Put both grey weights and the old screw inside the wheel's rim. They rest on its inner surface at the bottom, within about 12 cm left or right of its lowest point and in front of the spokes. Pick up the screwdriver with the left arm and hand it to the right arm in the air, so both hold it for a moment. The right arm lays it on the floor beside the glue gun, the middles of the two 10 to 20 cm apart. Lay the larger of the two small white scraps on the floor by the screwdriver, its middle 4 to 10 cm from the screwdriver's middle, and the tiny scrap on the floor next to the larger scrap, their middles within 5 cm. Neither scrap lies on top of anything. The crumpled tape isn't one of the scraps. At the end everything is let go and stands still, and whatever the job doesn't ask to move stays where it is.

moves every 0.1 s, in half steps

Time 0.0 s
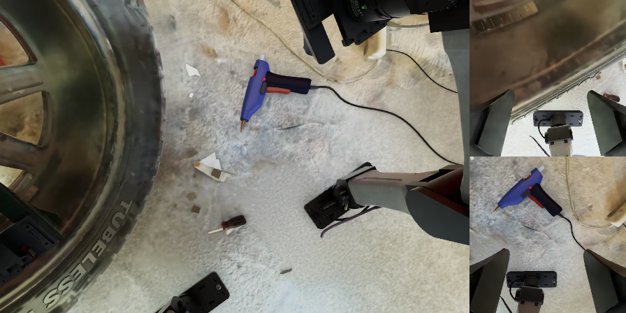C582 R540611314473586543582497558087 L427613236474588540582498558087

L516508503497506500460
L531518507494512498460
L554530510490522497462
L572532513488528498485
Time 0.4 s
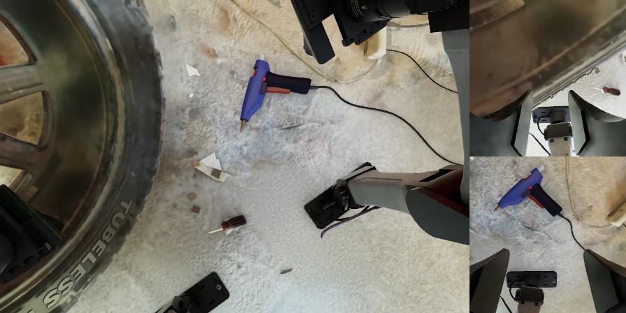C582 R540611314473586543582497558087 L432618238480591537586498552038

L562520507493524502491
L560518503495524503500
L561522501495524503500
L567528503492526504500
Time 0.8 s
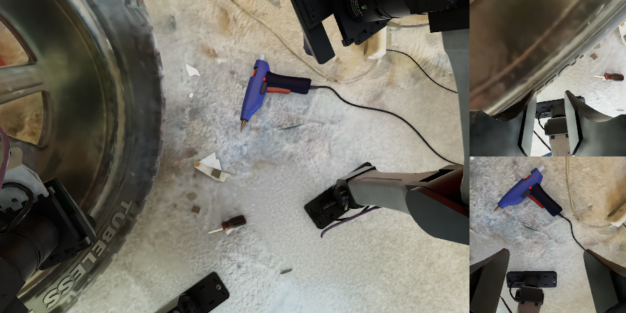C582 R540611314473586543582497558087 L441623239486593534591499540033

L573532503490528502500
L570534500492528501500
L567534498492524501500
L565538499492524501500
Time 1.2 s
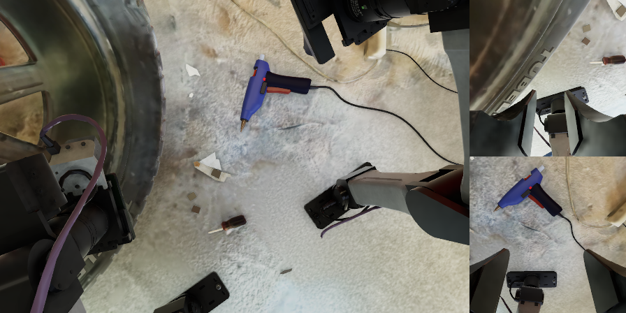C582 R540611314473586543582497558087 L455631241494596527598500520033

L564544501492524501500
L561546501492524501500
L557550503492522501500
L553552505492522504500
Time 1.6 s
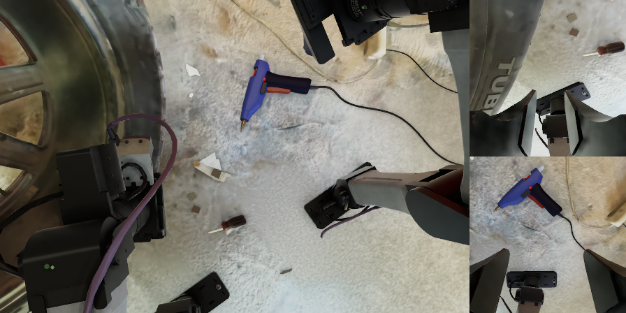C582 R540611314473586543582497558087 L466640241499598521600501503033

L553560505490522502500
L535540505495514503500
L529546506493512502500
L529558508490514502500
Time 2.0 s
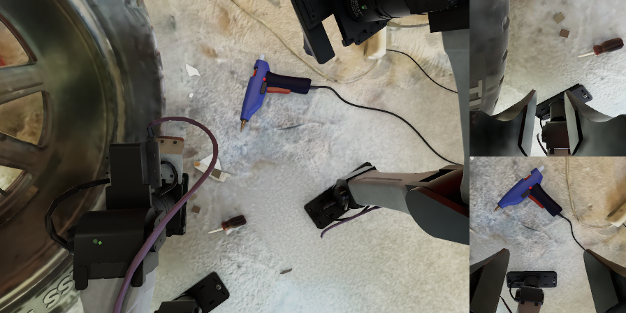C582 R540611314473586543582497558087 L472647242500598517600501492033

L539578503485518503500
L529562503487514503500
L522562505489514504500
L518566507492516504500
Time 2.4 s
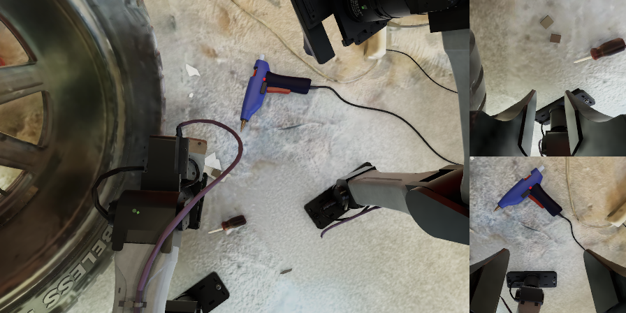C582 R540611314473586543582497558087 L477658243501599510599501483033

L519578502486518504500
L511576499485518503500
L503562503489516504500
L499550502493516502500
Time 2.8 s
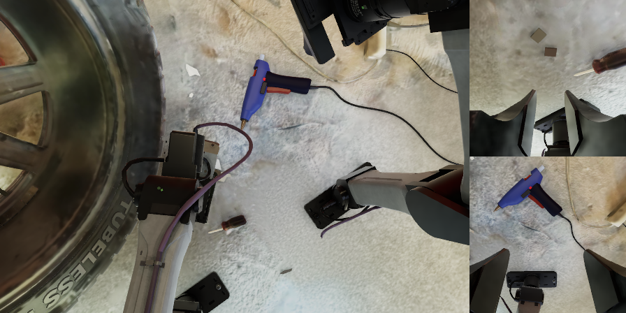C582 R540611314473586543582497558087 L479669244500600504597501476033

L498540499493516502500
L498528496492512501500
L499524494492510501500
L500524490492508501500
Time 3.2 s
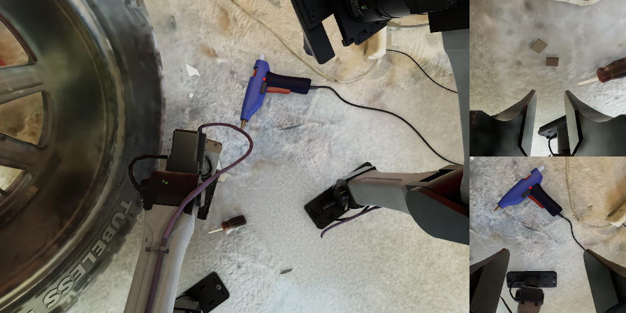C582 R540611314473586543582497558087 L479674245500600504596501473033

L500524487492508501500
L500524484492508501500
L499524486492506501500
L500524487492506501500
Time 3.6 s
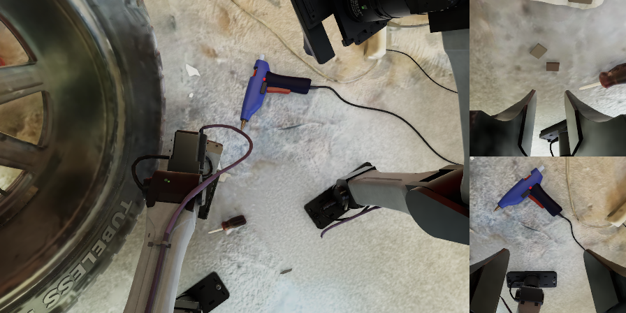C582 R540611314473586543582497558087 L479677245500600503596501472033

L500518487492506501500
L501512486492506501500
L500506484492506501500
L500506484492504501500
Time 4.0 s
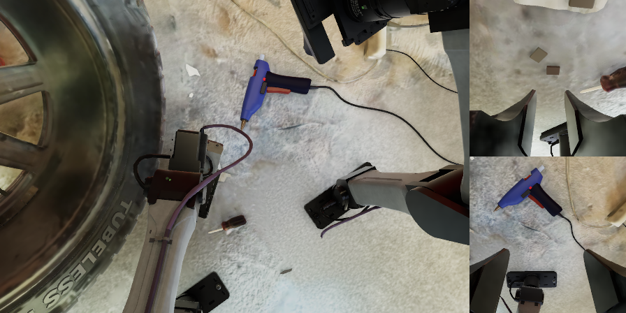C582 R540611314473586543582497558087 L479678245500600503596501471033

L501506483492504501500
L501506483492504501500
L500506484492504501500
L499504486493504499500
L499500489
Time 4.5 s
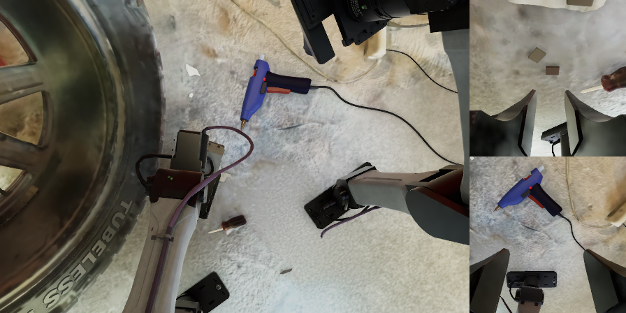C582 R540611314473586543582497558087 L479679245500600501595500469033

L499498489
L499498489
L499498489
L499498492
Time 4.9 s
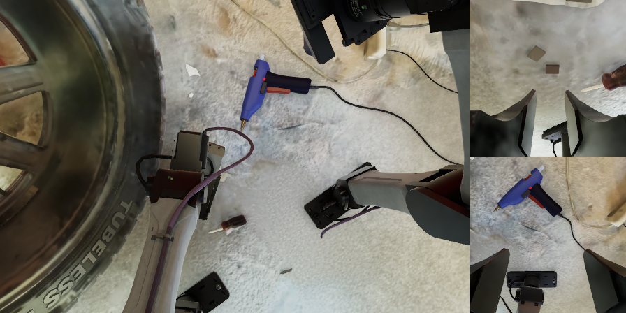C582 R540611314473586543582497558087 L479679244500600500595500469033

L499498494
hold
hold
hold
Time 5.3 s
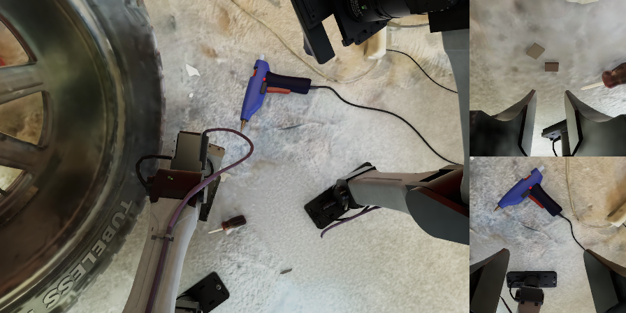C582 R540611314473586543582497558087 L479679243500600499595500469033

L500518500
L500532497
L501542498
L503542513507500501500
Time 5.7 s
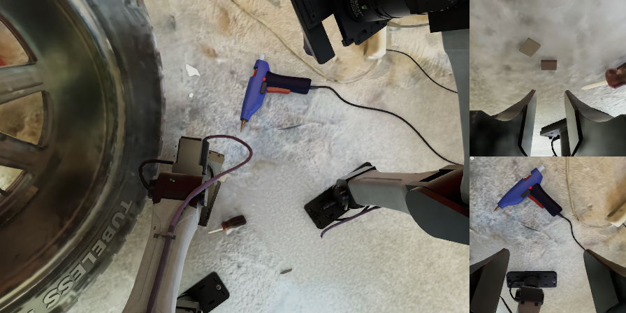C582 R540611314473586543582497558087 L479682239499600494595499469033

L504534524511500499500
L503522528513498500500
L504514529513498500500
L504510527511498499500
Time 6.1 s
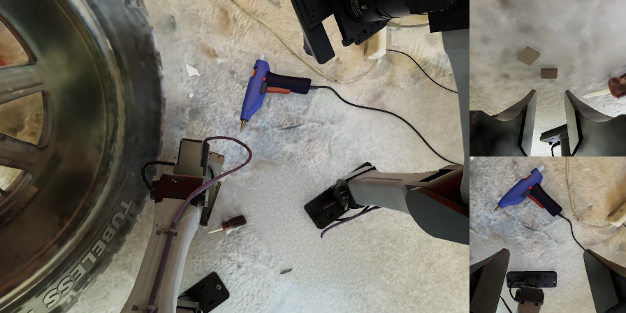C582 R540611314473586543582497558087 L479685239499600495595499469033

L504510524510498500500
L504510521508498499500
L502510520508498499500
L503514515507500501500
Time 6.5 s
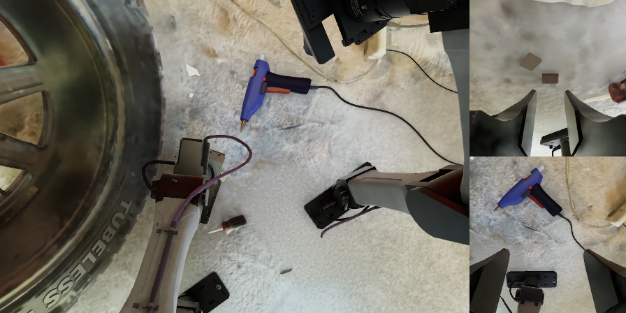C582 R540611314473586543582497558087 L479686241500600497595500469033

L503516513
L502520507
L502518507
L501516506
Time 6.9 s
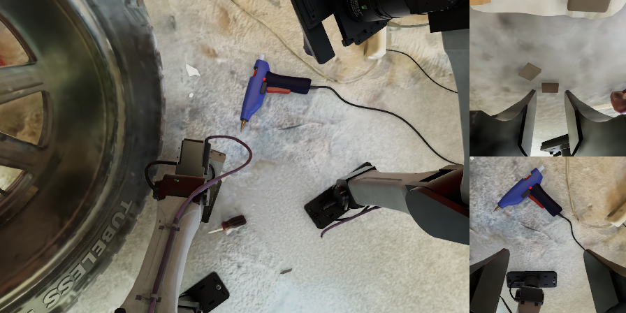C582 R540611314473586543582497558087 L479689241500600498595500468033

L502514507
L501508506
L502506504
L500506503
L500506503
L500506503
L502506501
L502506501
L502506501
L502506501
L502506501
L502506501
L502506501
L502506501
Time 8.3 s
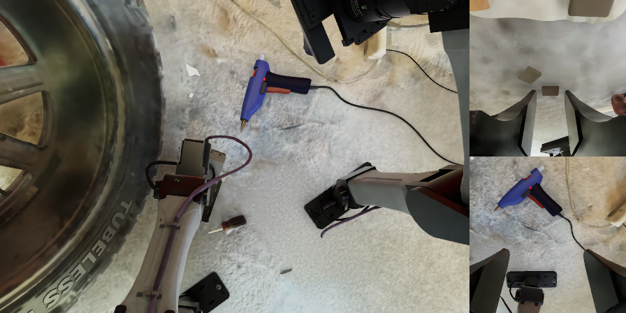C582 R540611314473586543582497558087 L479690242500600498595500468033

L502502501500498500467
L502500501500498500467
L499500502502498501484
L499500504502498501483
L499500504502498501483
L499500504
L499500504
L499500504
L499500504
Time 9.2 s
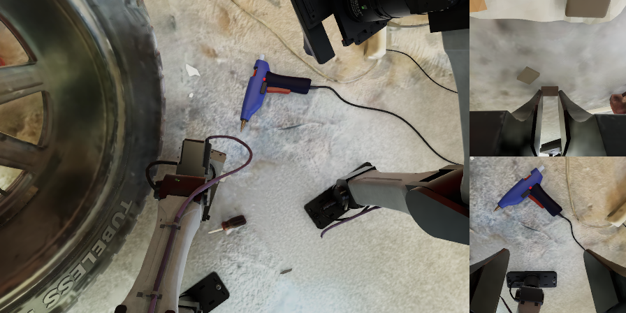C582 R540611314473586543582497558087 L479690242500600498595499469018

L499500504
L499500504
L499500504
hold
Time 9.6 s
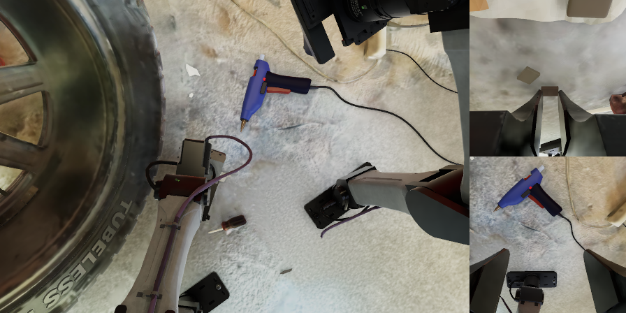C582 R540611314473586543582497558087 L479690242500600498595499469018

hold
L499480502
L499462502503498500490
L503430505507492498490
L508398506509484495490
L512360510514476493490
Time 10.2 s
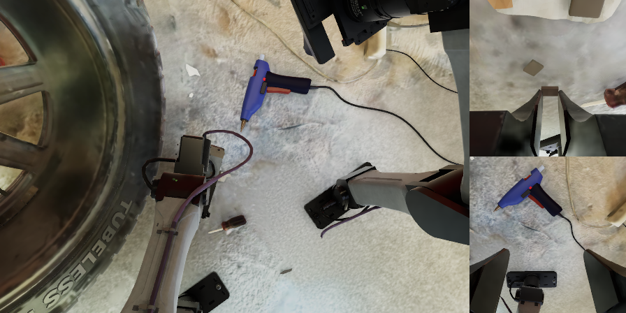C582 R540611314473586543582497558087 L480685244500600501596501472018

L515342504512472492490
L501338498509468489490
L485342490507464488490
L462350487504458485490
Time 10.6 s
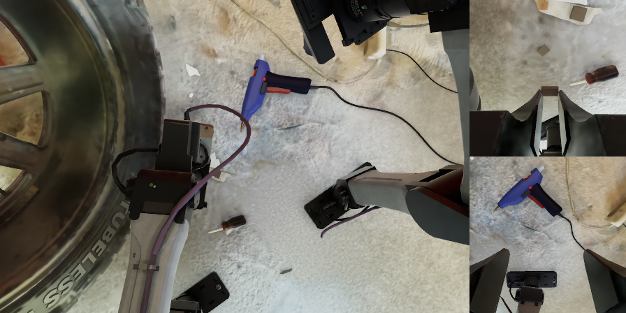C582 R540611314473586543582497558087 L480663251501599515599501485018

L447354485507456482490
L435362488508454481490
L431372493509456479490
L435400494506464479490
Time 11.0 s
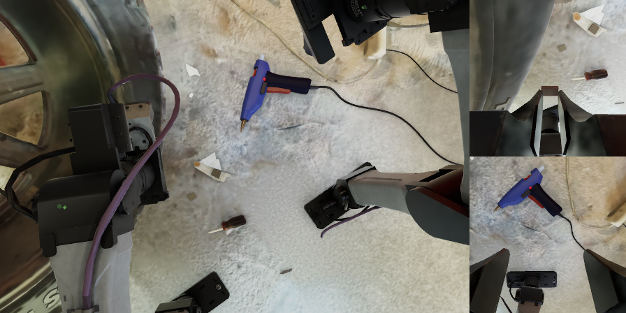C582 R540611314473586543582497558087 L464639256500596527599496514018

L444428496502470478490
L451450496501476477490
L475464493498484480490
L469468500504486483490
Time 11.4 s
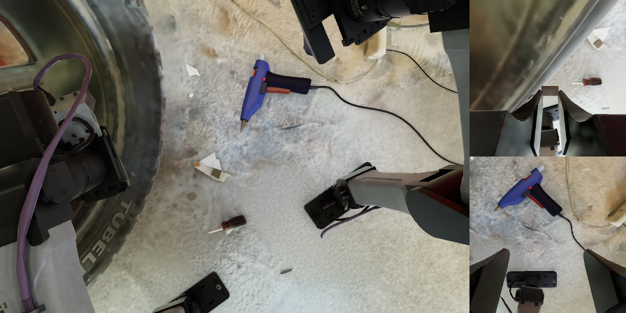C582 R540611314473586543582497558087 L453632259500596529595491530018

L462470505505488484490
L446470515508484484490
L460476508506490487490
L465486508505490484490
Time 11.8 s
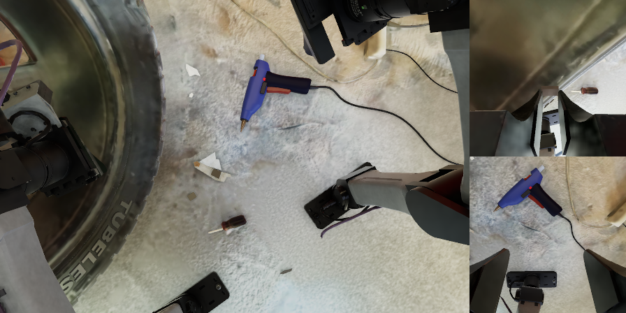C582 R540611314473586543582497558087 L443631262500595532591486540018

L471492507504492483490
L467494512504492483490
L476492507504494485490
L492500501503496484490
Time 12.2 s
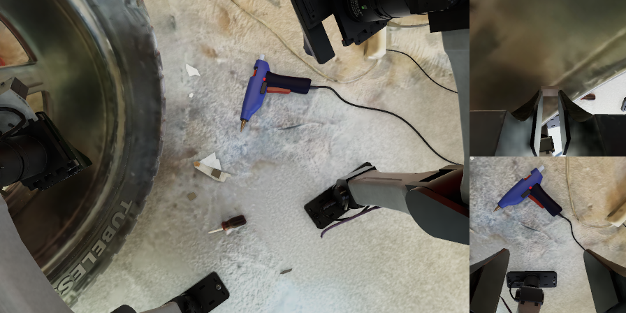C582 R540611314473586543582497558087 L436632265502595532587483546018

L505504497503498484490
L504508498501498486490
L504512498501498486490
L505514497500496484490
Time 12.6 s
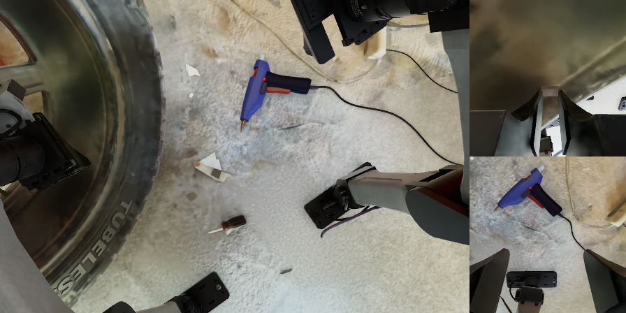C582 R540611314473586543582497558087 L435634264504595531586481547018

L507516498500498487490
L506516499502498488490
L506516502503498490490
L503514505505498491490
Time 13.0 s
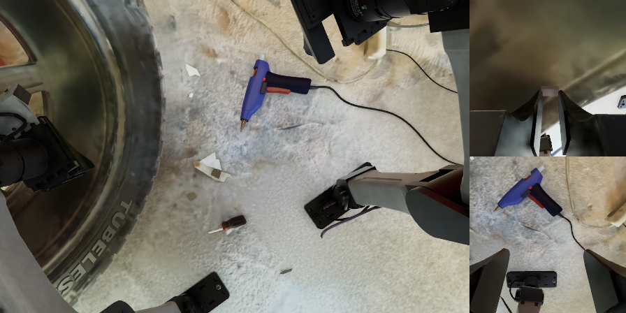C582 R540611314473586543582497558087 L435637264506596529585480548018

L503506505506500492490
L503498505506500492490
L505496504506500492490
L505496504506500492490
L506496502506500492490
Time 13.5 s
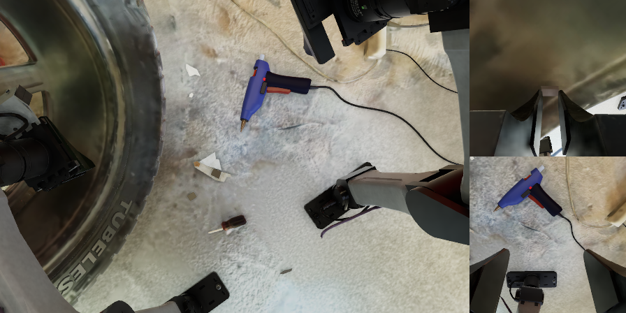C582 R540611314473586543582497558087 L434638264507596529585479549018

L506496502506500492490
L506496502505500494490
L506496502504500495490
L504496501
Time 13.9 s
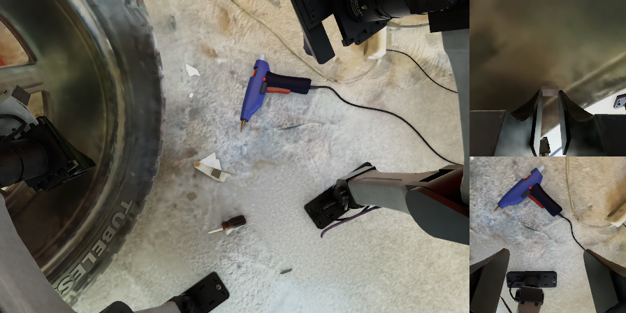C582 R540611314473586543582497558087 L435638264510595531584476549018

hold
hold
hold
hold
L500498497500500500514
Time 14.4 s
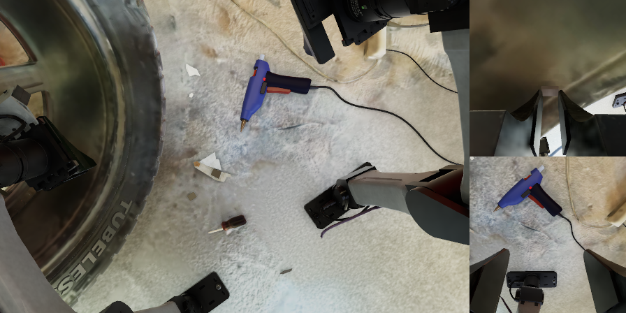C582 R540611314473586543582497558087 L435638264510595531584475548018

L500498500500500500510
L500498500500500500508
L501496498
L504480498500504503500
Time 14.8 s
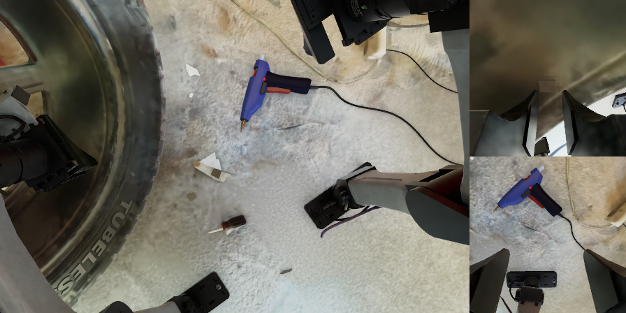C582 R540611314473586543582497558087 L435638264510594531584475549028

L507462498502506504500
L518446494505520512500
L530438486503532518500
L558456467498544519500
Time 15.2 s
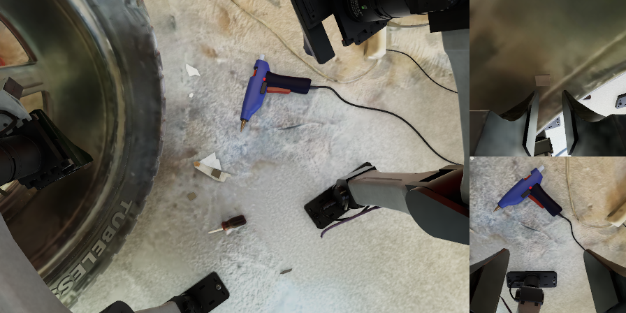C582 R540611314473586543582497558087 L436633266508594534588477542028

L578460455495552522500
L590470444494554523500
L590482437489552522500
L564494447489540517500
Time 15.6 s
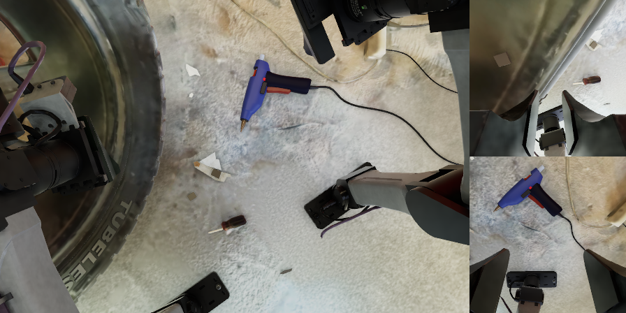C582 R540611314473586543582497558087 L451629261509594532597484518028

L556508453486540517500
L556518453483542517500
L563526451484548520500
L567526456486554520500
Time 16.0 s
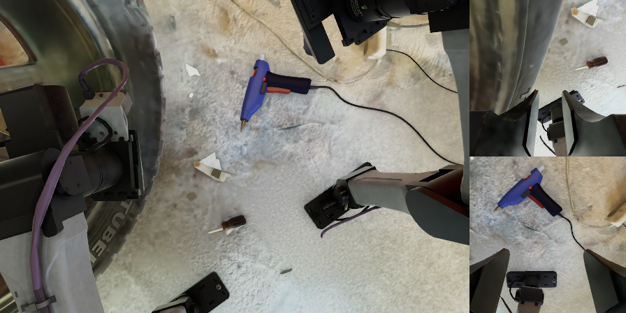C582 R540611314473586543582497558087 L462633256511597522599489498028

L557532462491554521500
L548540470492552519500
L542552477495552519500
L537556486498554519500
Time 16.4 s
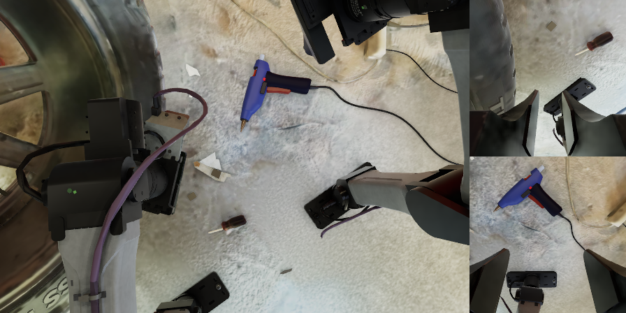C582 R540611314473586543582497558087 L473642250511599511596492473028

L519536495502540517500
L517538501505538517500
L517546501505540517500
L514542499504536514500
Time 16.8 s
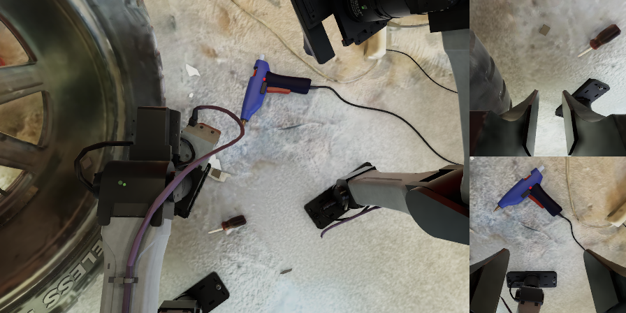C582 R540611314473586543582497558087 L478651249509599506589495455028

L514550499503540513500
L509556505504542514500
L507550504504538514500
L506554505503542513500
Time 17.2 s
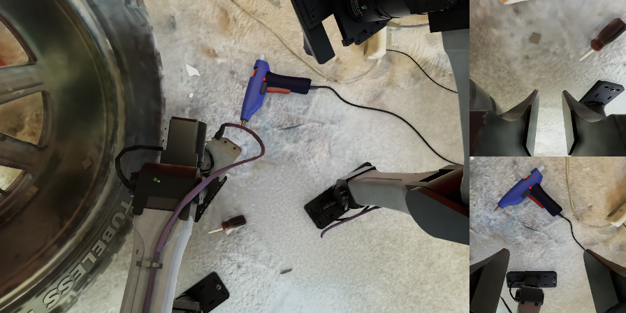C582 R540611314473586543582497558087 L481661247507600503581496441028

L502556510503542513500
L498554509503540513500
L496552507500540513500
L494546511500540513500
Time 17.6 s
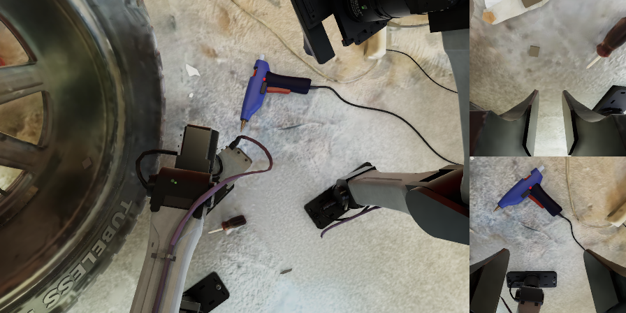C582 R540611314473586543582497558087 L482668247505600502570498428028

L491544508497538513500
L492536506498532512500
L489530507497526510500
L489526507498522509500
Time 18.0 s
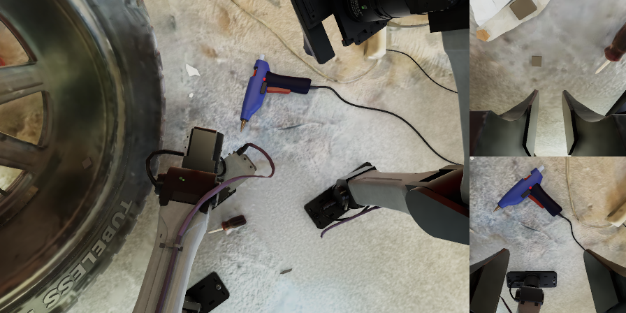C582 R540611314473586543582497558087 L482673248504600501561499421028

L489526504497520510500
L487526500497520510500
L487524500495518509500
L487522500495518509500
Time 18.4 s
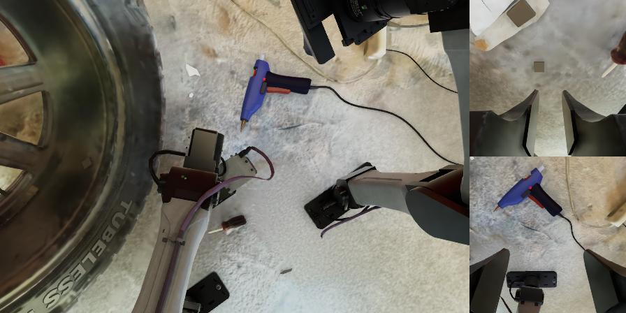C582 R540611314473586543582497558087 L482676248504600501556499417028

L490516500495514509500
L490512497495510509500
L490508497495508509500
L491508495495508509500
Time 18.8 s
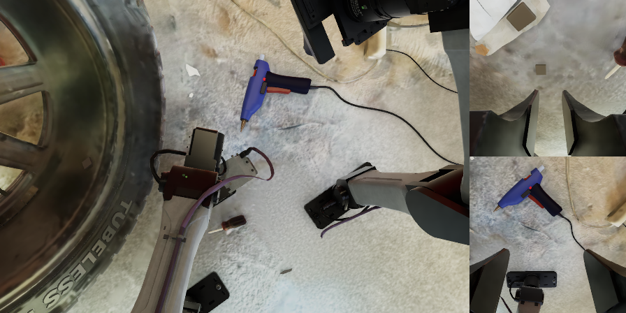C582 R540611314473586543582497558087 L482677249503600501554499416028

L491508495495508509500
L489508494495508509500
L492506494496506507500
L495504496498504506500
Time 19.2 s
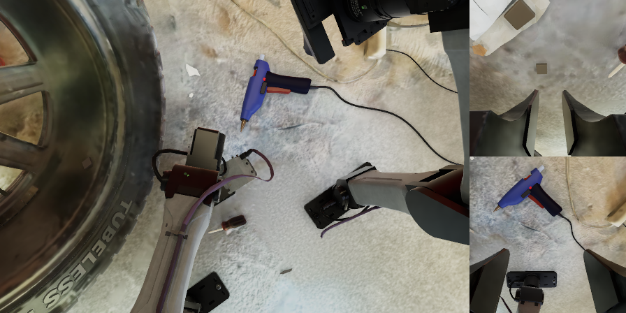C582 R540611314473586543582497558087 L481678249501600500552499415028

hold
hold
hold
L493516502
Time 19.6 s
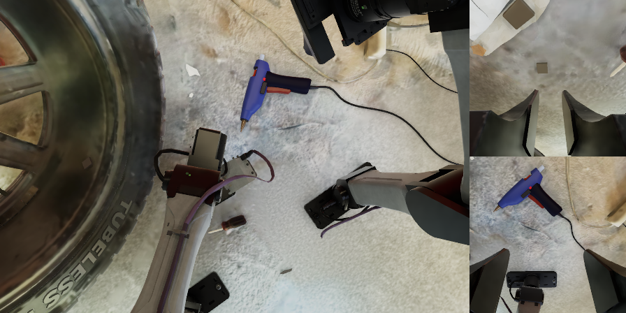C582 R540611314473586543582497558087 L480678249499600499552500414028

L488530505
L484540507
L484538513
L483528517
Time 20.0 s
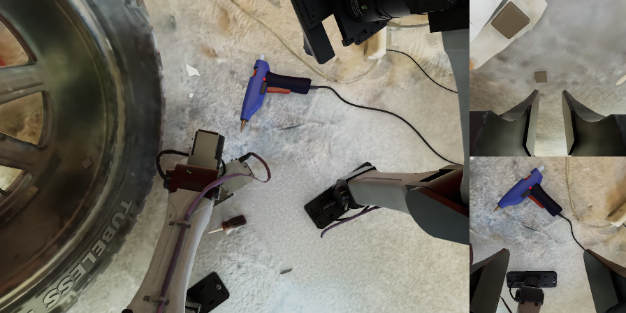C582 R540611314473586543582497558087 L479684248499600497551498414028

L488518518505498497500
L491510514
L495506509
L496504505
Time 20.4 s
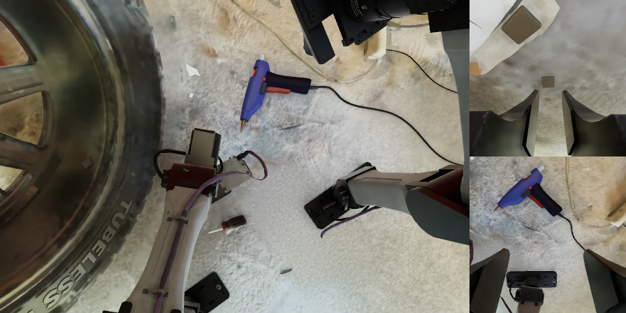C582 R540611314473586543582497558087 L478686250499600499550499413028

L497504503
L496504502
L496504502
L497510500
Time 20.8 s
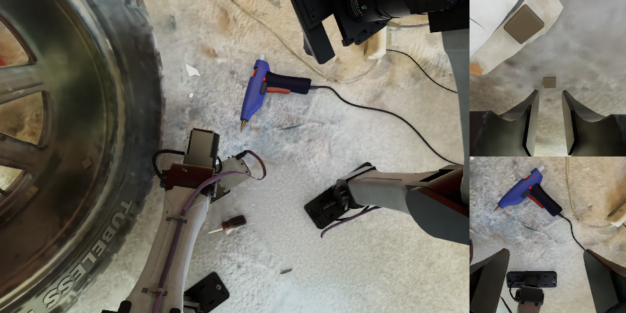C582 R540611314473586543582497558087 L477686250499600499551500414028

L500514500
L502518501
L502512501
L502510504
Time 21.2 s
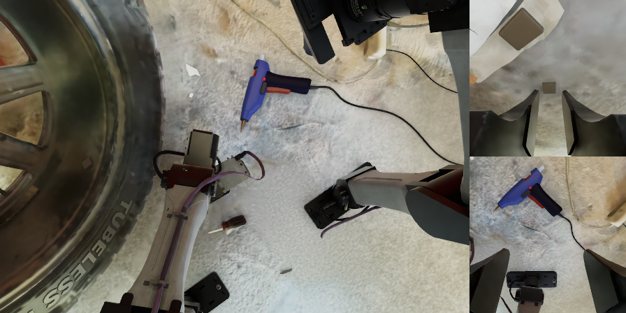C582 R540611314473586543582497558087 L477688250499600499551499414028

L502510504
L503508503
L502506501
hold
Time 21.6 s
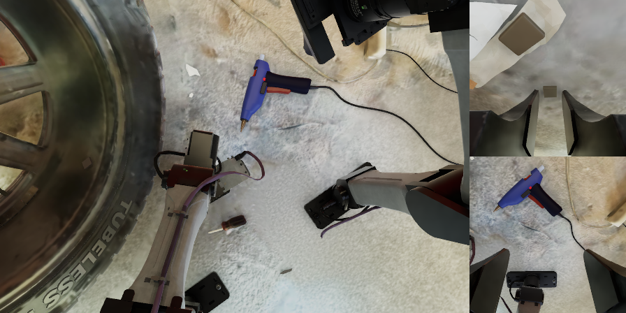C582 R540611314473586543582497558087 L477690250499600499551500414028

hold
hold
L501500498500500500473
L501500498500500500473
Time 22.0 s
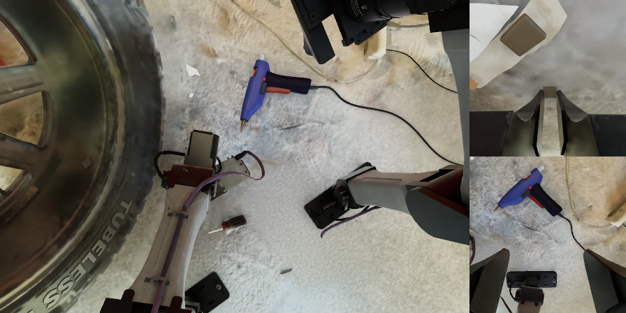C582 R540611314473586543582497558087 L477690250499600499551500414014

L501500498500500500487
L501500498500500500487
L501500498500500500487
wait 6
L505480497502498501490
L509462495500496503490
L513428490505482507490
L517394486510470510490
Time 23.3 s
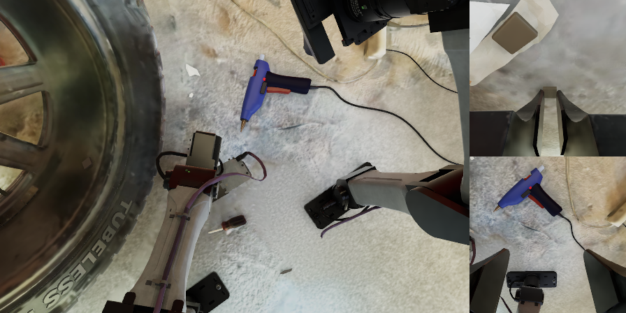C582 R540611314473586543582497558087 L479687248498600498553500415014

L510352488516456505490
L501330486517446501490
L477326474512442495490
L459330464508440491490
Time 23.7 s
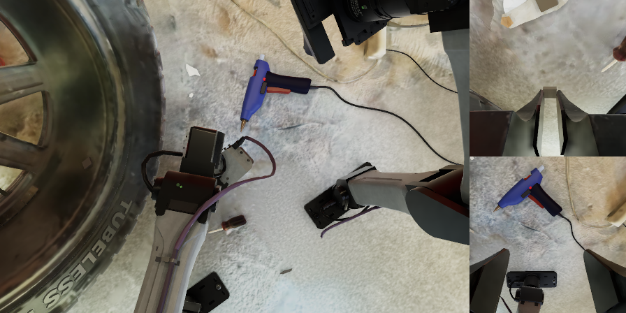C582 R540611314473586543582497558087 L481668250499600509567508426014

L438342459505438491490
L430350459505440488490
L425362462507444488490
L418370464507446488490
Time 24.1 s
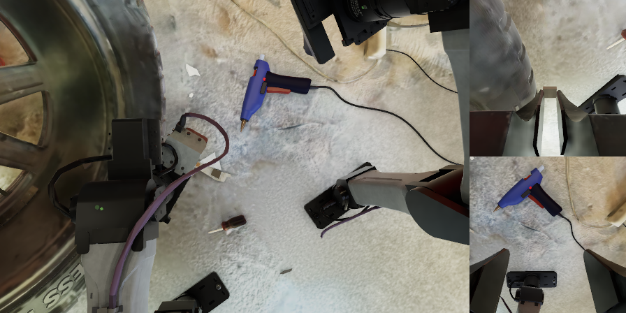C582 R540611314473586543582497558087 L467646249498599515587509452014

L424394469509454489490
L432414476508462491490
L438438481505468491490
L462458487502478491490
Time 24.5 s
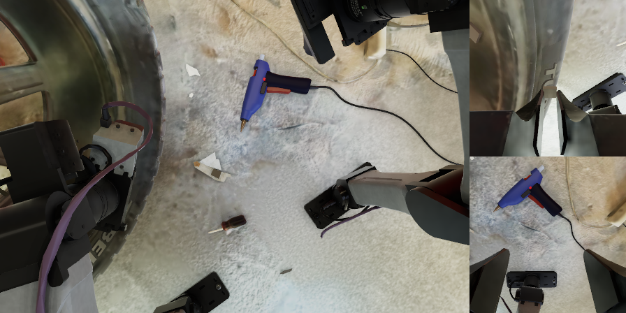C582 R540611314473586543582497558087 L451632247496598521597509478014

L455468495505480494490
L447470498508480494490
L427468504512476495490
L442472504513482497490
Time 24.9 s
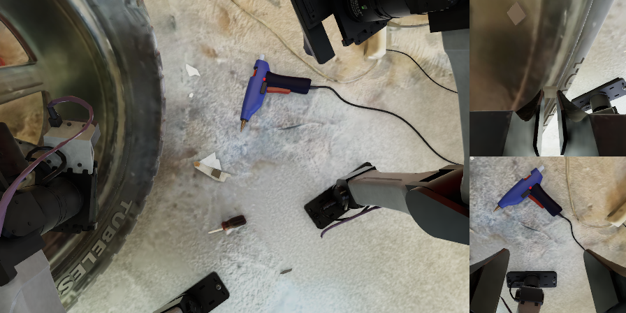C582 R540611314473586543582497558087 L440630246495597523599507493014

L451484506506484492490
L456490510505484488490
L453494516504482485490
L467494506503486490490
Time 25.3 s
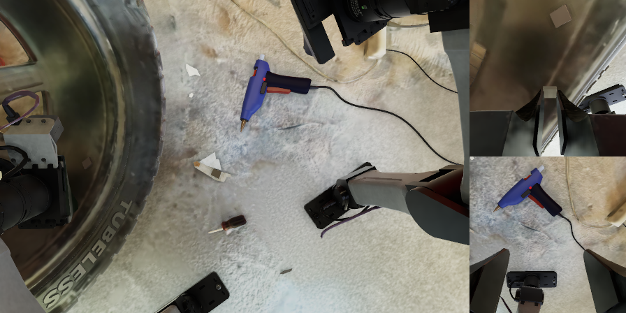C582 R540611314473586543582497558087 L431632247497597522600502503015

L487498503500490487490
L497500503500490487490
L497504503497490485490
L496506502497488485490
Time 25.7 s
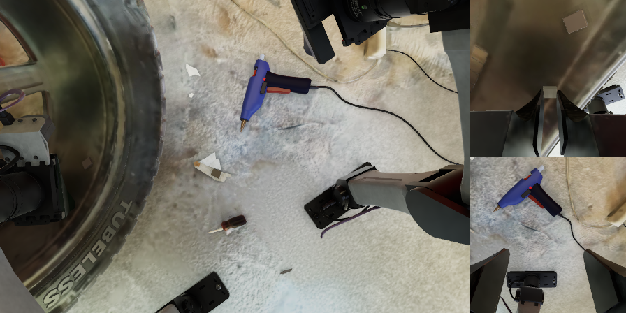C582 R540611314473586543582497558087 L429635248501598520600497507015

L499500502497488487490
L503496503500490490490
L504494501502492494490
L504496501502492494490
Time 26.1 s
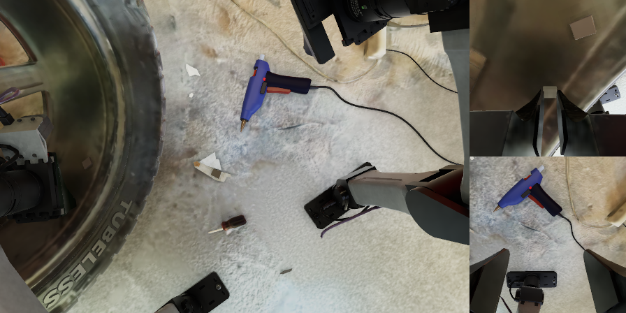C582 R540611314473586543582497558087 L429637248504598518599494509015

L503502500502492494490
L503502500502494494490
L503500503502494494490
L503500503503494497490
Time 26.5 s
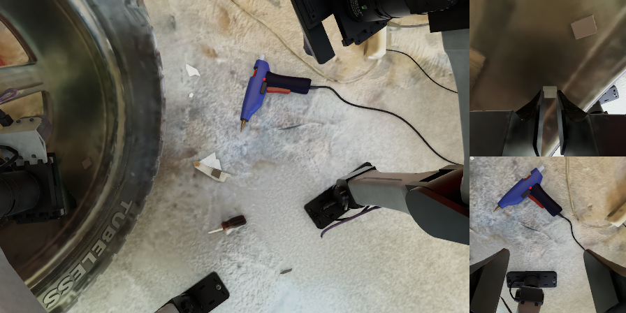C582 R540611314473586543582497558087 L429637248505598518599494510015

L503500503503494497490
L503500503503496497490
L503500503501496496490
hold
hold
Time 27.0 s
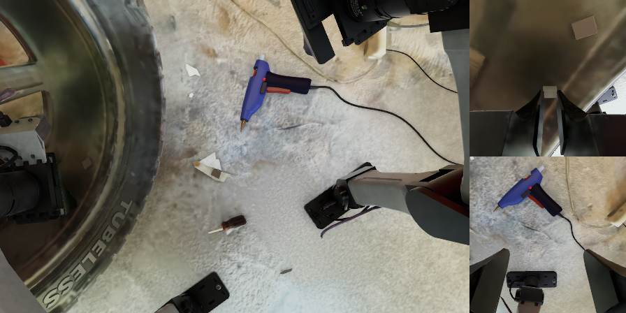C582 R540611314473586543582497558087 L429637248505598518599493511015

hold
hold
hold
hold
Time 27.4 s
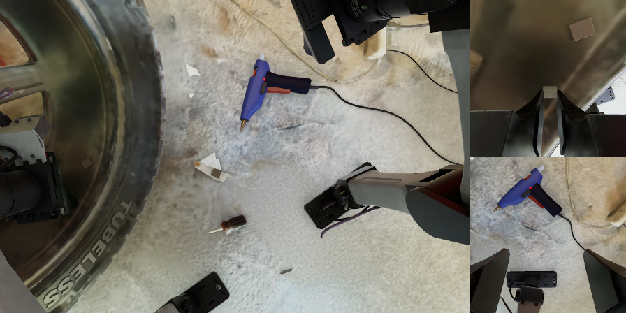C582 R540611314473586543582497558087 L429637248506598519599492512015

hold
L498498499500500500514
L498498499500500500510
L498498499500500500508
L501496498
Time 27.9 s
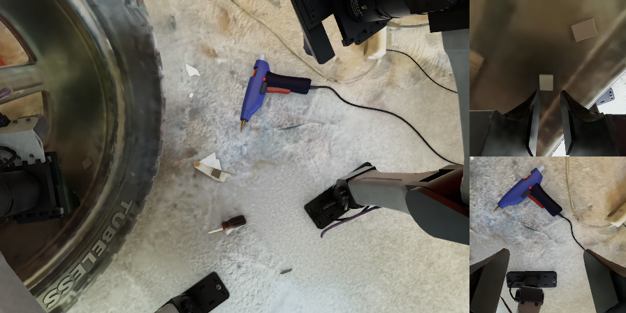C582 R540611314473586543582497558087 L429637248506598519599491512024

L504478498502502504500
L507460498504504508500
L522446495510514519500
L534440489513522529500
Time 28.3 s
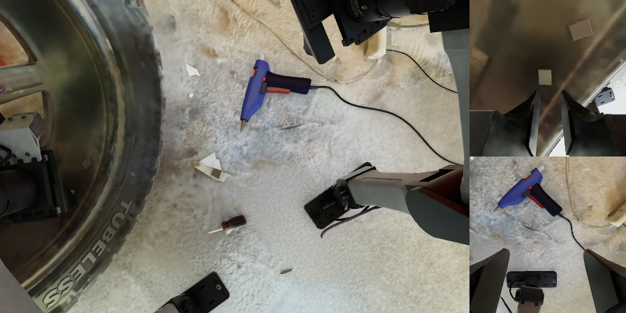C582 R540611314473586543582497558087 L430635249504598521599493511024

L564450482510530529500
L579458477509534530500
L576470477507532526500
L571488480501530521500
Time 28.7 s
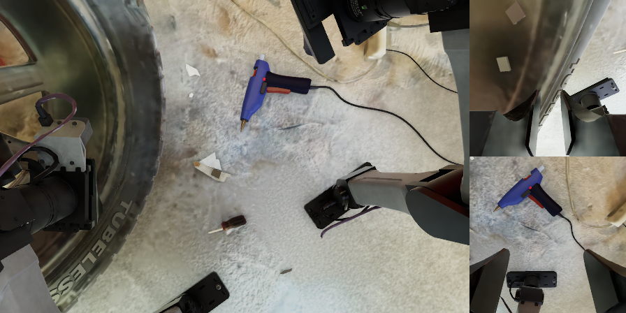C582 R540611314473586543582497558087 L444630246501598522600501493024

L568498480499526517500
L571504480497524516500
L547498484501514514500
L548498482503512513500
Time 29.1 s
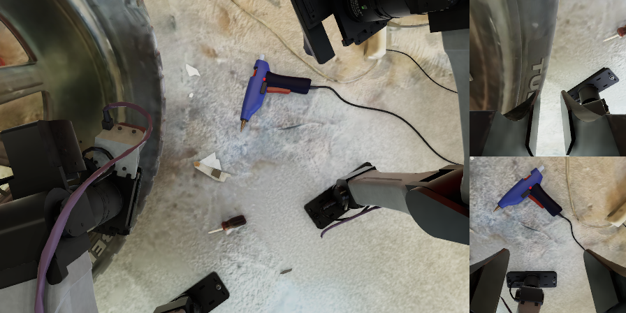C582 R540611314473586543582497558087 L457632244502599517598502478024

L553504479503514513500
L567512475501518511500
L551504482505514509500
L544506484505512509500
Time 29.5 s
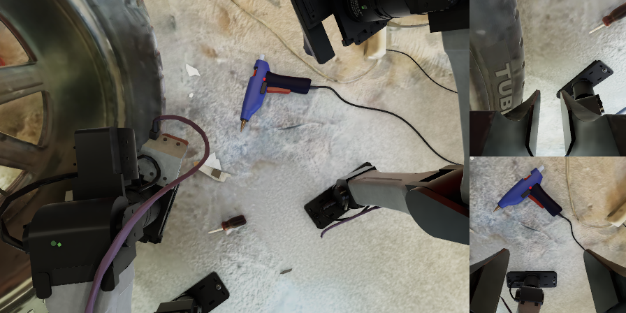C582 R540611314473586543582497558087 L468635241502599512595502467024

L548512482507514511500
L562522478505520509500
L547512484509516508500
L541512487511512506500
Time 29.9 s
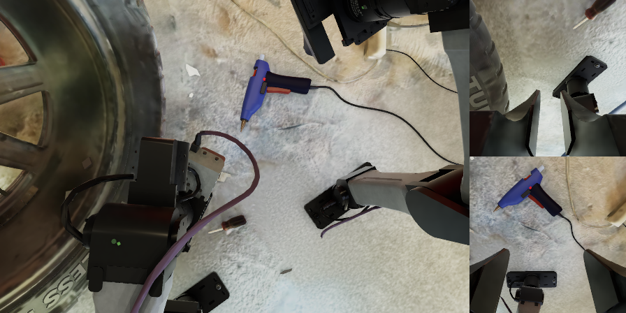C582 R540611314473586543582497558087 L478639237503600507590501457024

L547518487509514508500
L561528480508520506500
L545518486511516506500
L543518486512514505500
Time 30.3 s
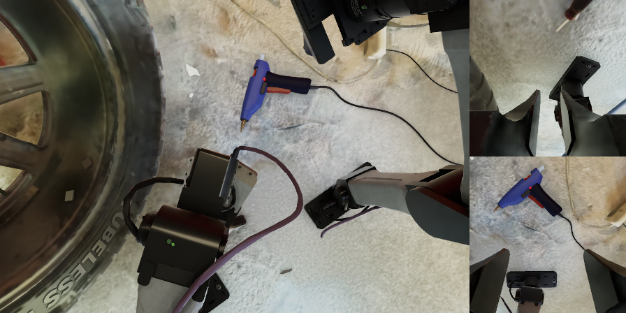C582 R540611314473586543582497558087 L488644234502600504584500446024

L548520485512514505500
L559530478509520505500
L544520487510514503500
L543522489512512502500
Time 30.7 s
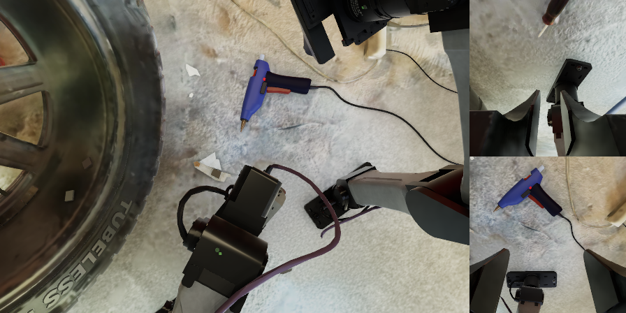C582 R540611314473586543582497558087 L496648229501600502578500437024

L548528485512514502500
L560538477509520502500
L545528486510516500500
L546528488508514499500
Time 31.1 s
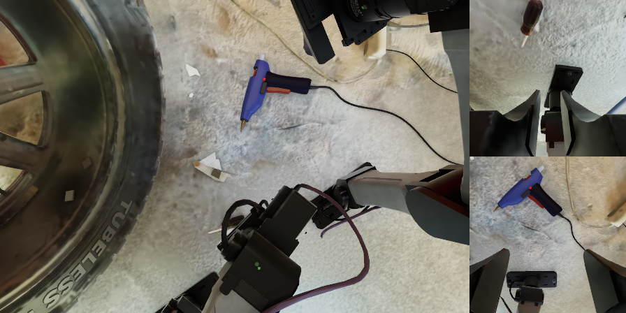C582 R540611314473586543582497558087 L505653224501600501570500429024

L552534483507514501500
L564544475504520501500
L549534481506514499500
L548534482507512498500
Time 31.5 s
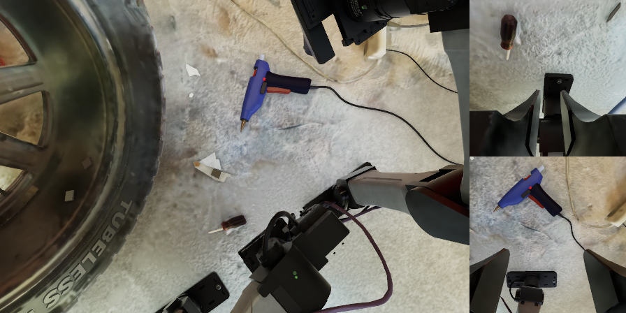C582 R540611314473586543582497558087 L514659220500600500562500422024

L555534477507514498500
L565544468504520498500
L550536477504514498500
L549536478505512497500
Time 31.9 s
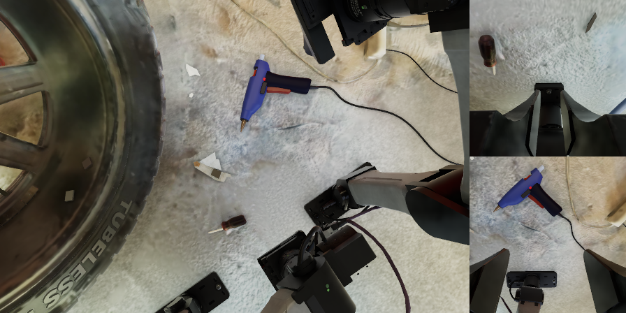C582 R540611314473586543582497558087 L522664214498600499554500416024

L554536472505514494500
L559540466504518495500
L555542465503520497500
L546538476504518495500
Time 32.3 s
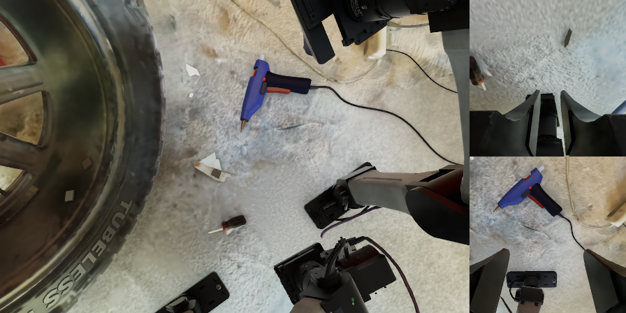C582 R540611314473586543582497558087 L530670209498600499545500411024

L538532482504514495500
L531526484504512495500
L522520489504510495500
L516518493504508495500
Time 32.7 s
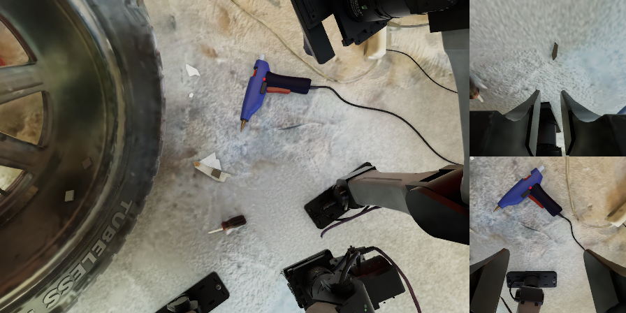C582 R540611314473586543582497558087 L534673206498600499540500408024

L511520496504506495500
L508522496503508497500
L505524497501508498500
L507524495503510497500
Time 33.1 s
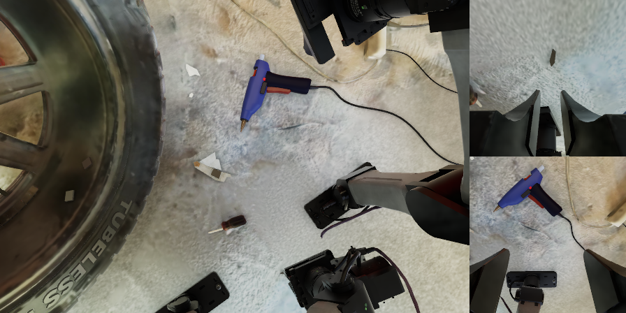C582 R540611314473586543582497558087 L535676206498600499539500408024

L505522497503510497500
L505516497503510497500
L506510499503508497500
L504506498503508497500
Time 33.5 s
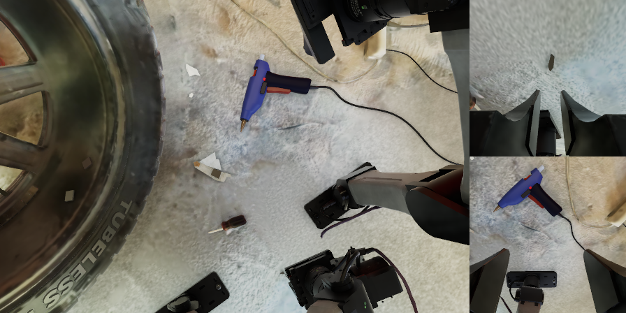C582 R540611314473586543582497558087 L535678206498600499538500408024

L501504498503508497500
L501504498504508498500
L501504498504508498500
L500504500504508498500
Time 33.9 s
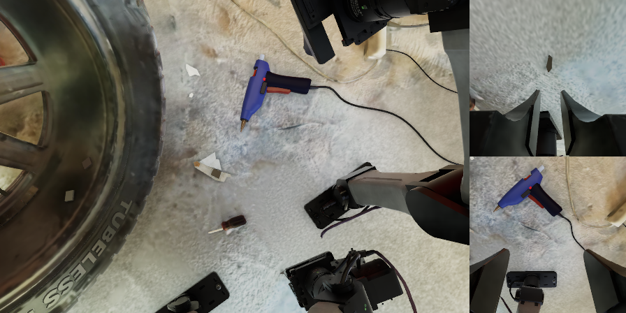C582 R540611314473586543582497558087 L535678205498600499536500407024

hold
L501498506
L502496504
L502496504
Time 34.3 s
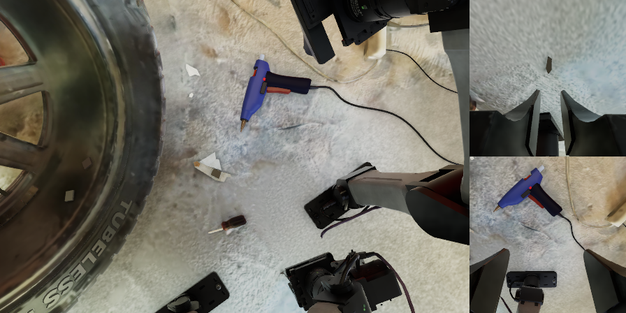C582 R540611314473586543582497558087 L535679205498600499535500406024

L500496503
L500496503
L500512503501498498509
L499526504501498498509
L499536504500498500506
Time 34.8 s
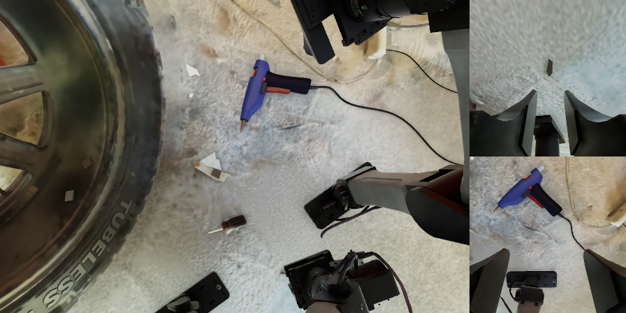C582 R540611314473586543582497558087 L535681205499600500534500406033

L501536506
L505532507
L502528504
L500522503
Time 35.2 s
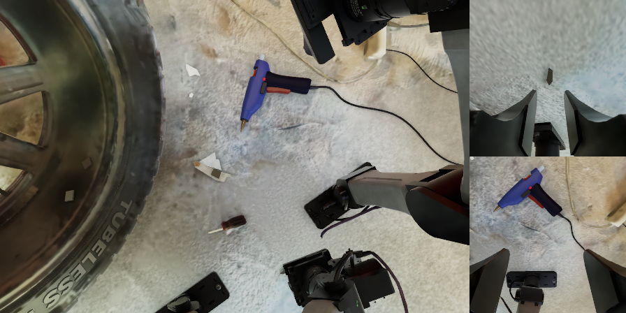C582 R540611314473586543582497558087 L536684205500600500534500406033

L497516503
L497514503
L495514503
L494516501
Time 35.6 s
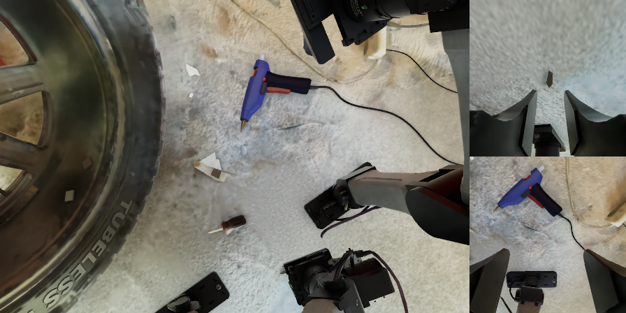C582 R540611314473586543582497558087 L536685205500600500534500406033

L494518501
L497518500
L499520502
L500514503
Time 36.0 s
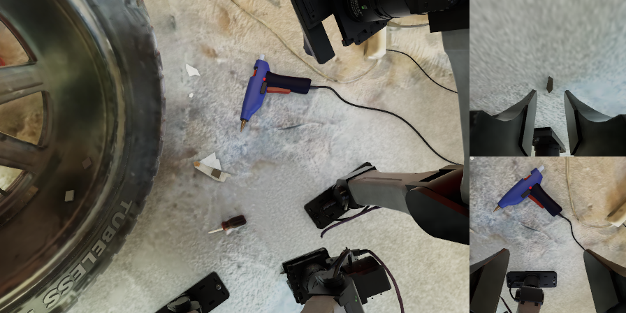C582 R540611314473586543582497558087 L535687205499600500534500406033

L500512503
L502512501
L499510502
L499506502
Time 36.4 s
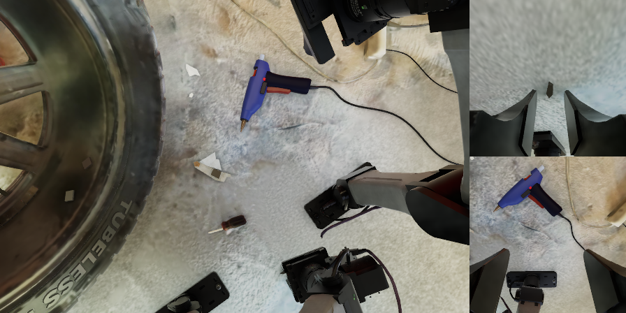C582 R540611314473586543582497558087 L535689205499600500534500406033

hold
hold
L499500502500500500467
L499496502500500500467
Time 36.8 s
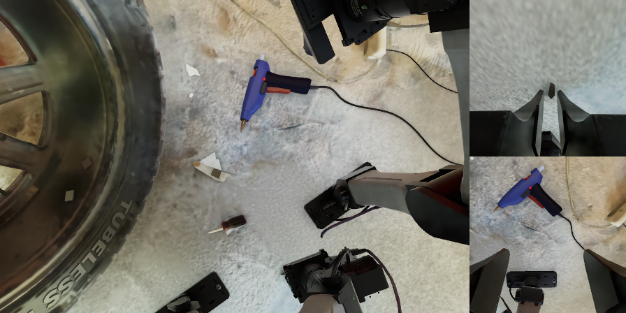C582 R540611314473586543582497558087 L535689205499600500534500406013

L499496502500500500484
L499496502500500500492
L499496502500500500492
L499496502500500500492
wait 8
L500478500500496500492
L499460502500492500492
L488436508501478498492
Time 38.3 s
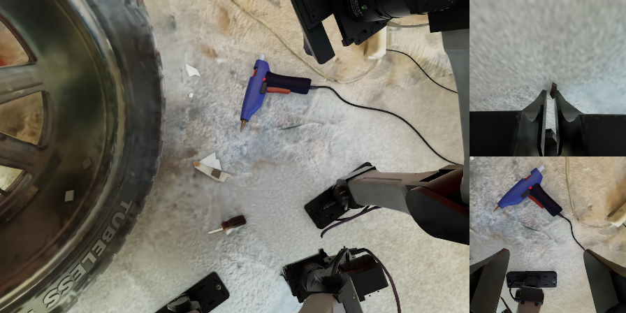C582 R540611314473586543582497558087 L535689205498600499534500406009

L480414518504464495492
L458402533504450495492
L438402545504444498492
L416406552503444503492
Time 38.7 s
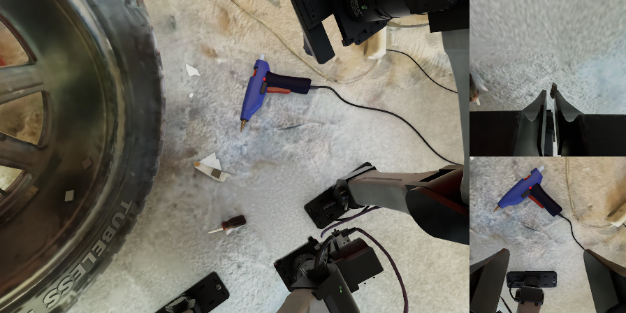C582 R540611314473586543582497558087 L528675213502600502555500416009

L403408555503444505492
L399408554503446505492
L397408553505448507492
L398410549505450507492
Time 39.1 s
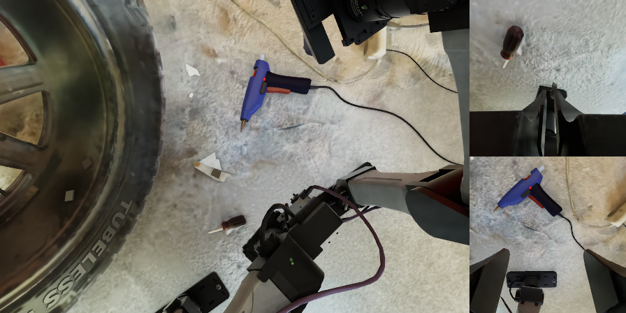C582 R540611314473586543582497558087 L515664223500600504576503435009

L398412546505452507492
L398414543506454505492
L397416540506456505492
L408424531507462504492
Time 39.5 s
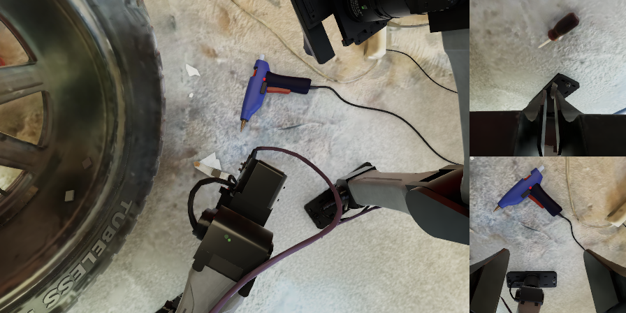C582 R540611314473586543582497558087 L498652233497600507592506461009

L417434525507468504492
L431444518507474504492
L435446519507474504492
L433446522507472504492
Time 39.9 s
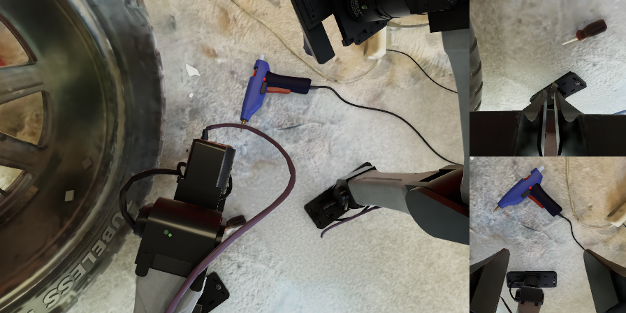C582 R540611314473586543582497558087 L484643239494599511598508482009

L435450522507472504492
L431456524506472502492
L430462525504472501492
L434466526504474501492
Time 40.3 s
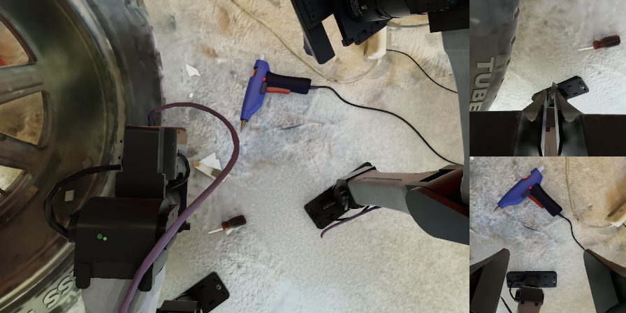C582 R540611314473586543582497558087 L472636244491598515600509501009

L433468528507474501492
L432468527509474502492
L430470528509474502492
L428472531510472500492
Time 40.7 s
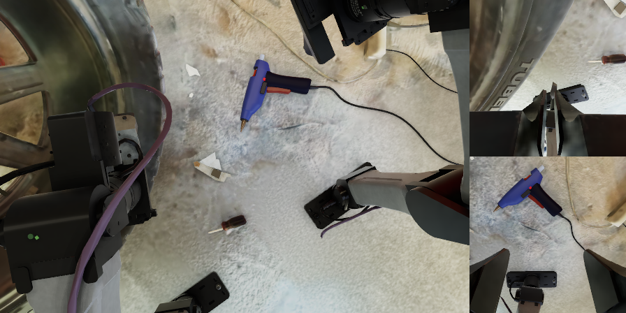C582 R540611314473586543582497558087 L460631247487597518598510518009

L425478532511472499492
L425480532511472499492
L425484534511472496492
L426488540512472495492
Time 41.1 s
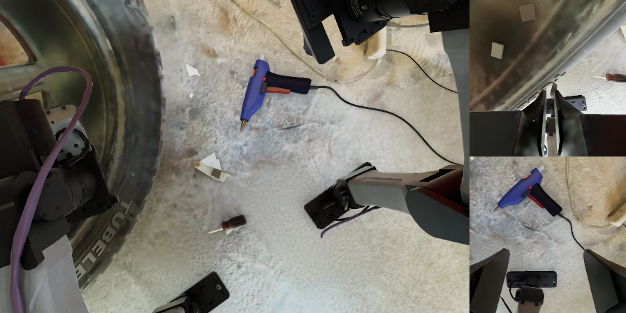C582 R540611314473586543582497558087 L445628251482597519593510536009

L434492536511474493492
L444502534506470487492
L458508533504468483492
L472510528502472481492
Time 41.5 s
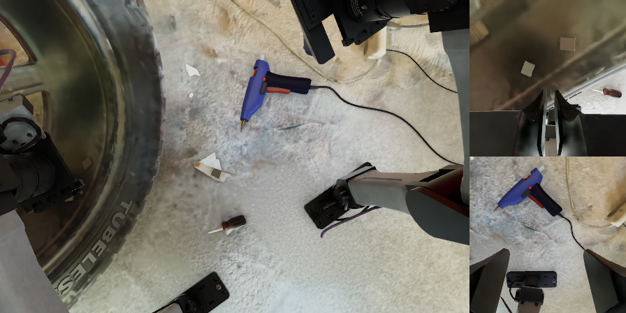C582 R540611314473586543582497558087 L434629254482597518587507550009

L486520520500474482492
L499520514497478482492
L503520515498478483492
L503520515497480485492
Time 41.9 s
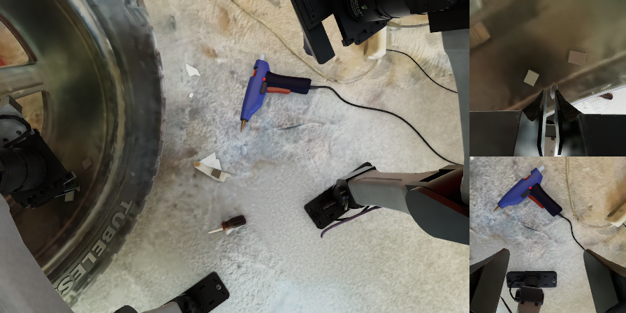C582 R540611314473586543582497558087 L432632255486598514582504557009

L504516514500484487492
L504514514500486490492
L505514512502490491492
L505518512502490491492
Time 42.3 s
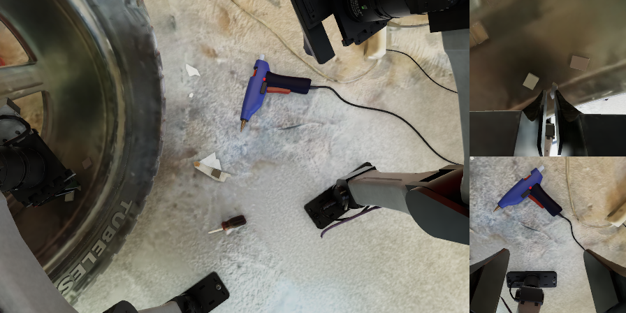C582 R540611314473586543582497558087 L431634255488599511580502561009

L504522514502492491492
L504522514502492491492
L505518517502494494492
L505514517504494495492
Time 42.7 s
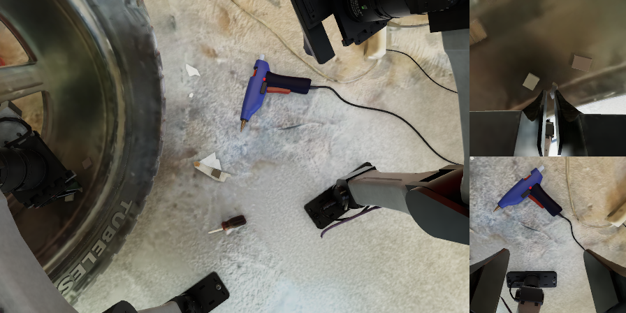C582 R540611314473586543582497558087 L431635254489599510579502561009

L505514517504494495492
L505514517504494495492
L503512518504494495492
L503510518504496495492
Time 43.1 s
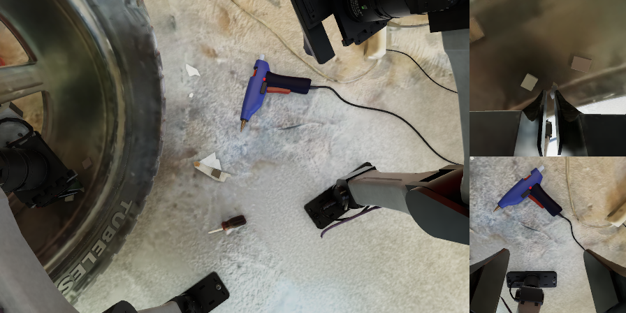C582 R540611314473586543582497558087 L432635254490599510578501562009

L500508516
L501506511
L499502507
L500498503
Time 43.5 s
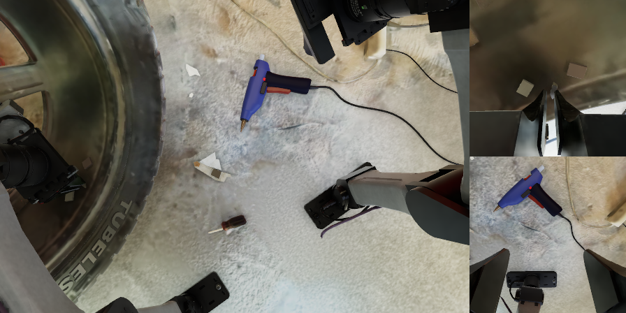C582 R540611314473586543582497558087 L432637256492599511577499564009

hold
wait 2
L500498500502500501514
L500496500500500500510
L500496500500500500508
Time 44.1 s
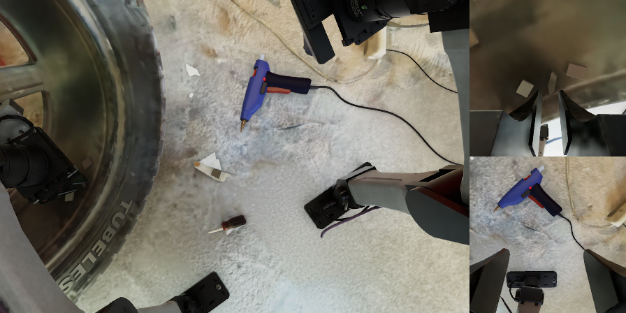C582 R540611314473586543582497558087 L432637256492599511577499564020

L500494500
L503476500505504504500
L506456499508510506500
L513446497514522514500
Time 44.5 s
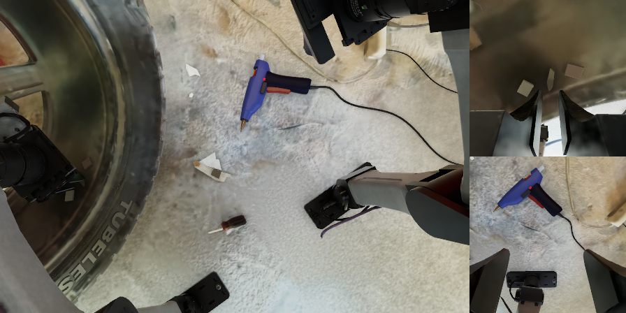C582 R540611314473586543582497558087 L431635258490599514578499563019

L522442489515534520500
L543450479514548521500
L556450473514554524500
L568462473508556522500
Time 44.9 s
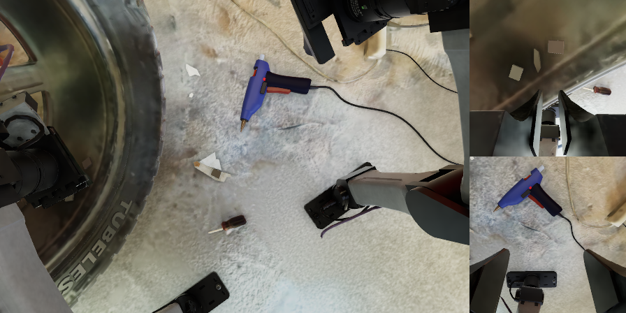C582 R540611314473586543582497558087 L439629256488597521589501546019

L573474477502556520500
L550486484499542514500
L548498480494540513500
L553504473491542511500
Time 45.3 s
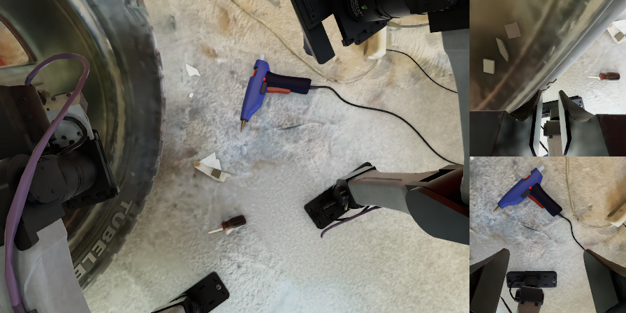C582 R540611314473586543582497558087 L450629255491597521597504525019

L544500471494534511500
L554504475495540509500
L557510469494542511500
L541510472495534509500
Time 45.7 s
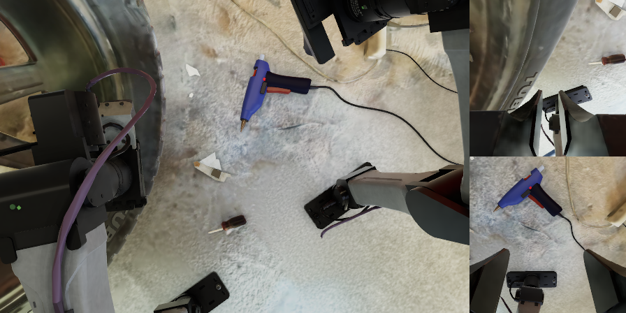C582 R540611314473586543582497558087 L461633252494598516600505505019

L547516477497540510500
L546522478498542509500
L532516480501536508500
L540520483501540508500
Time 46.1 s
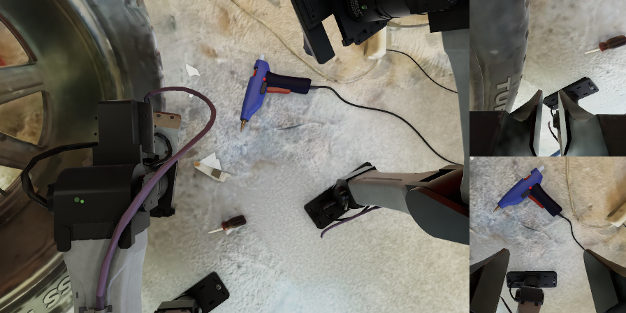C582 R540611314473586543582497558087 L470638249496599512599506487019

L544524484502542507500
L534520484502536507500
L541524485501540506500
L543530486502542504500
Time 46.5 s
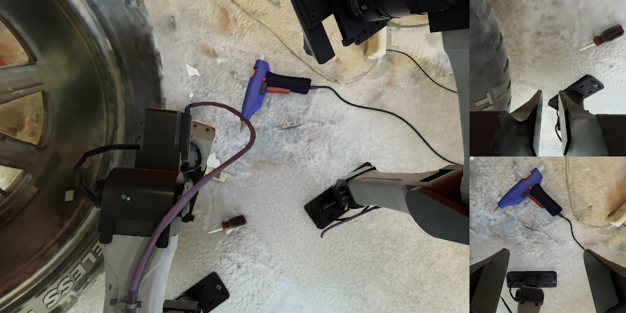C582 R540611314473586543582497558087 L477643247497600509595506469019

L533524485502536504500
L541528485502542504500
L543532486503544503500
L535526485503538503500
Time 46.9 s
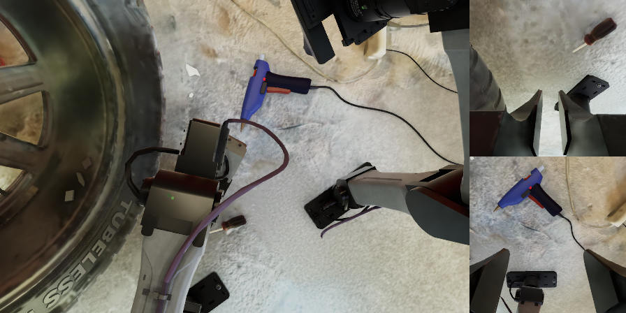C582 R540611314473586543582497558087 L485650245498600506587505451019

L541530485503540503500
L545534486503542500500
L538530485503538500500
L545532483501540498500
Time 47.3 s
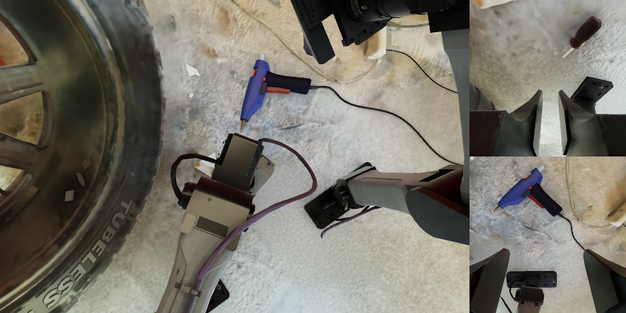C582 R540611314473586543582497558087 L492656242498600504577504437019

L550538484501542498500
L542534483501538498500
L546540481498542499500
L543540486498540499500
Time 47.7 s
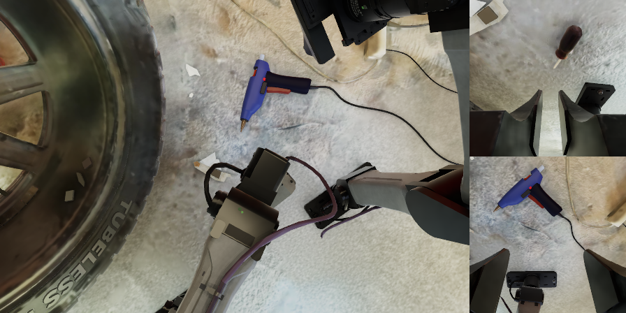C582 R540611314473586543582497558087 L500662239499600504563504423019

L537540486496538499500
L533540485494540501500
L524536489494538501500
L520534488496538502500
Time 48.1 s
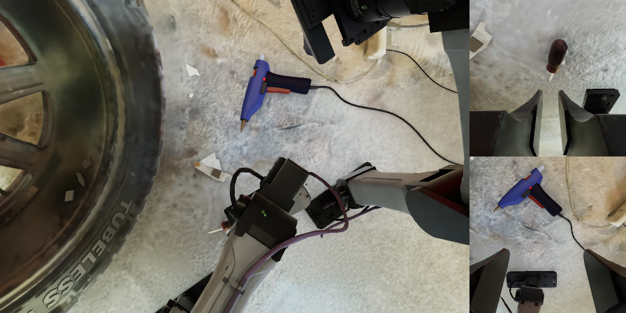C582 R540611314473586543582497558087 L506668238500600502549502413019

L513528490497530500500
L506524492497526500500
L501522493497520500500
L501524493496520502500
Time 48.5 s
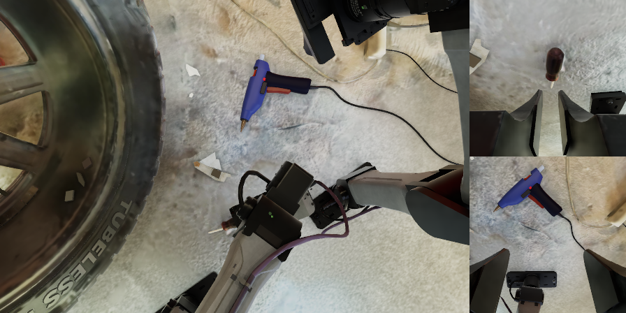C582 R540611314473586543582497558087 L507671237500600501541501409019

L499526492496518502500
L499526492496518502500
L499524492496518502500
L501516493499514502500
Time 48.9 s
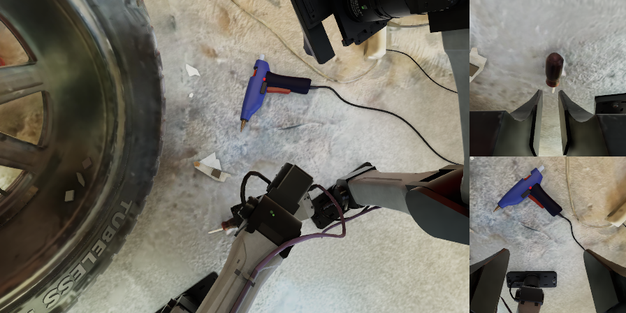C582 R540611314473586543582497558087 L507674237500600501537501407019

L499510492499512502500
L496506492499510502500
L496506492497508503500
L495504491497508503500
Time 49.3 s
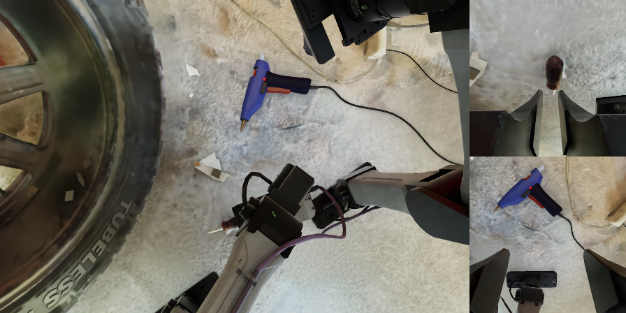C582 R540611314473586543582497558087 L508675237500600501535501406019

L495504491496508502500
L494504492497506503500
L495502493
L497500495
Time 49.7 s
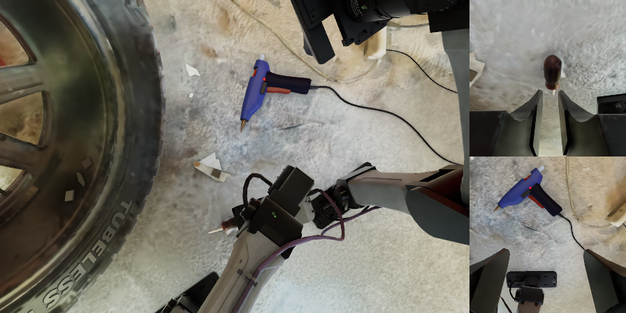C582 R540611314473586543582497558087 L508675236499600500533500405019

hold
hold
L497506497500500500529
L495516496500500500529
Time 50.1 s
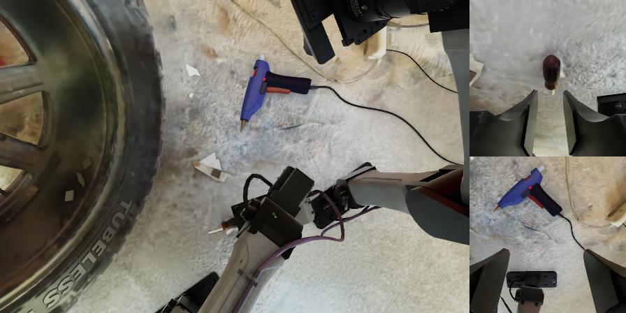C582 R540611314473586543582497558087 L507676236499600499532500405039

L495530496500500500518
L500536503
L504528508
L507518511
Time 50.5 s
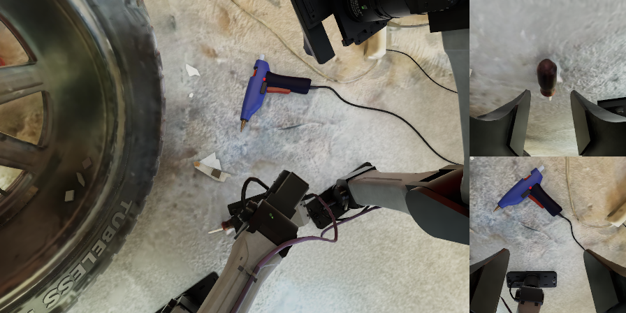C582 R540611314473586543582497558087 L506680234498600498531499405048

L507508511
L507506511
L504506508
L502506507
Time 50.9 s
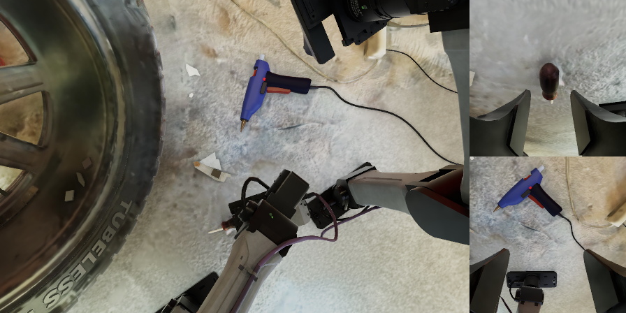C582 R540611314473586543582497558087 L507681235499600499531500405048

L502506504
L500514503
L499520502
L499524502
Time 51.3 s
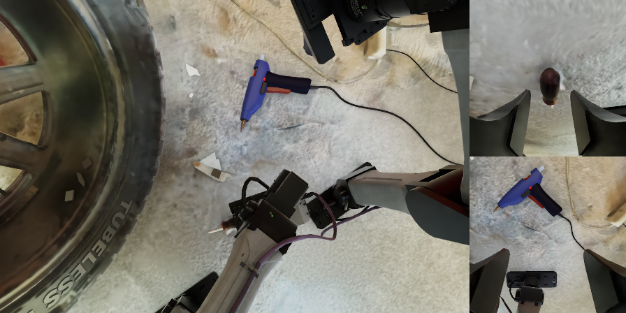C582 R540611314473586543582497558087 L507683235499600499531500405048

L502516501
L502514504
L502514504
L500518503
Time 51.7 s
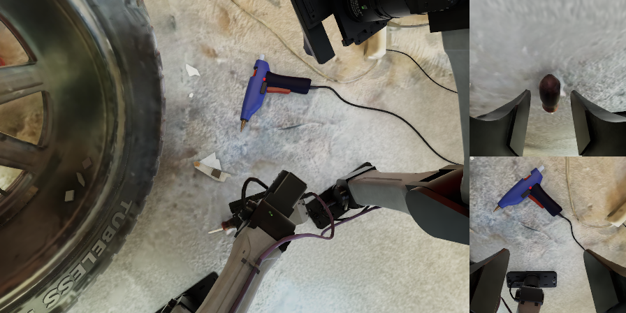C582 R540611314473586543582497558087 L507686235499600499531500405048

L502514501
L503510503
L502510504
L500508503
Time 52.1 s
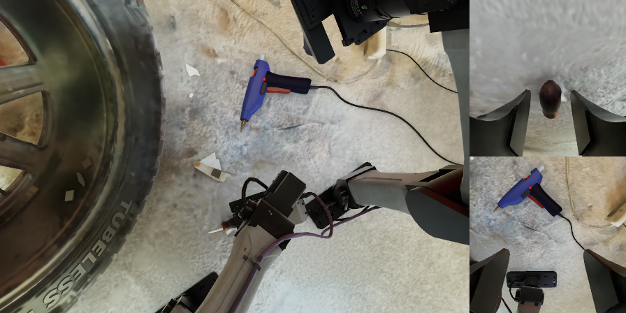C582 R540611314473586543582497558087 L507688235499600500531500405048

L499506502
hold
hold
hold
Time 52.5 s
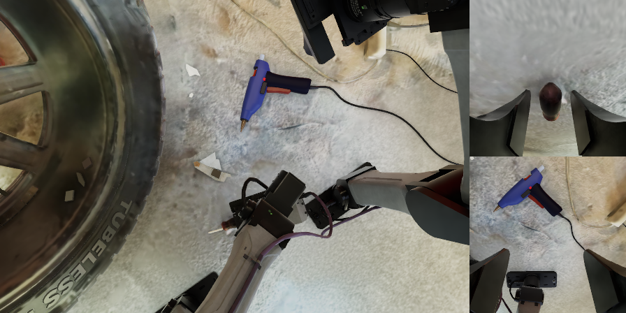C582 R540611314473586543582497558087 L507688235499600500531500405048

hold
L500500500500500500460
L498498499500500500460
L500498500500500500469
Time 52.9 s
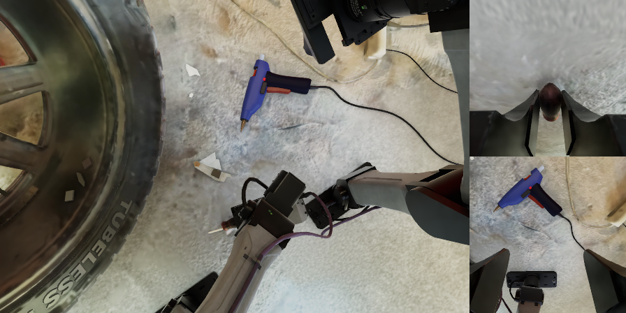C582 R540611314473586543582497558087 L507688235499600500531500405025

L498498499500500500477
L500498497500500500477
L500498500500500500477
L500498500
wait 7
R494506492497498497465 L500480500503502500490
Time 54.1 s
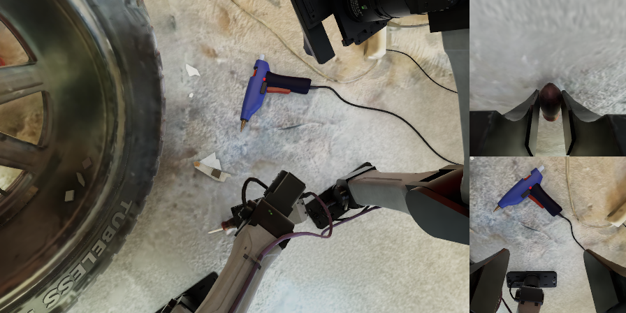C582 R540611314473586543582497558087 L507688235499600500531500405025

R488512483495494496465 L500460500507504498490
R477522468492490491479 L501442506521512496490
R471532456487486487500 L501426508533520494490
R467540442483484483500 L503430518543526494490
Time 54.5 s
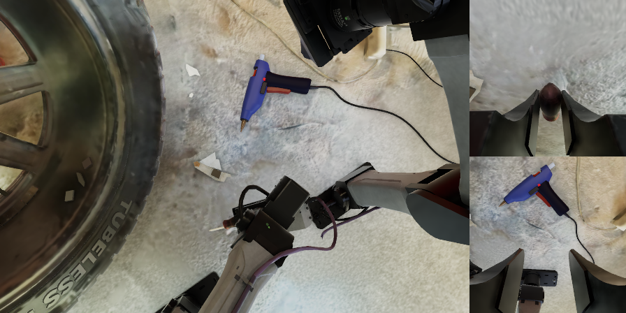C582 R534614310471588538576497564052 L509681236504599510526509404025

R469544433481484479500 L498446524544528500490
R470550426479484478500 L500464544547528502490
R472554423479484475500 L509468564550526502490
R488542441482492478500 L513470563544520497490
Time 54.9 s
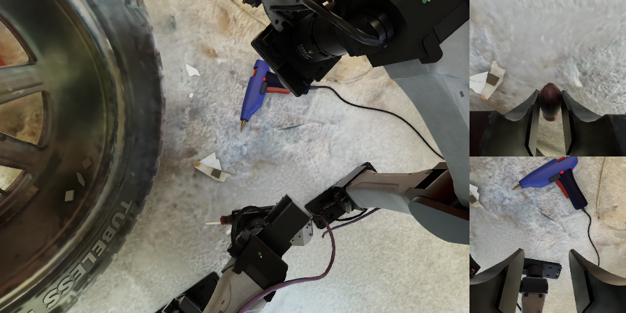C582 R527620300474593527567497574052 L508677239505597525513525404025

R490540443482492478500 L521464569546520494490
R487544440483490476500 L526460573550522492490
R489546444483490476500 L525462564545518493490
R486550442482490475500 L529458565548518492490
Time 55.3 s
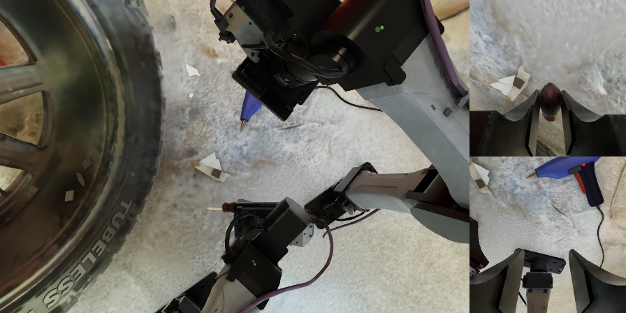C582 R522624292477595520560497580052 L509675245509592539503539408025

R484552440482490472500 L532452568553520492490
R489548444483490473500 L529454562549518491490
R488550439483488473500 L531444567552518491490
R491550436483490473500 L536436573557520490490
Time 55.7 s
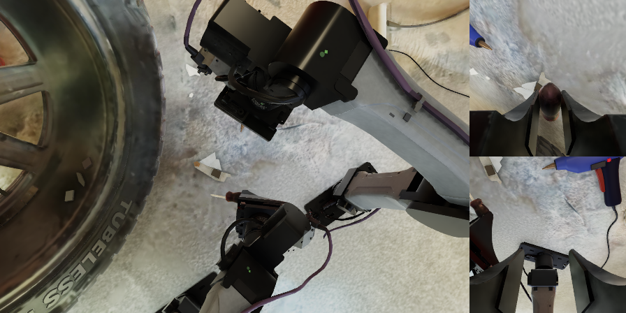C582 R516630284483598512552499585052 L511673250514585551494552415025

R496542445486492476500 L532440562550516489490
R496542445486492476500 L535432562556518489490
R497540446486492476500 L538422564559518488490
R501534452489494478500 L534426556551514488490
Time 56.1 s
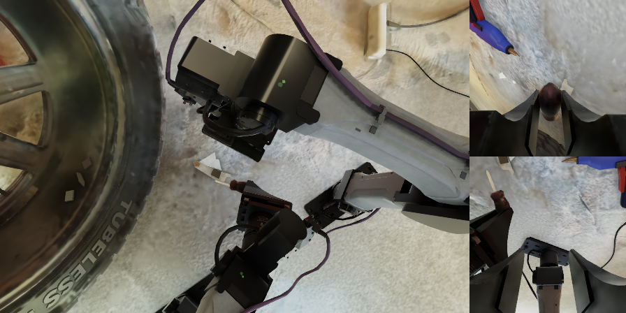C582 R513635276489599507545499589052 L513670255520575562486565425025

R501534457489494478500 L535418555553514486490
R502532466488496480500 L535416552553514486490
R503532468488494480500 L532416547551512488490
R507528472490496481500 L528420541544510487490
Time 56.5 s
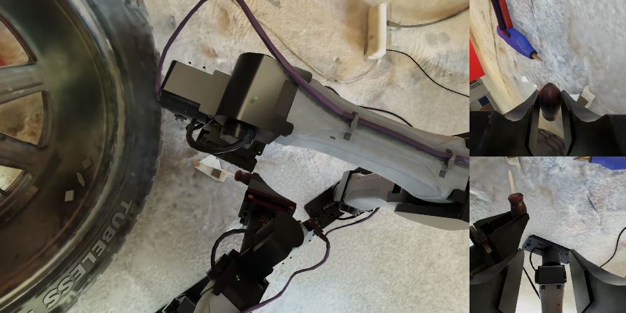C582 R511638273493600504542499591052 L516667259526567570482574435025

R507524475491498482500 L526420537543508486490
R508522478491500485500 L523424535540506486490
R506524479493500486500 L520426532537504486490
R508524481493500486500 L520426529537504486490
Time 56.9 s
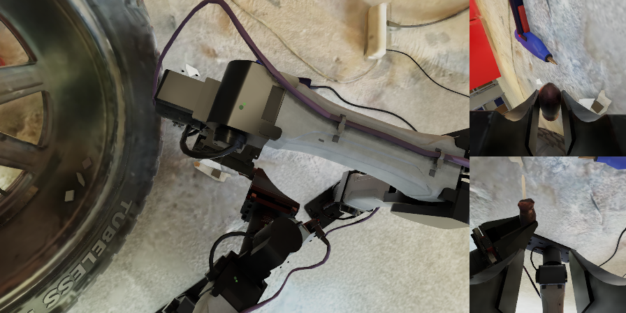C582 R510640271496600503540499592052 L518663262530559575478580445025

R505524481492500488500 L518426528537504486490
R501524483493500489500 L517426527537504486490
R501522486493500489500 L517430524533502485490
R504518485495500491500 L515434523528500484490
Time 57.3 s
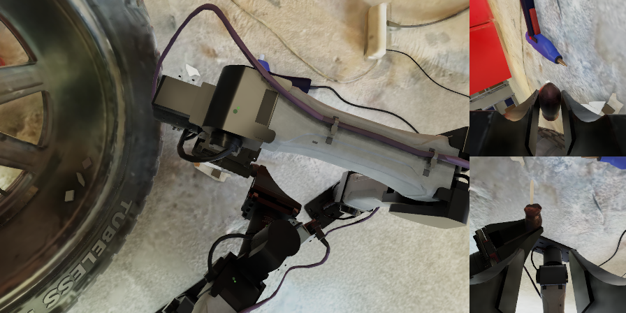C582 R510641270497600502540499592052 L519661263532555577476584451025

R506516487494500492500 L512438520525498485490
R506514487494500492500 L509442518523498485490
R507514488494502492500 L510444516523498485490
R506510489495502493500 L509446515521496484490
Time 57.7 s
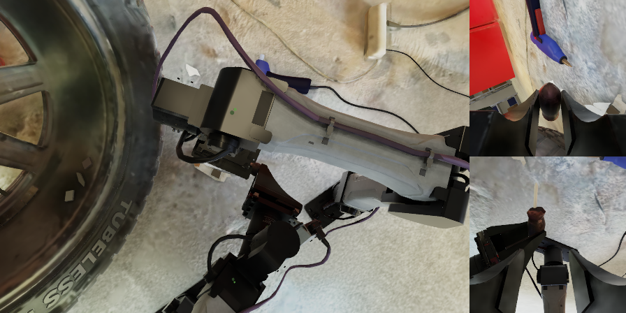C582 R510642270498600501540499592052 L519660263533553578476585453025

R505508491495502493500 L509450515520496485490
R504504495 L508462512514498489490
R505500497 L506476508509498492490
R506498499 L503486505505500494490
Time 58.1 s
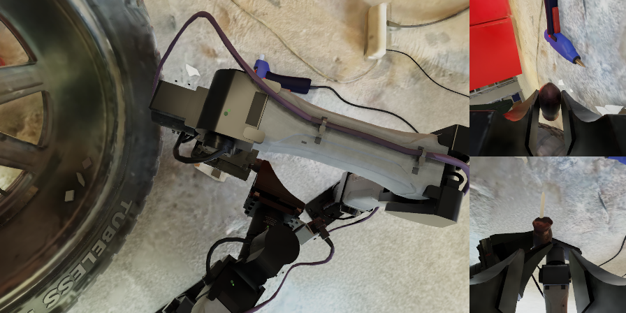C582 R510643269500600500540500592052 L520654265534545582482589459025

R506498499 L503492503
R506498499
R506498499
R506498499
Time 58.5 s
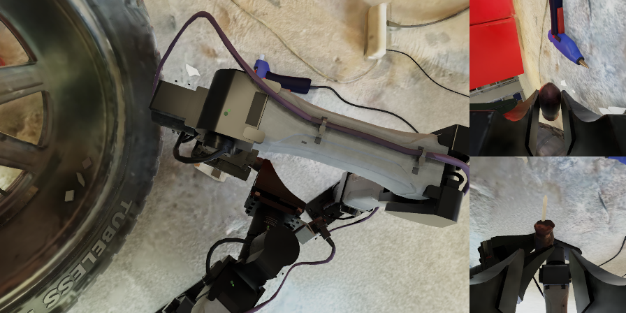C582 R510643269500600500540500592052 L520653265535543583483590460025

R506498499
R506498499
hold
hold
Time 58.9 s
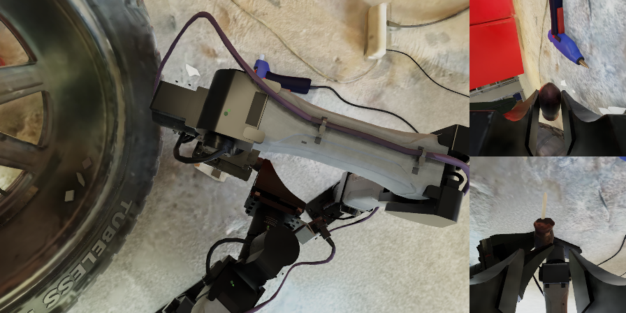C582 R511643268501600499540500592052 L520653265535543583483590460025

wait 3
R496516502
R496532502
R495532503
R485520506503500505500
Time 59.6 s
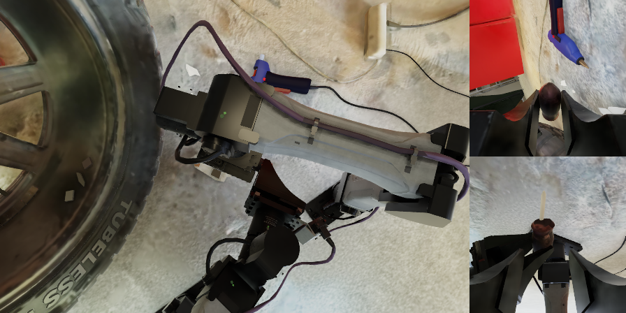C582 R513646268506600498540500591052 L520653265535543583483590460025

R478508508504500511500
R479506506504500511500
R481506508505500509500
R482506506504500508500
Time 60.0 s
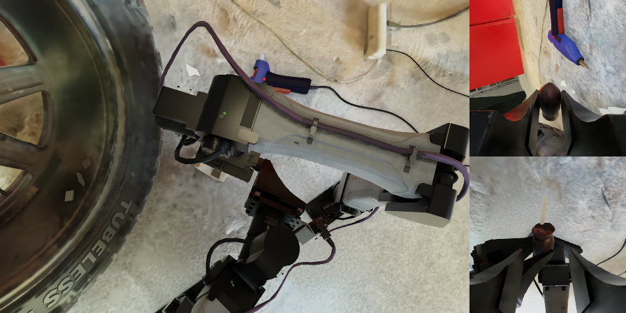C582 R512647268504600498540500591052 L520653265535543583483590460025

R485518506504500508500
R492528504503500505500
R496530502
R493516502503500505500
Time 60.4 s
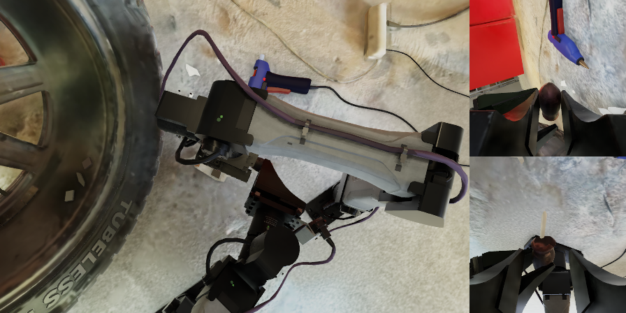C582 R511652268504600498541500591052 L520653265535543583483590460025

R492510504504498508500
R492508504502498507500
R496512502
R496510502503498505500
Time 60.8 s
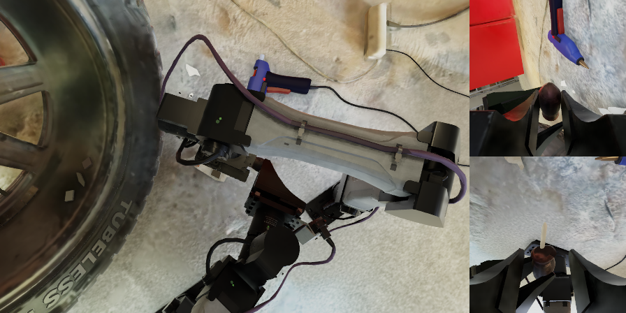C582 R511655268503600499541500591052 L520653265535543583483590460025

R499508502
R496504502
R496502502503498505500
R496500502503498505500
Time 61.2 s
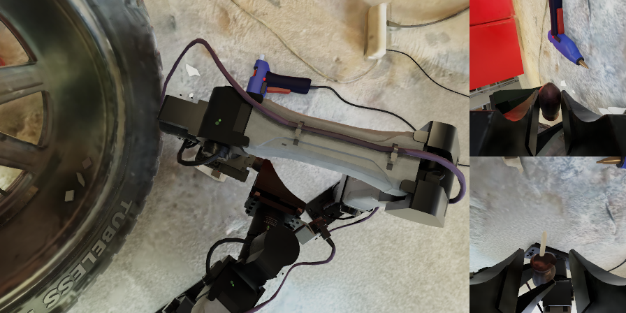C582 R510657268503600499541500591052 L520653265535543583483590460025

hold
R499494502
R500494500
R502492501
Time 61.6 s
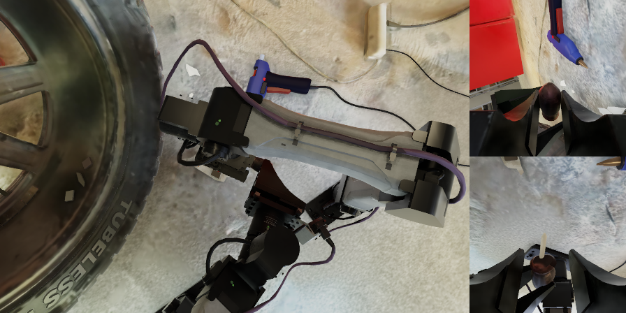C582 R510657269502600499541500591052 L520653265535544583483590460025

R502492501
R500492500
R500494500
hold
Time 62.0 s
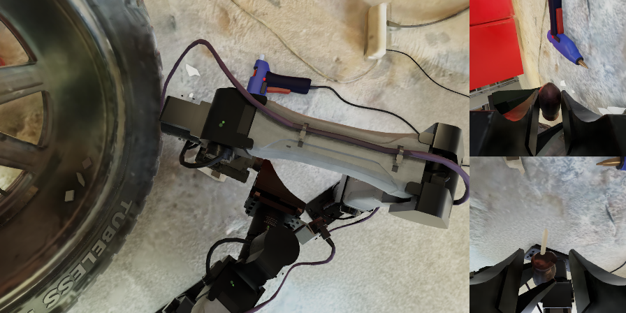C582 R510656268501600499540500592052 L520653265535544583483590460025

hold
hold
R500500500500500500460
R500500500500500500460
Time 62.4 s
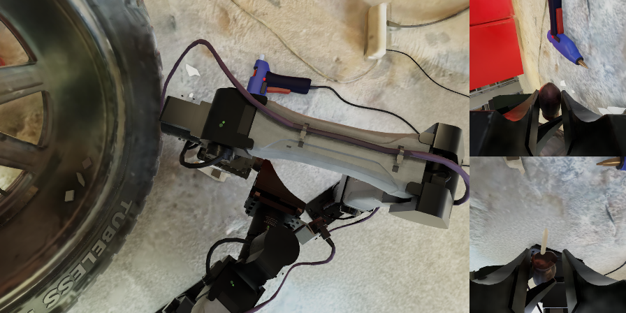C582 R510656268501600499540501592030 L520653265535544583483590460025

R500500500500500500463
R502500504501500498477
R502500504501500498477
R502500504501500498477
R502500504
R502500504
R502500504
R502500504
R502500504
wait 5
L500500500500500500535
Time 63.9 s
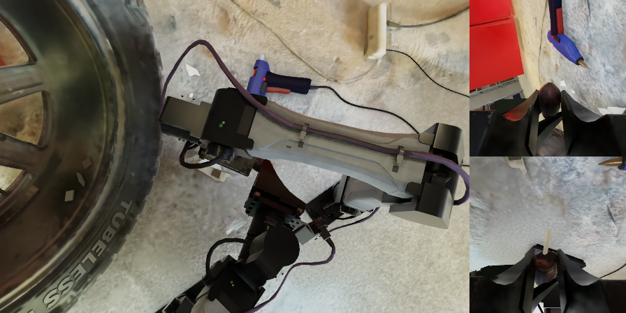C582 R510656268500600499540501592024 L520653265535544583483590460026

L500500500500500500535
L500500500500500500529
R498500496
R498500493
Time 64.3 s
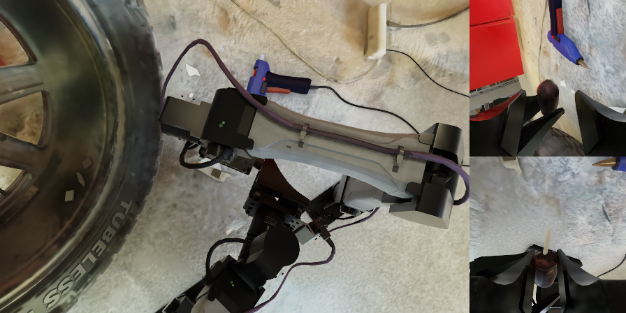C582 R510656269501600501539499592024 L520653265535544583483590460058

R498500493
R498500493
R498500493
R498500493
R498500496 L496494486
R498500496 L491486470499500502500
R498500496 L485480452492498501500
R498500496 L481482441484494500500
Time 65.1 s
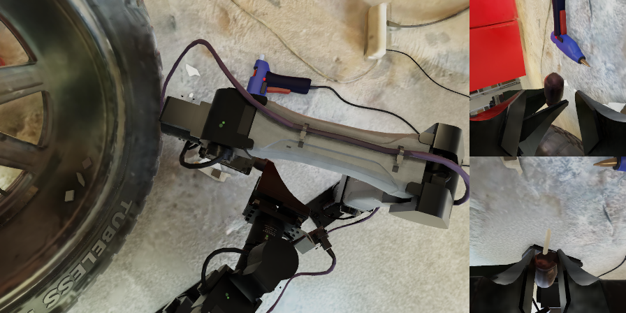C582 R510656269501600500539499592024 L520650260538543582483590460058

R507508504 L473496442473488501500
R517516511 L471498448469484500500
R531532523 L462506451463480498500
R544544531 L454516449458476494500
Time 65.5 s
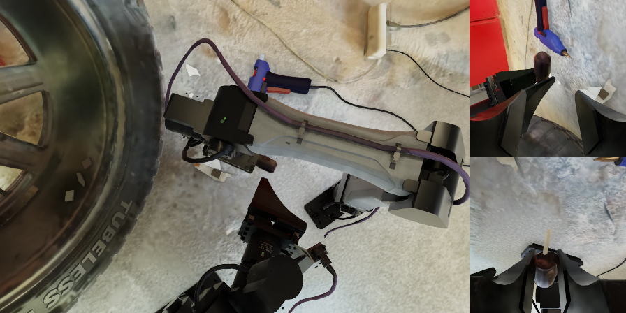C582 R514659270504600498541500591024 L517650252535554577486584447058

R549552538 L441524452455472495500
R548550542504496508490 L437526454457470493500
R532538537505494512490 L451518465465476495500
R531542538505494512490 L449510468468476495500
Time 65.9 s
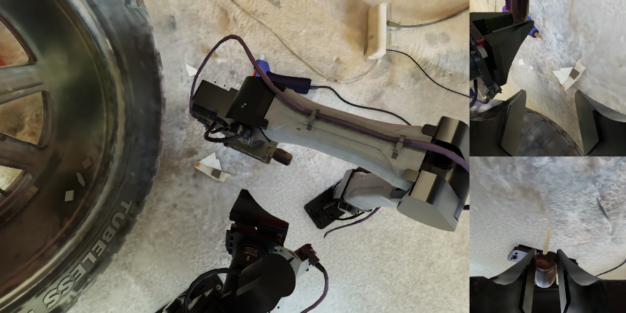C582 R523667275507600497543500590024 L508654246526567570495573432058

R535548539505492512490 L446500471469474493500
R538548536507494511490 L451492475472476493500
R544546538507494511490 L446486471471474492500
R545546540510492510490 L443488466468472492500
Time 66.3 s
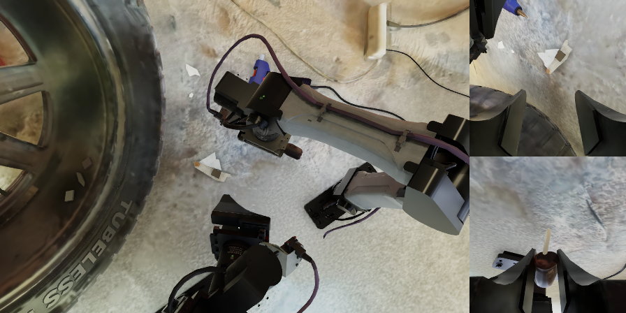C582 R530674279506600496543501590024 L500653244519575564507564423058

R536536535510492510490 L453490469472478493500
R527542530510492510490 L452490464469476493500
R520548529510492510490 L449490458468474492500
R515540523508494509490 L458488466474478494500
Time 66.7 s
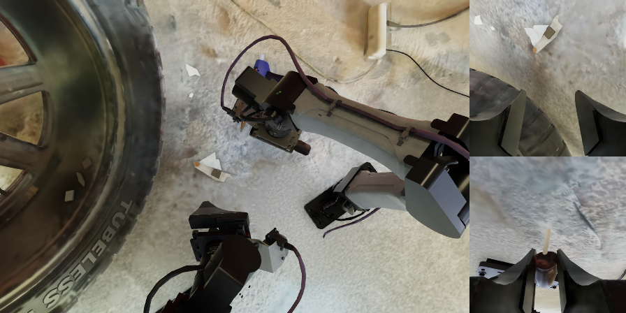C582 R536680282505600496543502590024 L491651240513581557521554418058

R508536519508494509490 L462490464474478494500
R497532516508492509490 L468494461474480494500
R498536512506494508490 L464492462474478494500
R500530510505496507490 L473492470478484495500
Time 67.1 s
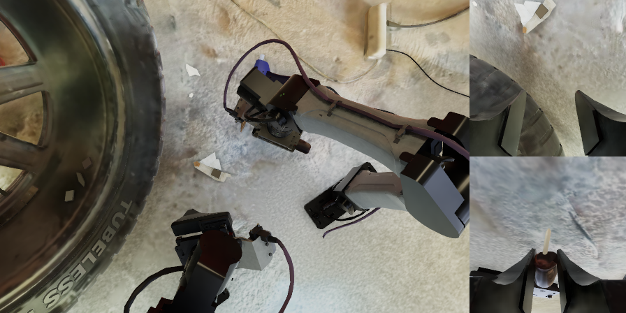C582 R537684283502600498541501591024 L485650236510586551531546417058

R501526508505498504490 L480494471480486496500
R501524506 L486494473483488496500
R503524503 L485492475483488496500
R506524502 L485492477484488497500
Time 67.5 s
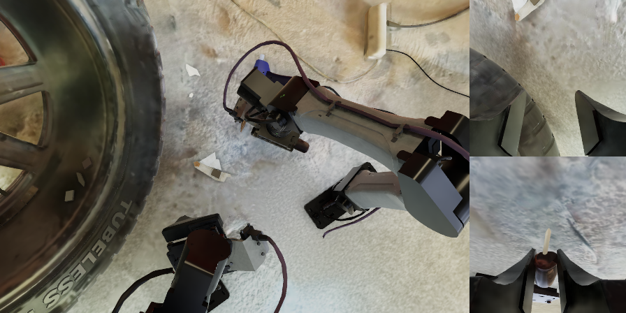C582 R536685284501600499540501591024 L482649234508588546537541416058

R506524502 L485492480484488497500
R506524502 L488494480484490497500
R506522502 L487494481484490497500
R507520501 L493494484487492497500
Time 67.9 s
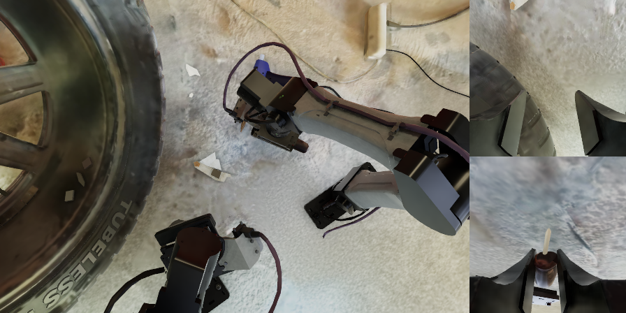C582 R536686284501600499540501591024 L480649232506590543541537417058

R507518501 L497496487490496497500
R507516501 L500496490491498498500
R507516501 L499496492494498498500
R507516501 L501496493494498498500
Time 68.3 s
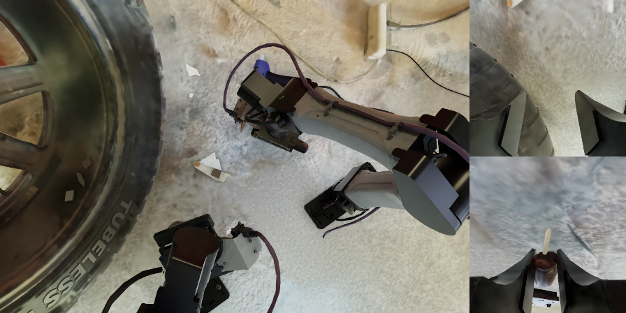C582 R536687284501600499540501592024 L480649231506591542542536417058

R507512501 L501494493494498498500
R503506503 L501496493
R499502504 L501498496
L500500497
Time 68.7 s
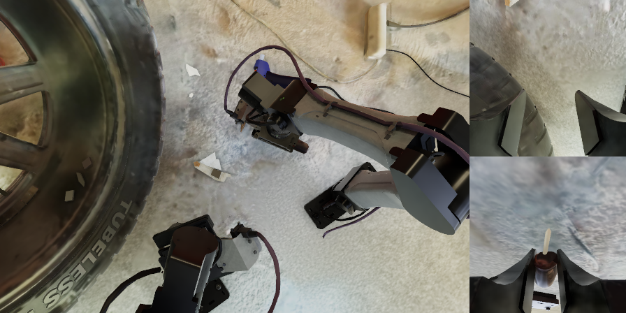C582 R536688284501600499540500592024 L480648231507591540542534416058

L500500497
hold
hold
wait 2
R503500500500500500521
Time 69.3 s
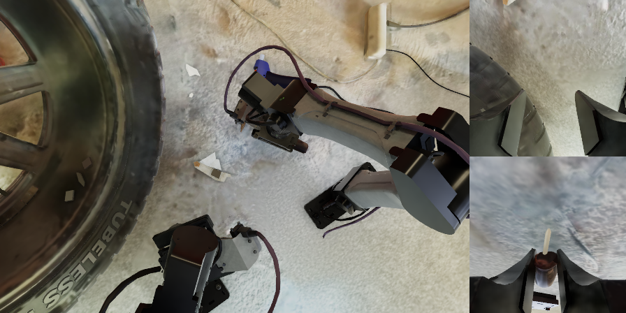C582 R536689284500600499540500592024 L480648230507592539543533416058

R501498498500500500521
R501498498500500500519
hold
R501478498
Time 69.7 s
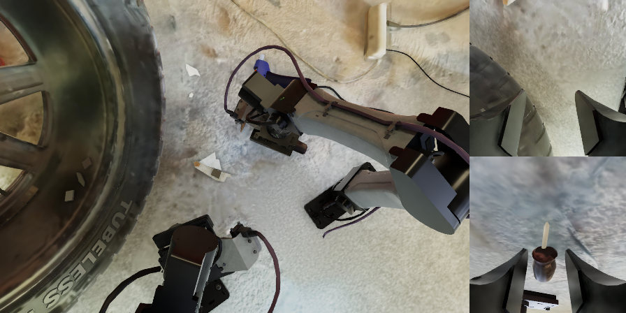C582 R536689284500600499540500592044 L480648230507592539543533416058

R501460498
R487430510497506503500
R470404524498512509500
R447406542498514512500
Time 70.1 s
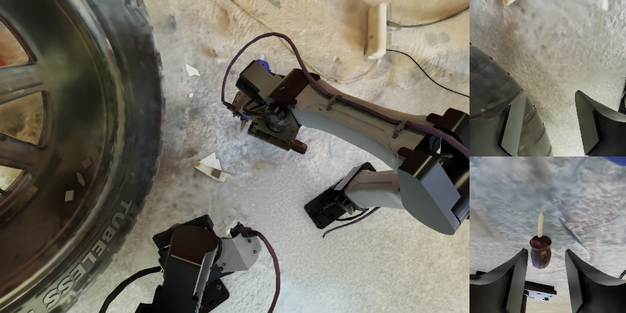C582 R535683286500600499541500591044 L480648230507592539543533416058

R443426541495514512500
R442450536489514507500
R459472518487512503500
R455478523489512504500
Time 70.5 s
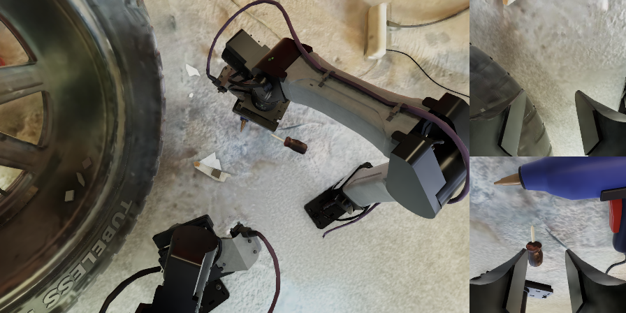C582 R525674295495600500545502589044 L480648230507592539543533416058

R448476529489514507500
R434474546491516511500
R445478535492514509500
R447482534491514511500
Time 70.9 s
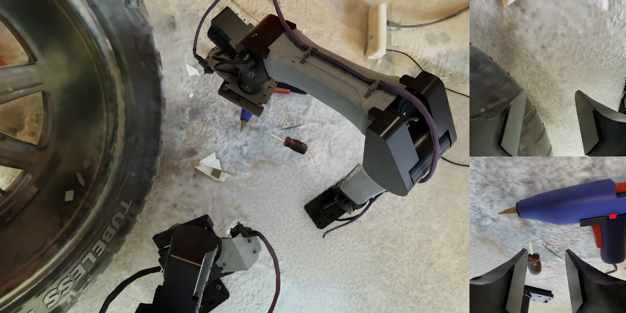C582 R517672303491600500549505587044 L480648230507592539543533416058

R444484537490514510500
R431486550490516512500
R446488538491514511500
R447490534491512511500
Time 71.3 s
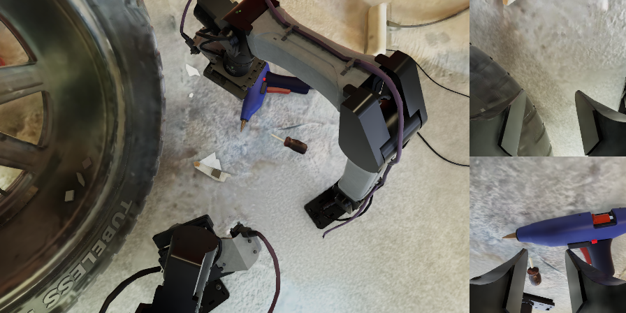C582 R508672312487599499553508584044 L480648230507592539543533416058

R442490536490514512500
R431492550490516515500
R449494533490514512500
R448494529490514512500
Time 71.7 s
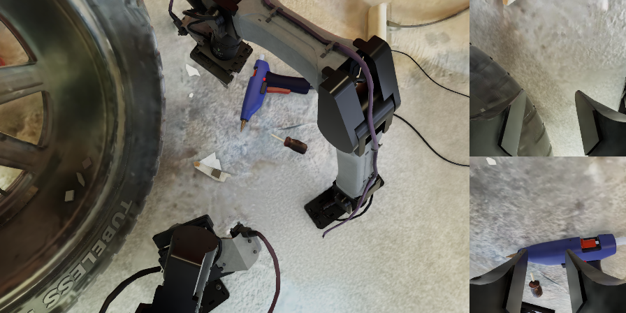C582 R500672320481598499556512582044 L480648230507592539543533416058

R442490530489514514500
R431490540489514517500
R427494539489516517500
R431494534486516517500
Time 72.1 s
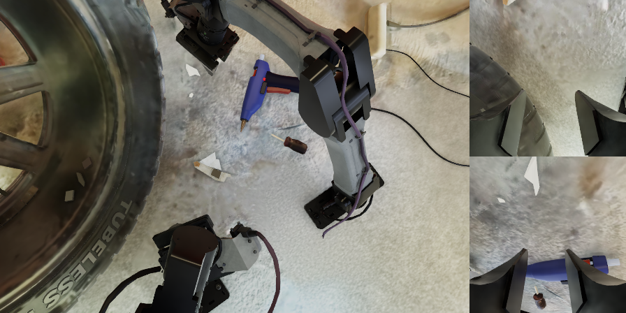C582 R490672328474597499559517579044 L480648230507592539543533416058

R439492525487514515500
R444494518490512512500
R453496510492508506500
R454498509495506506500
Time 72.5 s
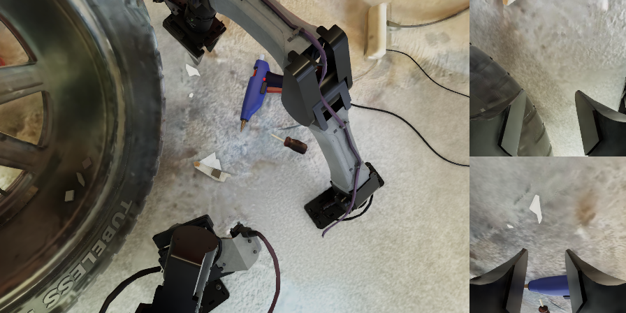C582 R482671334469595500561520576044 L480648230507592539543533416058

R459502503495504503500
R472502493493504502500
R476506488494500501500
R478512482497498497500
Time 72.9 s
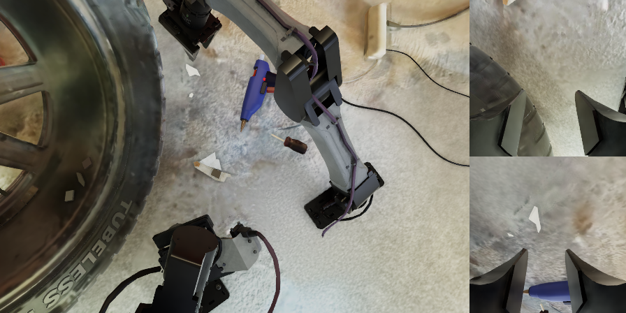C582 R480672336469595500562520576044 L480648230507592539543533416058

R474514484
R473518486501496496500
R475518490504496495500
R477518494507496495500
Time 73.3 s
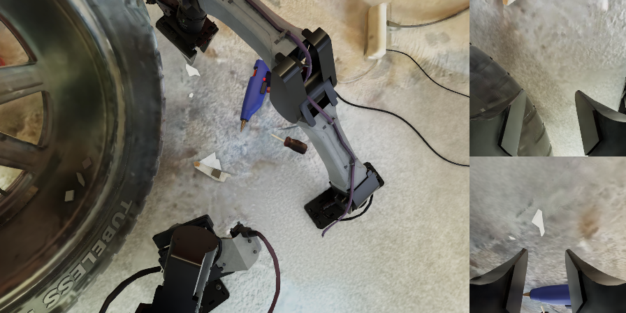C582 R478675334471596499561519577044 L480648230507592539543533416058

R480512496505496497500
R483508499
R483508499
R482504500
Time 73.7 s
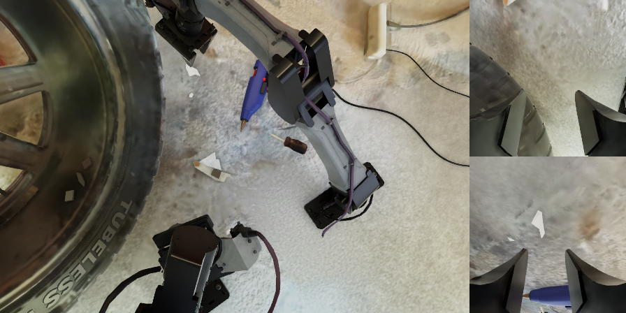C582 R478676334472596500561518577044 L480648230507592539543533416058

R482502500
R483500499
R487502497
R491502495
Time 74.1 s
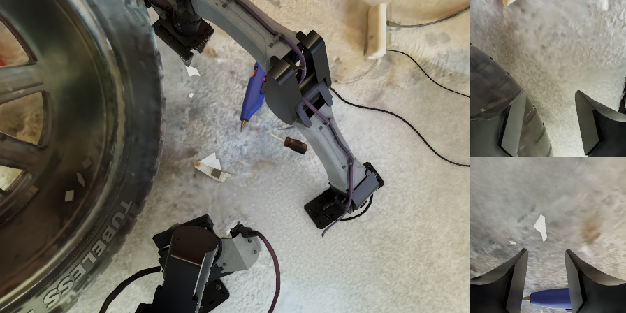C582 R476676334472596501560517578044 L480648230507592539543533416058

R496502499
hold
hold
hold
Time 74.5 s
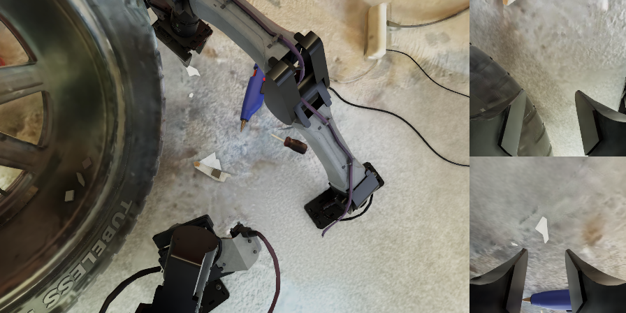C582 R476676334472596501560517578044 L480648230507592539543533416058

R499516492
R496530486
R494540479
R487524484
R481500498508502509500
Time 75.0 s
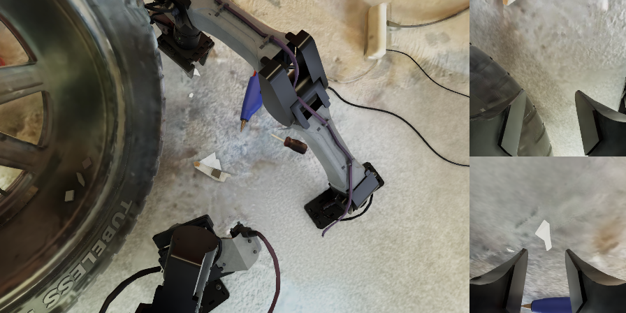C582 R477685330476597496560517578044 L480648230507592539543533416058

R484484507510502510500
R486472511510502510500
R490468510510502510500
R491470508508502509500
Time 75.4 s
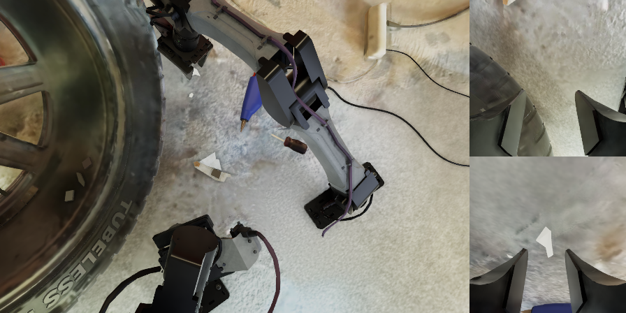C582 R476687330476597497560517578044 L480648230507592539543533416058

R492470506508502509500
R492474506506502508500
R492482506506502508500
R495496506503502505500
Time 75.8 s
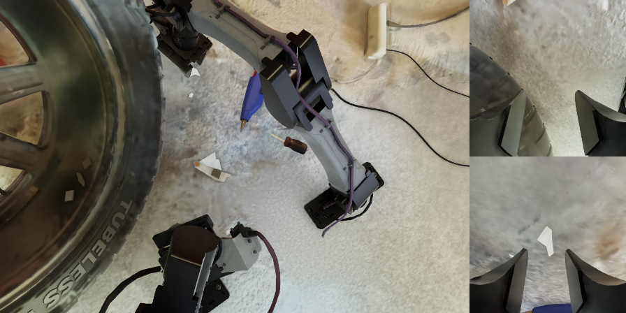C582 R475685331473596500560517578044 L480648230507592539543533416058

R499510502
R500516500
R500516500
R500516500
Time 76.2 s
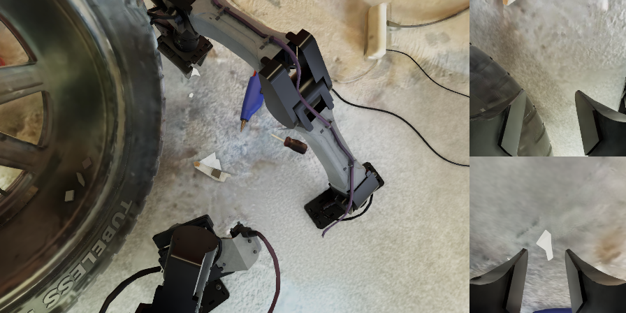C582 R475686331473596500561517578044 L480648230507592539543533416058

R499510502
R500506503
R500504500
R501504498
R501506498
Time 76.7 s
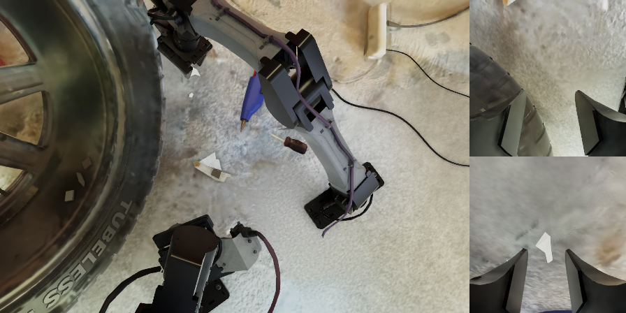C582 R475687331472596501560517578044 L480648230507592539543533416058

R503506500
R503504500
hold
hold
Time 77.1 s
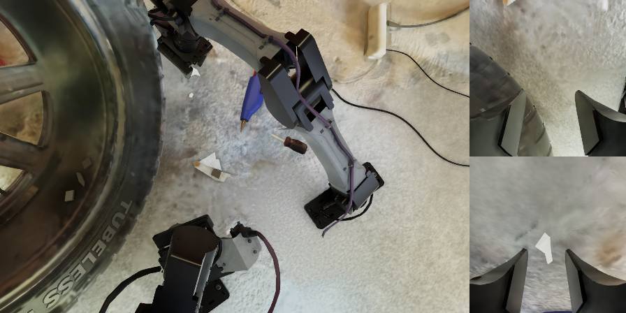C582 R475687331472596501561517578044 L480648230507592539543533416058

R500502500500500500460
R500502500500500500460
R500502500500500500474
R500502500500500500492
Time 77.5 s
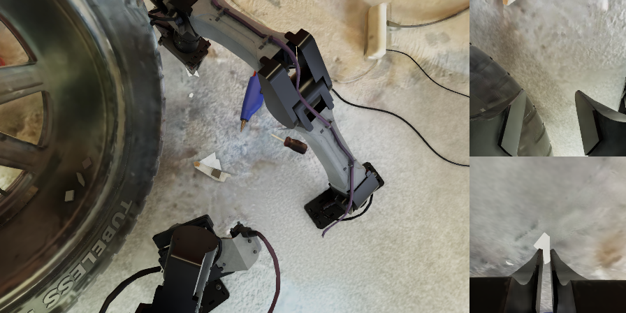C582 R475688331472596501561517578008 L480648230507592539543533416058

R500502500500500500492
R500504500500500500492
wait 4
R505484504499500502493
R509466505499500504493
R519442495493502512493
R533418485488504521493
R548414467488504521493
R551420454490502518493
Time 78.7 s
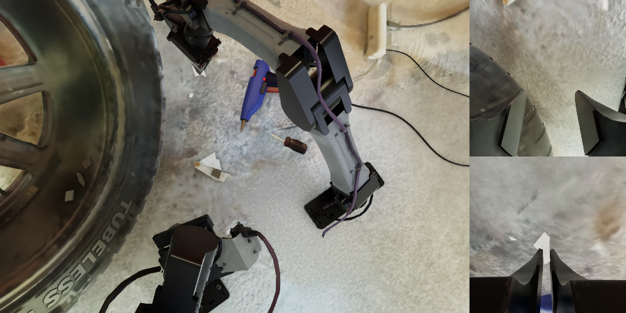C582 R480681328469595498562522575008 L480648230507592539543533416058

R530446460494500513493
R525464453497498510493
R530478447498498506493
R536482444497498503493
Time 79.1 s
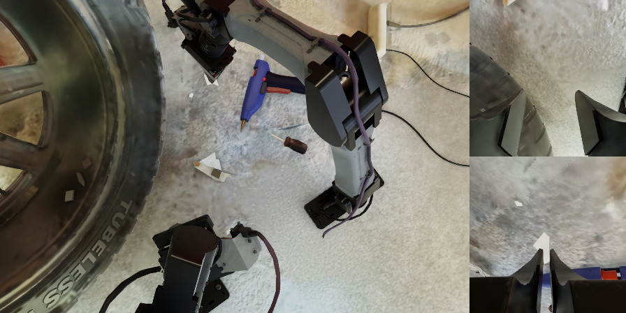C582 R489676320467594496562525574007 L480648230507592539543533416058

R534474445502498504493
R533474447505498504493
R534480443
R535488438504498498494
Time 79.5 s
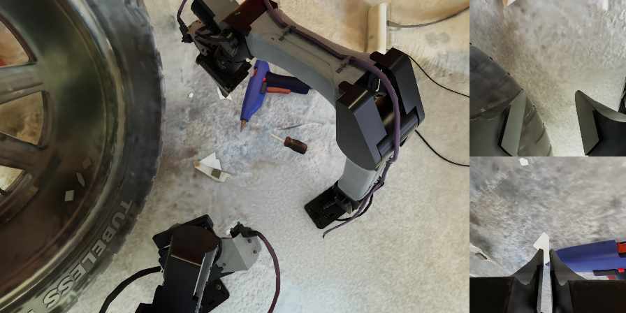C582 R498673309467594496562525574007 L480648230507592539543533416058

R538494438504498498494
R541498438505498497494
R542500439507498498494
R542500439507498498494
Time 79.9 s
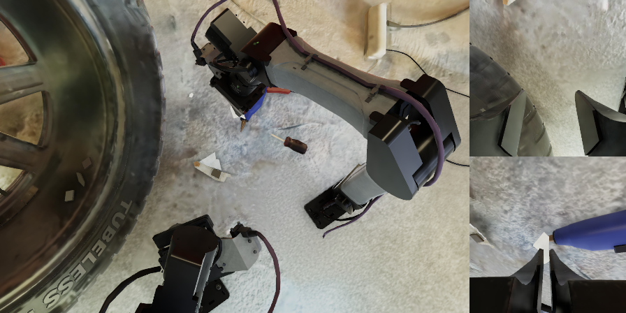C582 R506673298469595496561523575007 L480648230507592539543533416058

R543502437507500498494
R526500459
R526502459
R531508456506500499494
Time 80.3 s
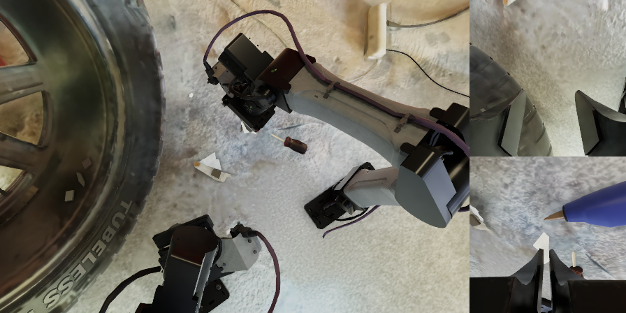C582 R512674289470595498561521576007 L480648230507592539543533416058

R546514437
R531504456
R525510463506498499494
R524518468
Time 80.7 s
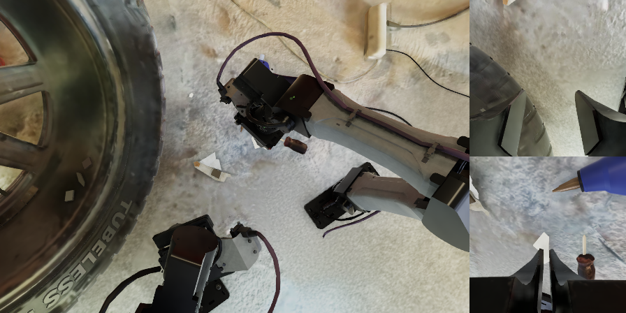C582 R518676280470595499560520577007 L480648230507592539543533416058

R533526460
R522514474
R506518489
R500524497506500499494
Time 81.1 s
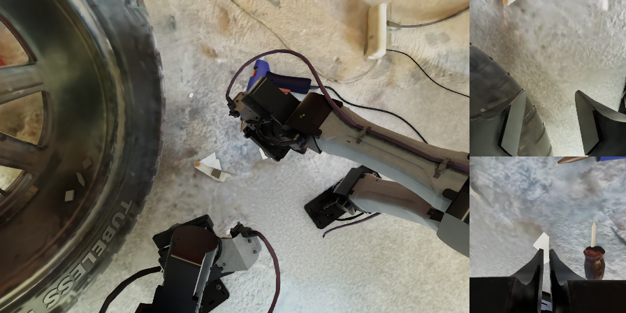C582 R523680275470596499560520577007 L480648230507592539543533416058

R500530497
R498526499
R496518502
R495518503
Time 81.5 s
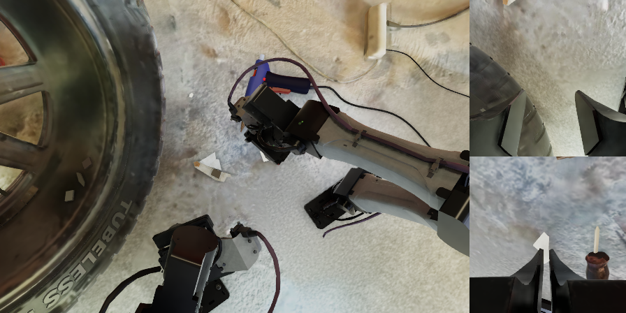C582 R523684274471596500561519577006 L480648230507592539543533416058

R495518503
R496520502
R497522503
R499520502
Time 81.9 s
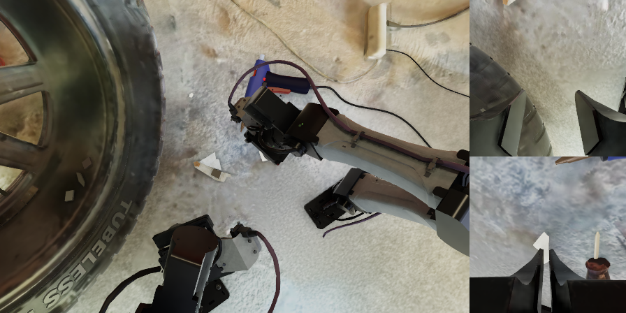C582 R523685275469595501560519578006 L480648230507592539543533416058

R500516500
R500512500
R500510500499498494494
R501510498498498493494
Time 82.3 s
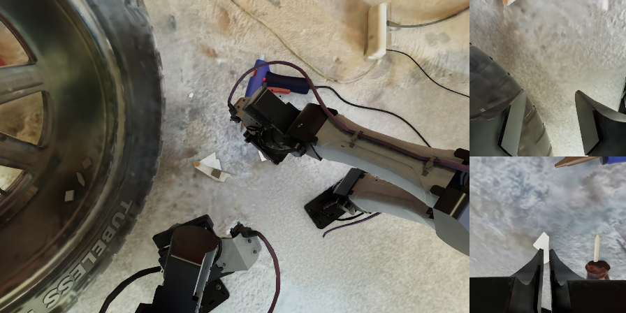C582 R523686275469595502560518578006 L480648230507592539543533416058

R503510497498498493494
R501506498
hold
hold
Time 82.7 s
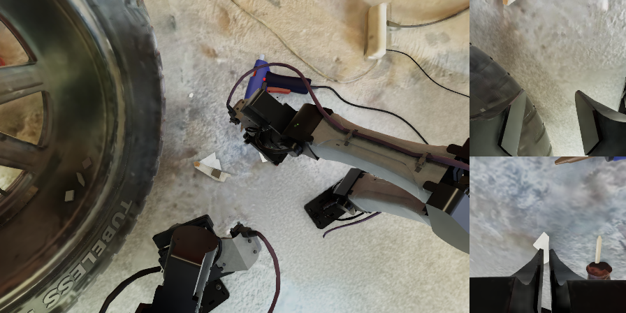C582 R523687274471596501560518578006 L480648230507592539543533416058

hold
hold
R499498502
R499498502
R499496502
R499496502
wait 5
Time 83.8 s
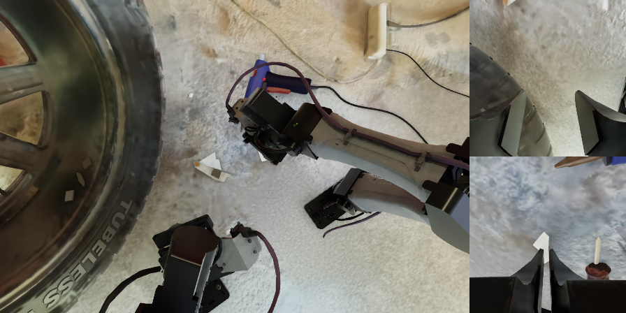C582 R523687275471596501560517578006 L480648230507592539543533416058

R500500500500500500522 L499500502500500500470
R500500500500500500522 L500500500500500500470
R500498500500500500518 L500500500500500500482
hold
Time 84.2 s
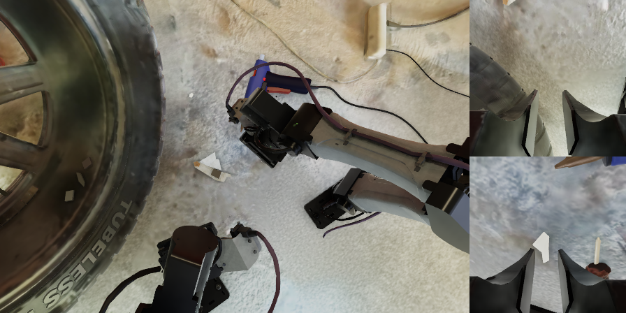C582 R523687275471596501560517578027 L480648230507592539543533416028

R500488500 L502502517497504503500
R501476498 L503504534495508506500
R503460500500506500500 L506504562492514509500
R507448501498510499500 L508500584491518511500
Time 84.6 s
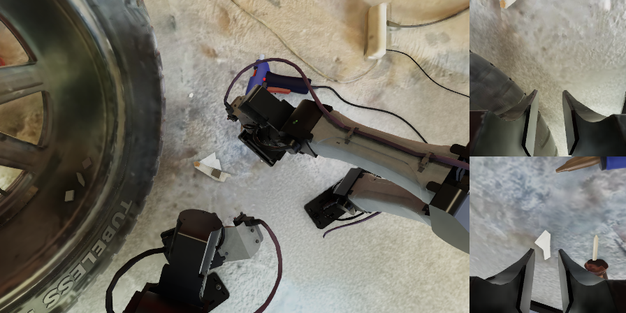C582 R522685276471596501560517578027 L480650233505594535540530413028

R510456498500510500500 L507492573498516509500
R521460506500516497500 L509494574499520507500
R534464515498520493500 L508494576498522509500
R538462520498524493500 L507496583495522509500
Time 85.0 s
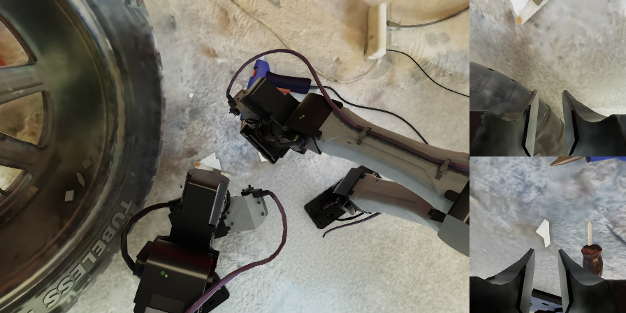C582 R523678277472596503565517574027 L482652247503596529531526409028

R543462533501526496500 L507504589494524511500
R552466535502526494500 L504508586492526509500
R556468538501524493500 L504508586492526509500
R556468538502522491500 L503512588491526511500
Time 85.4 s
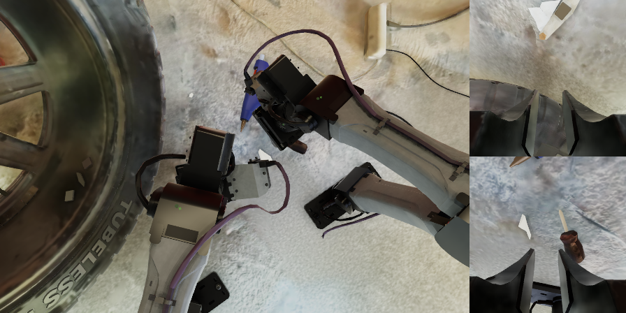C582 R529673284475597507576515564027 L483654261501597524520523405028

R558468537504518493500 L504518586491528511500
R559470535504516493500 L503520585491528511500
R560468534504518493500 L501524584490528512500
R560464534504518493500 L498526584490528512500
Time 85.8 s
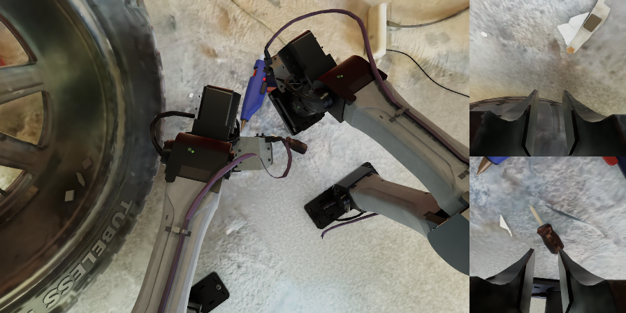C582 R537669291479597511583512554027 L485658275500598520507520402028

R559462533505518491500 L498528581490528512500
R561462529505518491500 L495532576489526514500
R562464528502516491500 L493536575487526515500
R562466525502518491500 L493538572486526514500
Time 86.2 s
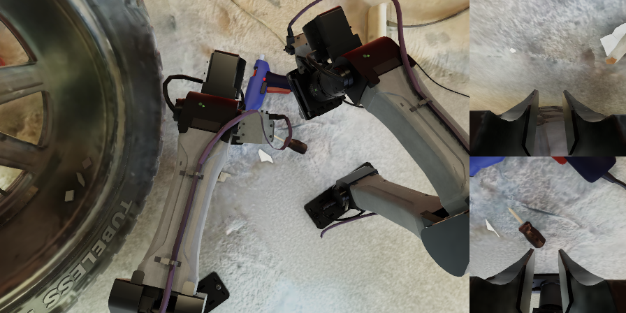C582 R544663298484597516590508544027 L486662291498598520494520402028

R564468526502518491500 L490542566485528516500
R565470525500518490500 L485544560483528517500
R562474522499516492500 L482542547482526516500
R562474522498516490500 L473542545480526518500
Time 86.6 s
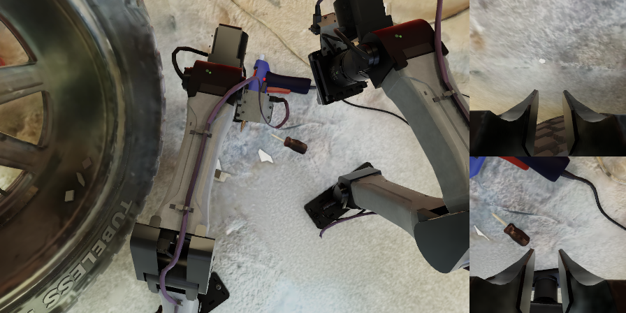C582 R552658303488597521594505534027 L487667304496598521483520403028

R559476520498516490500 L466540539480526518500
R554478516498514490500 L463538529480524518500
R550482512498512493500 L466538511475526515500
R546484510498510493500 L470536496471526513500
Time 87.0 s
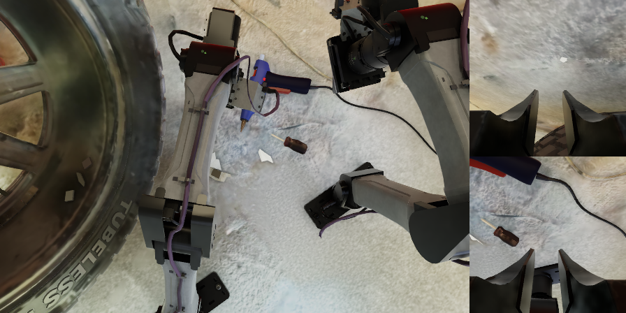C582 R560653308493597523597501525027 L483671315493598520471517406028

R542488509498510493500 L476536488470526512500
R535490505497508495500 L478534479470522509500
R529492503497506495500 L480538474471518507500
R527494502497506495500 L481540469471514507500
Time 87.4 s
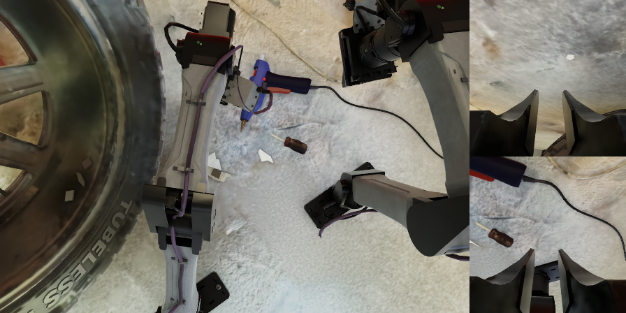C582 R564651310495597524598500520027 L481673318492598517462512408028

R527494502498506496500 L484542466472512506500
R527494502498506496500 L485542467473512504500
R526494503498506496500 L485540467473512504500
R522496502 L487538469475510503500
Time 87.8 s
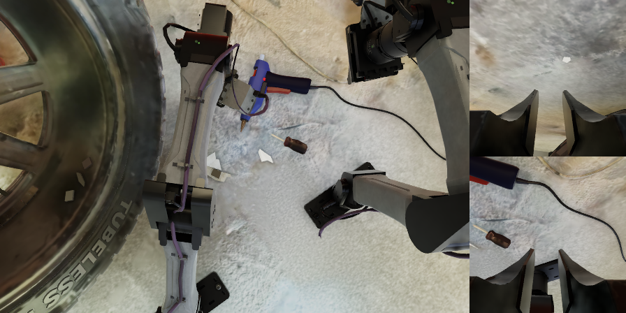C582 R567650311497597525599499517027 L480675318491599513457508410028

R518500500 L488534470476508504500
R514502496 L490530468479504504500
R512502495 L493526468479504504500
R511502496 L493524468480502502500
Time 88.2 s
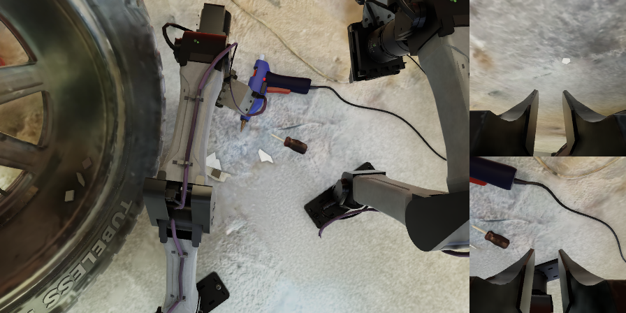C582 R567650311497597525599498516027 L479676318491599512456507410028

R511502496 L493524468480502502500
R510502498 L493524468480502502500
R507500498 L493522471483502502500
L493516476486502501500
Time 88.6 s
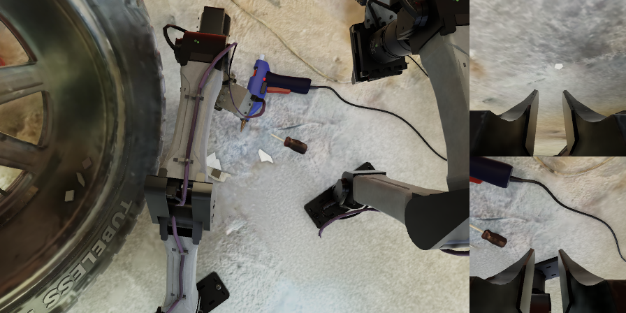C582 R568650311498597524599498516027 L479679315490599507455502411028

L497506485492500501500
L498502490
L501500496
hold
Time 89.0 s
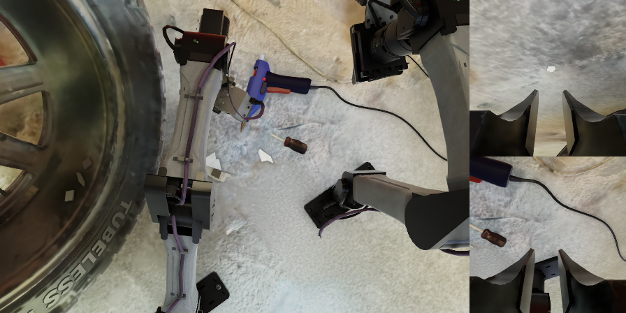C582 R569650311498597523599498517027 L478679313490599503455498411028

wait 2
L503490505507488495500
L506480508512474492500
L511470512517462486500
L514462517522454482500
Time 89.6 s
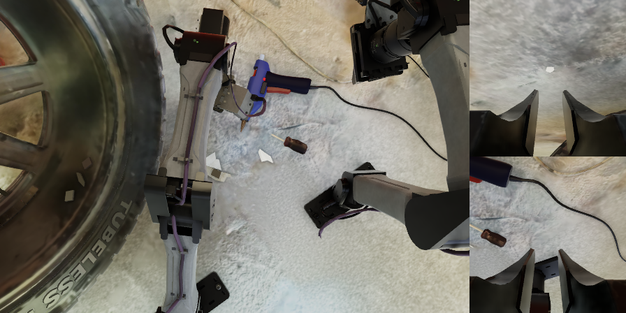C582 R569650311498597523599498517027 L479679313491600504463500407028

L510466519521448481500
L508472519518446481500
L505480519514454483500
L502506507506464487500
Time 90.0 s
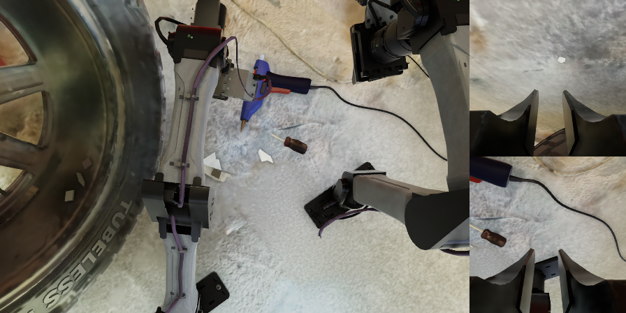C582 R569650311498597524599498517027 L479673317496599513483512402028

L501530493496474489500
L502536491492478491500
L502534494494480492500
L503528497495484493500
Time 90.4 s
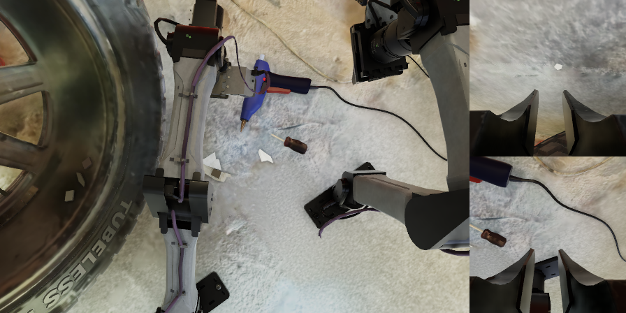C582 R569650311498597524599498517027 L478678316497600509492509401028

L504512495499488494500
L506500499502492494500
L504498501502494494500
L505494504504494495500
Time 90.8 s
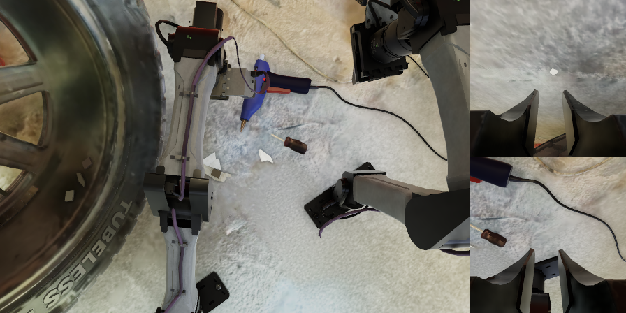C582 R569650311498597524599498517027 L478679315498600507494507400028

L505494504504494495500
L502494504504496498500
L502494504
L501492506
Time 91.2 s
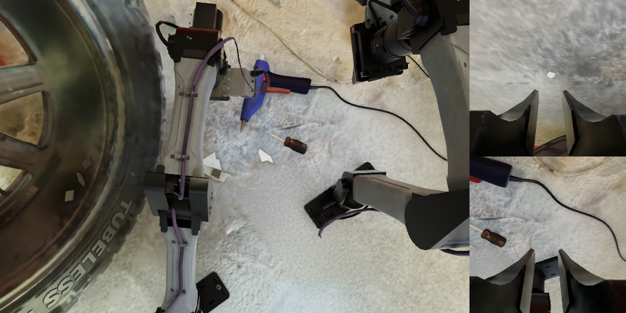C582 R569650311498597524599498517027 L479681314499600506497506400028

L501486508506500499500
L500484510507500498500
L501484508
L499484507
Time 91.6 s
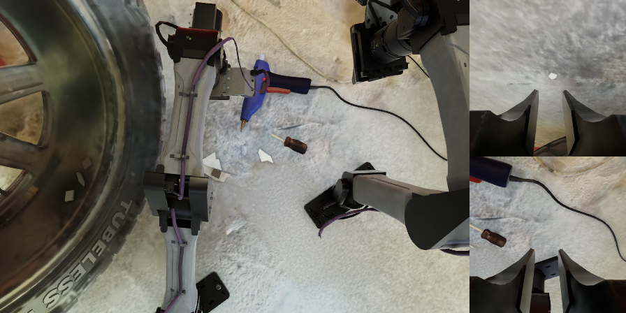C582 R569650311498597524599498517027 L479681315500600507497507400028

L501486506
L500486503
L502490501
L502494501
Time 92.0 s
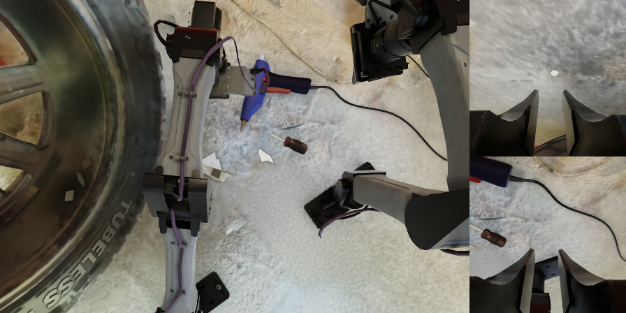C582 R569650311498597524599498517027 L479679315500600509497509400028

hold
hold
L493520499
L486534499
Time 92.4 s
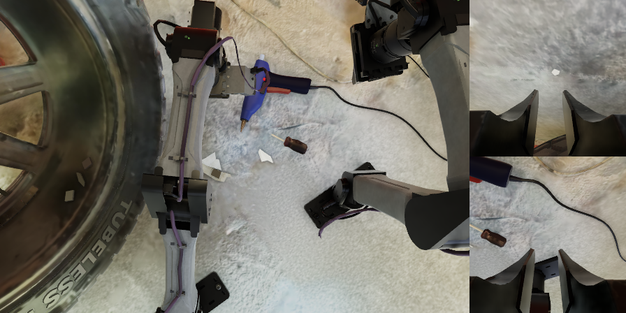C582 R569650311498597524599498517027 L479680315500600509497509400028

L481544498
L479540504
L484534507
L491522508
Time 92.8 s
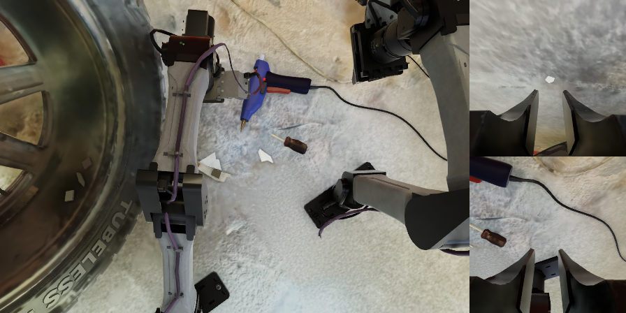C582 R569650311498597524599498517027 L475686314500600508500508400028

L498512506502506501500
L502506504502506501500
L500506500500506500500
L501506498499506502500
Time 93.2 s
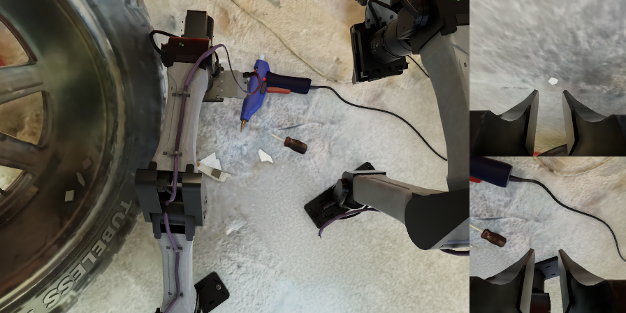C582 R569650311498597524599498517027 L475686315500600510500510400028

L500508497499506502500
L500508497
L500512497
L500514500
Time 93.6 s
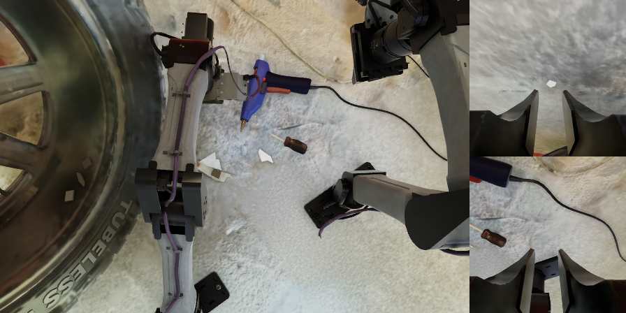C582 R569650311498597524599498517027 L475687315500600509497509400028

L500516500
L500512500
L500510503
L502508504
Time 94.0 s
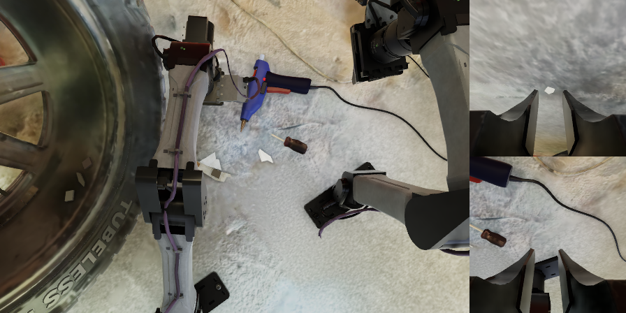C582 R569650311498597524599498517027 L475689315500600509497509400028

L500506503
L500506500
L500506500
L501506498
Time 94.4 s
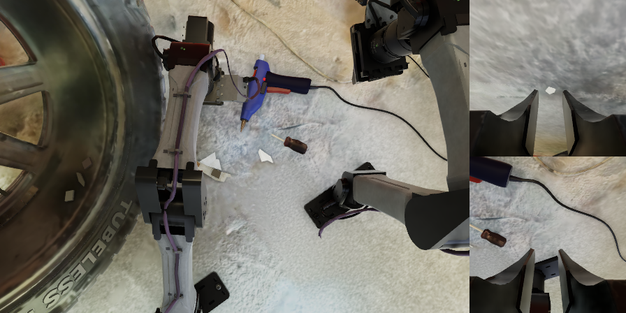C582 R569650311498597524599498517027 L475689315500600509497509400028

L501506498
L501506498
L501506498
L501506498
L500506497
L498506499
L498506499
L498506499
L498506499
L498506499499500502472
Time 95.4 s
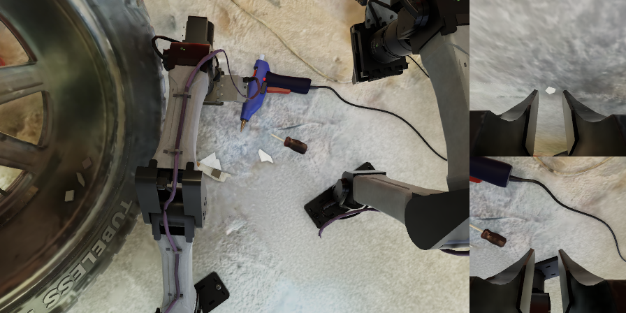C582 R569650311498597524599498517027 L475689315500600509497509401021

L498504499499500502472
L498504499499500502487
L498504496
L498504496
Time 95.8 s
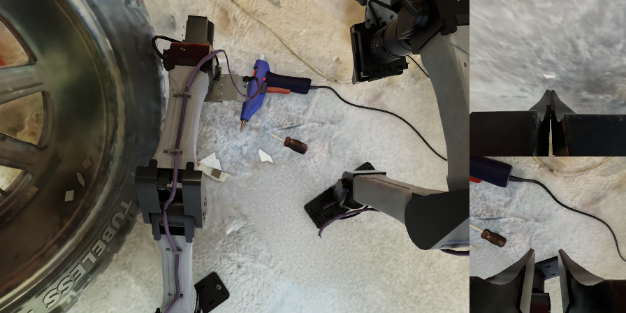C582 R569650311498597524599498517027 L475689315500599510497510401000

L498504496
L501504496
L501504496
L501504496
L498504496
L498504496
L498504496
L500504497
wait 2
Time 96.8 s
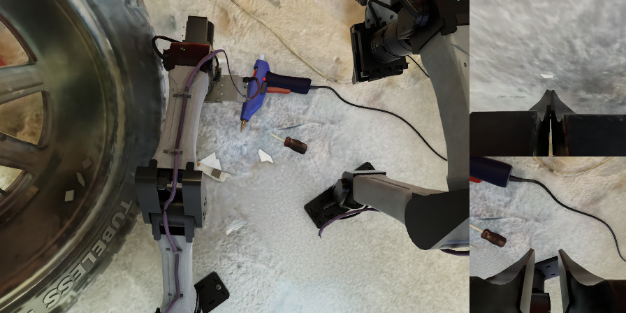C582 R569650311498597524599498517027 L475689315500600510497510401000

L500502500500500500528
L500502500500500500528
L500504500500500500521
hold
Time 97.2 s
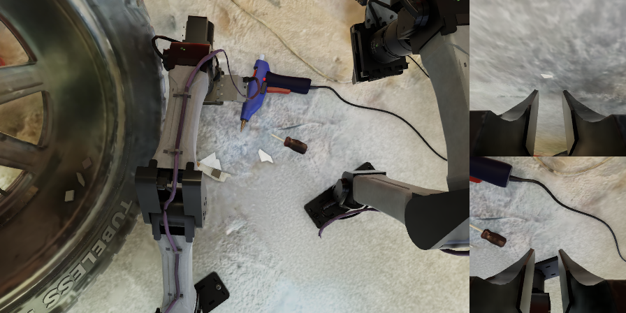C582 R569650311498597524599498517027 L475689315500600509497509401028

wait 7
L500482500
L500460500
L500438500
L500420500
L501438493
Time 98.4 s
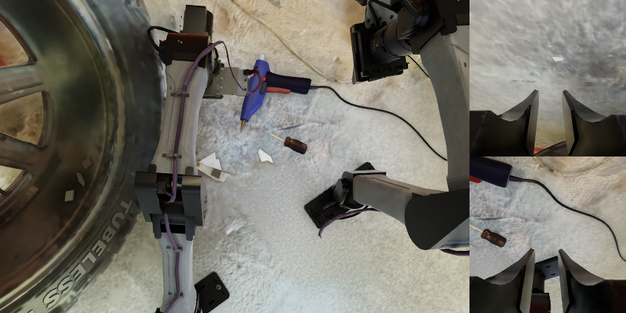C582 R569650311498597524599498517027 L475681318500599513497513401028

L500468484493500499500
L498494477490500500500
L500500482492500501500
L502494488
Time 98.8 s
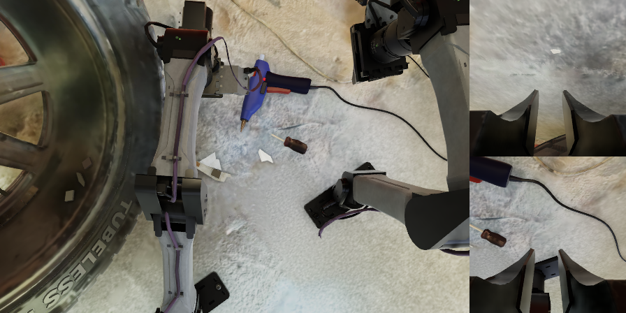C582 R569650311498597524599498517027 L475679316500599511497511401028

L500494490
L498494493
L498492499
L500492500
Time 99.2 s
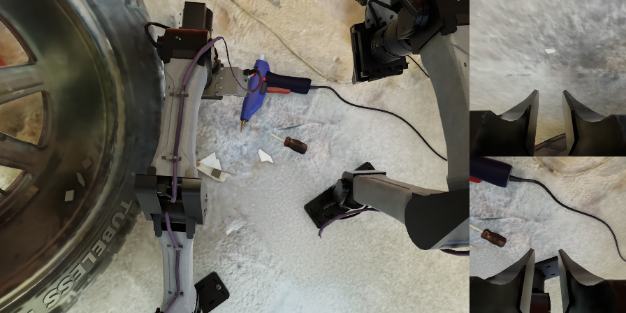C582 R569650311498597524599498517027 L475680315500600509497509400028

L500492503
L500496503
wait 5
L510490503503508500500
L523480503504516498500
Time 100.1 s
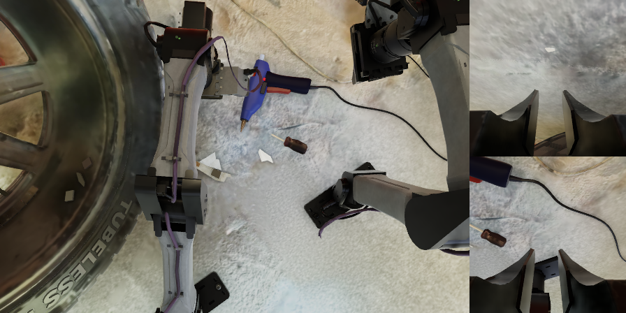C582 R569650311498597524599498517027 L475679315500600509496509400028

L530476504506524499500
L539472503506528499500
L542470503506530499500
L533462507508524499500
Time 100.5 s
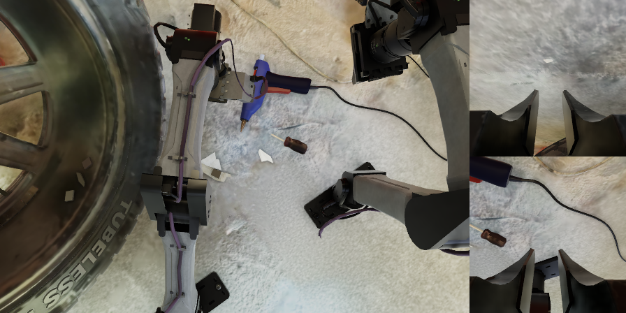C582 R569650311498597524599498517027 L479680315500600507486507401028

L521468506507518498500
L511474506507512498500
L507480504505510497500
L507486504505510497500
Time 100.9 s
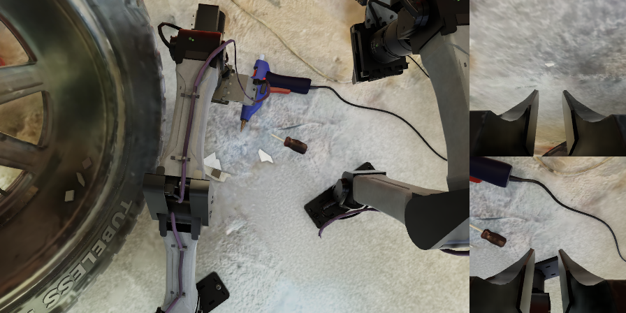C582 R569650311498597524599498517027 L480680315500600506481506402028

L507492504505510497500
L509484508507508495500
L509474515511506496500
L509468518512504495500
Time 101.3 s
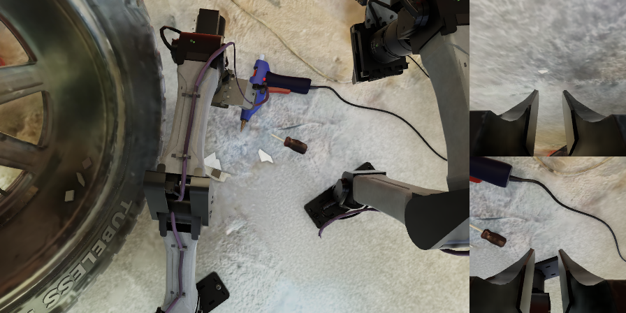C582 R569650311498597524599498517027 L480683313499600504479503402028

L509468518512504495500
L509468518512504495500
L509468518512504495500
L510468516511504496500
L507470514511502496500
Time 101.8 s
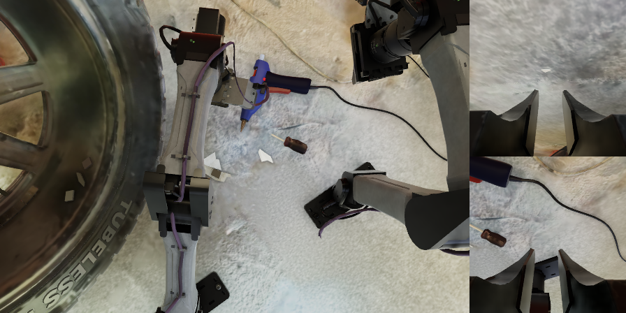C582 R569650311498597524599498517027 L481682314500600506478505403028

L507476511508502496500
L505484507505502497500
hold
L501506498
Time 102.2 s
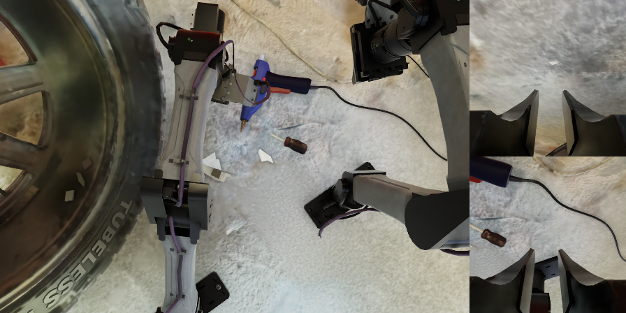C582 R569650311498597524599498517027 L481678315502600509477510403028

L500508497
L498508499
L498508499
L498508499
L498506499
L498506499
L498506499
L498506499
L501526498
L503542500
L503554500
L503552497
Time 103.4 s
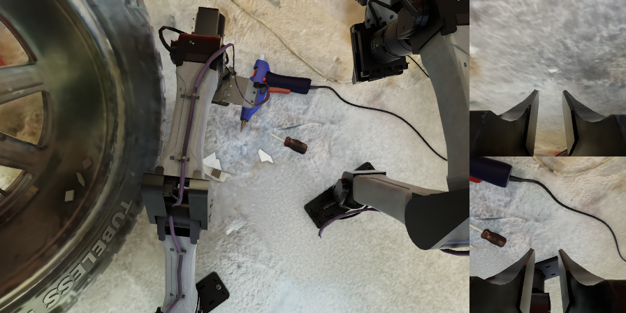C582 R569650311498597524599498517027 L481682316502600509477509403028

L503544500
L503532500
L503520500
L501514498
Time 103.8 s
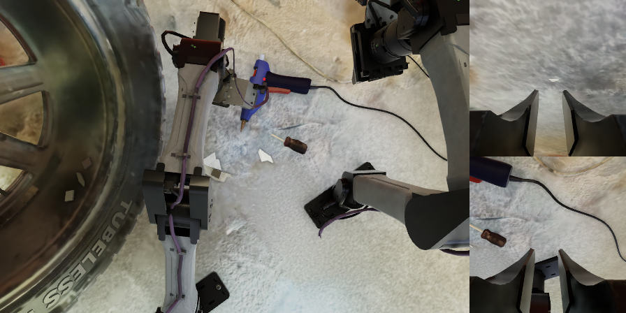C582 R569650311498597524599498517027 L481685316502599510477510403028

L502514494
L502516491
L502512491
L501510496
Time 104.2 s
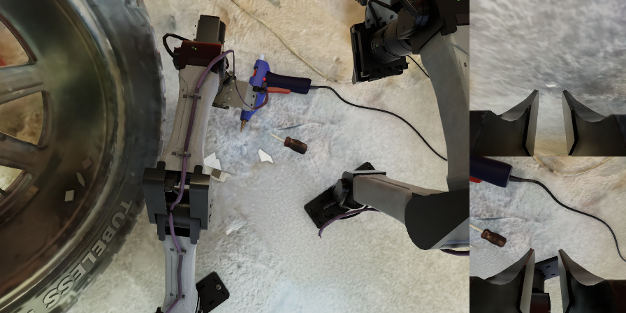C582 R569650311498597524599498517027 L481688315502600508477509403028

L503510500
L502512501
L503514500
L502514501
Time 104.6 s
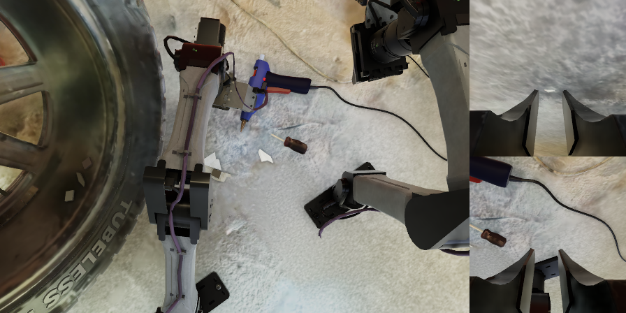C582 R569650311498597524599498517027 L481689315502600508477509403028

L503514500
L503514497
L503514497
L501514498
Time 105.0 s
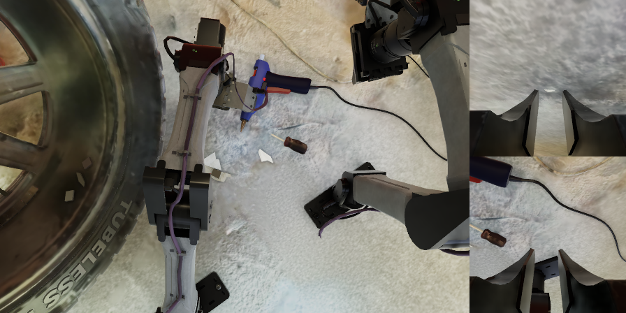C582 R569650311498597524599498517027 L481689315502600509477509403028

L503514497
L503514497
L501514498
L501514498
L501514498
L501514498
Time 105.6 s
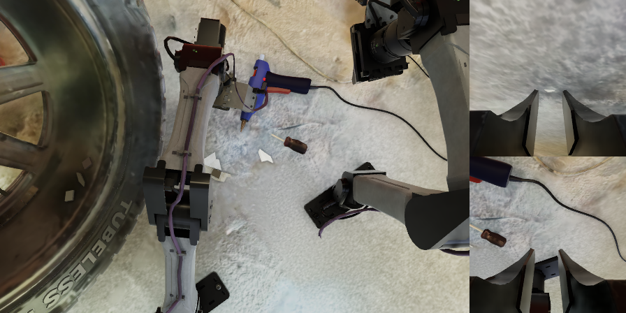C582 R569650311498597524599498517027 L481689315502600509477509403028

L501514498
L501512498
L501512498
L501512498
L501512498
L501510498497498500472
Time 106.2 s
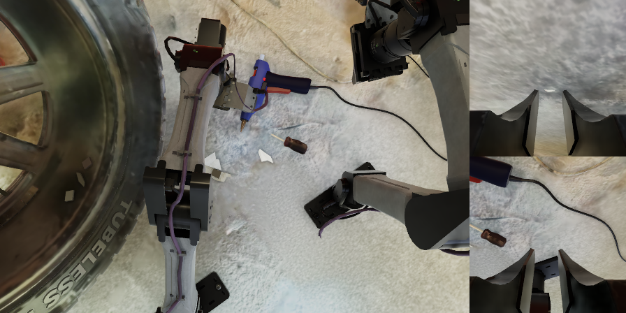C582 R569650311498597524599498517027 L481689315501600509477509403021

L501508498497498500472
L501508498497498500487
L499506494497498500493
L498506496497498500494
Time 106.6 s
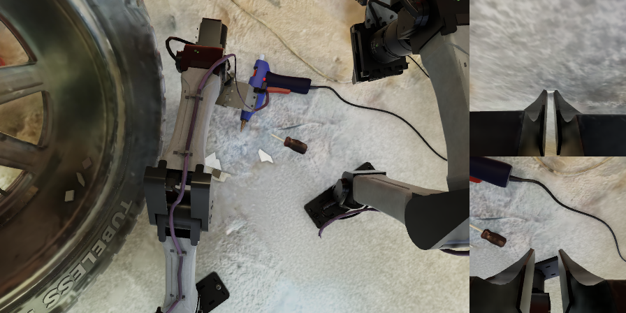C582 R569650311498597524599498517027 L482690316502599510476511403007

L498506493497498500494
L498506493
L498506493
L499506494
L499506494
L497506495
L499506494
L499506494
L498506496
L498504496
L498504496
L498506496
L498486496
L499470494500498500494
L510444485503486500494
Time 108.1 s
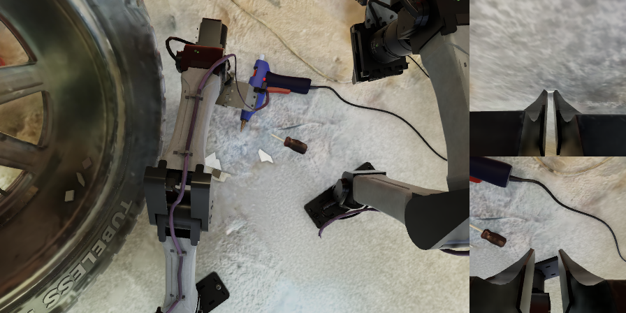C582 R569650311498597524599498517027 L482690316502599511478511403007

L517420476507474501494
L536414452506468499494
L552410437504468501494
L562410434506468499500
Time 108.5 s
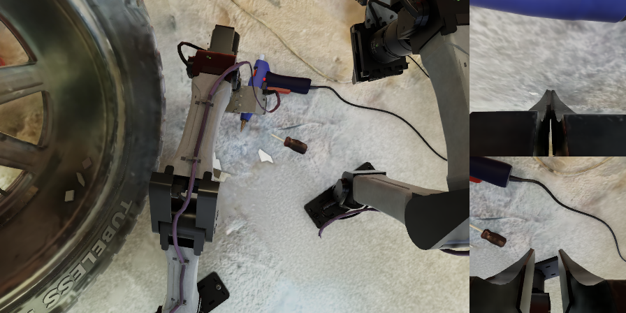C582 R569650311498597524599498516027 L488688308500600506490506401000

L561412441510468500500
L500500500500500500500
L500500500500500500500
L491498514
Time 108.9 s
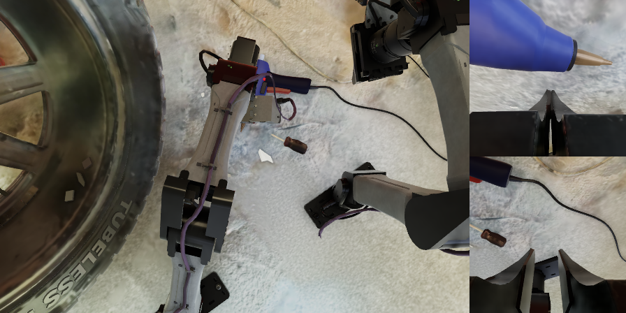C582 R569650311498597524599498516027 L494689301499600502495502400000

L495482512506500499500
L496476515508502499500
L496476515508502499500
R486504504497502500500 L499472514508502499540
R474506507496502502500 L499468514508502499540
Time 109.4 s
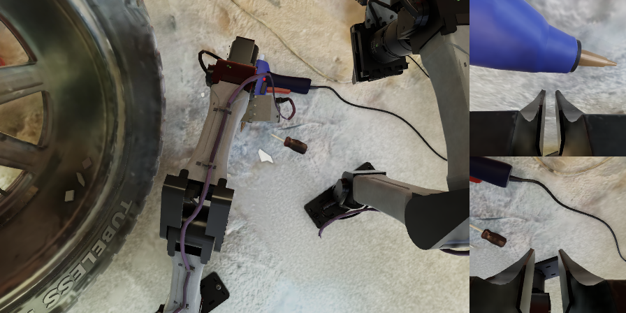C582 R569650311498597523599498516027 L494690302499600502495502400011

R451510512493506502500 L497464510506502499540
R435510516492508501500 L496462507506502499521
R421512521490510502500 L498446506506500499516
R418514521489516501500 L498430506506500499506
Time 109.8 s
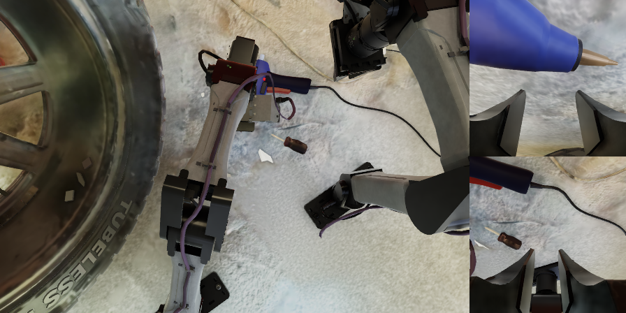C582 R558652314497598518599501516027 L493689302499600502495502400060

R436512515490516500500 L498428506
R436512512490516500500 L498404509513496497500
R431512511490518497500 L498388506517494495500
R431512508490516497500 L496380505521492494500
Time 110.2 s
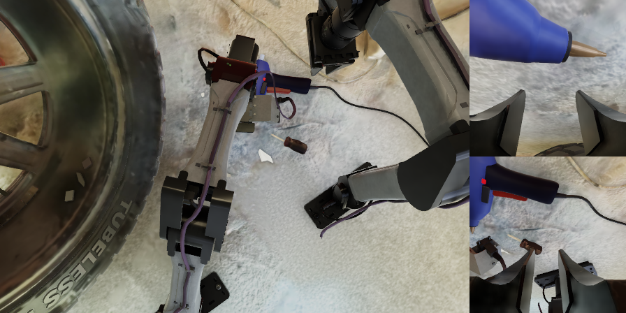C582 R547654317496599514599502511027 L493687300498600500496500400060

R427518504487516497500 L495360493528488492500
R426520502487518497500 L492350478534484489500
R432518501487516497500 L493364471532484490500
R429520499487516497500 L493380468532484490500
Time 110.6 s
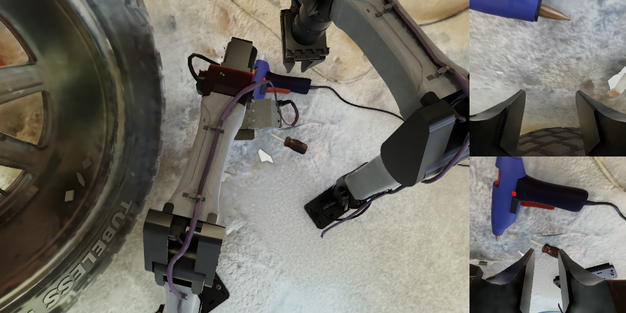C582 R535657319496599510600503506027 L492674293500600505503505400060

R426520496487516497500 L494398467532484490500
R427520495487514497500 L493412458526484490500
R428524490487514497500 L491410457529484490500
R431524490485514496500 L493406458532484490500
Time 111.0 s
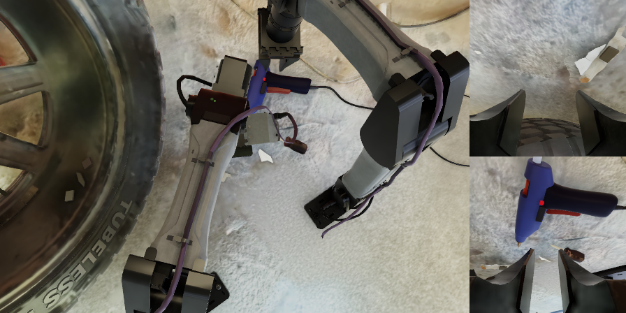C582 R523660321497600507600503500027 L489669282501600508511508401060

R428524487485514496500 L489408450532484490500
R447518485487512497500 L495418475529488490500
R450520482487512497500 L495422475530488491500
R446522481487512497500 L494428464529486490500
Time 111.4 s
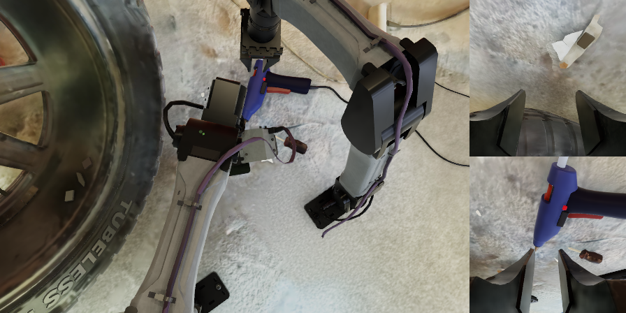C582 R516663322498600505600502496027 L488663274502599513516512402060

R430526484486512499500 L488426441529484490500
R445524478487510497500 L494426467529488490500
R446524474484510497500 L494426469532488490500
R442522476486512499500 L493436458529488490500
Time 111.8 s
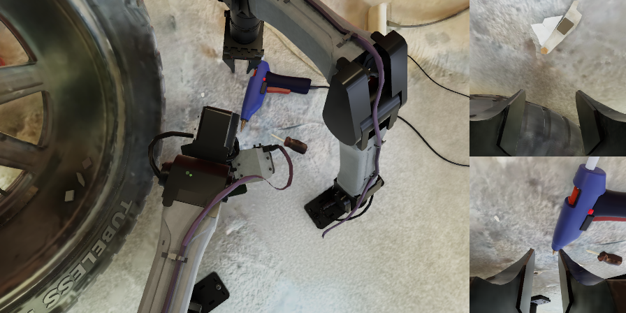C582 R506666323497600503600503491027 L485658262503598518524517404060

R430526479486512499500 L488442439528486492500
R429532473484512500500 L488434436532486490500
R433532468483512499500 L488436436532486490500
R442528470484512497500 L485442436530486491500
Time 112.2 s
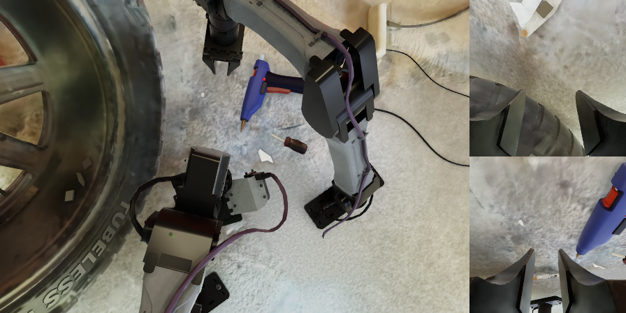C582 R495669323496600501599504487027 L483654250505596526531523408060

R448528473485512496500 L485452436528486492500
R460528470487510494500 L486458442524488493500
R470530467485508493500 L486462447521488494500
R477528468486508491500 L486464457519490495500
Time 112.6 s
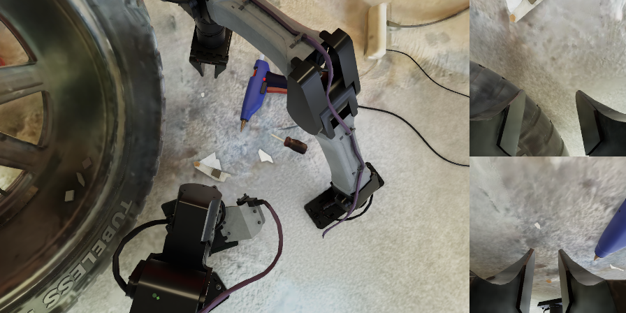C582 R488672322496600500598504482027 L481652240507594533538528412060

R484522472488506493500 L490466474517492498500
R490522471488504493500 L489468478517494498500
R494522472488502493500 L490470481517494498500
R495524475488502493500 L488470480517494498500
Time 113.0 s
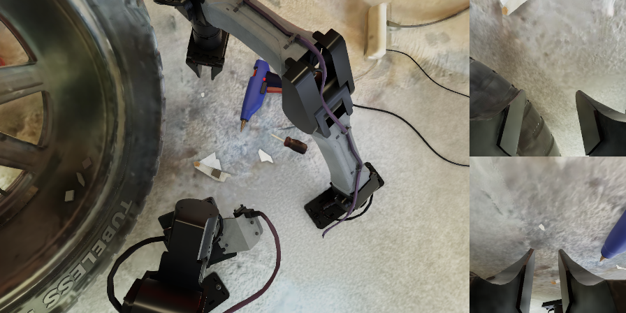C582 R487674322496600499598504480027 L481652236507594534540528413060

R494526472488500493500 L490466484518496500500
R494524472489500494500 L490468484518496500500
R493524471489500494500 L490470484518496500500
R493524474489500494500 L488470483518494500500
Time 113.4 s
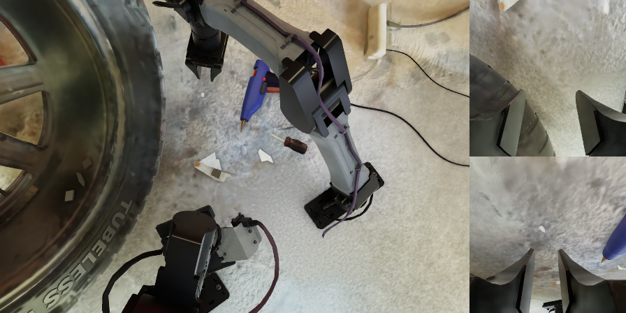C582 R486675321497600498598503480027 L480652233508593536541529414060

R493524474489500494500 L488470490516496500500
R495524475489500494500 L490470497514496501500
R496520476491500495500 L492472501514498501500
R496518476491500495500 L493472502514498501500
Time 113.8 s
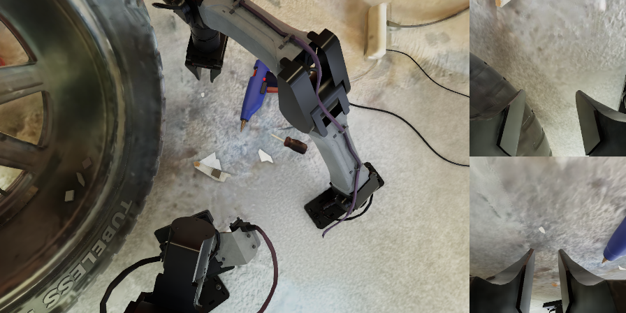C582 R486676321498600498598502480027 L480651231508593536542529414060

R496518476491500495500 L492472504514498501500
R498516477491500495500 L492470504514498501500
R501514483493500496500 L492472504514498501500
R505506488 L495476503513498500500
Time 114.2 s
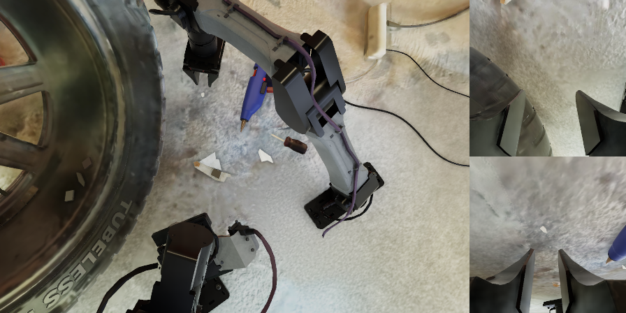C582 R485678319498600495598501480027 L479650230507592539543533416060

R505500494 L498482506508500499500
R507500495 L499486507
R505500497 L502490507
R504500498 L502494507
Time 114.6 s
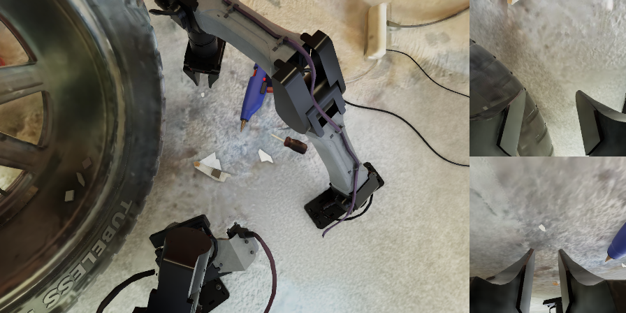C582 R485678318499600494598500480027 L479648231507591542543535417060

L502498504
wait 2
R497520495500494500500
R493536489501488498500
R486544489502486501500
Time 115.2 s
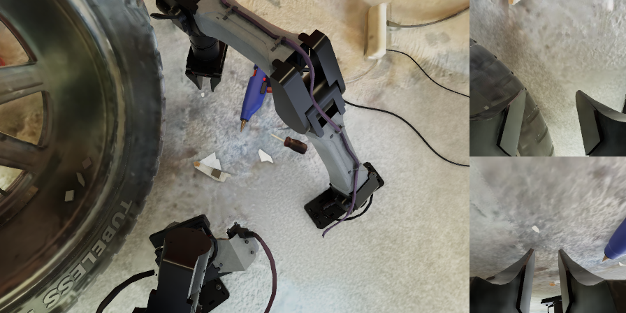C582 R487680316502600491598496481027 L479648231507590542543535417060

R475542495505484504500
R473538504508484506500
R477528509508486506500
R481518513508490506500
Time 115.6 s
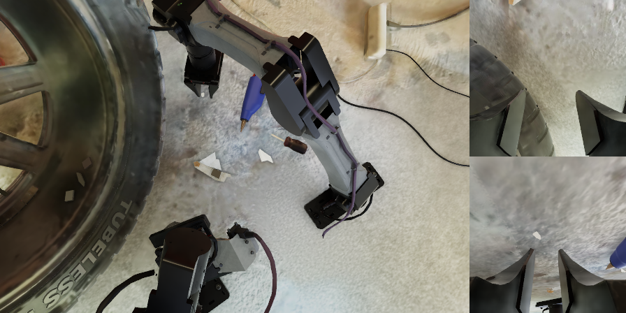C582 R485685314503600491599496485027 L479648231507590542543535417060

R485512516508492506500
R485510516508494506500
R486510514508494506500
R486510514508494506500
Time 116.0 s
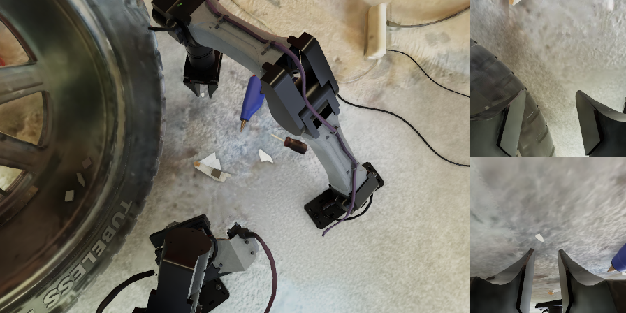C582 R484685314502600492599497486027 L479648231507590542542535417060

R488516511506494505500
R494518508505496504500
R497522503
R497520503
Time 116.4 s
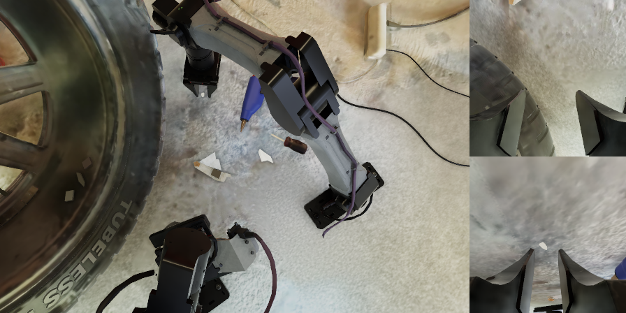C582 R484688315500600493599499488027 L479648231507590542543535417060

R496516505
R496514505
R497510503
R499508502
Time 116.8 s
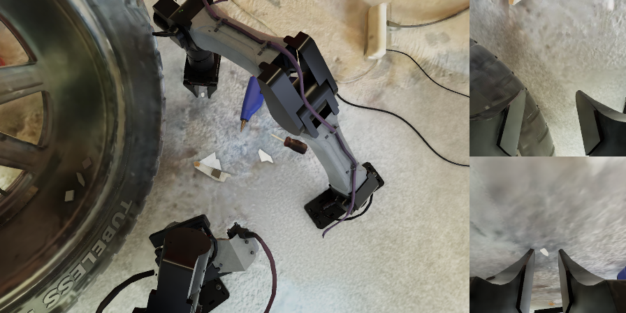C582 R483689315500600494599499488027 L479648231507590542543535417060

R499506502
R499506502
R499506502
R499506502
R499506502
R500506503
R499506502
R499506502
R499506502
R499506502
R499506502
R499506502
R500508500
R500508500
R501508498
R500508500
R500508500
R500508500
R500508500
R500508500
R500508500
R500508500
R500508500
R500508500
R500508500
R500508500
R500506500498500499473
R500502500498500499473
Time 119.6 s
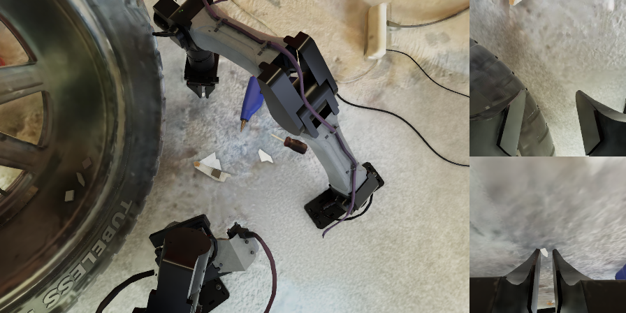C582 R484689315500600493599499489010 L479648231507590542543535417060

R497502500500502500486
R495502503502502501494
R495504503502502501494
R495502503502502501494
R496502502
R496502502
R496502502
R496502502
R496502502
R496502502
R496502502
R496502502
R496502502
R496502502
R496502502
R497498503
R497494503
R499486504
R502476507
R506456508500504503494
R508436512498508506494
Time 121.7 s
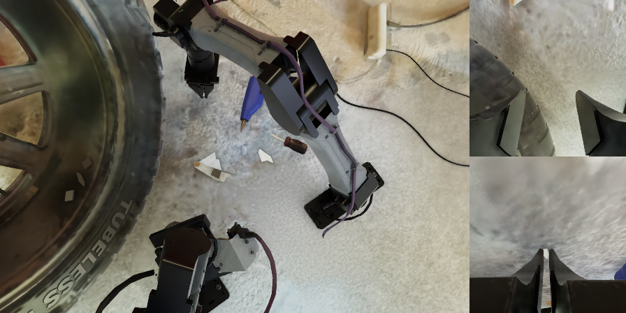C582 R484689315500600493599499489006 L479648231507590542543535417060

R516416508493520512494
R526400500486532520494
R545400477485540519494
R554398456486542517494
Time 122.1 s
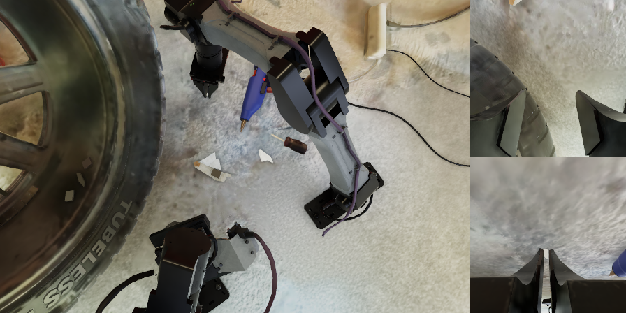C582 R488686313496599487597500476006 L479648231507590542543535417060

R545408441497538513494
R536422437504532511494
R525438453506526508494
R522446451508524506494
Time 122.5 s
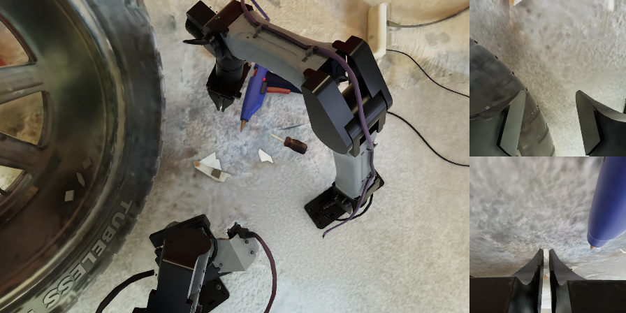C582 R496681303495599485592499462006 L479648231507590542543535417060

R526450446509522505494
R534452443509522502494
R537448442509524502494
R538452444512526502494
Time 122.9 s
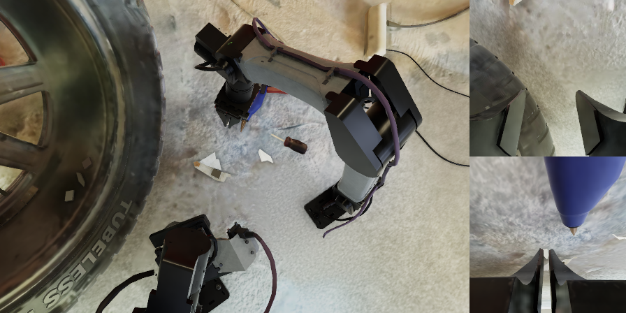C582 R501680292495599486588498453006 L479648231507590542543535417060

R545458439510528500494
R549464440511526499494
R551470441511526499494
R552476442511526499494
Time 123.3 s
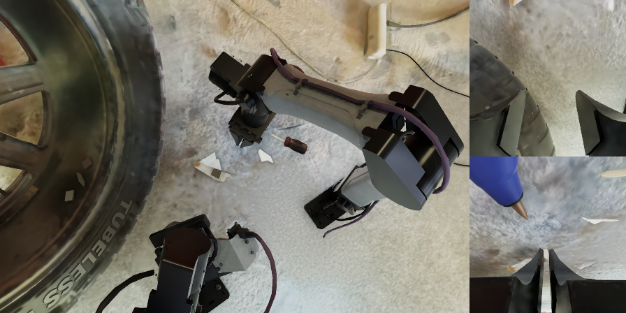C582 R509680279496599487582496444006 L479648231507590542543535417060

R536474462510520500494
R534486468512522502494
R533496470512524502494
R540502463511524499494
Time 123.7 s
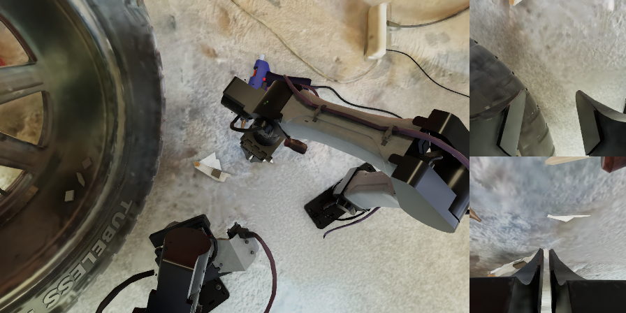C582 R514682273497599489578495437006 L479648231507590542543535417060

R525490482512518502494
R510494500512516505494
R505502507510514503494
R506508505510512503494
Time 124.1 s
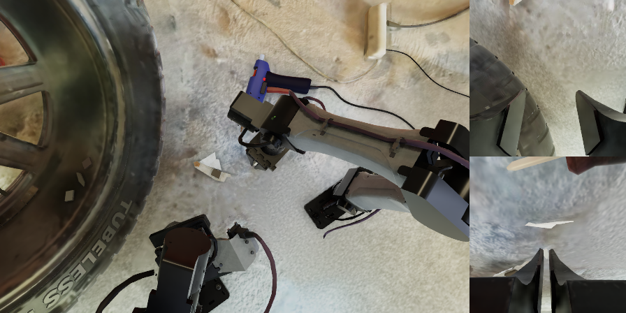C582 R517685269498600491572495431006 L479648231507590542543535417060

R506506505510510503494
R505502507509508502494
R504500508507506504494
R501498508507504504494
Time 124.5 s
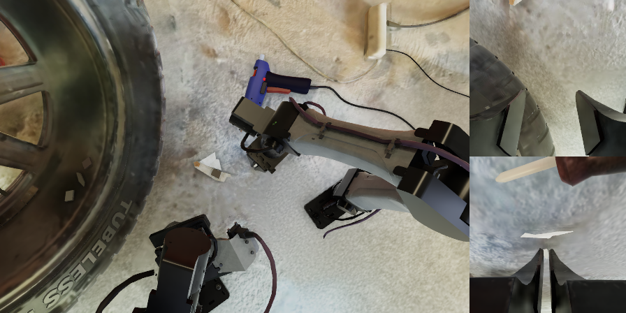C582 R517688268497600493570497428006 L479648231507590542543535417060

R505502507507502501494
R505504507506502499494
R506500505
R506500505
R509500505
R509500505
R509500505
R509500505
R509500505
R509500505
R509500505
R509500505
R509500505
R509500505
R509500505
R509500505
R509498505504502498522
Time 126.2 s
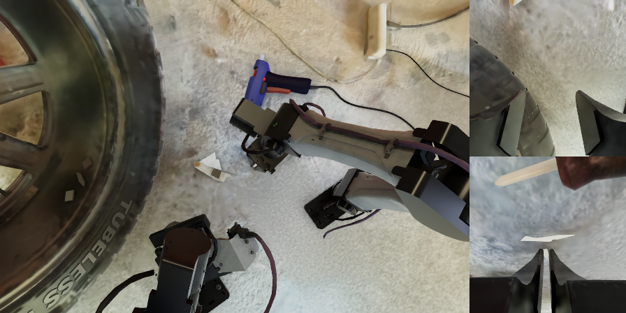C582 R517689269496600494569498428008 L479648231507590542543535417060

R509498505504502498522
R510496503504502498518
R518496497501500493500
R519478495501498493500
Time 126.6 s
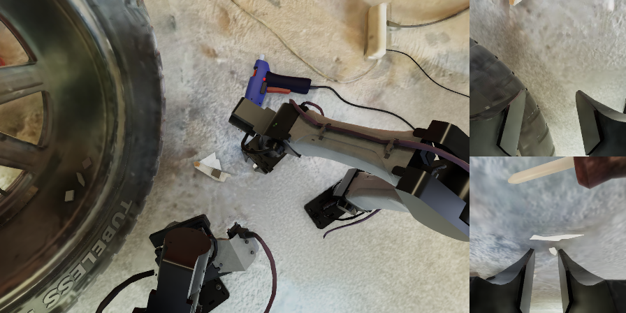C582 R516689270493600495569501427027 L479648231507590542543535417060

R519458495501496493500
R526434503504482495500
R530408511507468495500
R542404531511458499500
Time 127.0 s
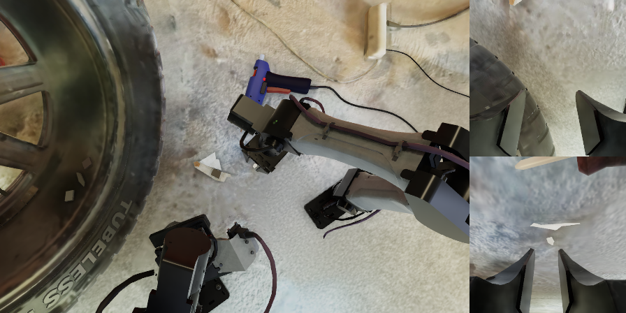C582 R516684270494600496574501433027 L479648231507590542543535417060

R561412542513454497500
R586430550512456492500
R593436550512456489500
R572446535509464492500
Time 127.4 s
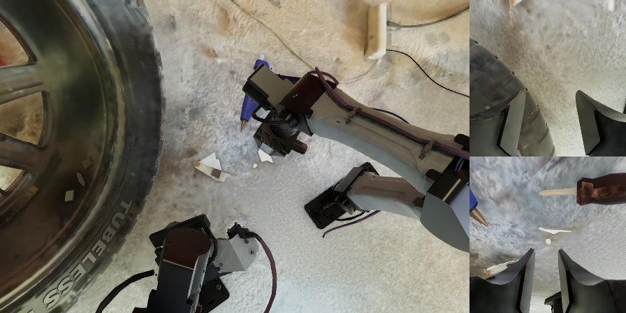C582 R524678279495600499584503445027 L479648231507590542543535417060

R570442534511462493500
R575440538511460493500
R565442535512468495500
R569438536514466493500
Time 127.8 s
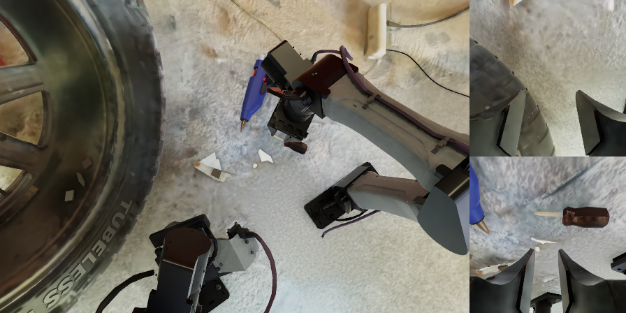C582 R531674286497600502590504457027 L479648231507590542543535417060

R575434535514462493500
R566438530512470495500
R571434533514466493500
R576432531514462493500
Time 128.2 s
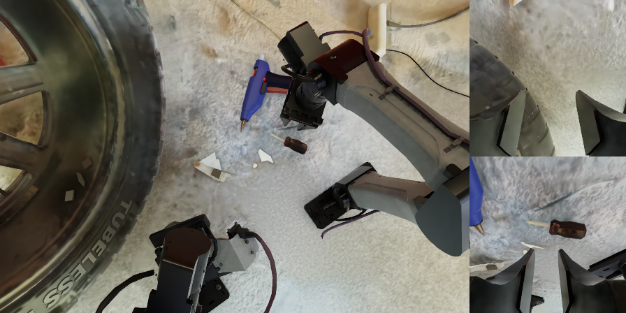C582 R538670292497600505595504469027 L479648231507590542543535417060

R568436524514468493500
R571434527514466493500
R577432526515462491500
R568436522514470493500
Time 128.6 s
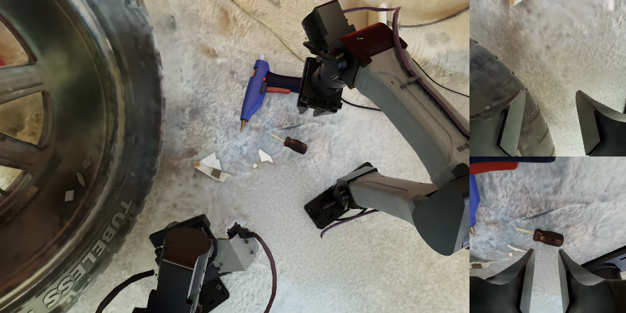C582 R545666298498600509598504480027 L479648231507590542543535417060

R572434523514468493500
R576430524513464490500
R569434520514470493500
R566436518514468493500
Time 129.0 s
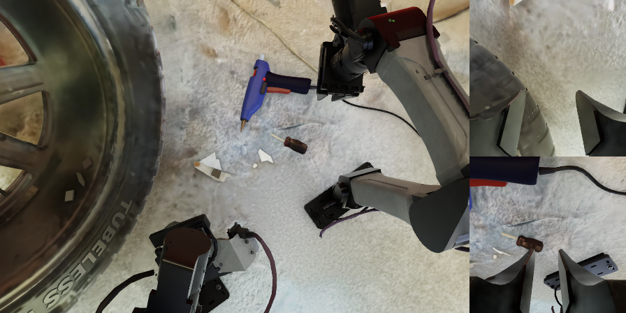C582 R555661305498599515600503494027 L479648231507590542543535417060

R561442511509468492500
R560440513511470493500
R549444509509474495500
R543454501507478495500
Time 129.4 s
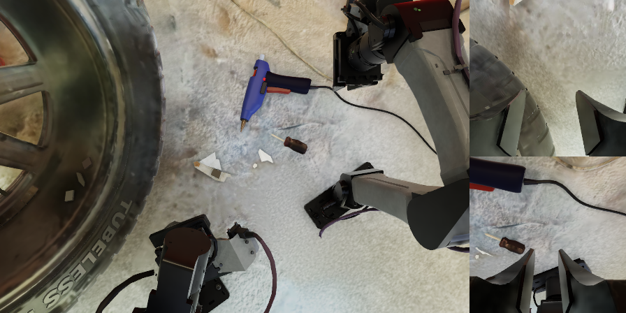C582 R562657309499598520600500505027 L479648231507590542543535417060

R537458496504480495500
R531458497504484495500
R528460497504486498500
R527460496504488498500
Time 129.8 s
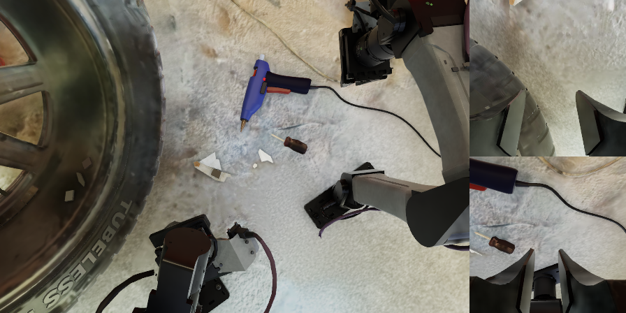C582 R565655311500598521599498511027 L479648231507590542543535417060

R527462496504488498500
R524460496504488498500
R521464494503490500500
R516466490503492500500
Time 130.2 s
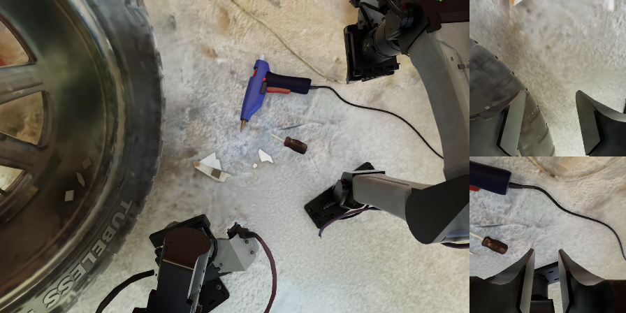C582 R567654312500597522599497514027 L479648231507590542543535417060

R510468488502494501500
R509468486
R507468488
R507468488
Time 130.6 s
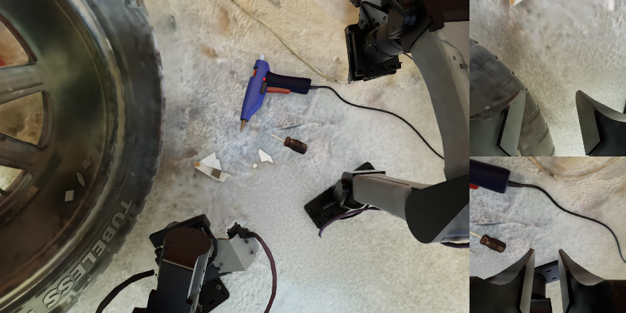C582 R568653312500597522599497516027 L479648231507590542543535417060

R506472487
R503482487
R502486488
R499488494
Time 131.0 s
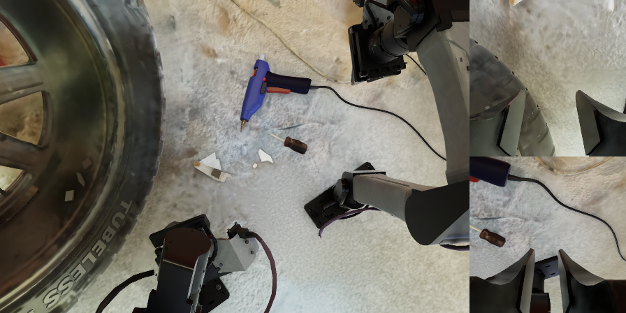C582 R569651311499598521599497517027 L479648231507590542543535417060

R500490500
R500496503
hold
hold
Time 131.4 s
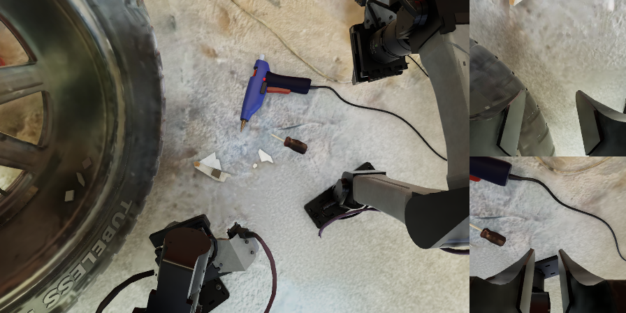C582 R569650310499597523599497517027 L479648231507590542543535417060

hold
hold
hold
hold
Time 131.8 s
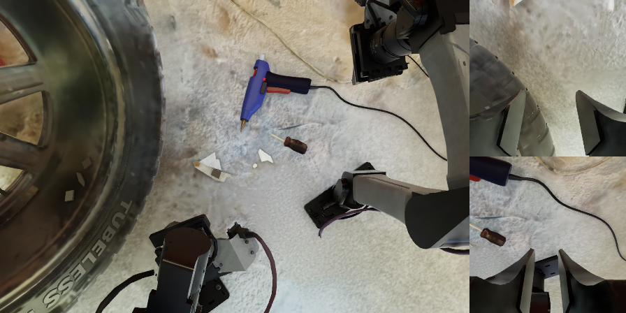C582 R569650310499597523599497517027 L479648231507590542543535417060

hold
hold
hold
hold
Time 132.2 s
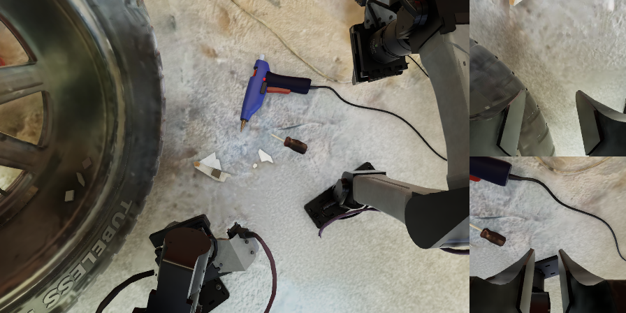C582 R569650310499597523599497517027 L479648231507590542543535417060

hold
hold
hold
hold
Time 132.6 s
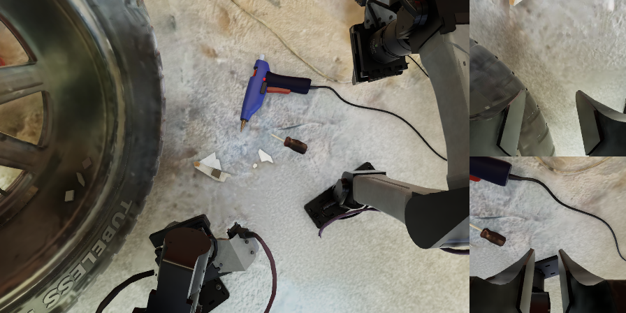C582 R569650310499597523599497517027 L479648231507590542543535417060

done
